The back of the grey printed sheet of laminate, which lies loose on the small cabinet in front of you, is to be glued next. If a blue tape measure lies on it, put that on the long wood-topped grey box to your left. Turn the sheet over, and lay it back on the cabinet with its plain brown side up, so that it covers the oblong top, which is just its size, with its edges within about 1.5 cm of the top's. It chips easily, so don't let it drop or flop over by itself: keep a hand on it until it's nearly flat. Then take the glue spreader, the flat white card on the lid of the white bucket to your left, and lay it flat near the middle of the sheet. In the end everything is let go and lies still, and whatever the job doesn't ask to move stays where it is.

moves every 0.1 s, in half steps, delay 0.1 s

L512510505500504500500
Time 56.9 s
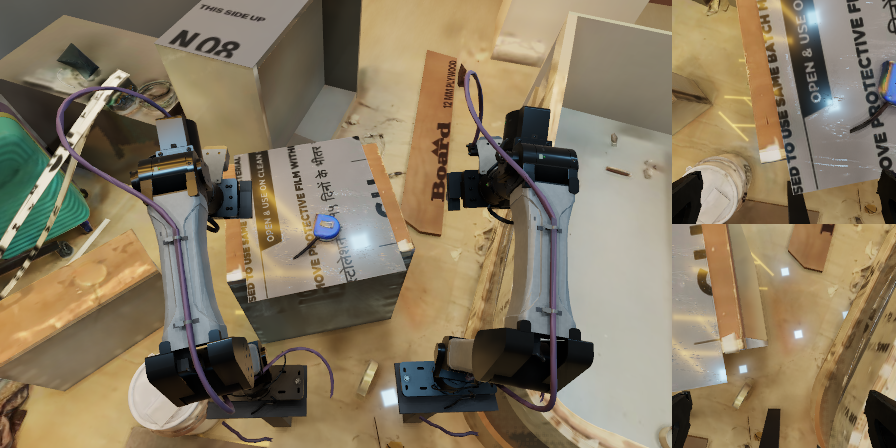C557 R568653363497587549600502504090 L446653356499588547600499504090

L522520507502506500500
L543538514502512500500
L555544521506514500500
L557542527510512501500
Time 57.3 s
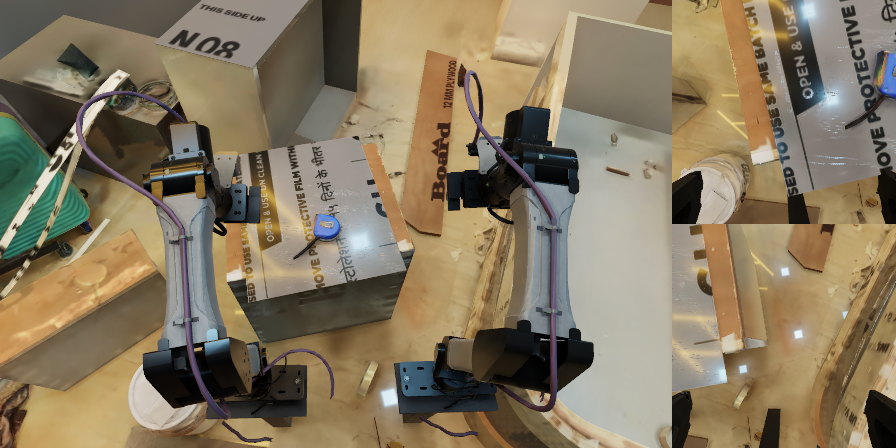C557 R568653363497587549600502504090 L451659357502590544600499498090

L554540531512510501500
L554540535514510499500
L556540537514512499500
L540524530512506499500
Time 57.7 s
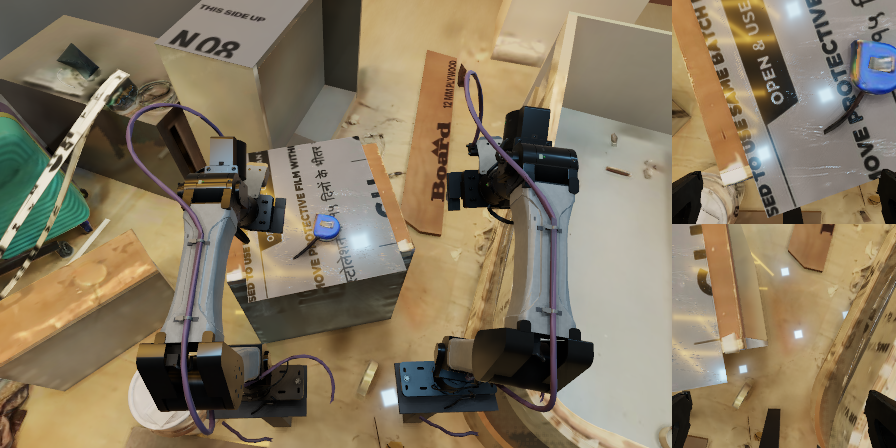C557 R568653363497587549600502504090 L461668360507589544599498487090

L542524532514506499500
L546530535512508499500
L558546533510512499500
L542532528508508498500
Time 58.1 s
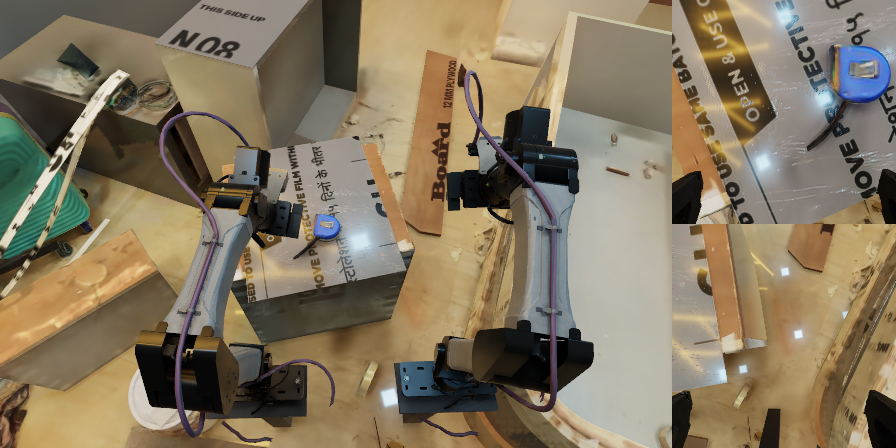C557 R568653363497587549600502504090 L469675363510588546598499480090

L544534533510508499500
L548538535510508499500
L560548535508512498500
L560550535508512498500
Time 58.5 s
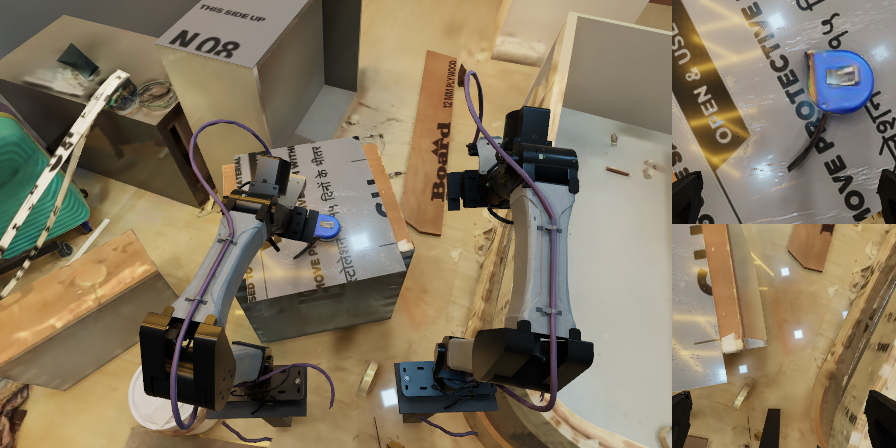C557 R568653363497587549600502504090 L477682365514587547596499473090

L550540535510510499500
L542530532510508499500
L533518528510504499500
L527514526508502498500
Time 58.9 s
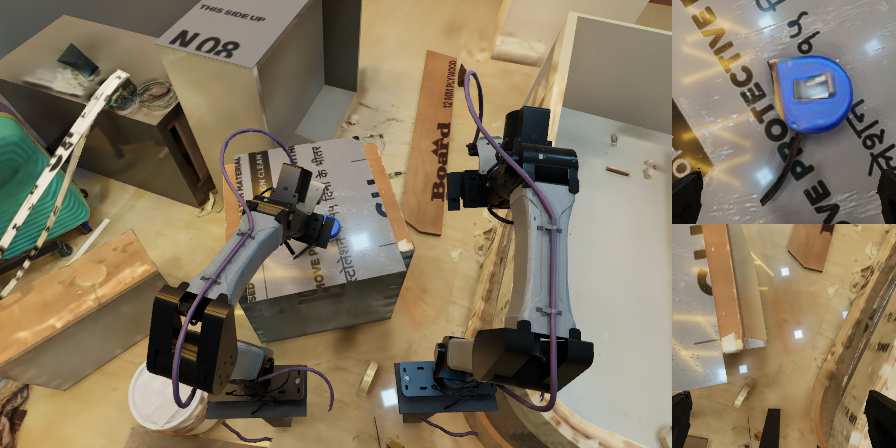C557 R568653363497587549600502504090 L485690368518586547594500465090

L523514519506502498500
L519516517
L517516513502502498500
L515516511
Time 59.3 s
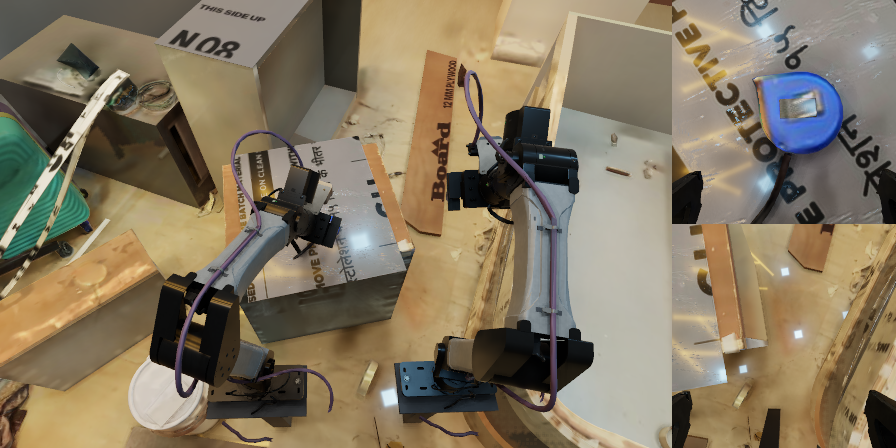C557 R568653363497587549600502504090 L489692371519585549593500463090

L512512509
L514512507502502498500
L514514507
L514514507
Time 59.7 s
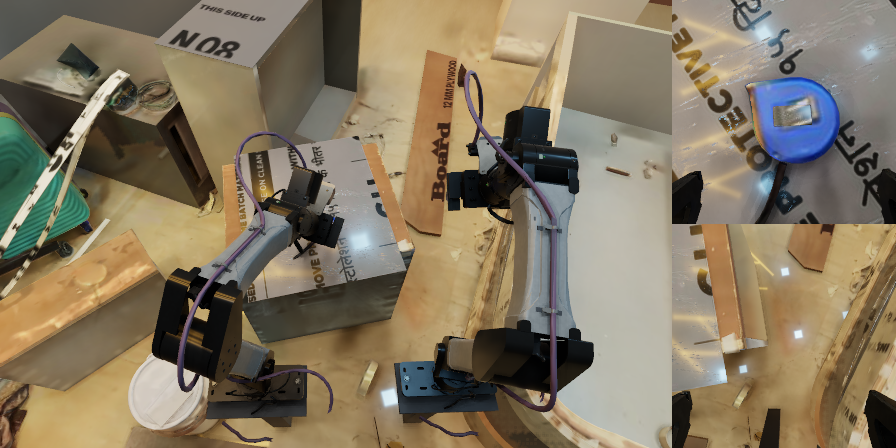C557 R568653363497587549600502504090 L490693372520585549592500462090

L510510505
L506506504
L504504504
L504504502
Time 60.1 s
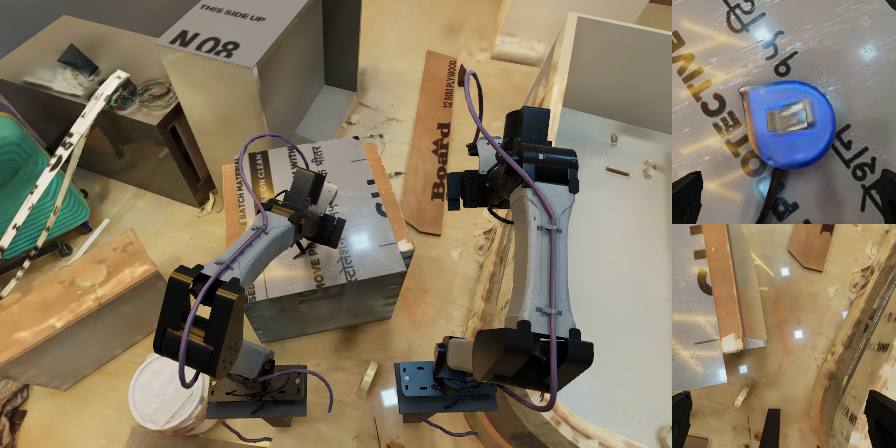C557 R568653363497587549600502504090 L491694372521584549592500461090

L502504502
L502506502
L502506502
L502504502
L502506502
L502506502
L502506502
L502506502
L502506500
L502506500
L502504500
hold
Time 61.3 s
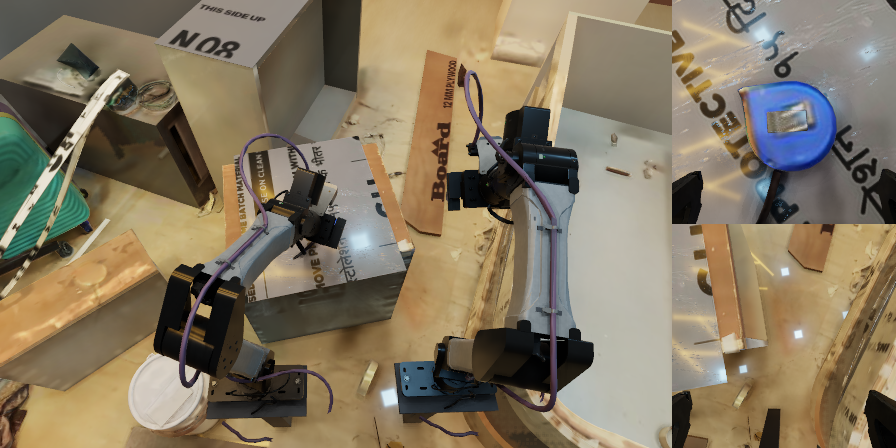C557 R568653363497587549600502504090 L491695372521584550592500462090

hold
L504508504
L506516508
L509536517500494500500
L511546523500492500500
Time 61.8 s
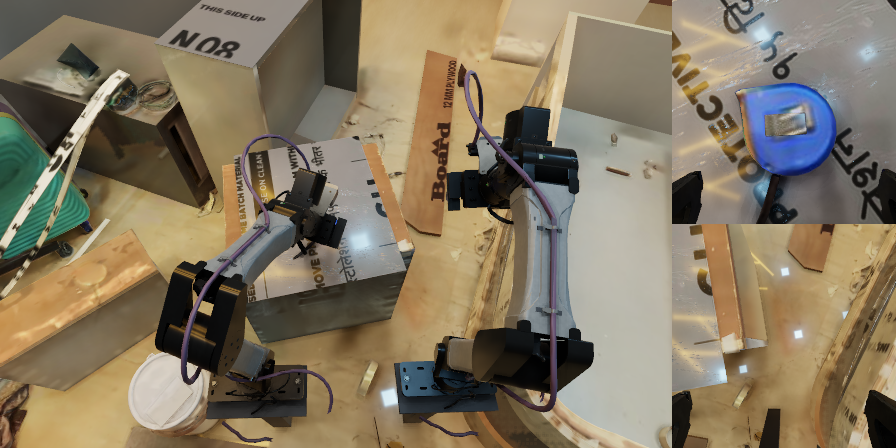C557 R568653363497587549600502504090 L492696373521585549592500462090

L511538521502492500500
L509530525504492500500
L509520525506492498500
L509522525504492498500
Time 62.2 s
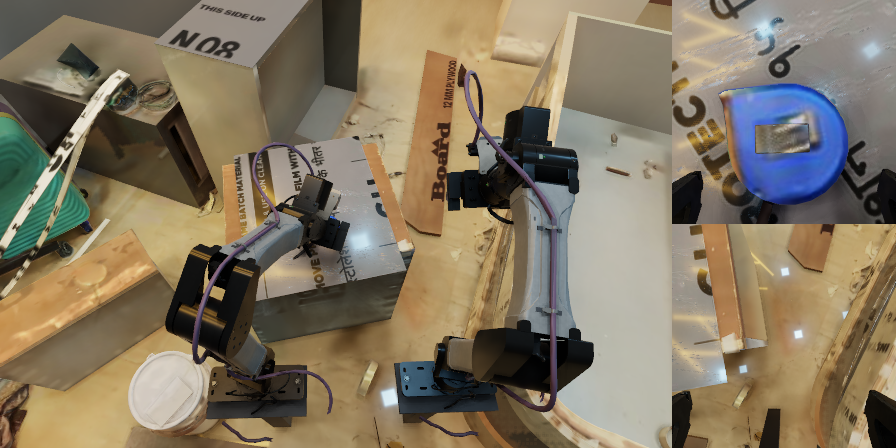C557 R568653363497587549600502504090 L493703375519585549593500464090

L505520518504494500500
L505516516502494500500
L503512514
L503514512
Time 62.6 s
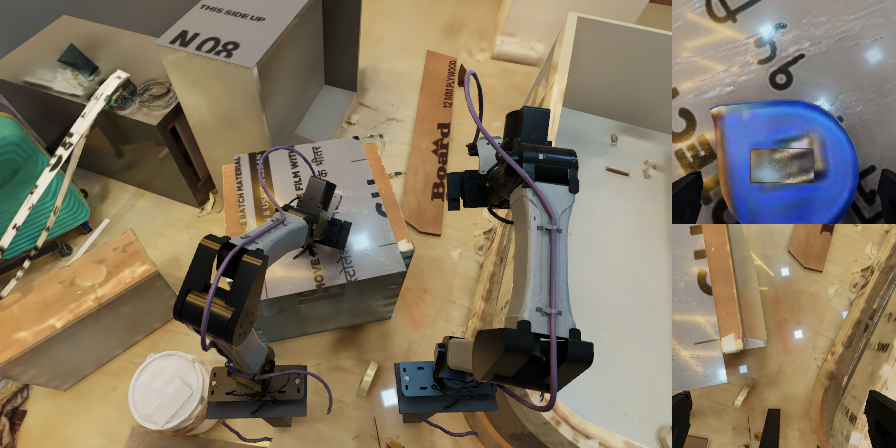C557 R568653363497587549600502504090 L494707377517585549594500467090

L503512512502496500500
L503508510
L504508508
L502508508
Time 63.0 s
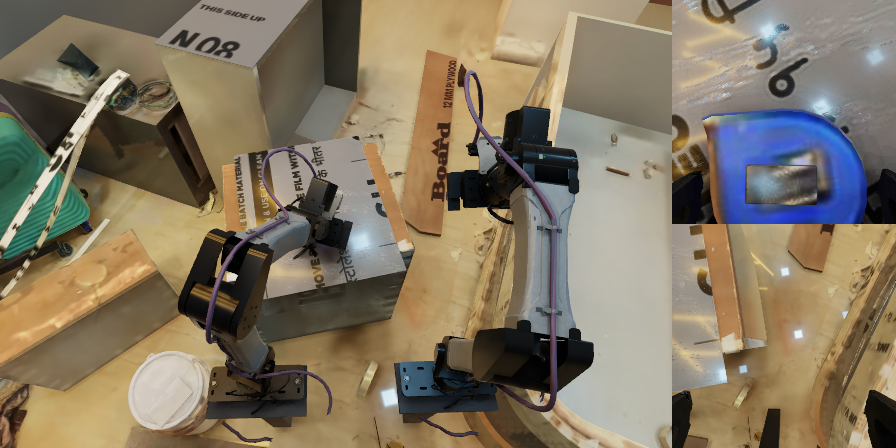C557 R568653363497587549600502504090 L495709379517585550595500468090

L502506506
L500504504
hold
hold
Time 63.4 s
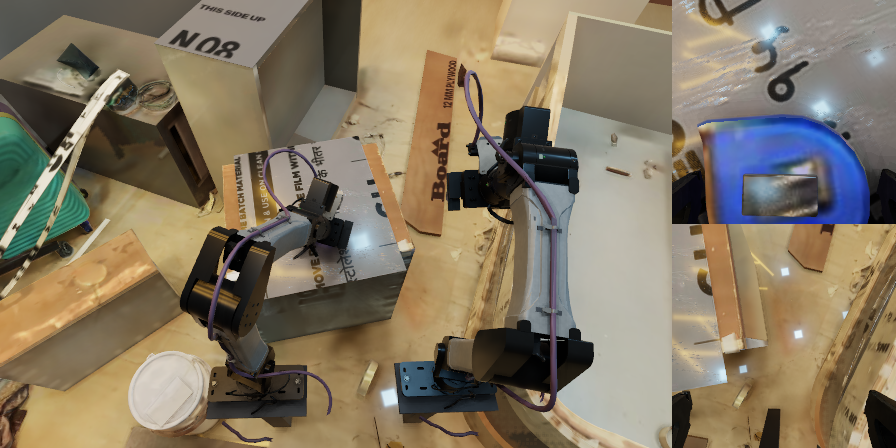C557 R568653363497587549600502504090 L495710379517585550595500468090

hold
L500502502500498500460
L500502500500498500460
L500502500500498500472
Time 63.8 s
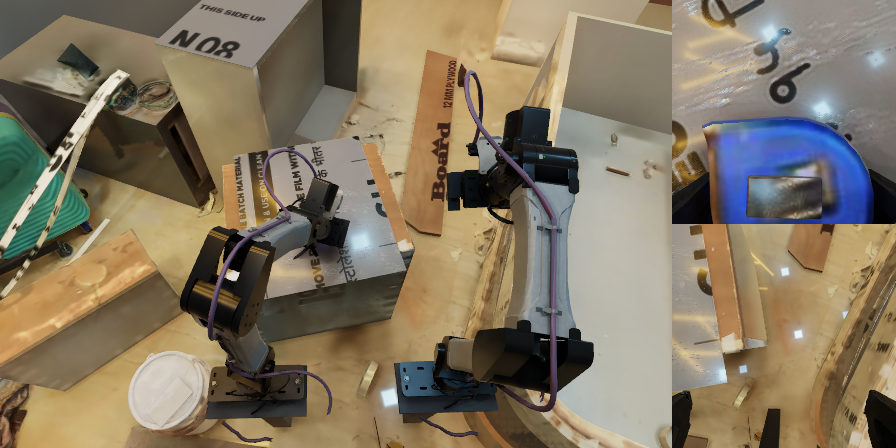C557 R568653363497587549600502504090 L495710380517585551595500469073

L500502500500498500473
L500502500500500500473
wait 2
L498492498
L494484498
L482460497500498500490
L468438494
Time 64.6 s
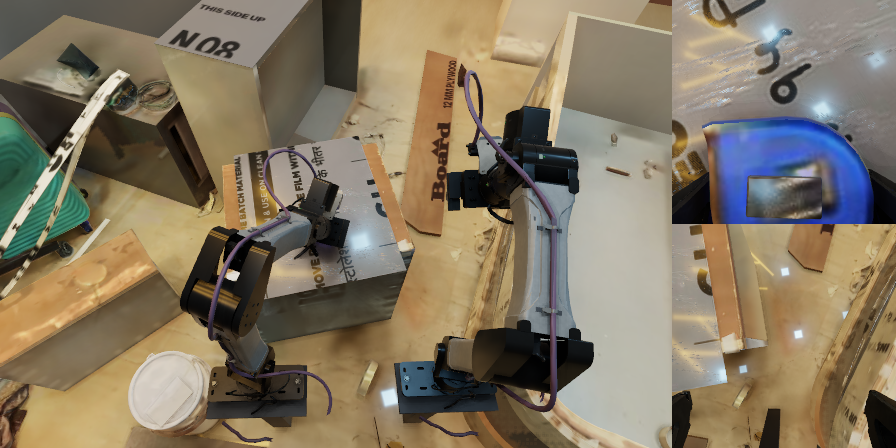C557 R568653363497587549600502504090 L495710380516585551595500469073

L446426491500494500490
L430418498504492498490
L440424503508494498490
L438440501508494498490
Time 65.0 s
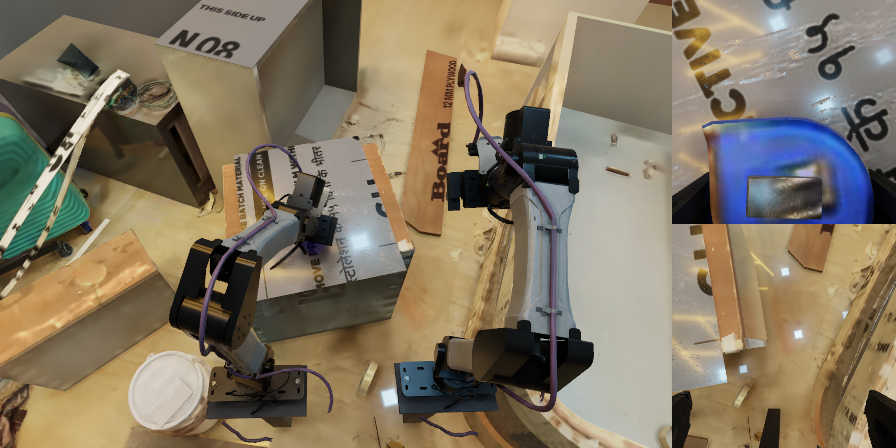C557 R568653363497587549600502504090 L486704377512586549597501476073

L434454498508492498490
L422460500508490498490
L442468499506494498490
R494502498502496500500 L444476493504496498490
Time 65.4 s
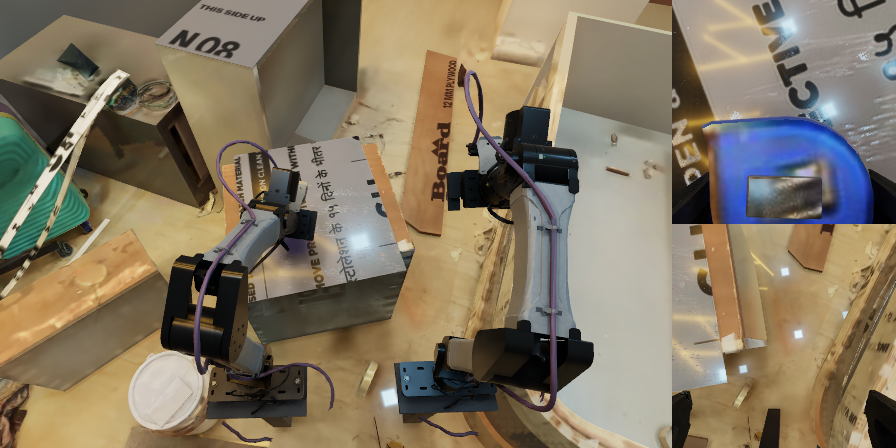C557 R568653363497587549600502504090 L473700378507586551599501485073

R488504497502494498500 L438480491504496498490
R484508495504492498500 L425480488506492498490
R484504495504492496500 L438476493506494498490
R474504491510486495500 L442476495506496498490
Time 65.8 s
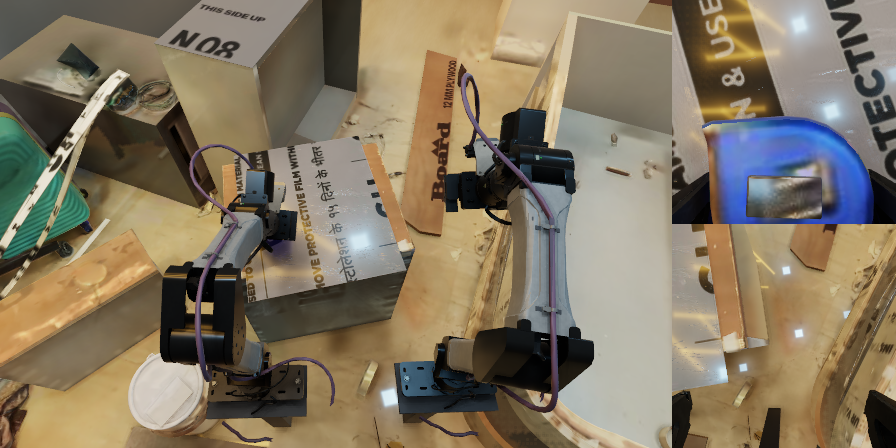C557 R567655363496588548600502506090 L462701376503586551600501493073

R465504488514480493500 L438476495508496498490
R457510484515474491500 L426476494508492498490
R468502490514480493500 L440476495508494500490
R468504494515478491500 L444476497508496500490
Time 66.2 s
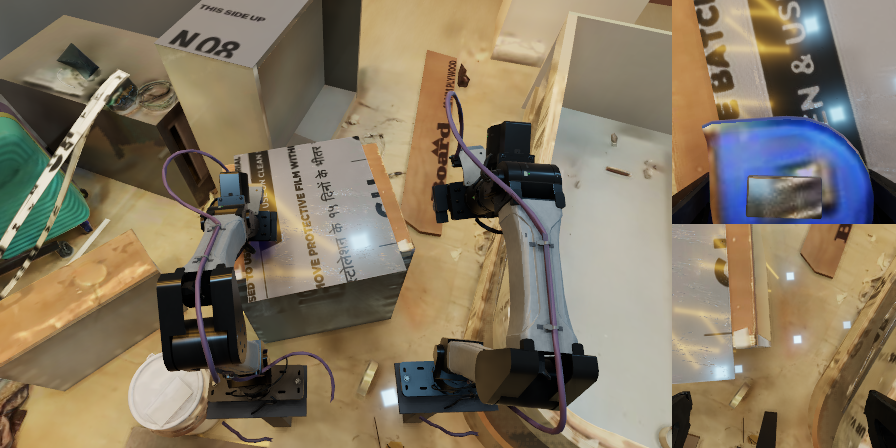C557 R561657361493586551599499515090 L450701375499586550600500501073

R464508496517476491500 L438476497508496500490
R454514491517472489500 L424476496508492498490
R466504492517478491500 L438476499508494500490
R466502494519478491500 L442476501506496500490
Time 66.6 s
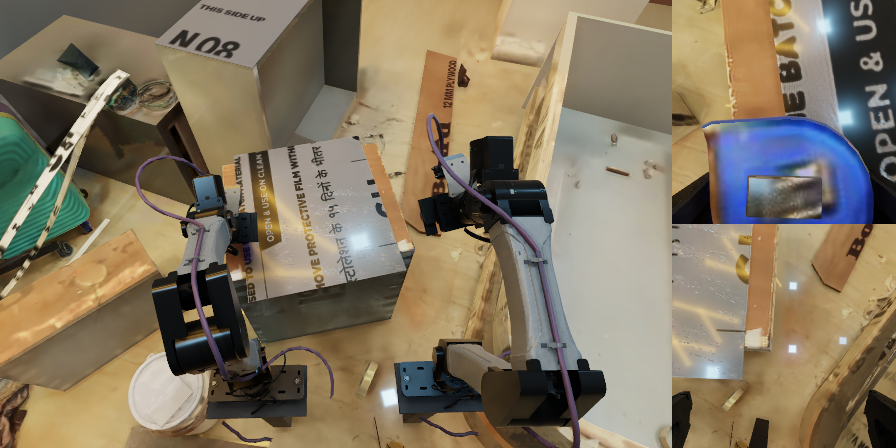C557 R555660359489584554596495528090 L438701373495586551600500509073

R464504496519478491500 L438476505506496500490
R454512491519472489500 L424476506508494500490
R468506496517480491500 L433470510508496500490
R468504496517480491500 L435468512510496503490
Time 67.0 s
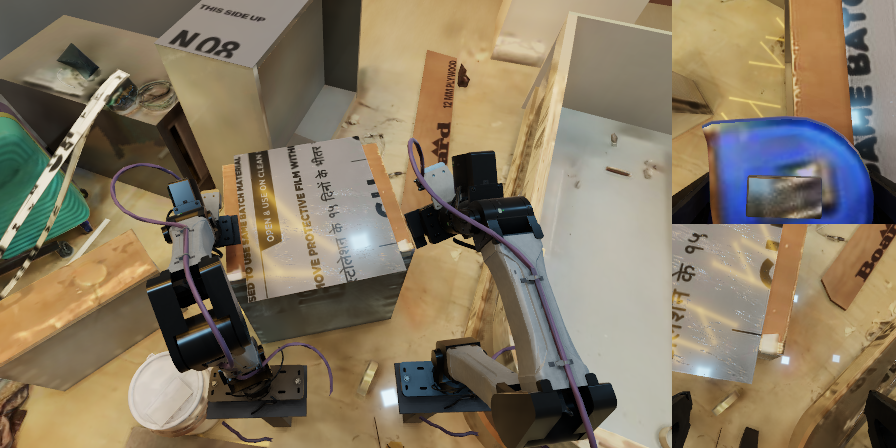C557 R548663357484581557591490540090 L427702370491587549599500517073

R466504498519478491500 L431466516510496503490
R456510494519472491500 L419468514510494503490
R468506496516480493500 L433470512510496503490
R466504496518480493500 L433474512510496503490
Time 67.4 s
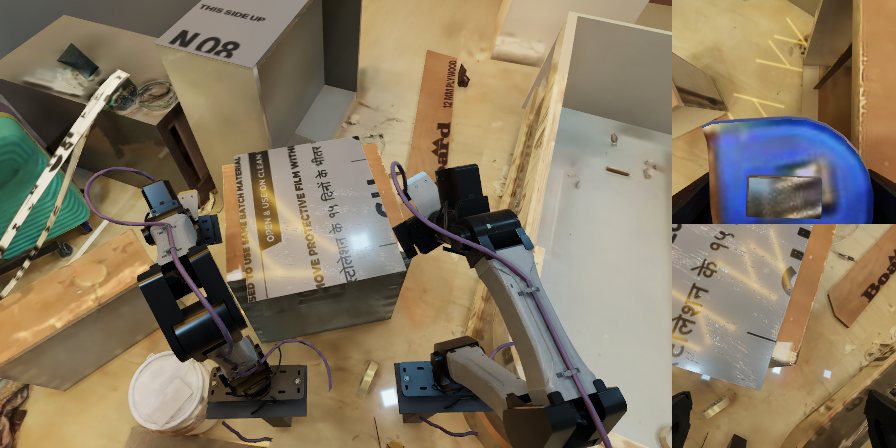C557 R542665355479578559585485550090 L416702370488587548597500524073

R462504496521478491500 L431478512510496503490
R454510491521472491500 L415478515510492503490
R468504498516480493500 L431474516512494505490
R468502500518482493500 L433480520512496505490
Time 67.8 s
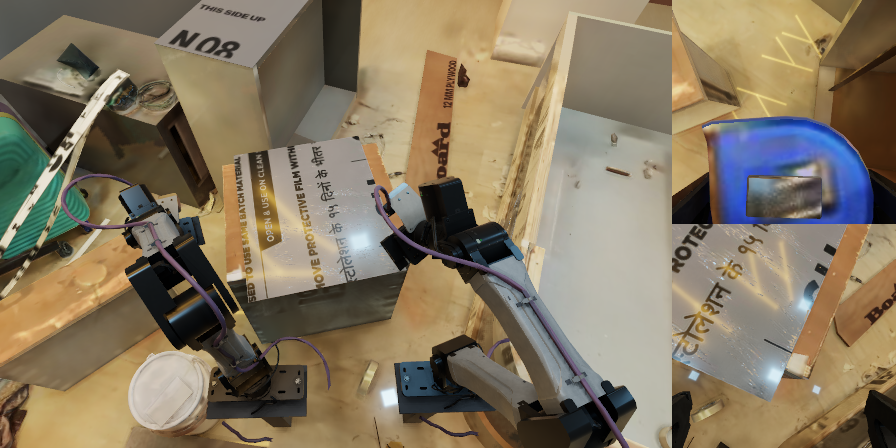C557 R535668353474576560577479560090 L405703368485588546595500531073

R462504500520480493500 L429488524512496505490
R452510493521474491500 L412498527512492505490
R470504496518482495500 L429490522512494507490
R470500500518482495500 L431494524514496509490
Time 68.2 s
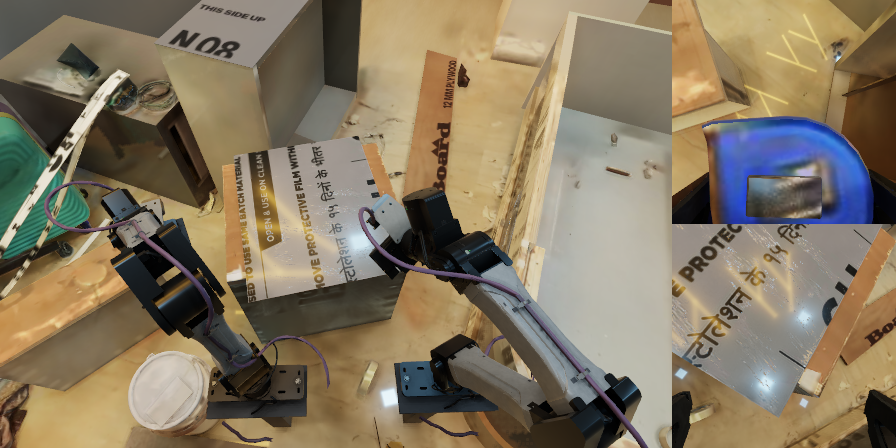C557 R528672352469574560568472568090 L395708368483588544593499538073

R466502498520480495500 L428498530514496509490
R454506495520474493500 L412508533514492509490
R464504496518480495500 L426500528512494509490
R466500500518480495500 L426500526514494509490
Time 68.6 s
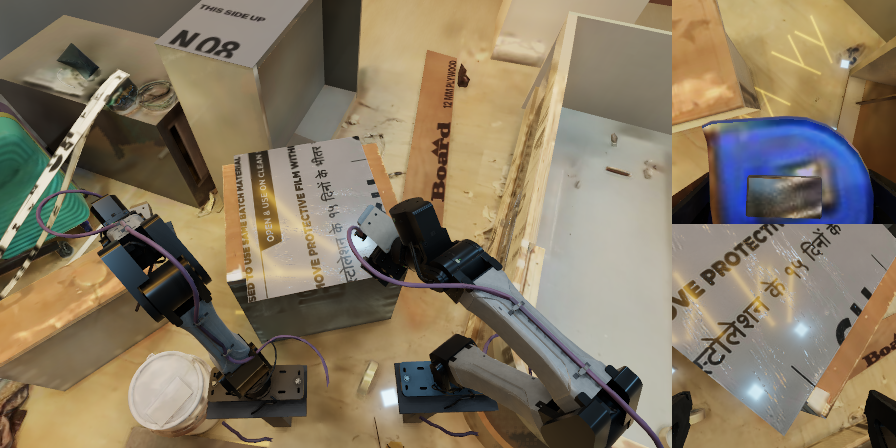C557 R523674350464571561559466574090 L387714369481588543591499542073

R462502498520478495500 L420500530513492511490
R454508495520474493500 L406510531513490511490
R464506496518480495500 L420504526512490509490
R464504500518480495500 L423504524510490509490
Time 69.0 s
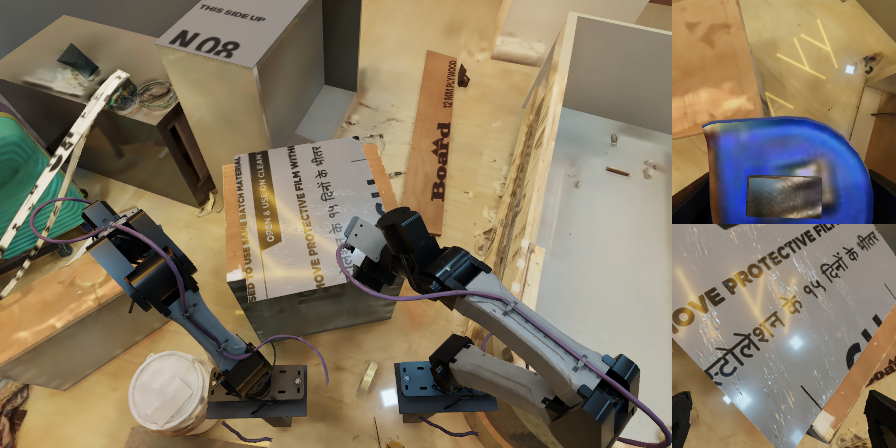C557 R516677348459569560548460578090 L378720371478588543589499547073

R462508500518478495500 L418504526510488509490
R454516497518474493500 L404512529512486509490
R466512500516480495500 L419506520510488509490
R466512500516478495500 L421508516510488509490
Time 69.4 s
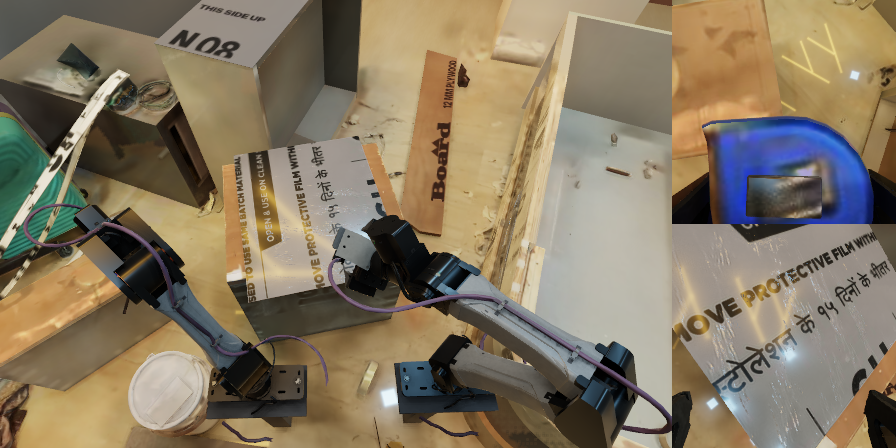C557 R511680347454567559537454581090 L368727373476587542586499551073

R466512502518478497500 L417508517508486508490
R458518498518472495500 L402514525510486509490
R466514498516476497500 L419508520510488509490
R466512498516476497500 L421512514508488506490
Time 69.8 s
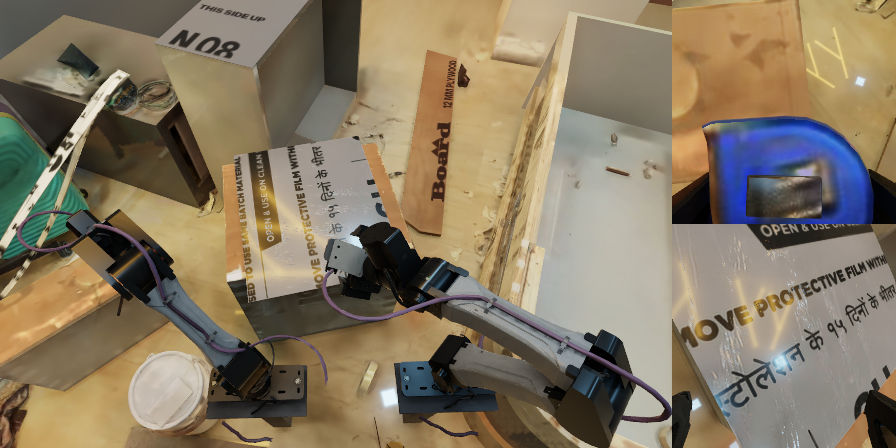C557 R507683346451565557526448581090 L358733374472587541582499557073

R464514498518472497500 L421514514506486506490
R458524494518468495500 L407520519508486508490
R466518494514474497500 L429512512506488506490
R464520496516470497500 L436522506504488504490
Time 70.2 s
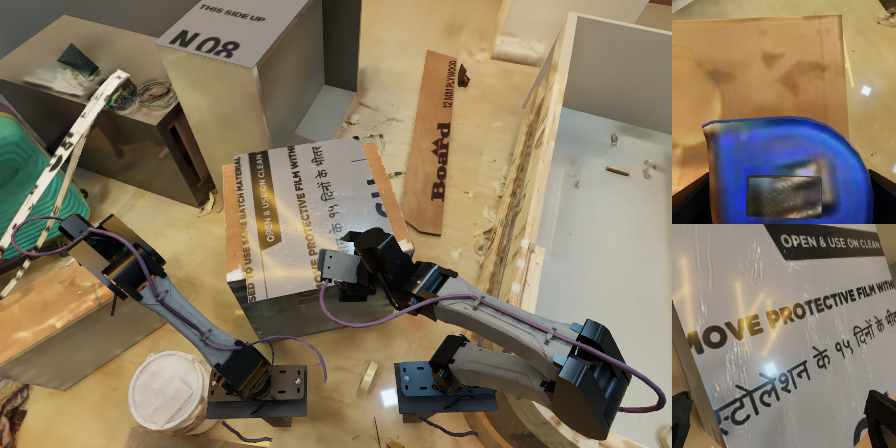C557 R503688346447564555514442581090 L348740376469586540579500562073

R462520498518468499500 L437524509506490504490
R464526496516468497500 L437524513506490504490
R466524494516468497500 L448526507506492504490
R468512496516472501500 L456520506504494504490
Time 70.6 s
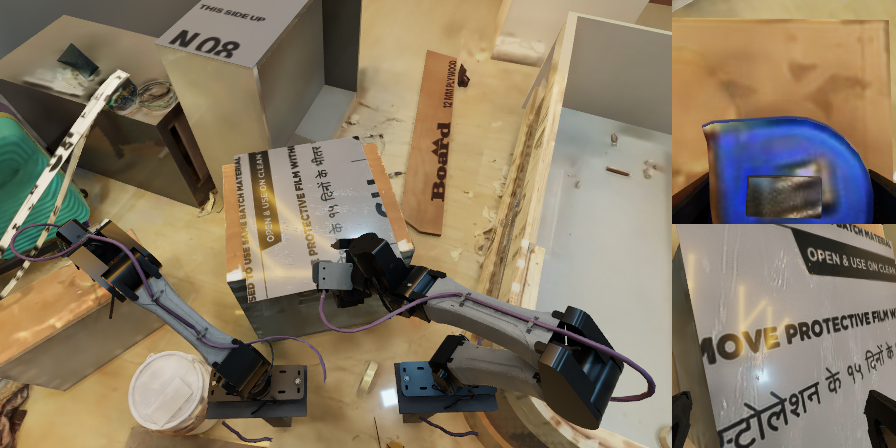C557 R499694345442564551501438579090 L342748377467586538576500565073

R470510496516474501500 L460512508506496504490
R476506497512478501500 L461502510506496506490
R480506497510482501500 L465498508506496506490
R482504497510484503500 L470496506506498506490
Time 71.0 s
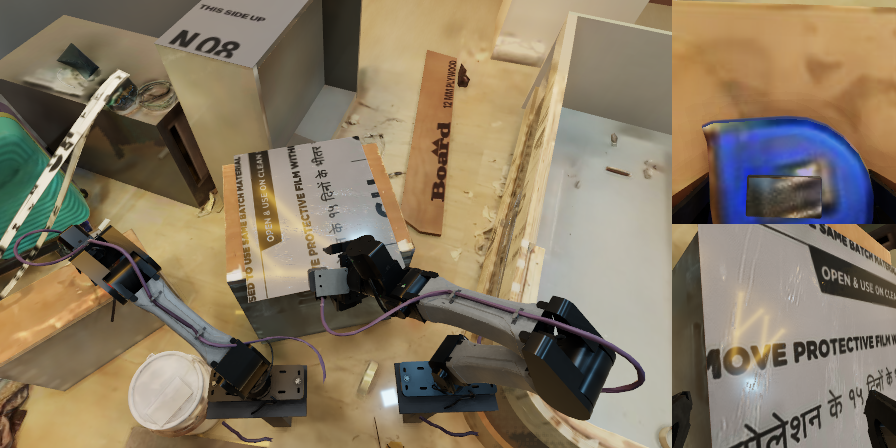C557 R496696345438562548491434575090 L339754377467587537575500566073

R484508495508486502500 L470494506506498506490
R486510495506486500500 L470494506506498506490
R486506495506488500500 L472496506506498506490
R488504495506488500500 L474500505506498504490
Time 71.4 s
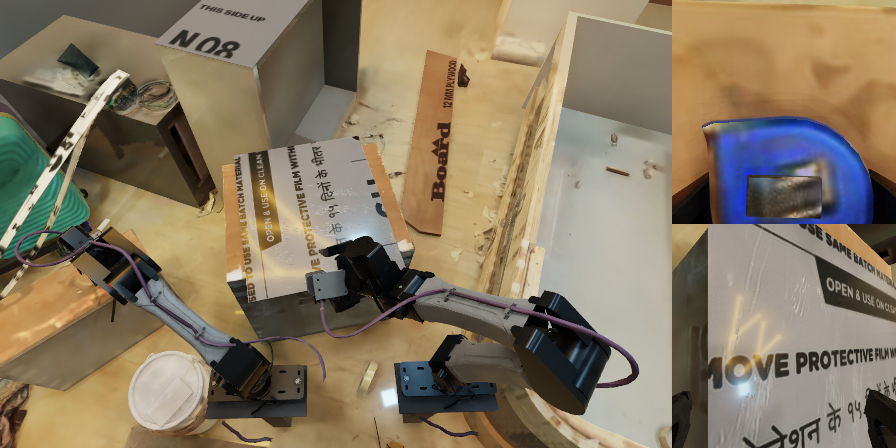C557 R494698345436562546487432572090 L338755378466586538575500567073

R488504495504490502500 L478504503
R492506496504492502500 L480502501
R494504496502494502500 L484502497
R496502496 L486502497
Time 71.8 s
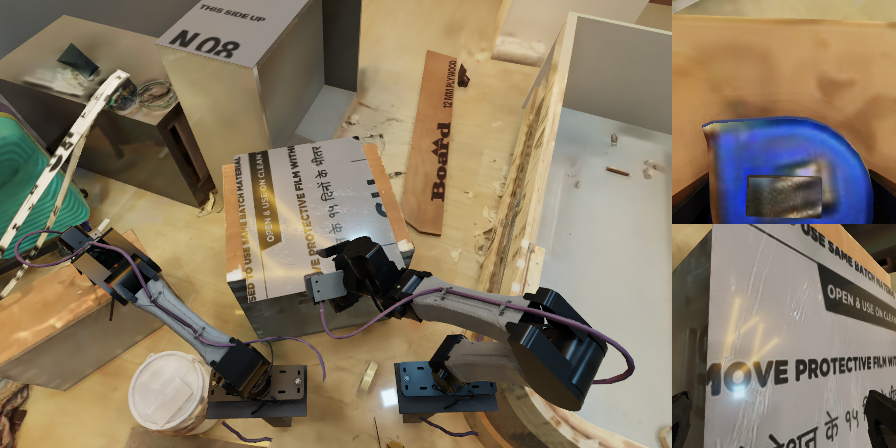C557 R493698345435561545484431570090 L336755378465585538574501567073

R496500496 L488502497
R496500496 L488502497
R496500496 L488502495
R496502496 L488502495
R496502496 L488502495
R496502496 L488502495
R496502496 L488502495
R496502496 L492502498
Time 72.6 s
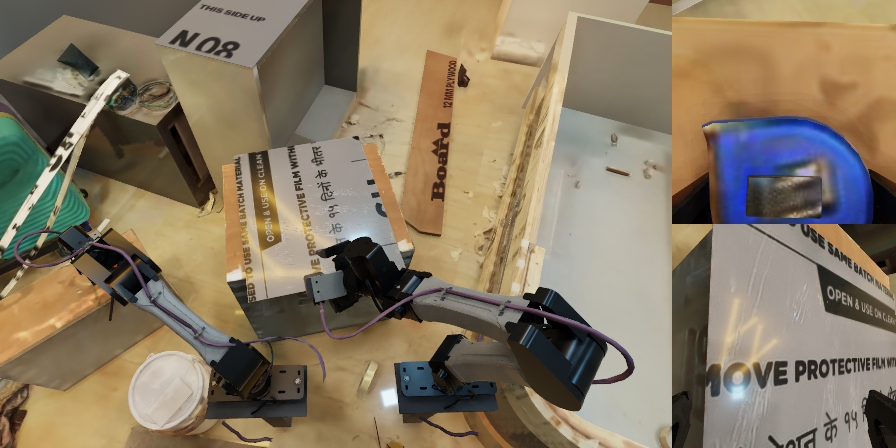C557 R493698345435560545484430570090 L335755378464585539574501567073

R498502496 L496502498
R498502496
R498502496
R496502496
R496502496
R496502496 L504502502
R498502496 L504502500
R498502496 L504502500
R498502496 L504502500
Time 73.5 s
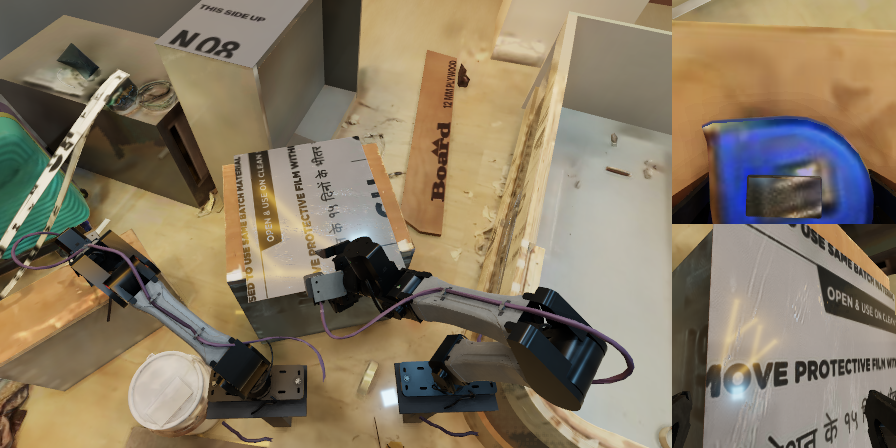C557 R493698345434560545484430570090 L334755378463584539574501568073

R498502496 L504502500
R498502496 L504502500
R498502496 L504502500
R498502496 L504502500
R498502498 L504502500
R500512498504498500500 L504502500500502498518
R500520498508498502500 L504502500500502498518
R500540502518498503500 L504502500500502500515
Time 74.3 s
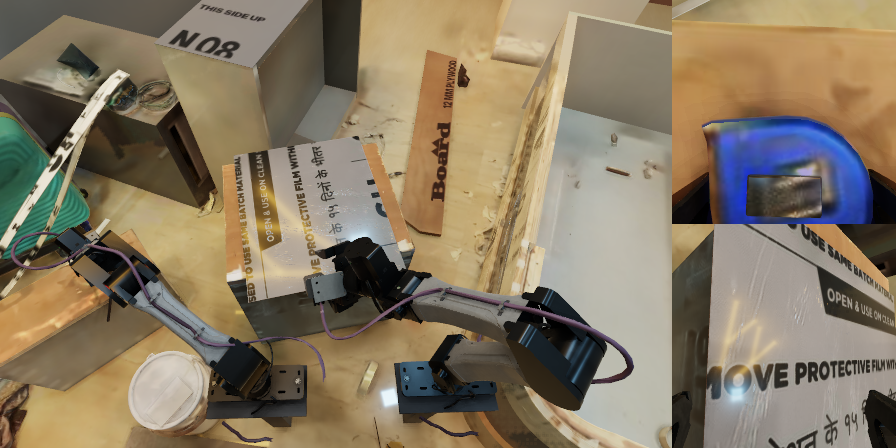C557 R493699345434560545484430570090 L334755378464585539574500567081

R498548508526498507500
R493538520537498510500 L502478496498498500500
R486514531547500517500 L507458490498496500500
R478482541553500521500 L515432481498490498500
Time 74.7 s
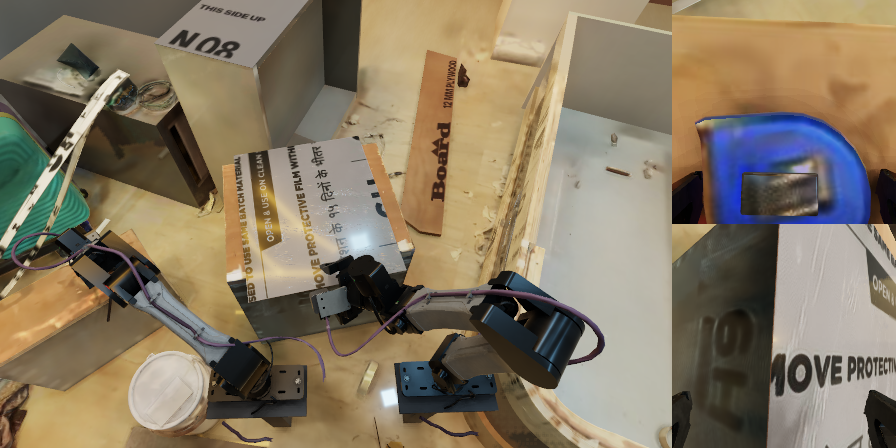C557 R495713343435560547480427565090 L335756378465585540574499567089

R474460543553500525500 L524410473498488496500
R474448541549500525500 L518394473500486500500
R478448533539502522500 L499402484502488506500
R485454525531502518500 L495410484502488508500
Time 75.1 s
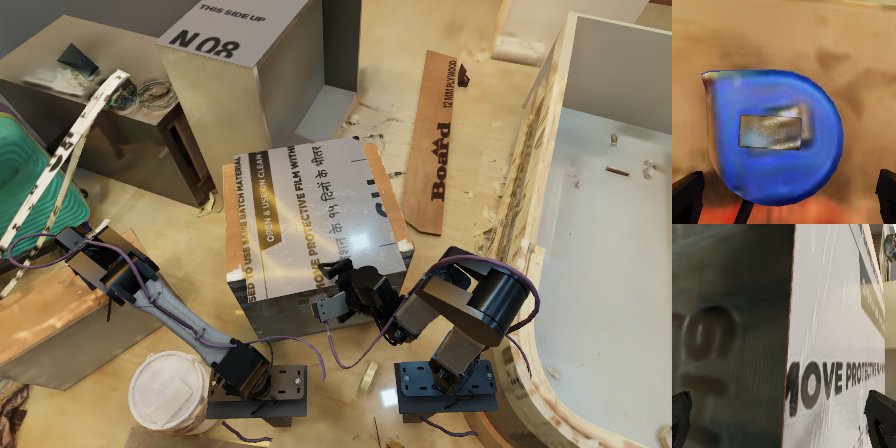C557 R493715347431547555483416551090 L340750374468587537571496570089

R491462522525502513500 L499426478500486506500
R495474516520502509500 L506436470498486502500
R497484514516502507500 L503436474500488504500
R499488512514502507500 L497434480502490506500
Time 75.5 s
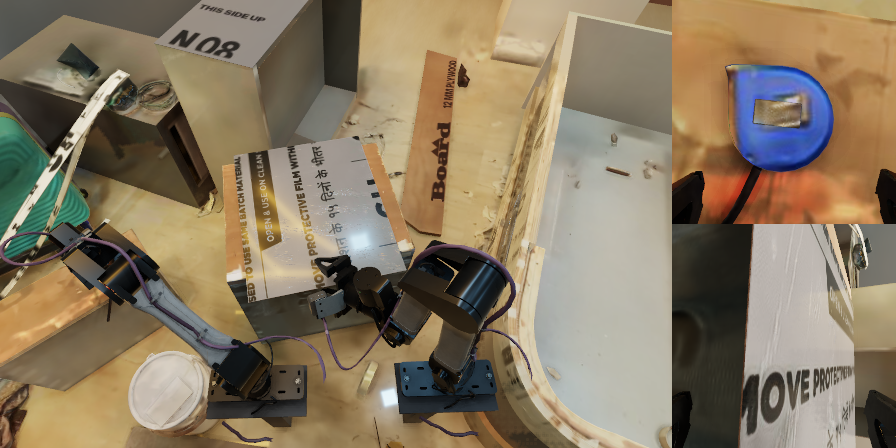C557 R491712349428537559487410542090 L341744372468588536568495574089

R501490510512504505500 L495436484502490508500
R502488508512504505500 L495442486500490508500
R501486510510504505500 L499446484500490508500
R501490510510504505500 L499448480500490508500
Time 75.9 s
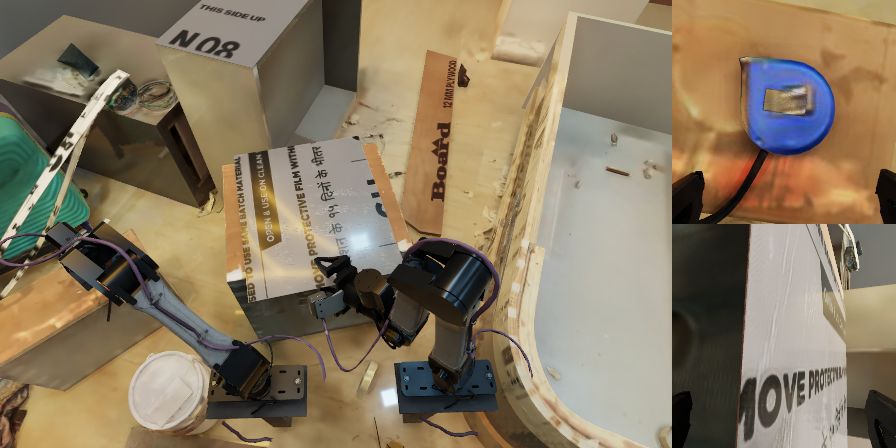C557 R491712350428534560489408538090 L342741370467588535565494576089

R502492508508504502500 L499448482500490508500
R502494506506502502500 L493446488499492510500
R504492506506504502500 L488448491501494510500
R504494506 L488450493501496510500
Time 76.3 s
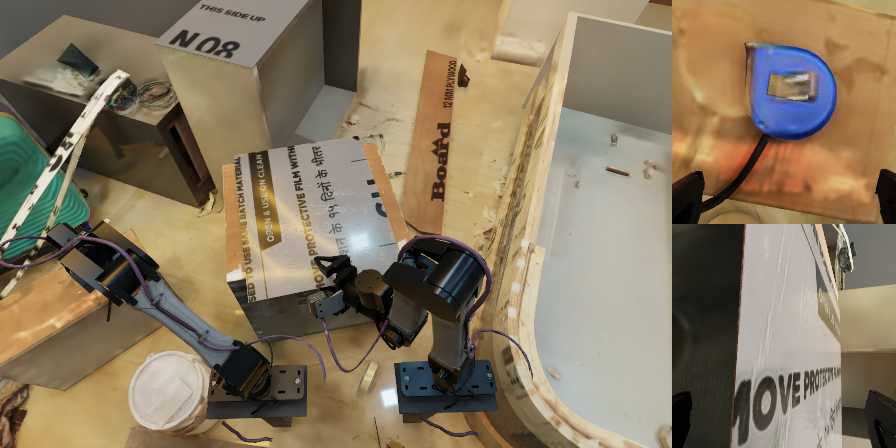C557 R491711350427532561490407536090 L344741369468588533562493578089

R504496504 L490454493499498510500
R504498504 L490454493499498510500
R504498504 L490456493499498510500
R506498504 L490454493499498510500
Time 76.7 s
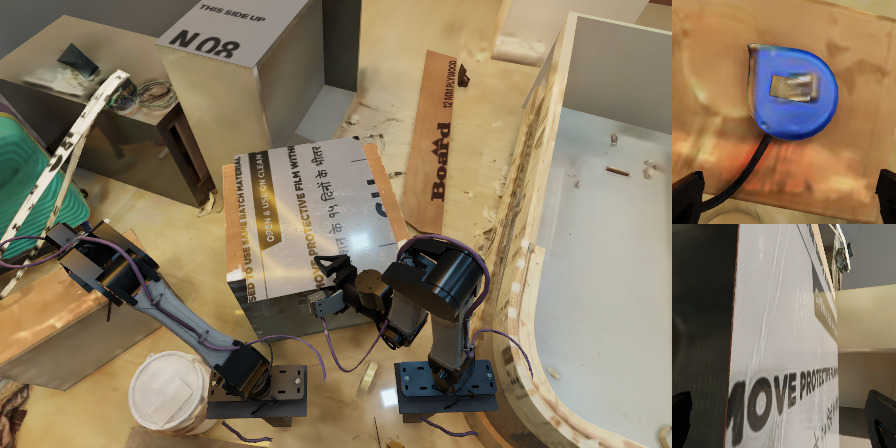C557 R490711350427531561490407535090 L343740368467588533562493578089

R506498506 L490454493499498510500
R506498504 L490454493499498510500
R504498504 L490454495499498510500
R504498504 L490454495499498510500
R504498504 L490458497501498510500
R504498504 L492466496500498508500
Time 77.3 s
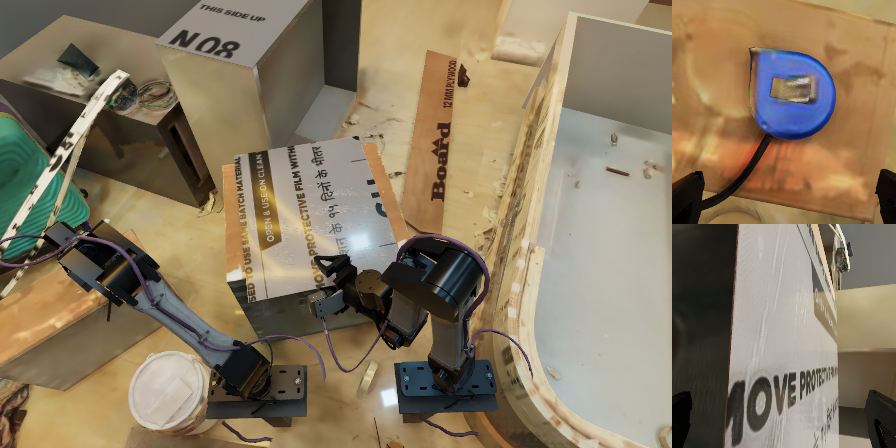C557 R490711350427531561490407535090 L343739368467588534562494578089

R504498504 L494472496500498508500
R504498504 L492470498500498508500
R504498504 L492470498502498508500
R504498504 L492468500502498508500
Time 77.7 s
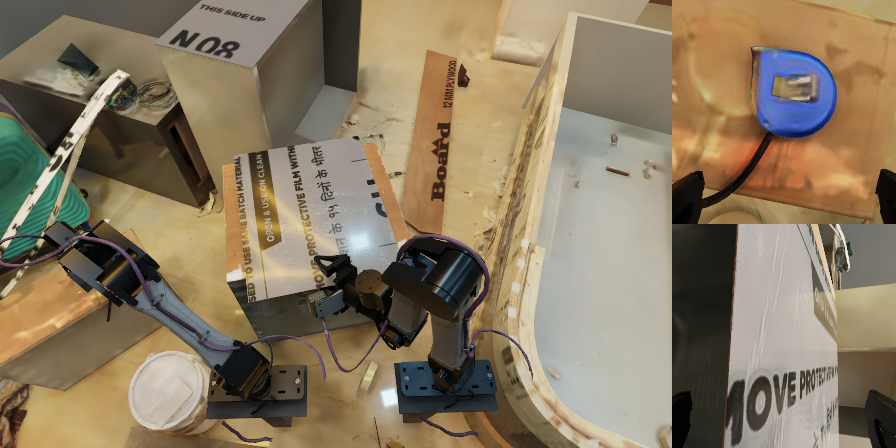C557 R491711351427531562490407535090 L343739368467588533562494578089

R504500502 L492468500502498508500
L490468499502498508500
L490468499502500508500
L490468499502500508500
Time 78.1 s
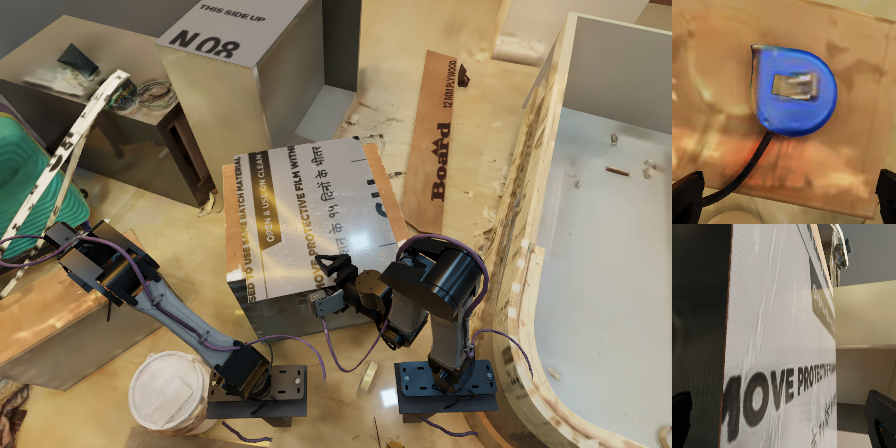C557 R491711351428530563491407534090 L344739368467588533562494578089

L490468499502498508500
L490468499502498508500
L490468499502498508500
L490468499502498508500
R500494502502500500460 L490468499502498508500
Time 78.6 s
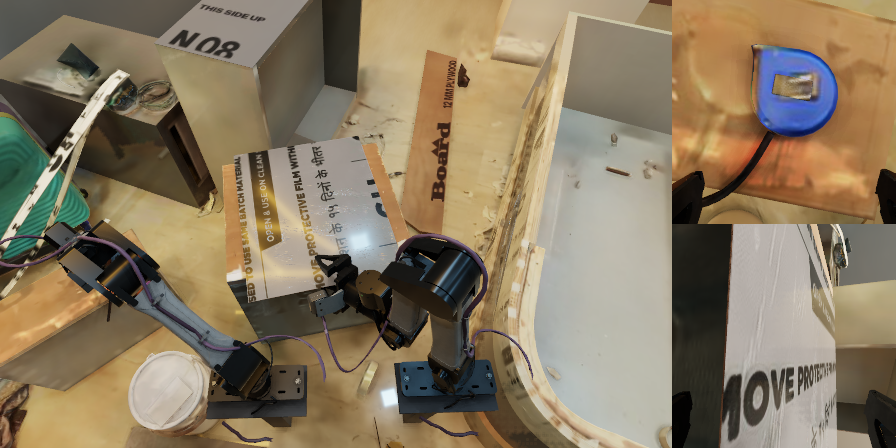C557 R491711351428530563491407534090 L344739368467588533562494578089

R500488504504500500460 L490468499502498508500
R500476504508500502460 L490470501502500508500
R498464502514498505460 L492478502502500506500
R498448504518498505460 L494492500
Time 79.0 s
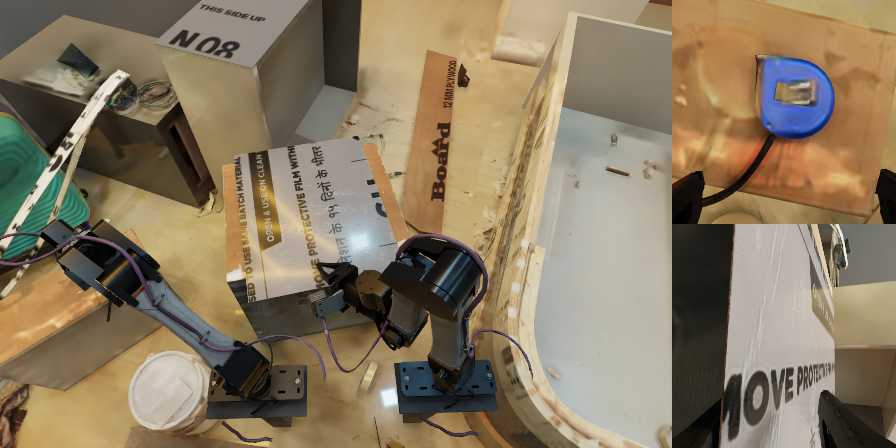C557 R491711351428530563490406533031 L343735368465587534562495579089

R496434506524500509479
R498444504518500505490
R502488498502500496500
R502482500500500498500
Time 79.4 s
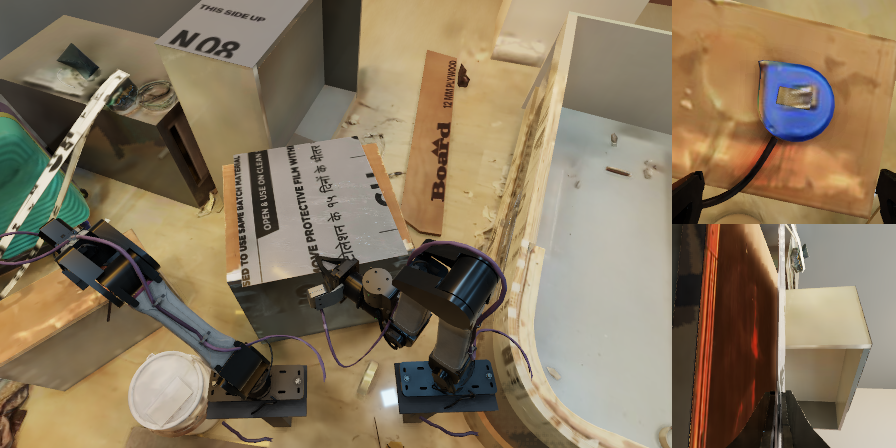C557 R491698353427514567496401516003 L342734368464587534561495579089

R500470502504500498500
R498454504508500500498
R496438506512498501498
R495424510518498503499
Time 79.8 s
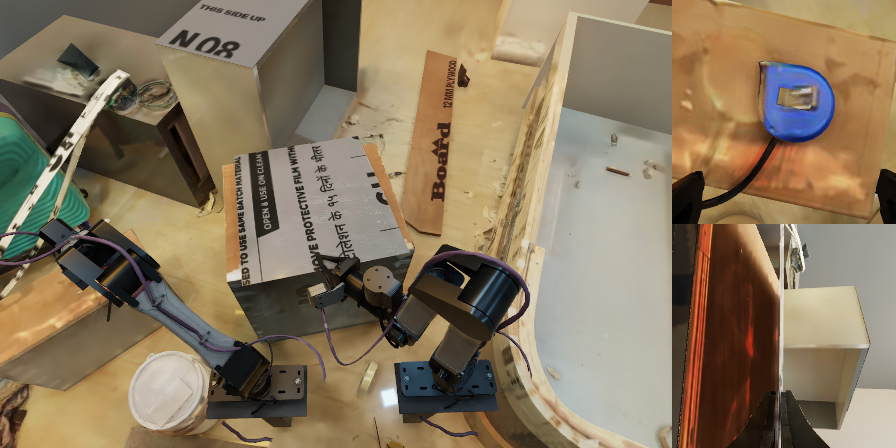C557 R491696352427515567495402517002 L342734368464587534561495579089

R491410512522498505499
R489406513526498507499
R487396515528498510499
R485402513527498514499
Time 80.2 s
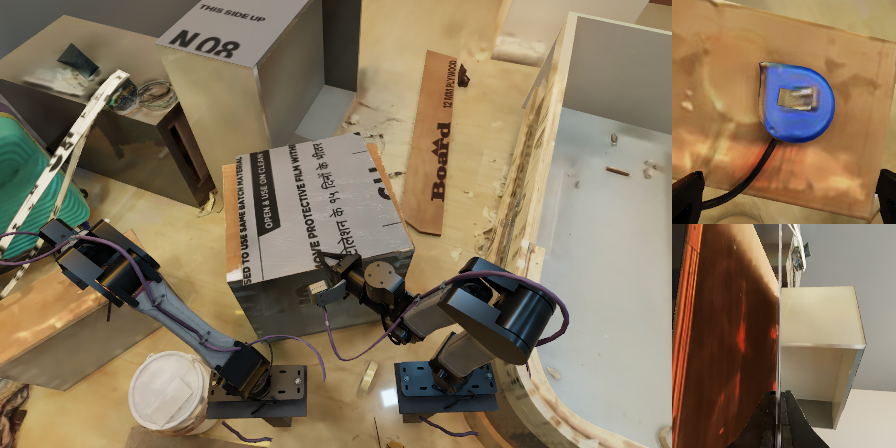C557 R492692352428517567491402516002 L342734368463587534561495579089

R485408513525498515499
R485414511525498517499
R487414511525498517499
R485410511525498519499
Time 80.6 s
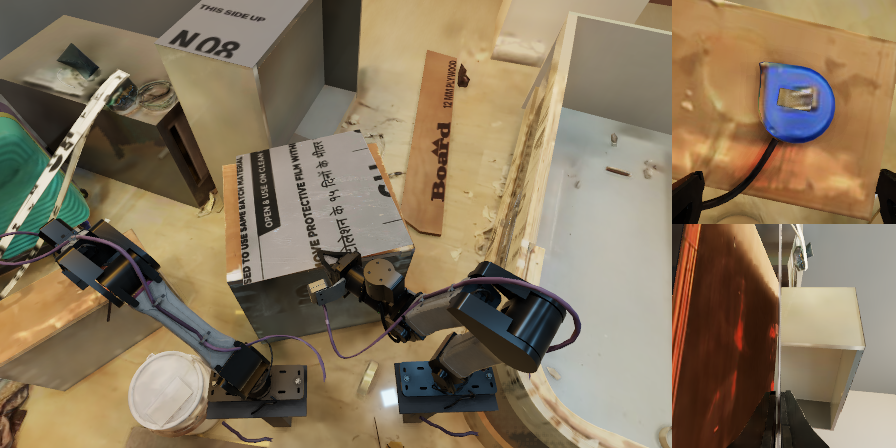C557 R492691353428518567489402516002 L342734368463587534562495579089

R485410511525498519499
R485410511525498519499
R485410511525498519499
R487410511525498519499
R487416509523498517499
R494436506519500515499
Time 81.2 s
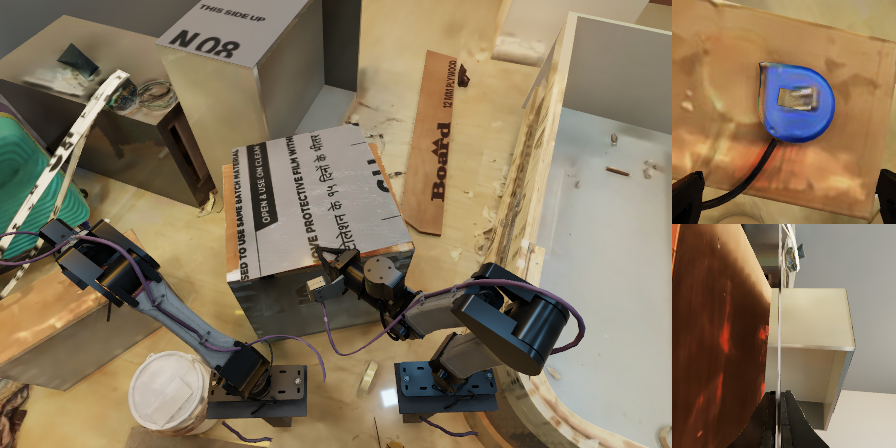C557 R491687354427514567492401512002 L342734368463587534562495579089

R496458504513500511499
R498466502512500509499
R496466502512500509499
R496466502512500509499
R496466502511500511499
R496466502511500511499
R496466502511500511499
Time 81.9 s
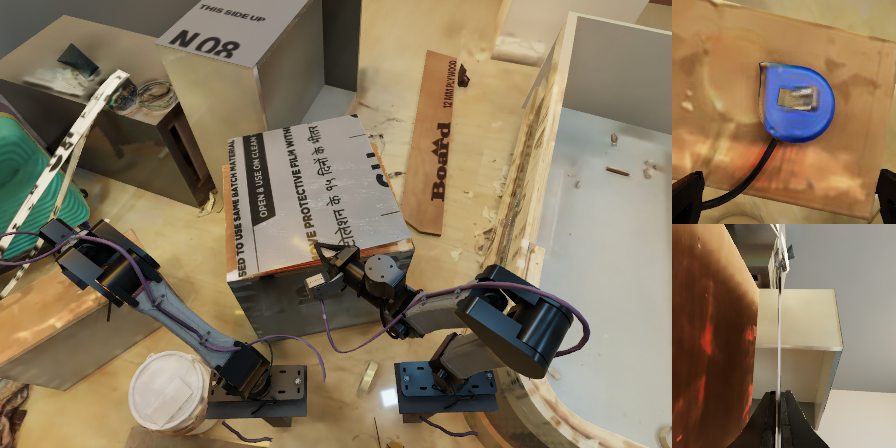C557 R490685354427511567493401509002 L342734368463587534562495579089

R498466502510500509499
R498468502510500509499
R498470502510500509499
R496470502510498509499
R496470502510498509499
R496470502510500509499
R498470502510500509499
R502454504509498515499 L507502490498494498500
R508438504509494519499 L513504483498488496500
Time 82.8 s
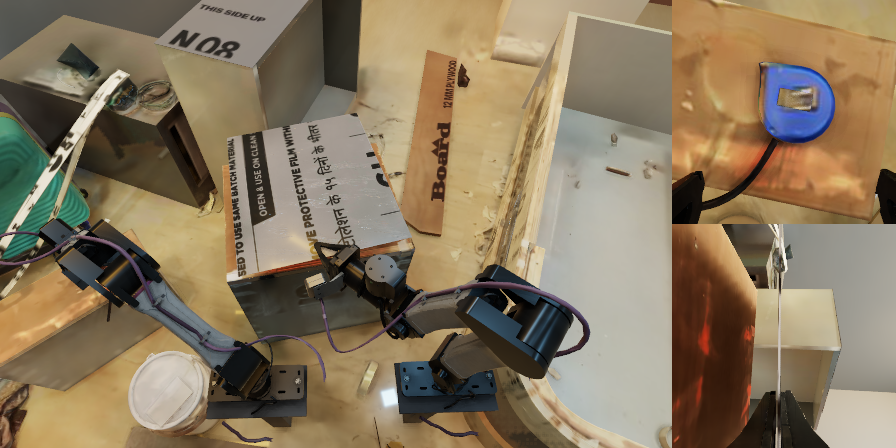C557 R490684354427511567494401509002 L342734368464587534562495579089

R518410507506490528499 L522502465500478492500
R522390507502486538499 L525492453502470492500
R518392505500484538499 L516474457506468496500
R514396503496480538499 L508460456508462498500
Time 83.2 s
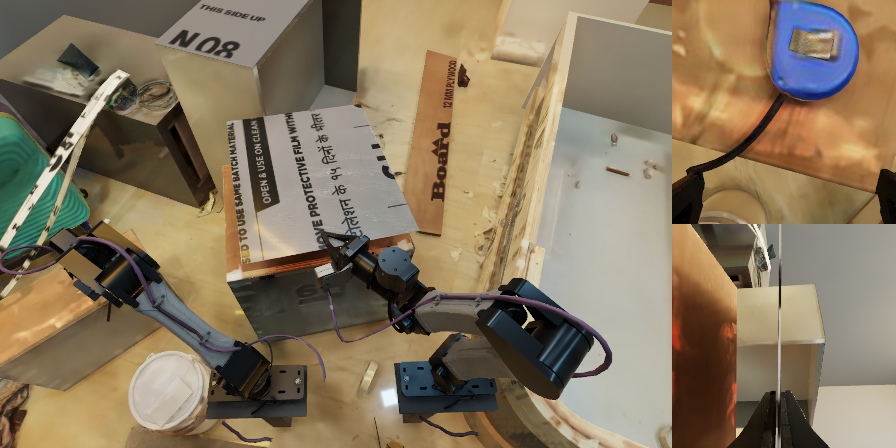C557 R495675357426502567504400508002 L349741361468591527555494583089

R516402499492476538499 L506456456508458500500
R514414497490476534499 L510462461508462500500
R518410499488476535499 L519470451506458496500
R520404501486474537499 L521474443506454494500
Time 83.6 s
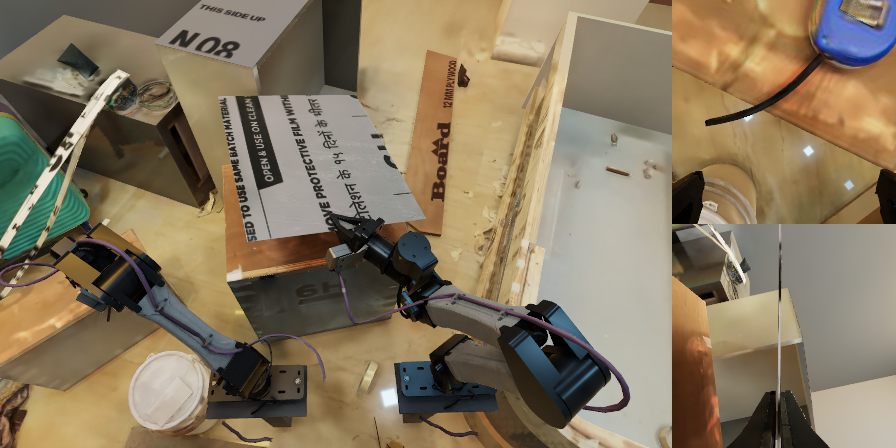C557 R499663359423493563520403513002 L353740353467592522540492591089

R514418497490476534499 L515474455506462496500
R518410497488476535499 L517474449506458496500
R522406497488474537499 L521476445506454494500
R518412495492476532499 L519476455504462496500
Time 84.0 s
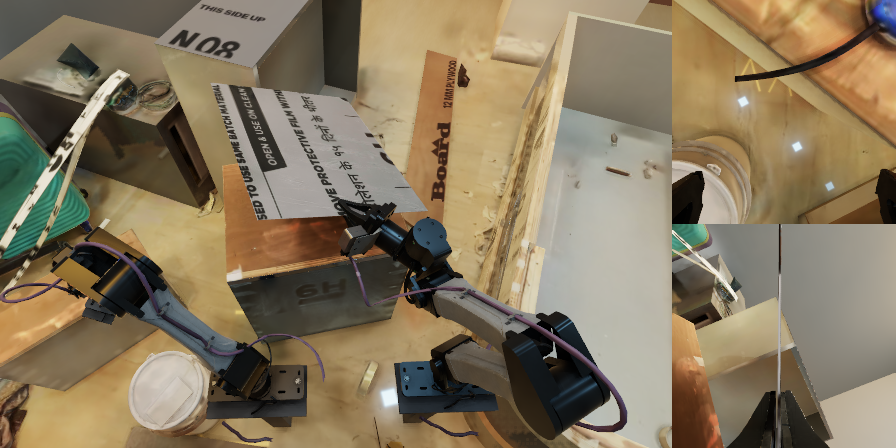C557 R503655362420487558532409524002 L358740344469594516522490597089

R524406499490478536499 L519478449504458494500
R526404501486476537499 L525480441502456492500
R518418499490480532499 L525482453502464492500
R522418505486482531499 L529484446503460490500
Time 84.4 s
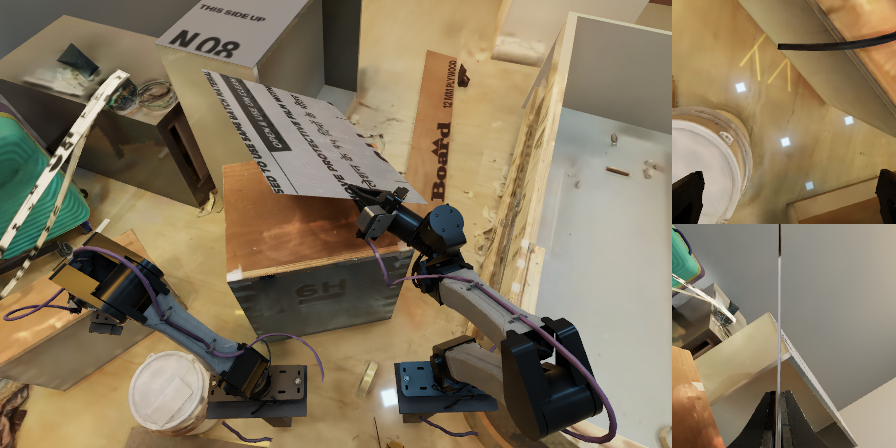C557 R508645364418480554543417536002 L362740335471595511502489599089

R525422513478480533499 L533486440503456490500
R517440511480482527499 L531486450500464492500
R525438517478484529499 L533494444501460490500
R527436518474484531499 L533502442501458490500
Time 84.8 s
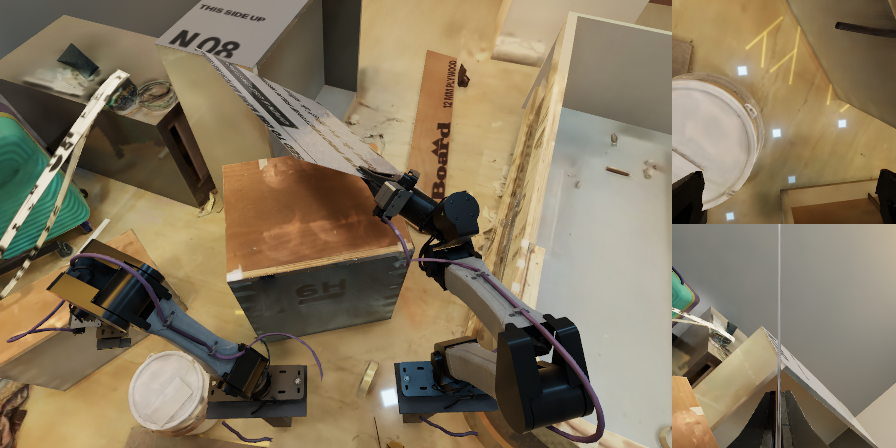C557 R512636367418475551551427546002 L367740327474596507484489598089

R521444515478486527499 L531504450501464490500
R525440519476486529499 L531512446501462490500
R527440522474486531499 L529516446500460492500
R525448523474488529499 L529518452500464492500
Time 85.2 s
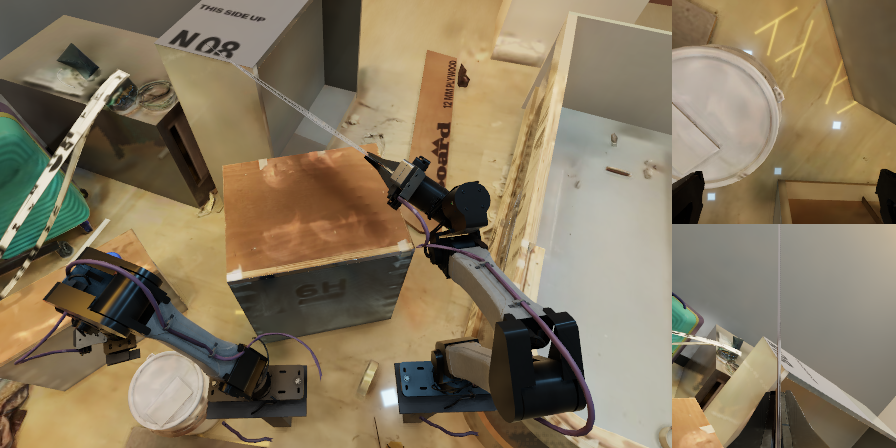C557 R516629370418471549555440558002 L372743318480598503467491594089

R529450528472488529499 L529524448500462492500
R529454528468488530499 L527528445500460492500
R526460530470488526499 L529532450500462492500
R528466532466490528499 L535540446499460488500
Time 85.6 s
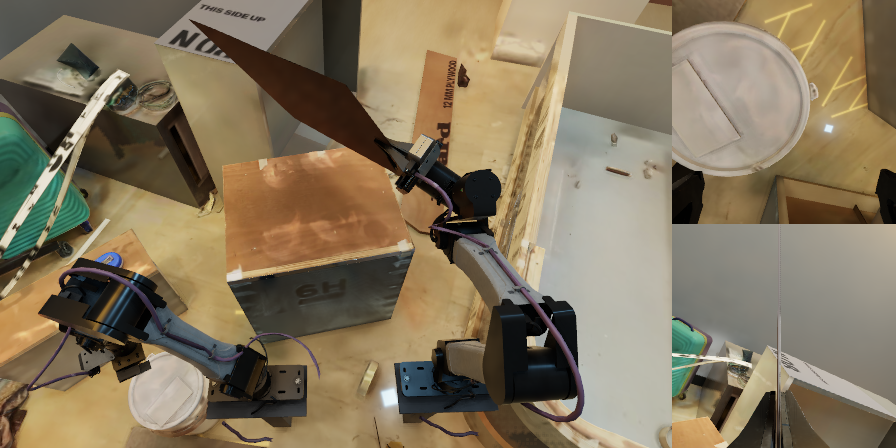C557 R520623374419468549558454568002 L376747310484599500450492586089

R530470536464488530499 L541548444499460486500
R526476534466492528499 L539544450499466486500
R530474542462490530499 L539544448499466486500
R534472544456490532499 L537542452501464486500
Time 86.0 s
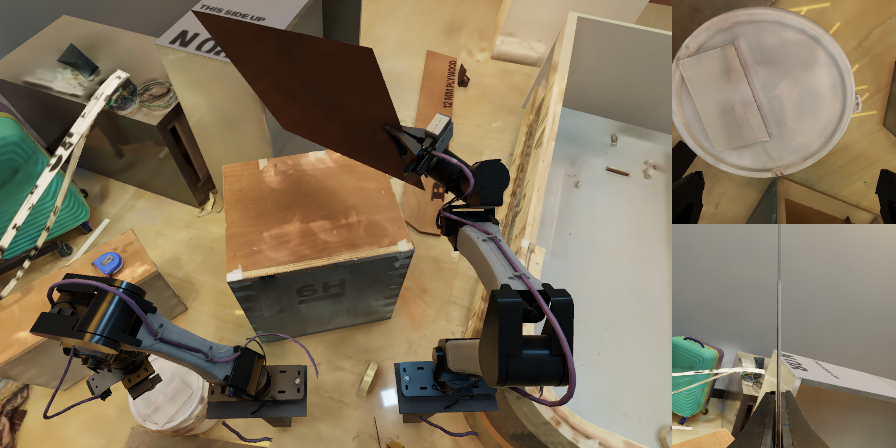C557 R524620378419467549558471576002 L381753301489599497435495576089

R539472552452488535499 L536540456501466486500
R543478556448488537499 L536538460501470488500
R539490558444488539499 L531528476501478488500
R537498558442486539499 L525520485501484490500
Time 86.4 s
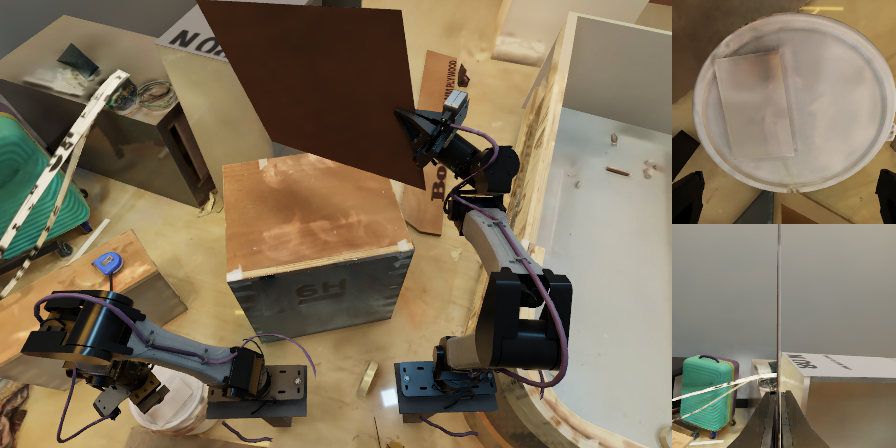C557 R529616384420467551556492583002 L384759294493600496424498565089

R535504558442486539499 L518512495500490492500
R537508560442486537499 L516508499500492494500
R537518560442488537499 L514506499500494494500
R535528560440488537499 L516506499500494492500
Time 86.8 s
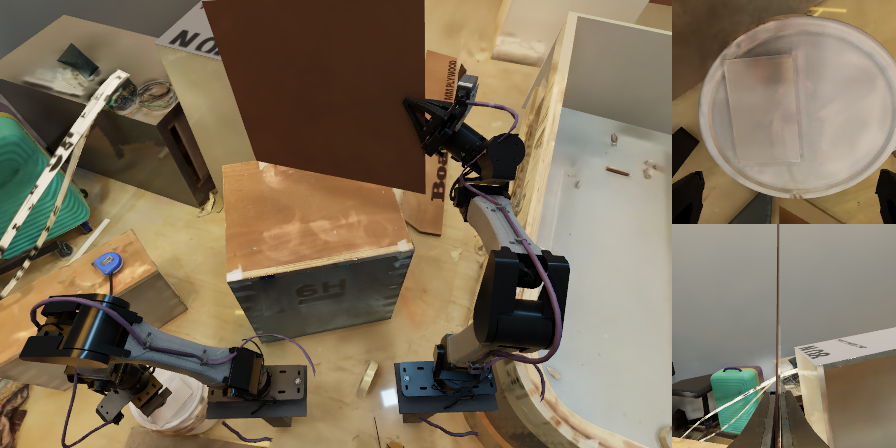C557 R533617391421469552549519585002 L385760292494600496422498563089

R533542558438488535499 L518506499500496492500
R531552560438488535499 L518506501500496492500
R531560560438488533499 L518506501500496492500
R529564560438488533499 L518506501500496492500
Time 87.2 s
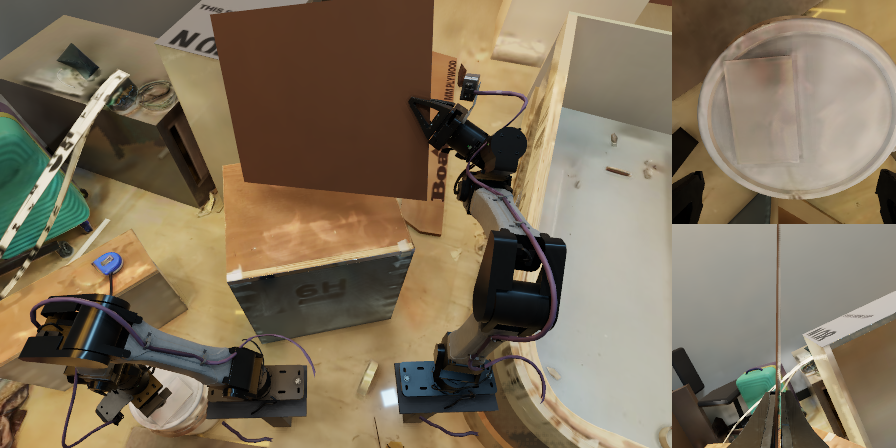C557 R537623398420473554540544580002 L385760292494600496422498562089

R527570558436488533499 L518506501500496492500
R525574555436488531499 L518506501500496492500
R523582553436488529499 L518506501500496492500
R521588551438488527499 L516506501500498492500
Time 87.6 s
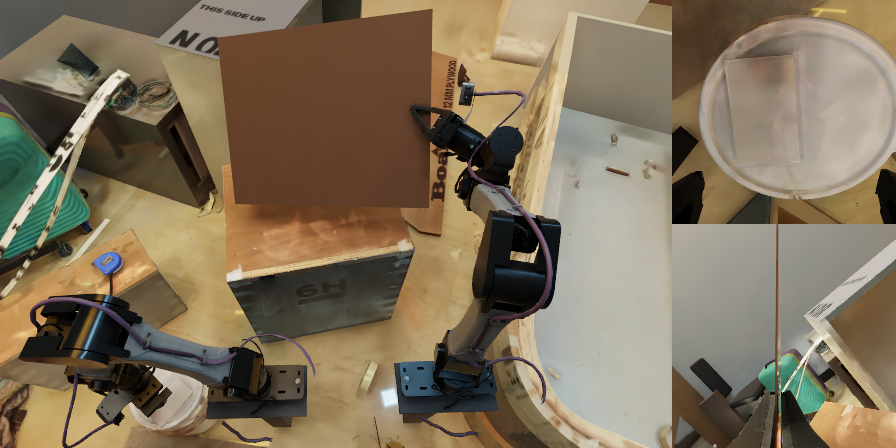C557 R540634404419479554529566569002 L385760292494600496421498562089

R516572541449492521499 L512504501
R516574539449492521499 L508502500
R514578539447490521499 L506500500
R516570537451492519499 L504500502
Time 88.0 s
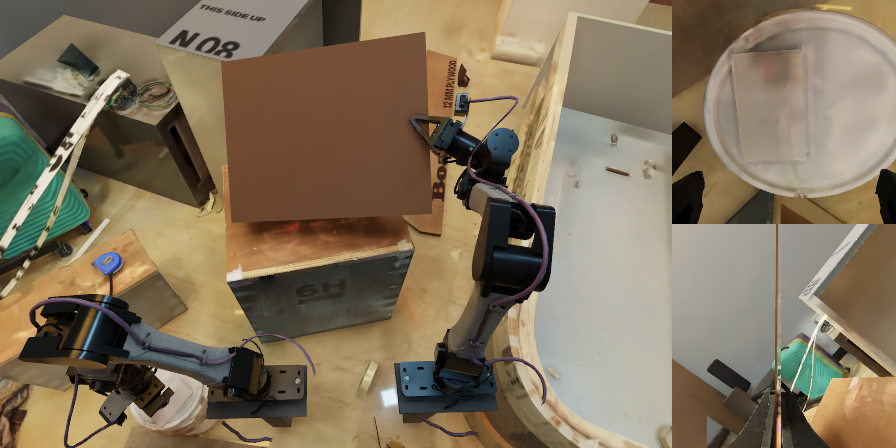C557 R542644408416485553521579557002 L386761292496600496421500561089

R516584539447492519499
R514592539443490519499
R512582537447492517499
R510594535443490517499
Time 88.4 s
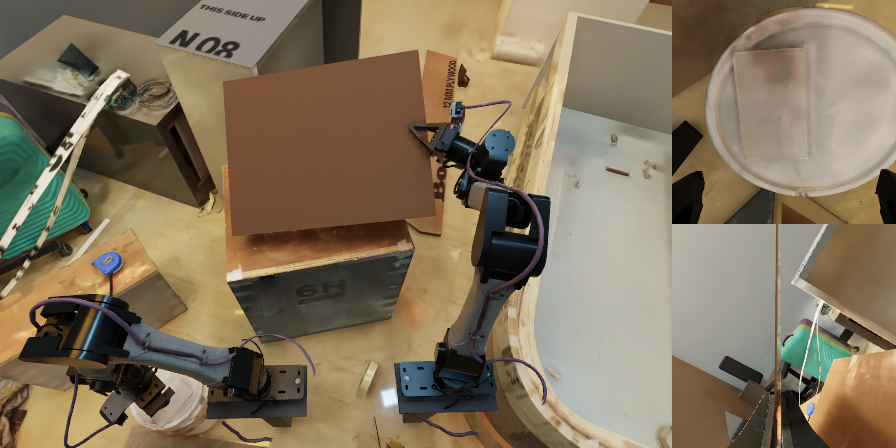C557 R543654412414489549515588545002 L387761292497600496421500561089

R510602533439490517499
R508596531441490515499
R508606529439490515499
R507612526439488515499 L496498500
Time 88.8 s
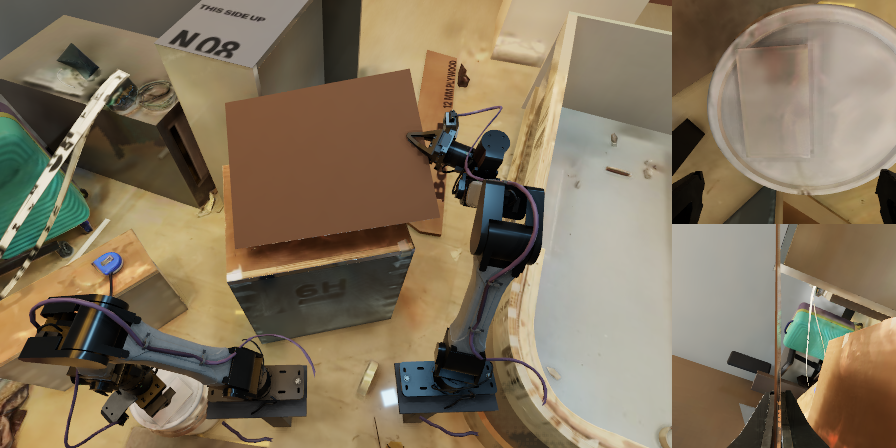C557 R543664415411494545511594532002 L387761292498600496421501561089

R505608522441490513499 L496498500
R505616518443490513499
R503620512447490511499
R503612510453490511499
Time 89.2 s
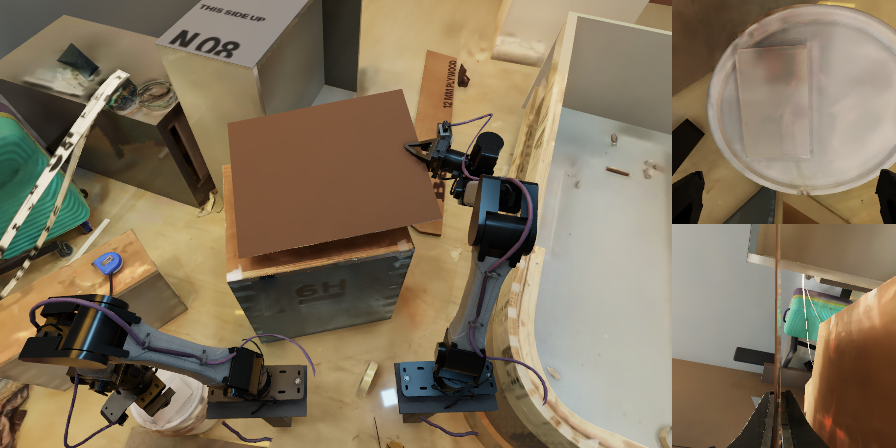C557 R544676419409499541507598518002 L387761292498600496421501561089

R504618506457494510499
R502620504461496510499
R500602500467496508499
R500598498471496508499
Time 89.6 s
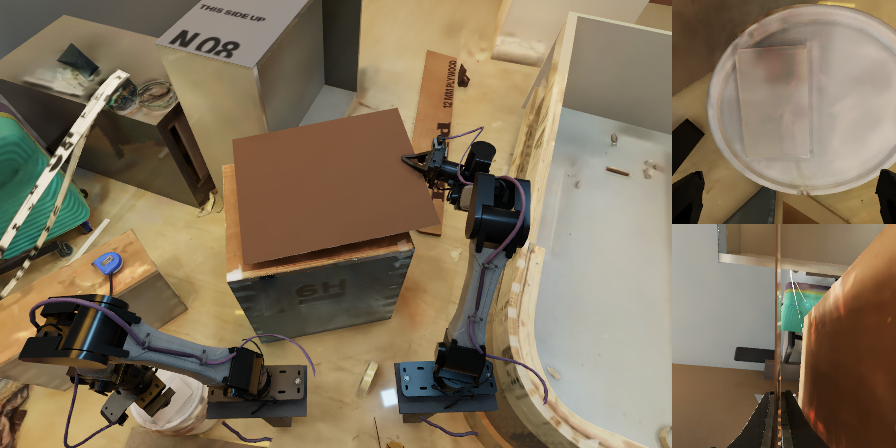C557 R544690421408502540505600508002 L387761292498600496421501561089

R500586496477496509499
R500574496481496509499
R500570492479496509499
R498562492477496509499
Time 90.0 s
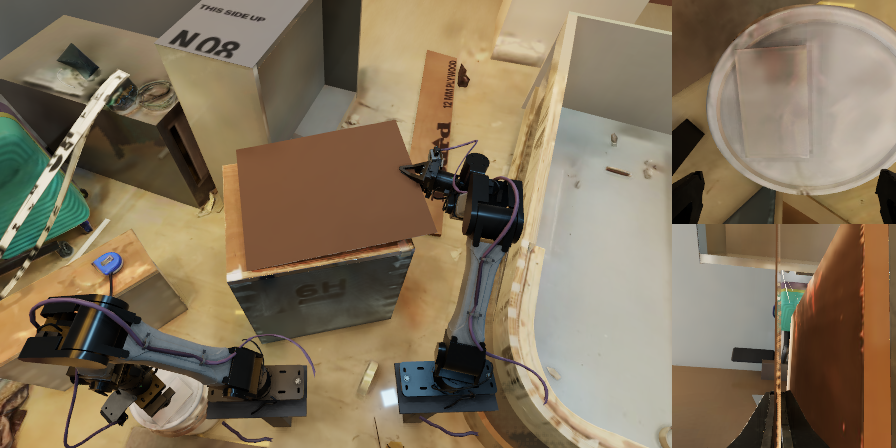C557 R544700421408501540505600508002 L387761292498600496421501561089

R498554492477496509499
R500550492477498509499
R498550492477498509499
R498550492478498507499
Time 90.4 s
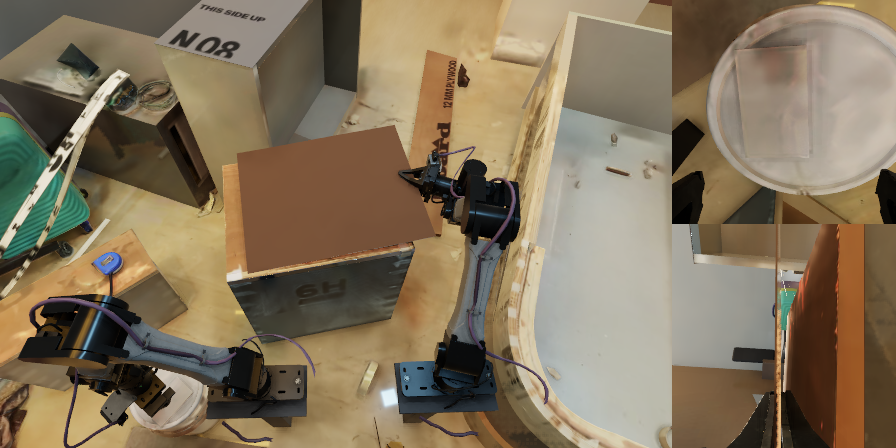C557 R544704421408501539504600507002 L387761292498600496421501561089

R498550492480496507499
R498548492480496507499
R498546492482498507499
R498544492482498505499
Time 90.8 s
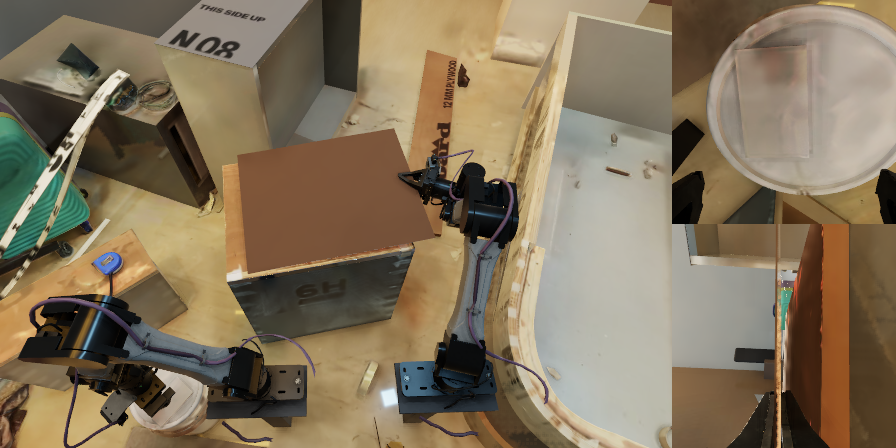C557 R544706421408501539503600505002 L387761292498600496421501561089

R498538492484498505499
R498536492484498505499
R498536492484498505499
R498536492484498505499
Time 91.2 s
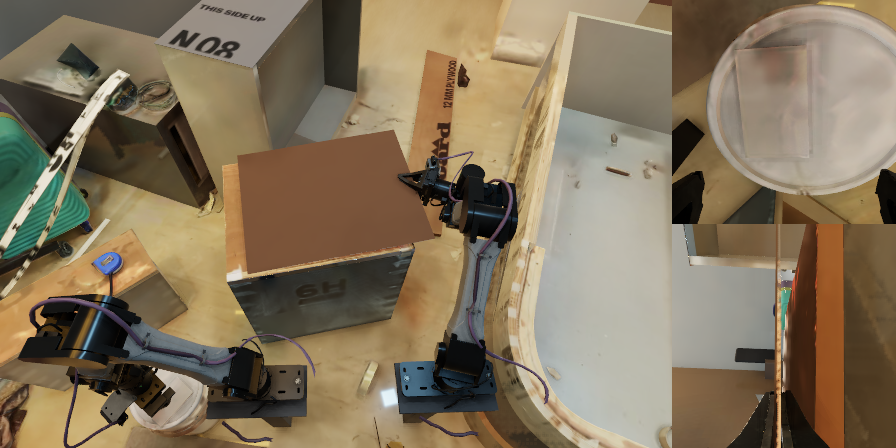C557 R544707421408500539502600504002 L387761292498600496421501561089

R498536492484498503499
R498536492484498503499
R500536492484498503499
R500534492484498503499
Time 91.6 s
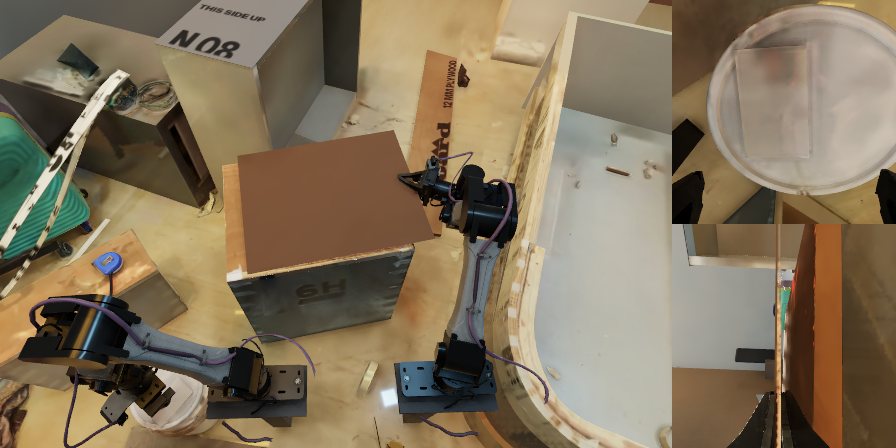C557 R544707421408500539502600504002 L387761292498600496421501561089

R498534492484498503499
R498534492486498503499
R498532492486498503499
R498532492486498503499
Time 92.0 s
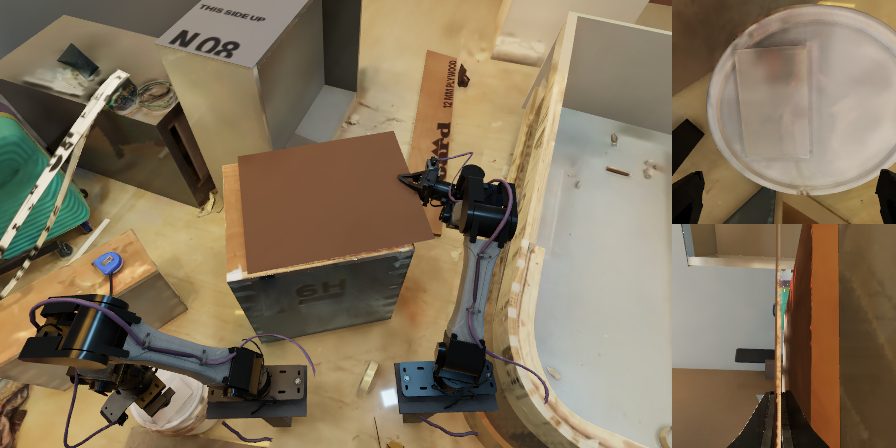C557 R544708421408501539502600503002 L387761292498600496421501561089

R498532492486498503499
R498532492486498503499
R498532492486498503499
R498532492486498505499
R498530492486498503499
R498526494488498503499
R500516494490498503499
R500512494492498504499
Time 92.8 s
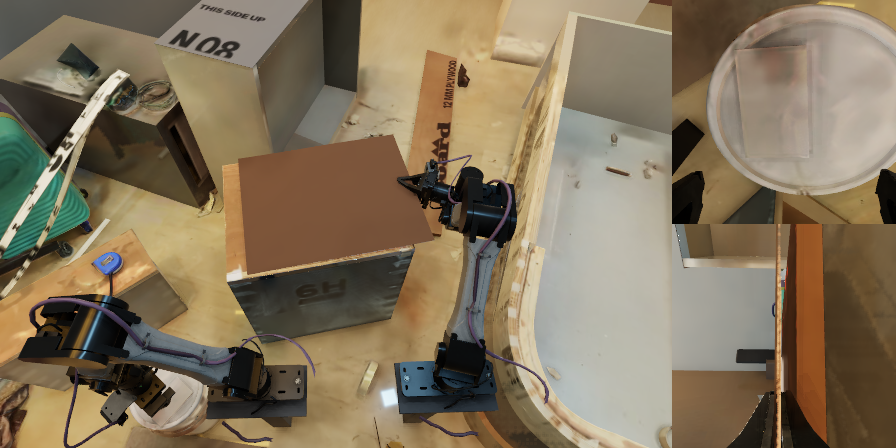C557 R544710421408501539502600501002 L387761292498600496421501561089

R500512494492498504499
R500514494492498504499
R500514494492498504499
R498514494490498503499
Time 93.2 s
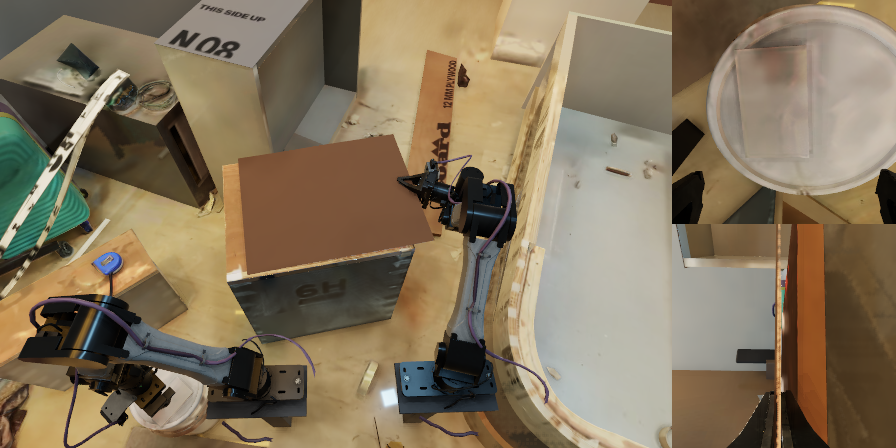C557 R544710421408501539501600501002 L387761292498600496421501561089

R498512496492498502499
R498512496492498502499
R498512496492498502499
R498510496492498502499
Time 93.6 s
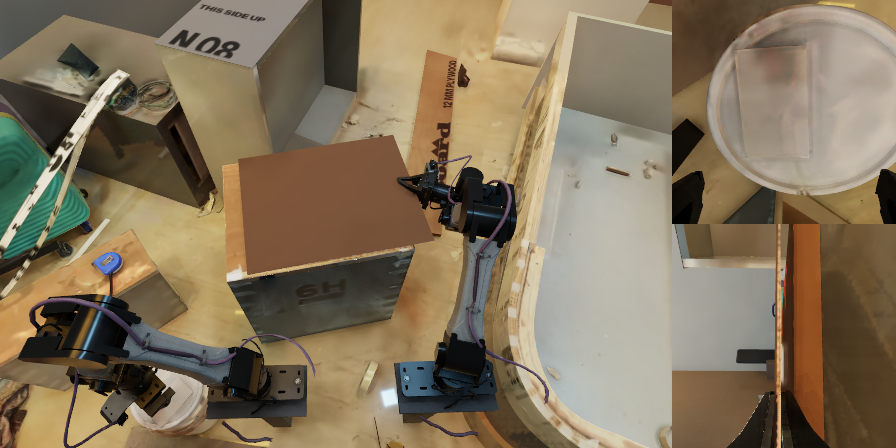C557 R544710421408501539501600501002 L387761292498600496421501561089

R498508496492498502499
R498508496492498502499
R498506496494498502499
R500506496494498502499
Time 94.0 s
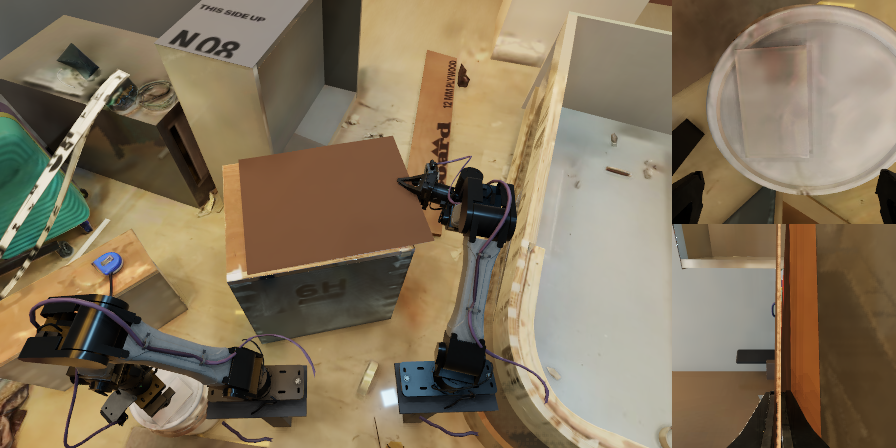C557 R544711420408501539501600500002 L387761292498600496421501561089

R500506496494498502540 L500500500500498500493
R498506496494498502540 L500500500500500502493
R498506496494498504540
R500506496492498504540
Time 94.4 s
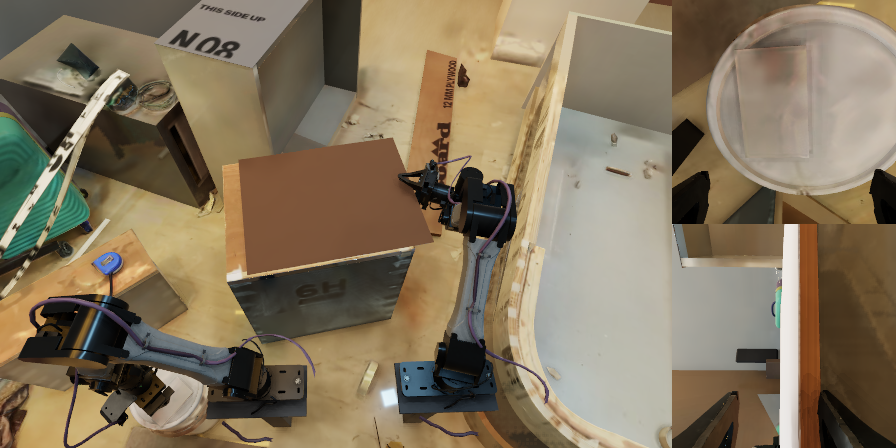C557 R544711420408501539502600501044 L387761292498600496421501561083

R500508496492498504540
R498514496488498503522
R500516496486500503506
R500516496486500503500 L504500498
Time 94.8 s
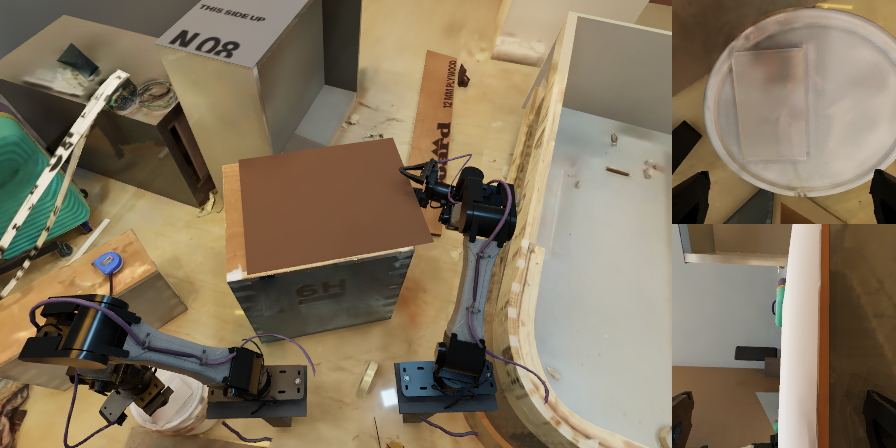C557 R544709420408500538502600503088 L387761292497600496421500561083

R500516496486500503500 L504500500
R500516496486500503500
R508514500490506499500
R514514503492514496500
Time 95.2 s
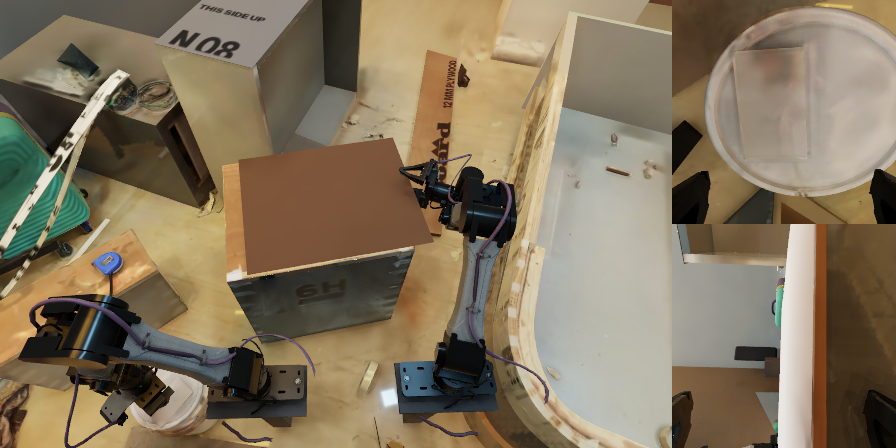C557 R544710420408501538502600503089 L387761292497600496421500561083

R528514508495524486500
R537510512497530478500
R547502517500532468500
R551504517498530460500
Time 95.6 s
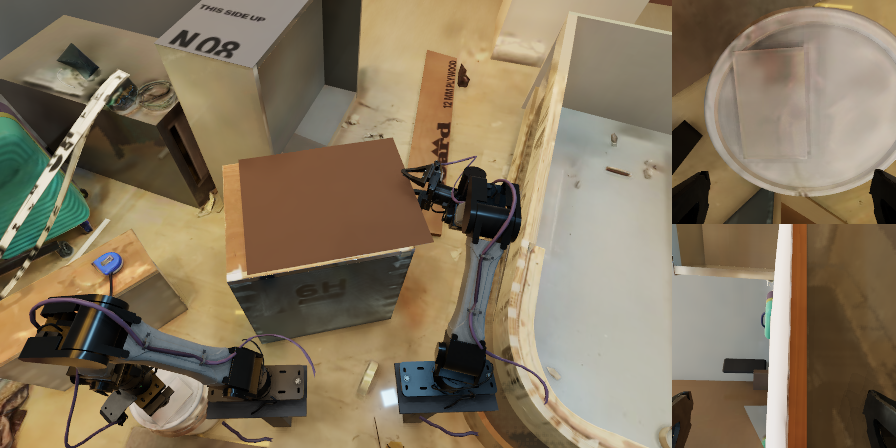C557 R548711422412506547510599505089 L387761292497600496421500561083

R554520509493526454500
R552534503487522449500
R550538501485514447500
R548536497483508445500
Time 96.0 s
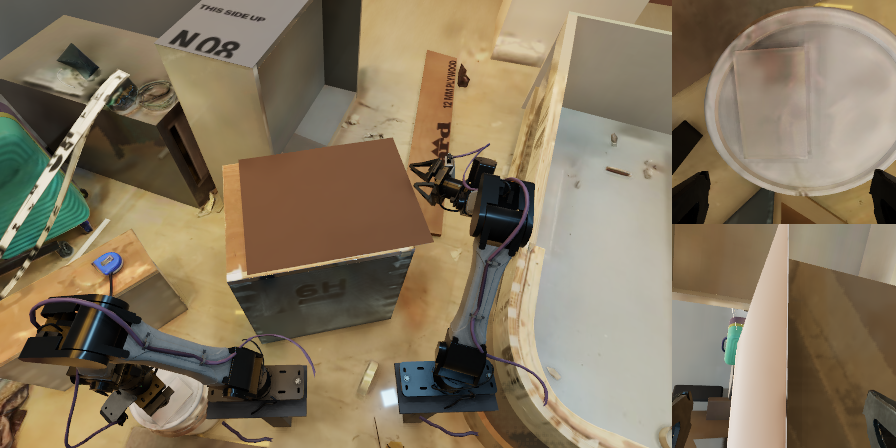C557 R556711426422523558533594507089 L387761292497600496421500561083

R544532492481500443500
R541532486477496443500
R533532480475490445500
R526536473473486446500
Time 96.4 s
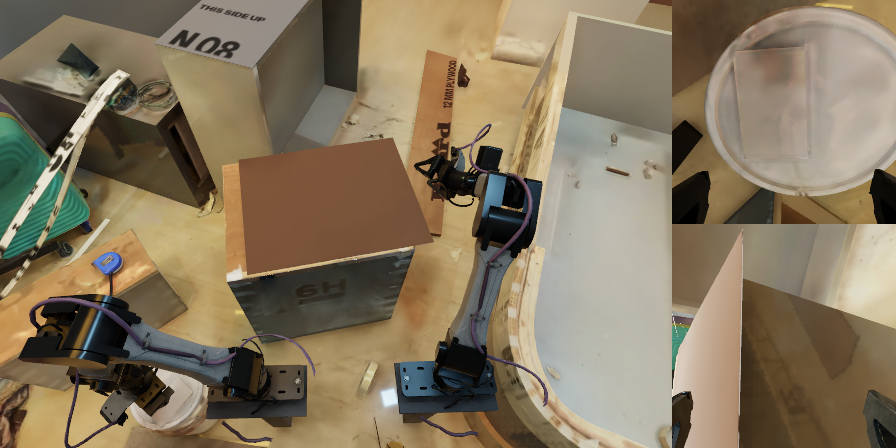C557 R564713430433545559558581505089 L387761292497600496421500561083

R516544469469480450500
R506554464465476452500
R498566460458472456500
R487578453452468459500
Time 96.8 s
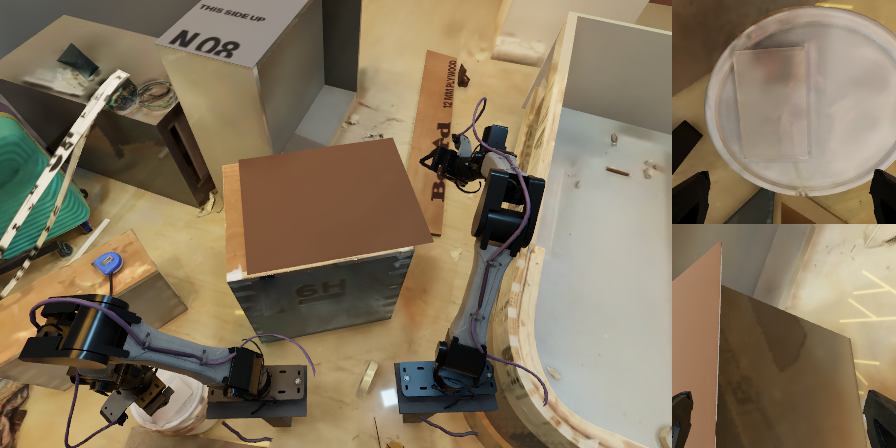C557 R570710433444563554578561510089 L387761292497600496421500561083

R471576446450466463500
R463568442450464465500
R448556431455472477500
R434550424461482490500
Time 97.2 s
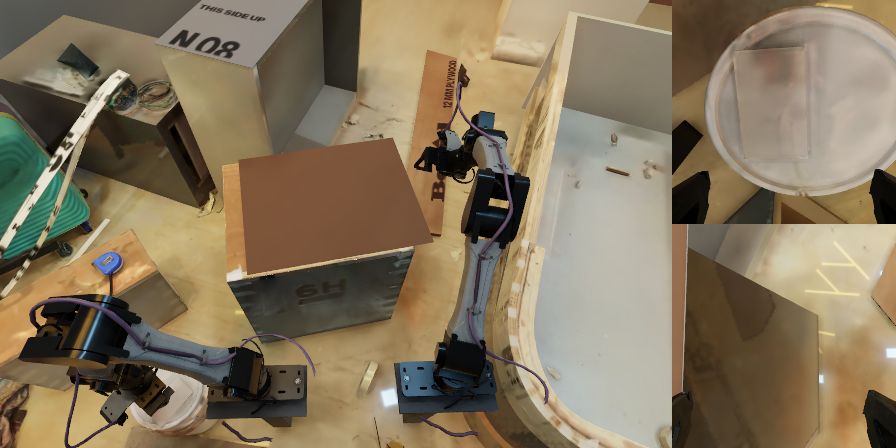C557 R567714434452578539588544519089 L387761292497600496421500561083

R430548420464492500500
R434534428470498502500
R439500447482500503500
R440474463490502503500
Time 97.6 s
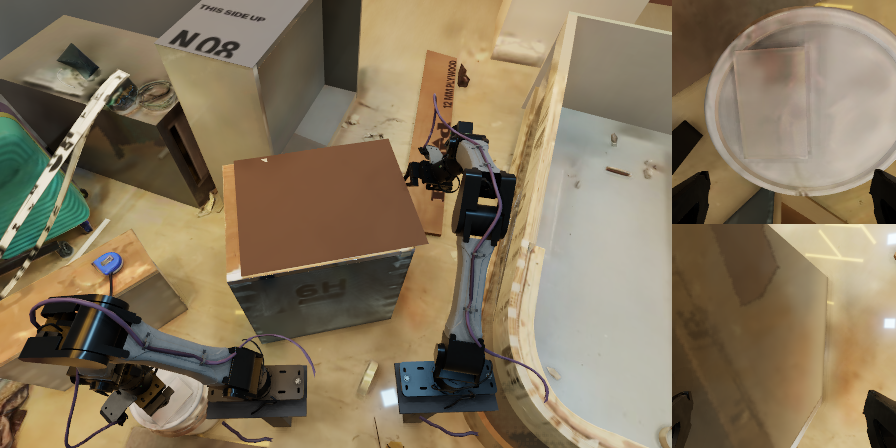C557 R558724426452584524587544520089 L387761292497600496421500561083

R446468471492504504500
R452476471492504506500
R464486470488504505500
R472490468486504505500
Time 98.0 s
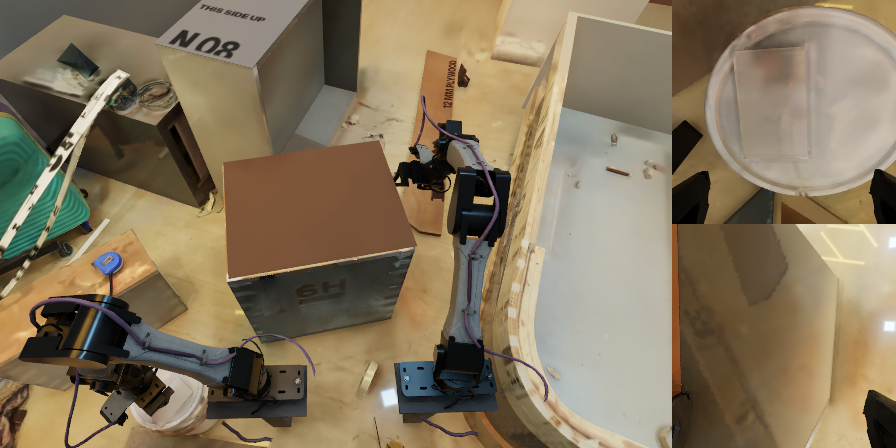C557 R552721425452584525587544522089 L387761292497600496421500561083

R490478471486504505500
R501466474486504505500
R518442471488504503500
R532422470490502501500
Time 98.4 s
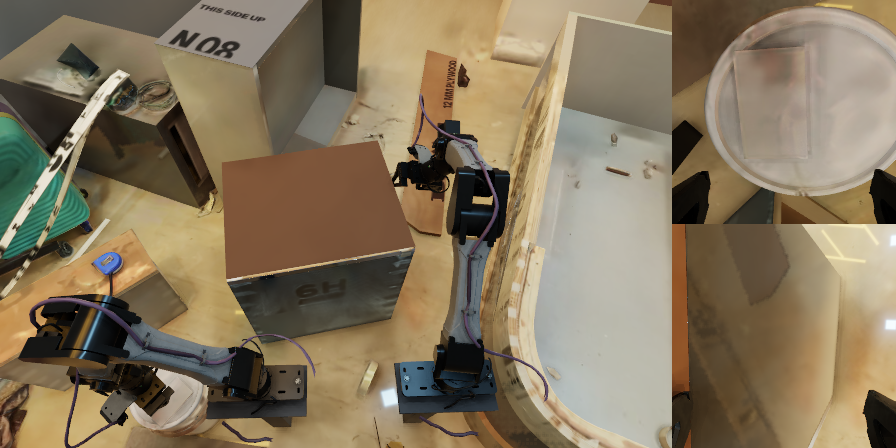C557 R551720425452584525587544522089 L387761292497600496421500561083

R530434466490502501500
R529426448490498499500 L502508498
R520422431492494496500 L504516496
R512424427492492494500 L504520496
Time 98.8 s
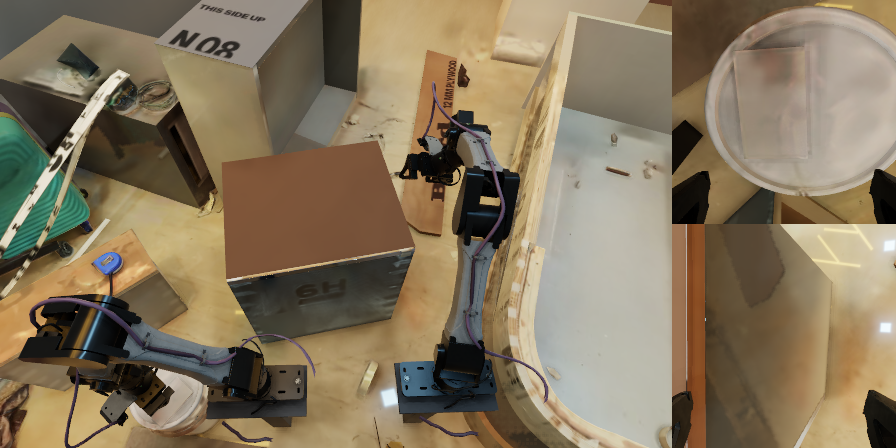C557 R557712424453584526588542522089 L387761292497600496421500561083

R513424417495492490500 L506538494500498500500
R515432409493492488500 L511558491
R517442403491492487500 L517572489
R517440403493490486500 L515572489
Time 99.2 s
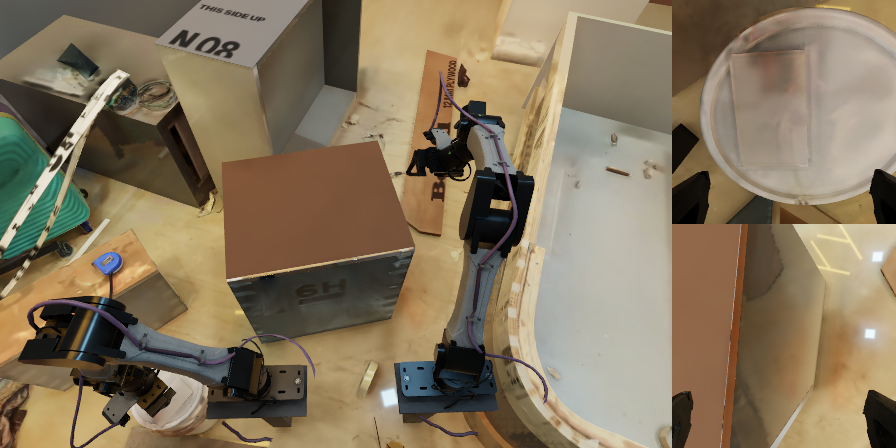C557 R560699417456585529589536529089 L387765292496600496420500560083

R517440403493490486500 L507568490500498500500
R516442401493490486500 L502564492
R516442401493490486500 L496558494
R516446401493490488500 L492548496
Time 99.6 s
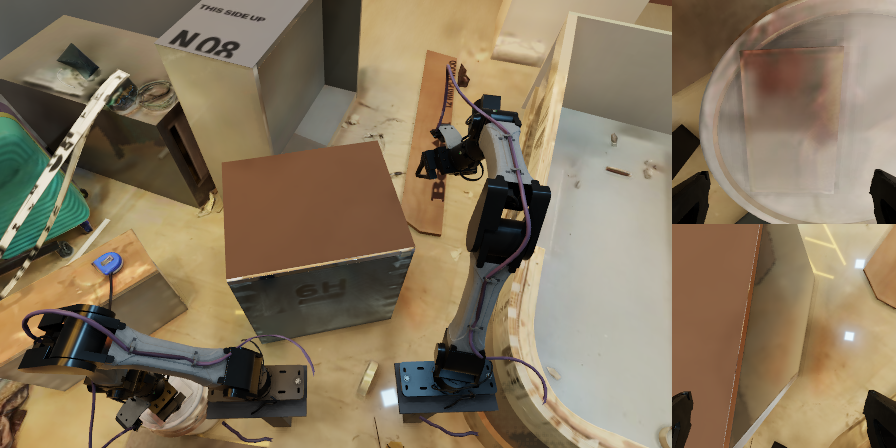C557 R563688408462587531590526536089 L391774291499600496419502559083

R515452407491492487500 L490542495
R509470418488494491500 L492534496
R506478424486496493500 L496530496
R502488428484496495500 L498528498
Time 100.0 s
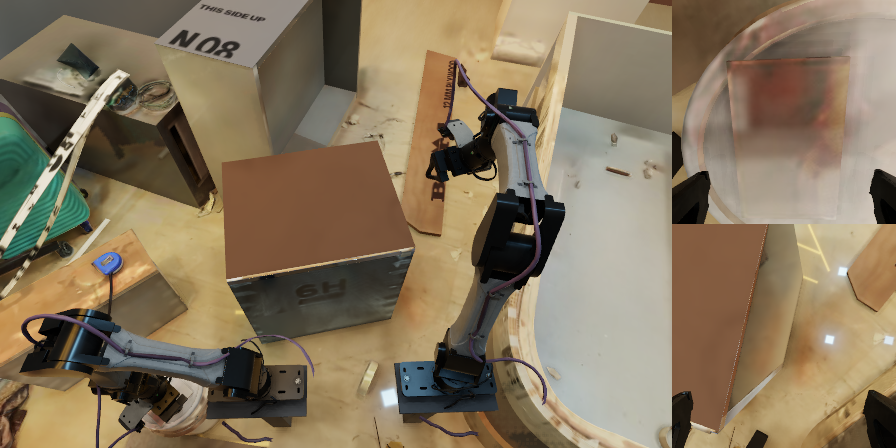C557 R566678400467588534589517542089 L390778290497600496419500559083

R502488432484496497500 L500528498
R502488436484498497500 L502526498
R499490440486500499500 L504524498
R497492442486500499500 L504524496
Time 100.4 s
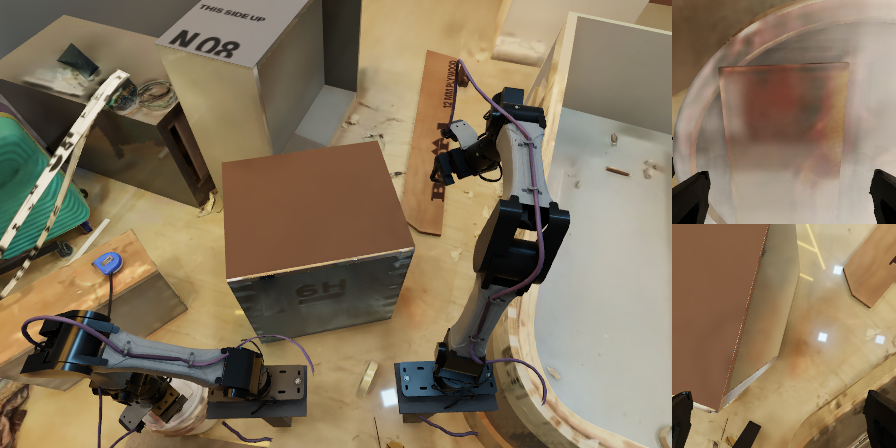C557 R567675396469589534589514544089 L389780290497600496419500559083

R497496448486502501500 L504522498
R497498450484502501500 L504522498
R497500450484502501500 L506522496
R497498448486502501500 L506524496
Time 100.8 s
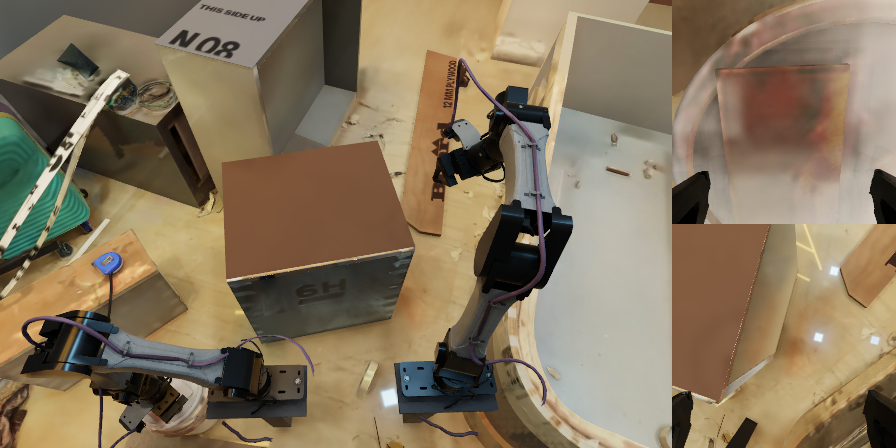C557 R568673394470589534588512546089 L389780290496600496419499559083

R497494450486502501500 L506522498
R495496454486502501500 L506520498
R494502458486502503500 L504518498
R494506462486502503500 L504518496
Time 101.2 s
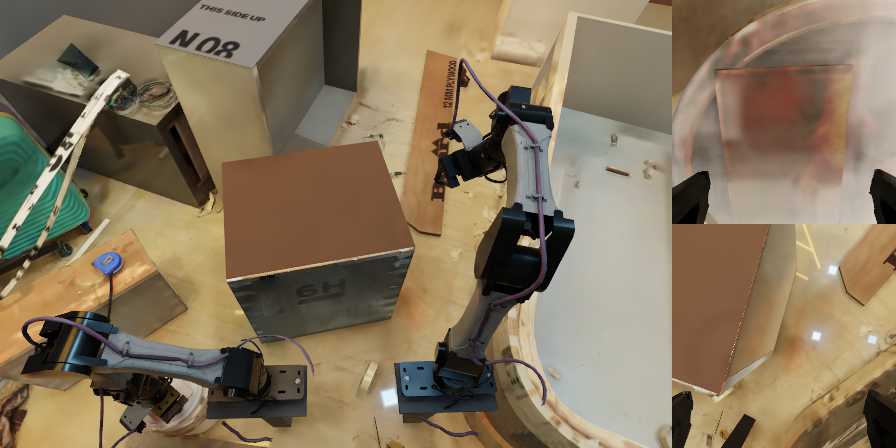C557 R569672393471589534588511546089 L389781290496600496419499559083

R494504464486504503500 L504518498
R492504464486504503500 L506518498
R492504464486504503500 L506518496
R492504464486504503500 L506518496
R492504464486504503500 L506518496
R492504464486504503500 L506518498
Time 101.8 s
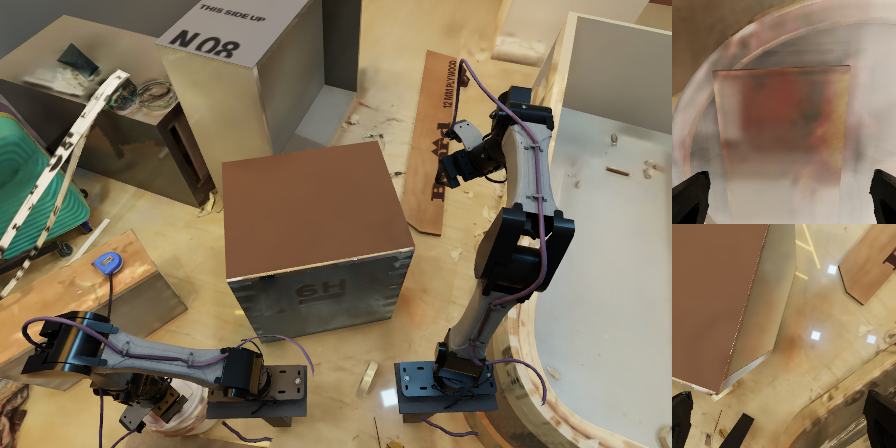C557 R569672392471590534588511547089 L389781290496600496419499559083

R492504465486504503500 L506518498
R493506474490504503500 L506516498
R495506484492502504500 L504512498
R497506490494502504500 L504512498
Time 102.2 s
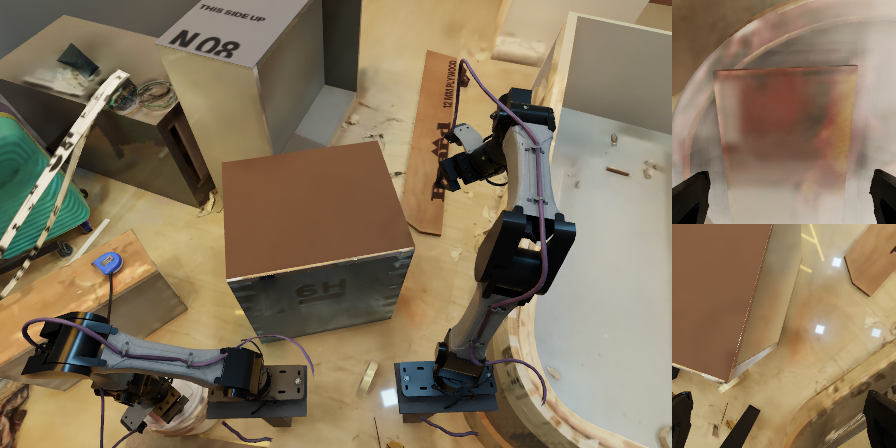C557 R568671389471591530588513546089 L389782290497600496419500559083

R498506494 L504512498
R498504496 L504512498
R498504498 L504512498
R498504498 L504510498
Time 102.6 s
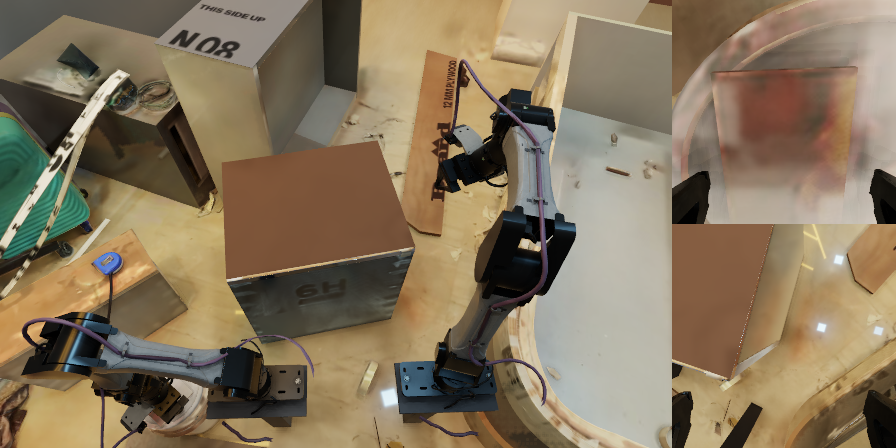C557 R568671388471591530588514546089 L389782290497600496419500559083

R498504498 L502506498
R498504498 L502506498
R498504498 L502506498
R498504498 L502504500
R498504498 L502504500
R498504500 L502504500
R498504500 L502504500
R498504498 L502504500
R498504498 L502506500500502498460
R498504500 L502508500500502498460
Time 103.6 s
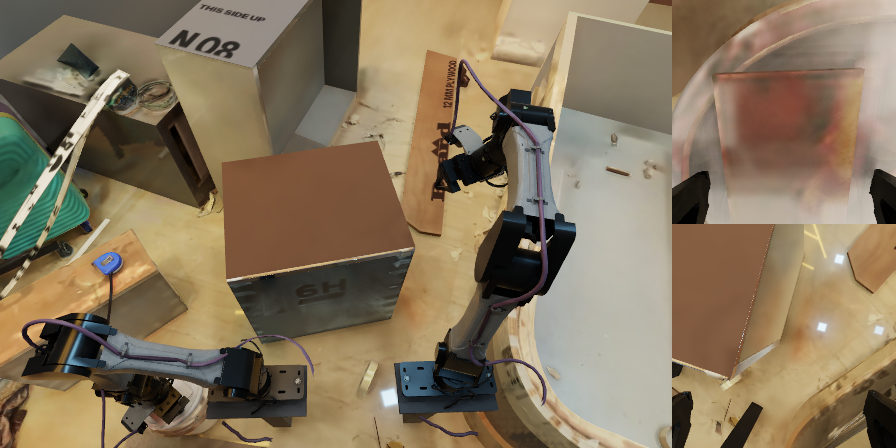C557 R568672388471591529588514546089 L389783290497600496419500559073

R498504498 L500506500500500500460
R498504498 L502506502500500500460
R498504498 L502494502500500500460
R498504500 L502482502500500500460
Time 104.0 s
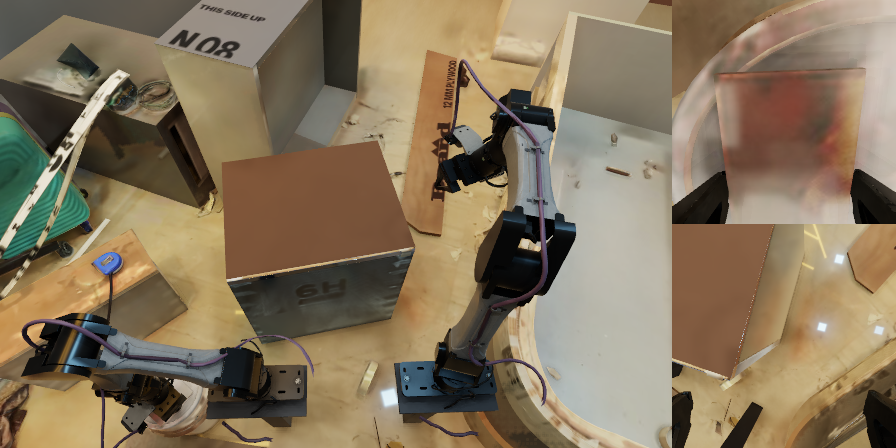C557 R568672388471591529588514546089 L389783290497600496419500559062

R498504500 L502454506
R498504500 L501424510
L499388524500504500490
L492368534500508502490
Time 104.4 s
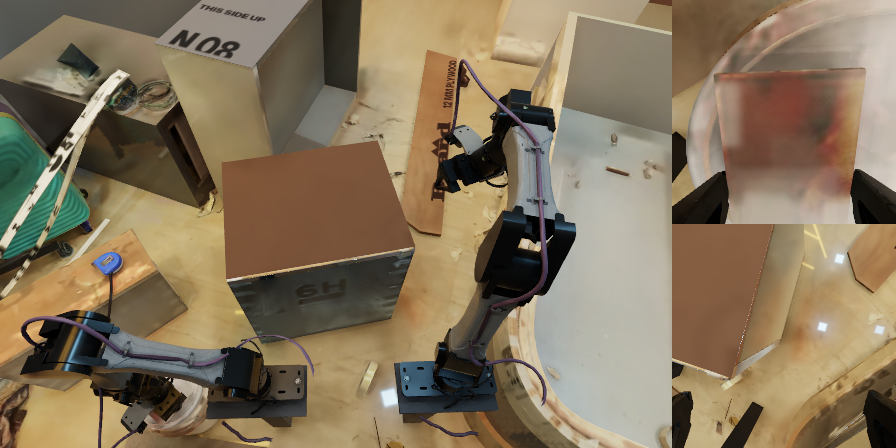C557 R568672388471591529588514545089 L390777290498600496420501559062

L501362548500510500490
L517364553500512494490
L531366558499512490490
L537366560499512488490
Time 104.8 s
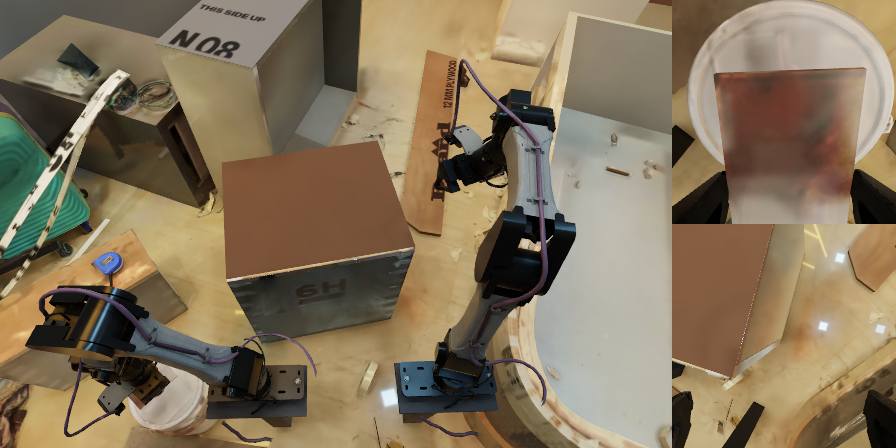C557 R568672388470591529588514545089 L386756298492600497425496566062

L539366562499512488490
L533364562499512490490
L536368568496514492490
L544374571496516492490
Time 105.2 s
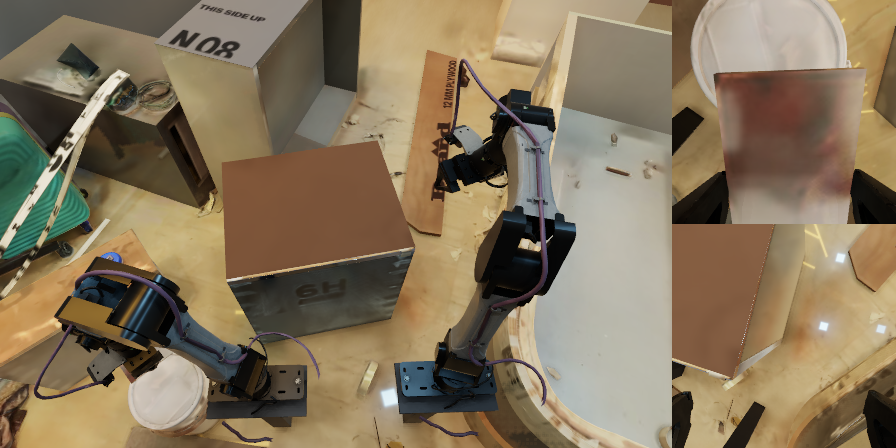C557 R568672388470591529588515545089 L388735309492600498432497573062

L558382577494518492490
L564388578494518494490
L570392582494520496490
L572394582494520498490
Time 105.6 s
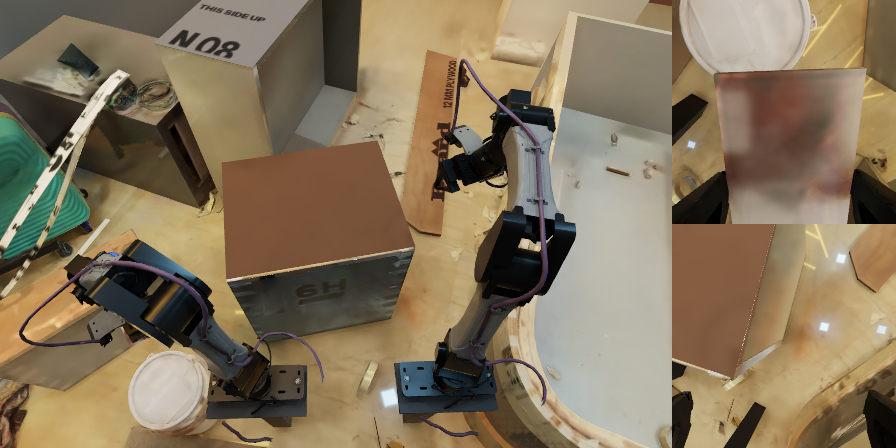C557 R568671388470591529588515545089 L394718324493600498444498583062

L574400582494520498490
L576404580494520500490
L576424566494516500490
L573440554496514500490
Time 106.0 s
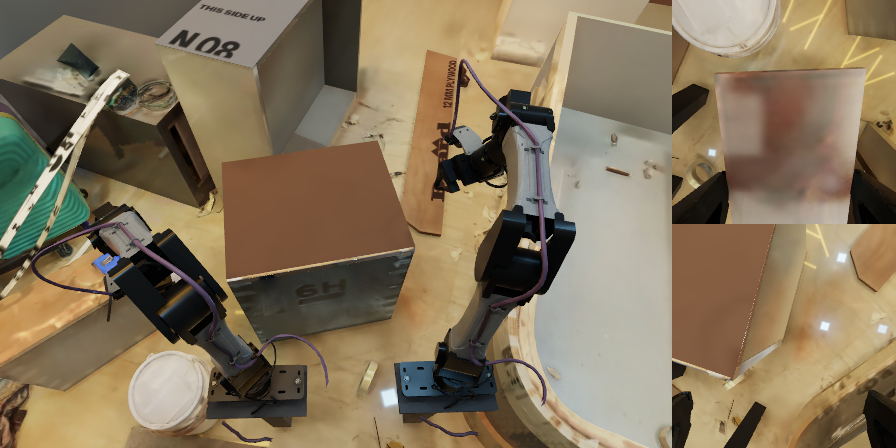C557 R568672388470591529588515545089 L404705341493600498458499591062

L570452542496512502490
L568460542498512502490
L570466544498514504490
L572472546500514504490
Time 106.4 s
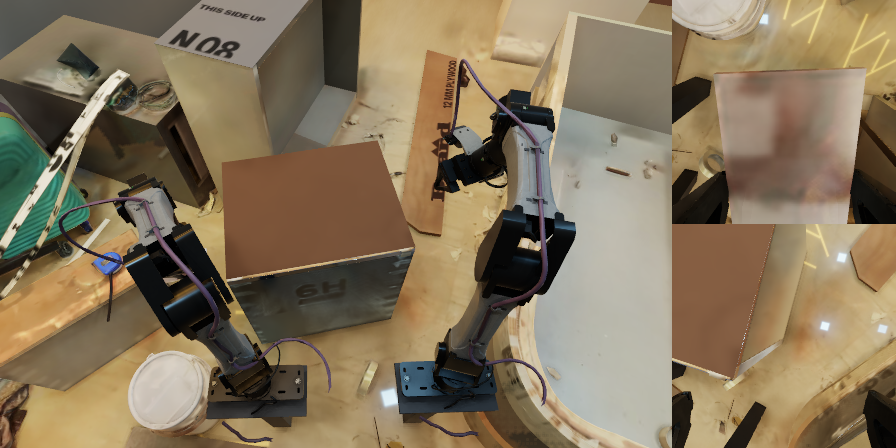C557 R568672388470591529588515545089 L415700350493600497470501595062

L550478529500508502490
L548484531500506502490
L554488535500508502490
L568492544500514502490
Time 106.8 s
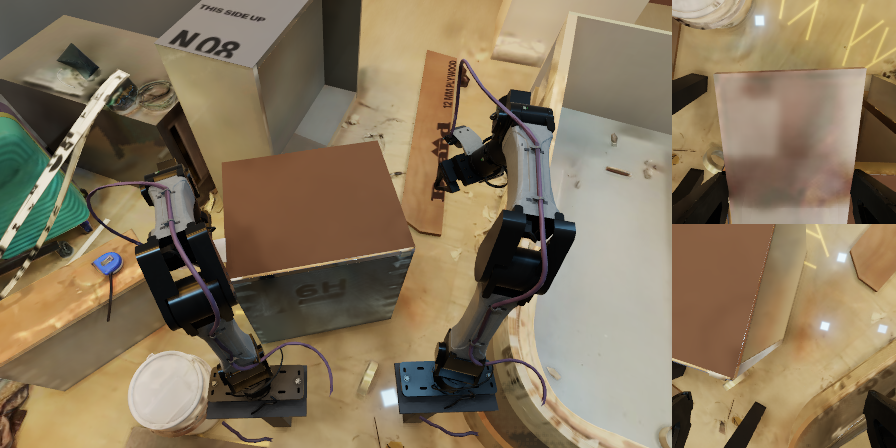C557 R568672388470591529588515545089 L425698357492600498478500598062

L558494535500512502490
L554492535500510502490
L556492539500510502490
L563492548500514502490
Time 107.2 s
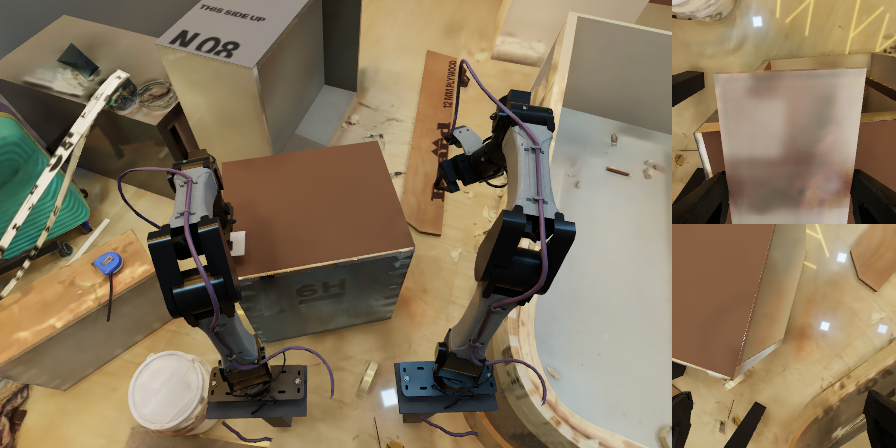C557 R568672388470591529588515545089 L435699364491600499488500599062

L556492537500510502490
L554492533500510502490
L558492535500510502490
L566492544500514502490
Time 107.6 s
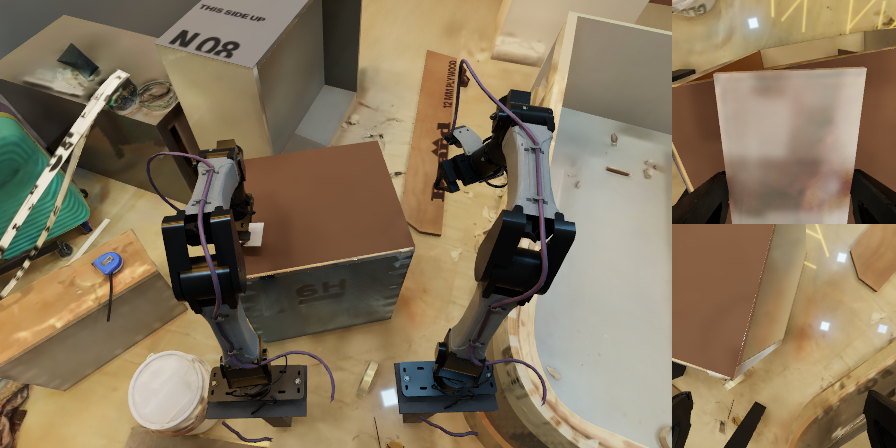C557 R568672388470591529588515545089 L444699371491600500498500600062

L556492535498512502490
L554492533498512502490
L556492533498512502490
L566494542498516502490
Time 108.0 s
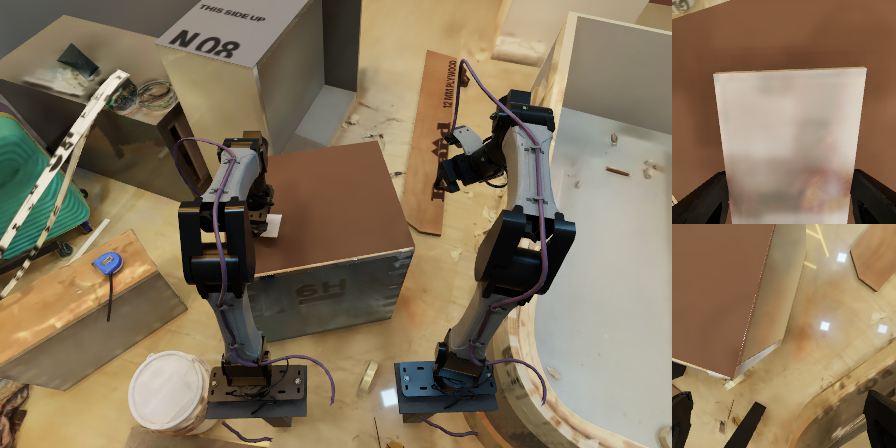C557 R568672388470591529588515545089 L454699378491600501508500600062

L556494531498512502490
L556496531498512502490
L554498531498512502490
L564500544498516500490
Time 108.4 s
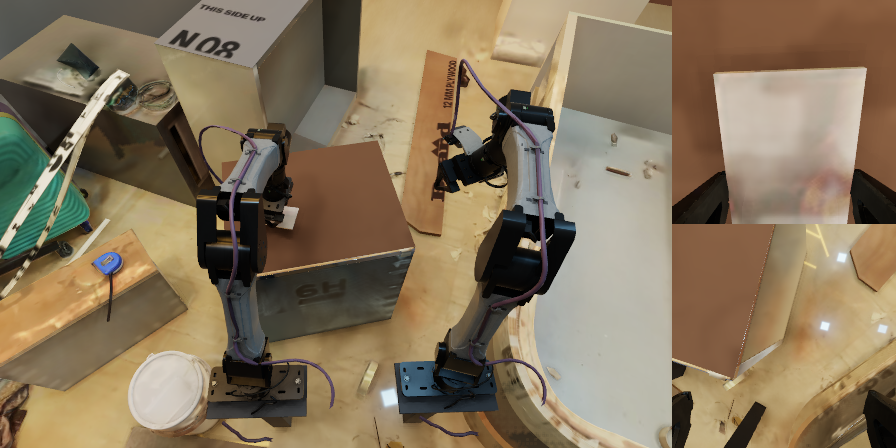C557 R568672388470591529588515545089 L464700386491600502517500598062

L552500529498512500490
L552506529496514500490
L550512531494514498490
L554514541496516498490
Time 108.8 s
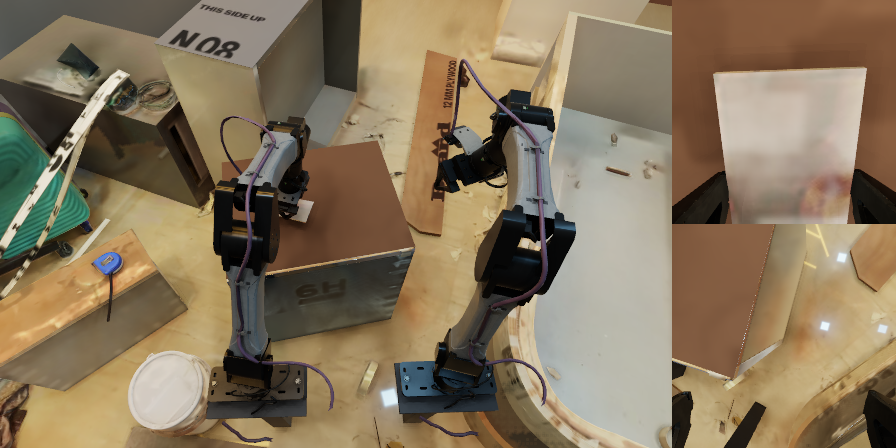C557 R568672388470591529588515545089 L473702393491600503525499597062

L552520535494516496490
L547518523494514496490
L537512516494512496490
L529508512494510496490
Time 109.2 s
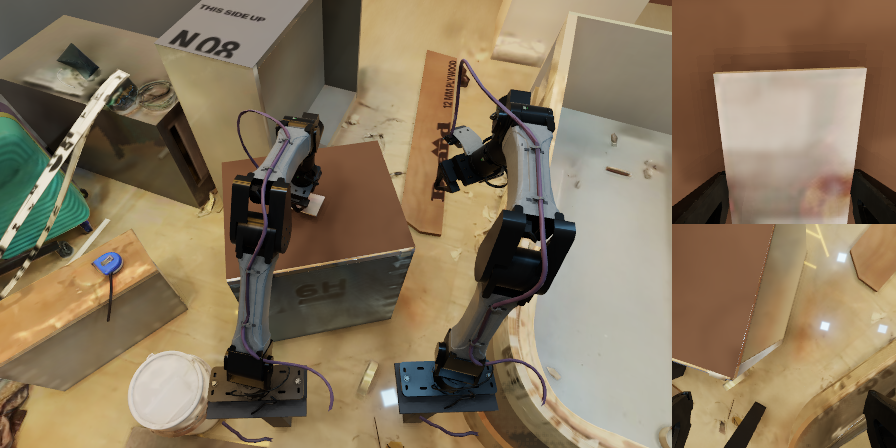C557 R568672388470591529588515545089 L479706400492600503531499595062

L524504505494508496490
L520506501494506496490
L518508497494506496490
L518510497496506496490
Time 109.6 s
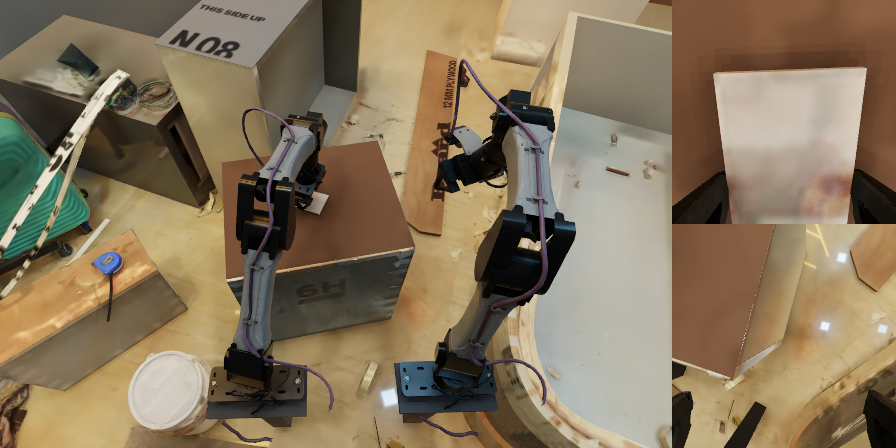C557 R568672388470591529588515545089 L481708403493600503534500594062

L518510499496504498490
L518508501
L516508501
L514508499
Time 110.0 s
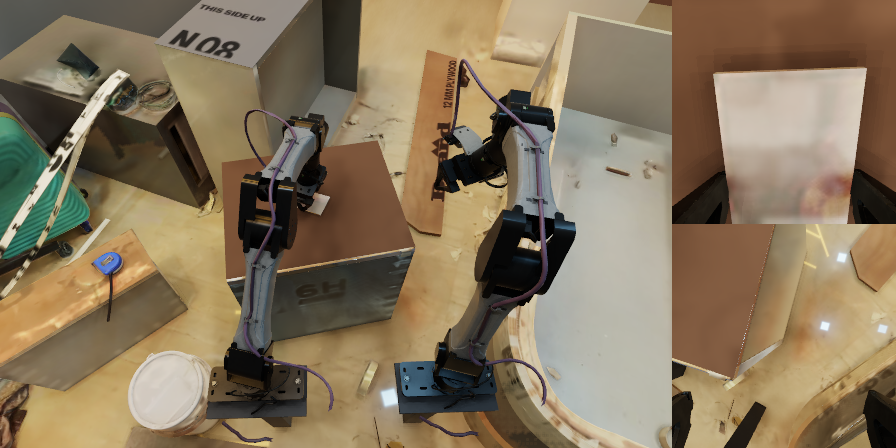C557 R568672388470591529588515545089 L482710404494600501535501594062

L512504499
L512504499
L512504499
L512504499
L512504499
L510504499
L508504496
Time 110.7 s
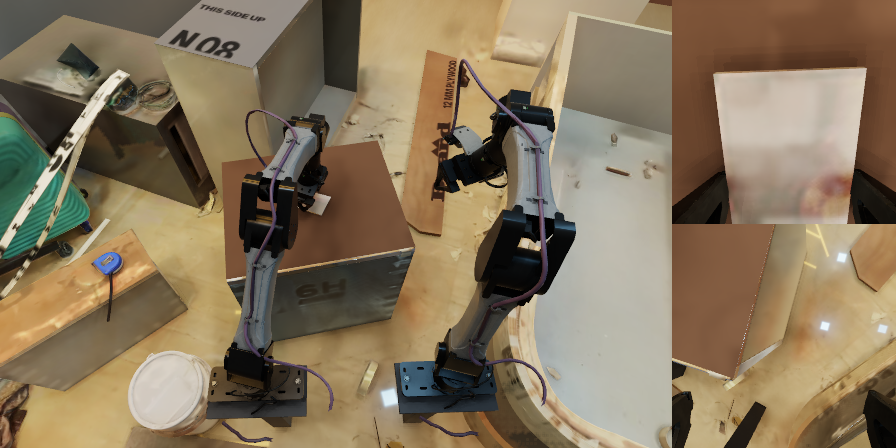C557 R568672388470591529588515545089 L483710404494600502535501594062

L506502496
L504502496
L502502496
L502502496
L502502496
L502502496
L502502496
L502502496
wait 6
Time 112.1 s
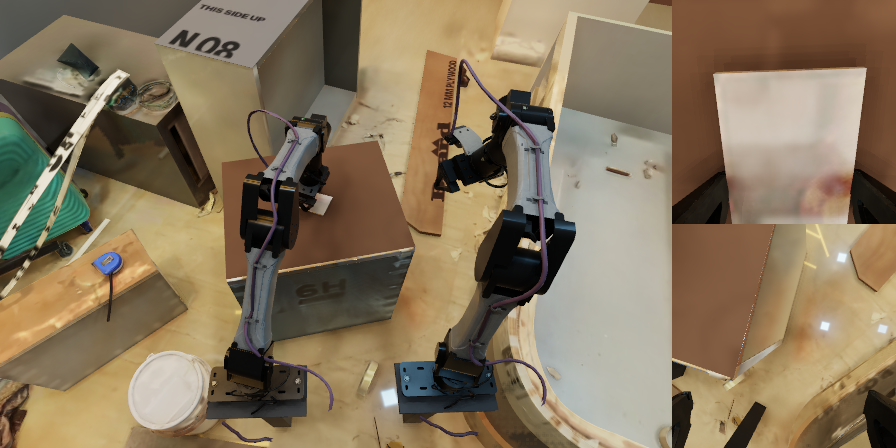C557 R568672388470591529588515545089 L484711404495600501536501593062

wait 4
L498502498500500500528
L498502498500500500528
L498502498500500500525
hold
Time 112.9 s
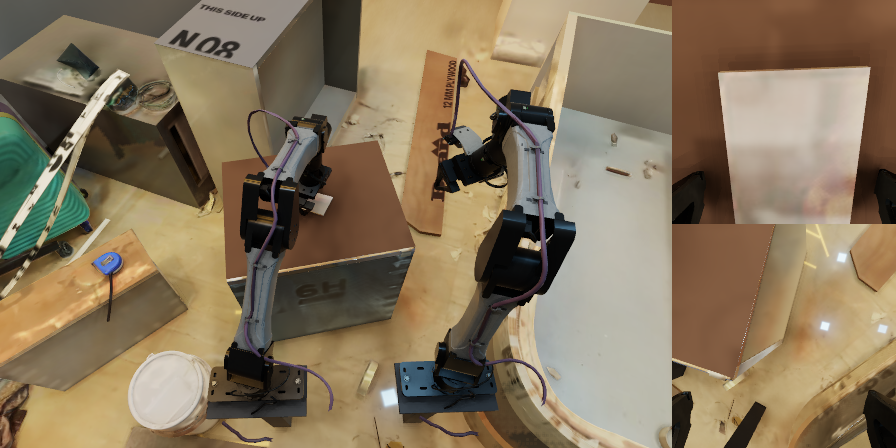C557 R568672388470591529588515545089 L484711403494600501536501593088

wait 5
L498490498502500502500
L496478492502500504500
L483448473505506512500
L470418454509510519500
L452388429515518525500
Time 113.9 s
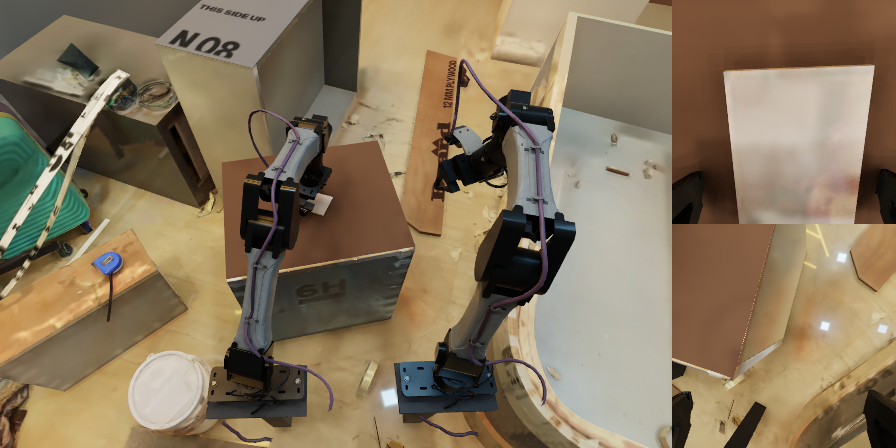C557 R568672388470591529588515545089 L483710401492600500537503593089

L436364426523526525500
L424354426531532528500
L418358431533536528500
L418372433530538530500
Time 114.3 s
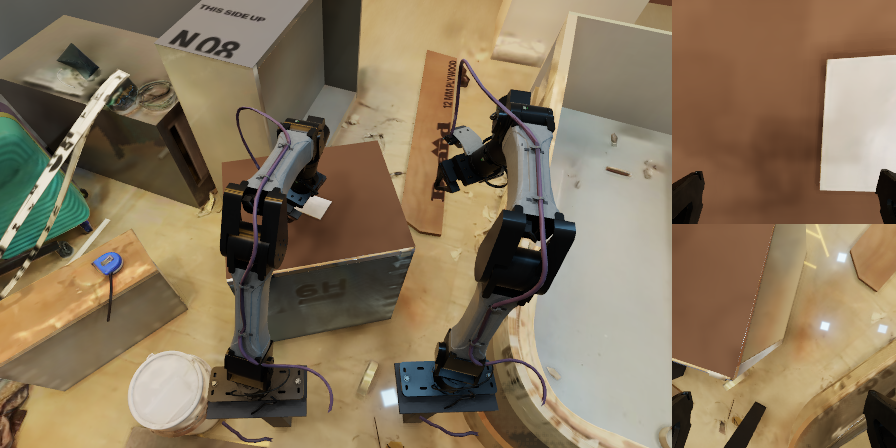C557 R568672388470591529588515545089 L476695386482598506548504588089

L417382435528538530500
L425400444527534528500
L431410452525530525500
L446430471521522521500
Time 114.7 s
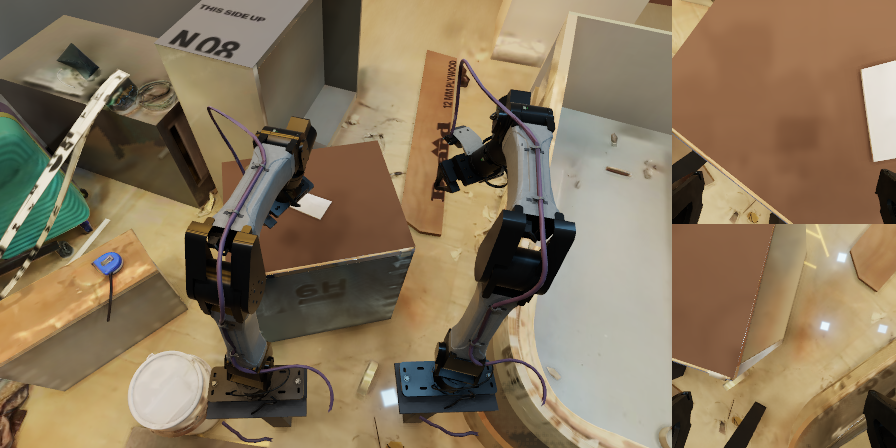C557 R568672388470591529588515545089 L467680374474595519563501578089

L459446484517516517500
L470464494511508513500
L476474499510504509500
L480476501512500507500
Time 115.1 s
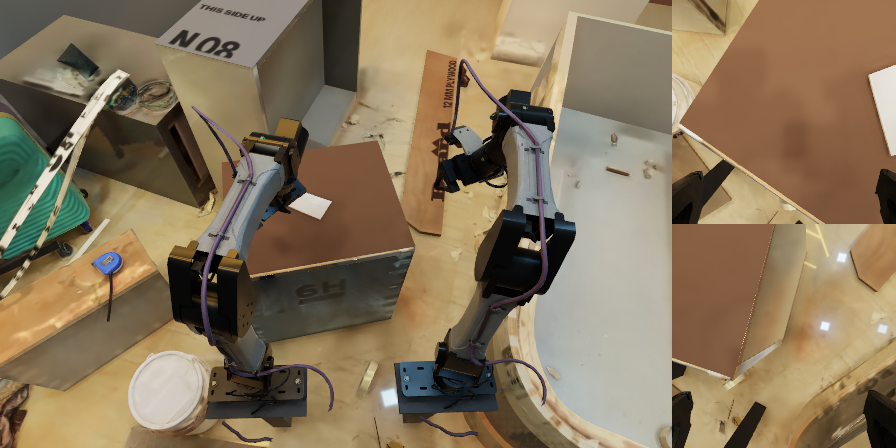C557 R568672388470591529588515545089 L463675370471592525570503572089

L480476503512500505500
L482476501512498505500
L482474501512498505500
L482474501512498505500
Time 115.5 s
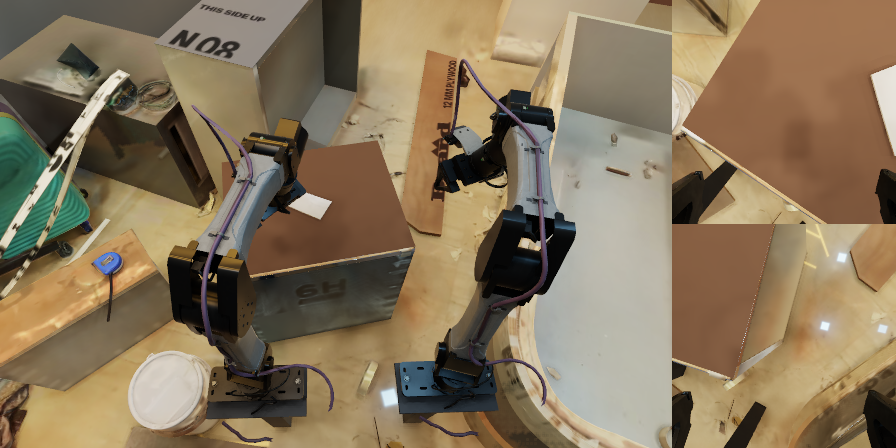C557 R568672388470591529588515545089 L463675370470592525570504571089

L482474503512498505500
L484474503514498505500
L484474503514498505500
L484474503514498503500
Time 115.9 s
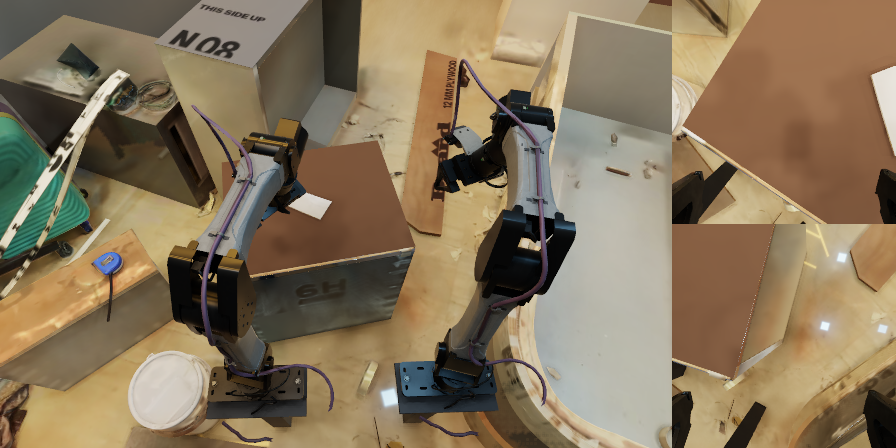C557 R568672388470591529588515545089 L463675370470592525570504571089

L484474503512498503500
L484474501512498503500
L484474501512498503500
L484474503514498503500
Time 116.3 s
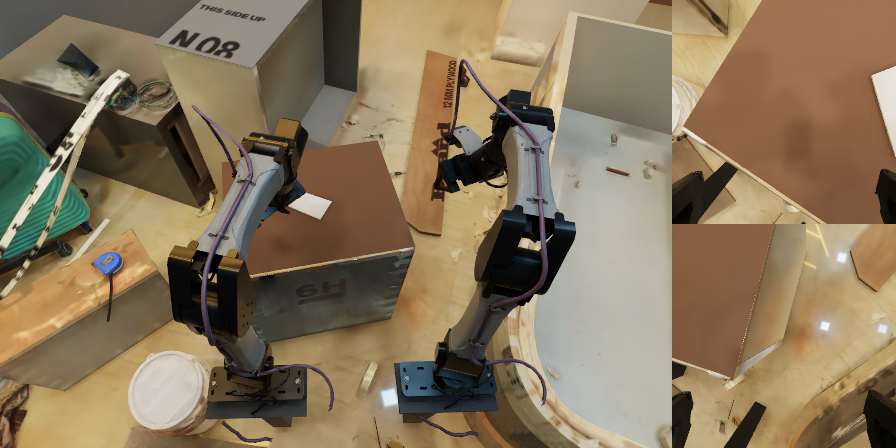C557 R568672388470591529588515545089 L463675370470592525570504571089

L484474503514498503500
L484474503514498503500
L484474501512498503500
L484474501512496503500
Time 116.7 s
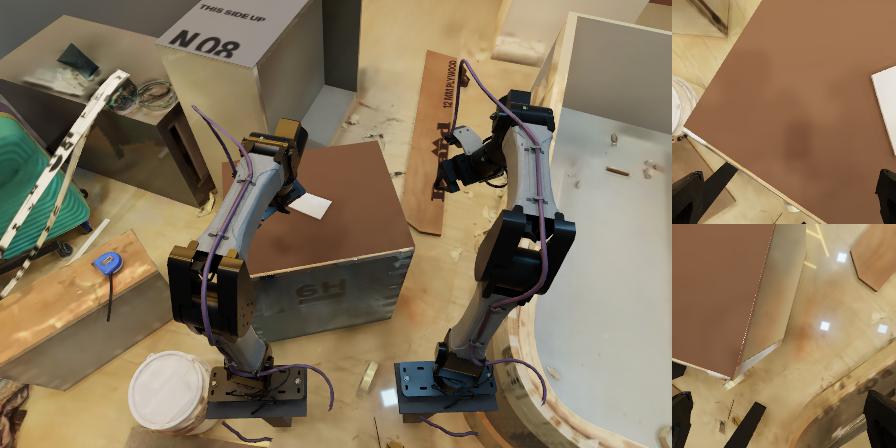C557 R568672388470591529588515545089 L463675370470592525570504571089

L484474501512496503500
L484474503514496503500
L484474503514496503500
L484474503514496503500
L484474503514496503500
L484474503514496503500
L484474503514498503500
L484474503514496503500
L484474501512496503500
L484474501512496503500
L484474501514496503500
L484474503514496503500
L484474503514496503500
L484474503514498503500
L484474503514496503500
L484474503514496503500
done
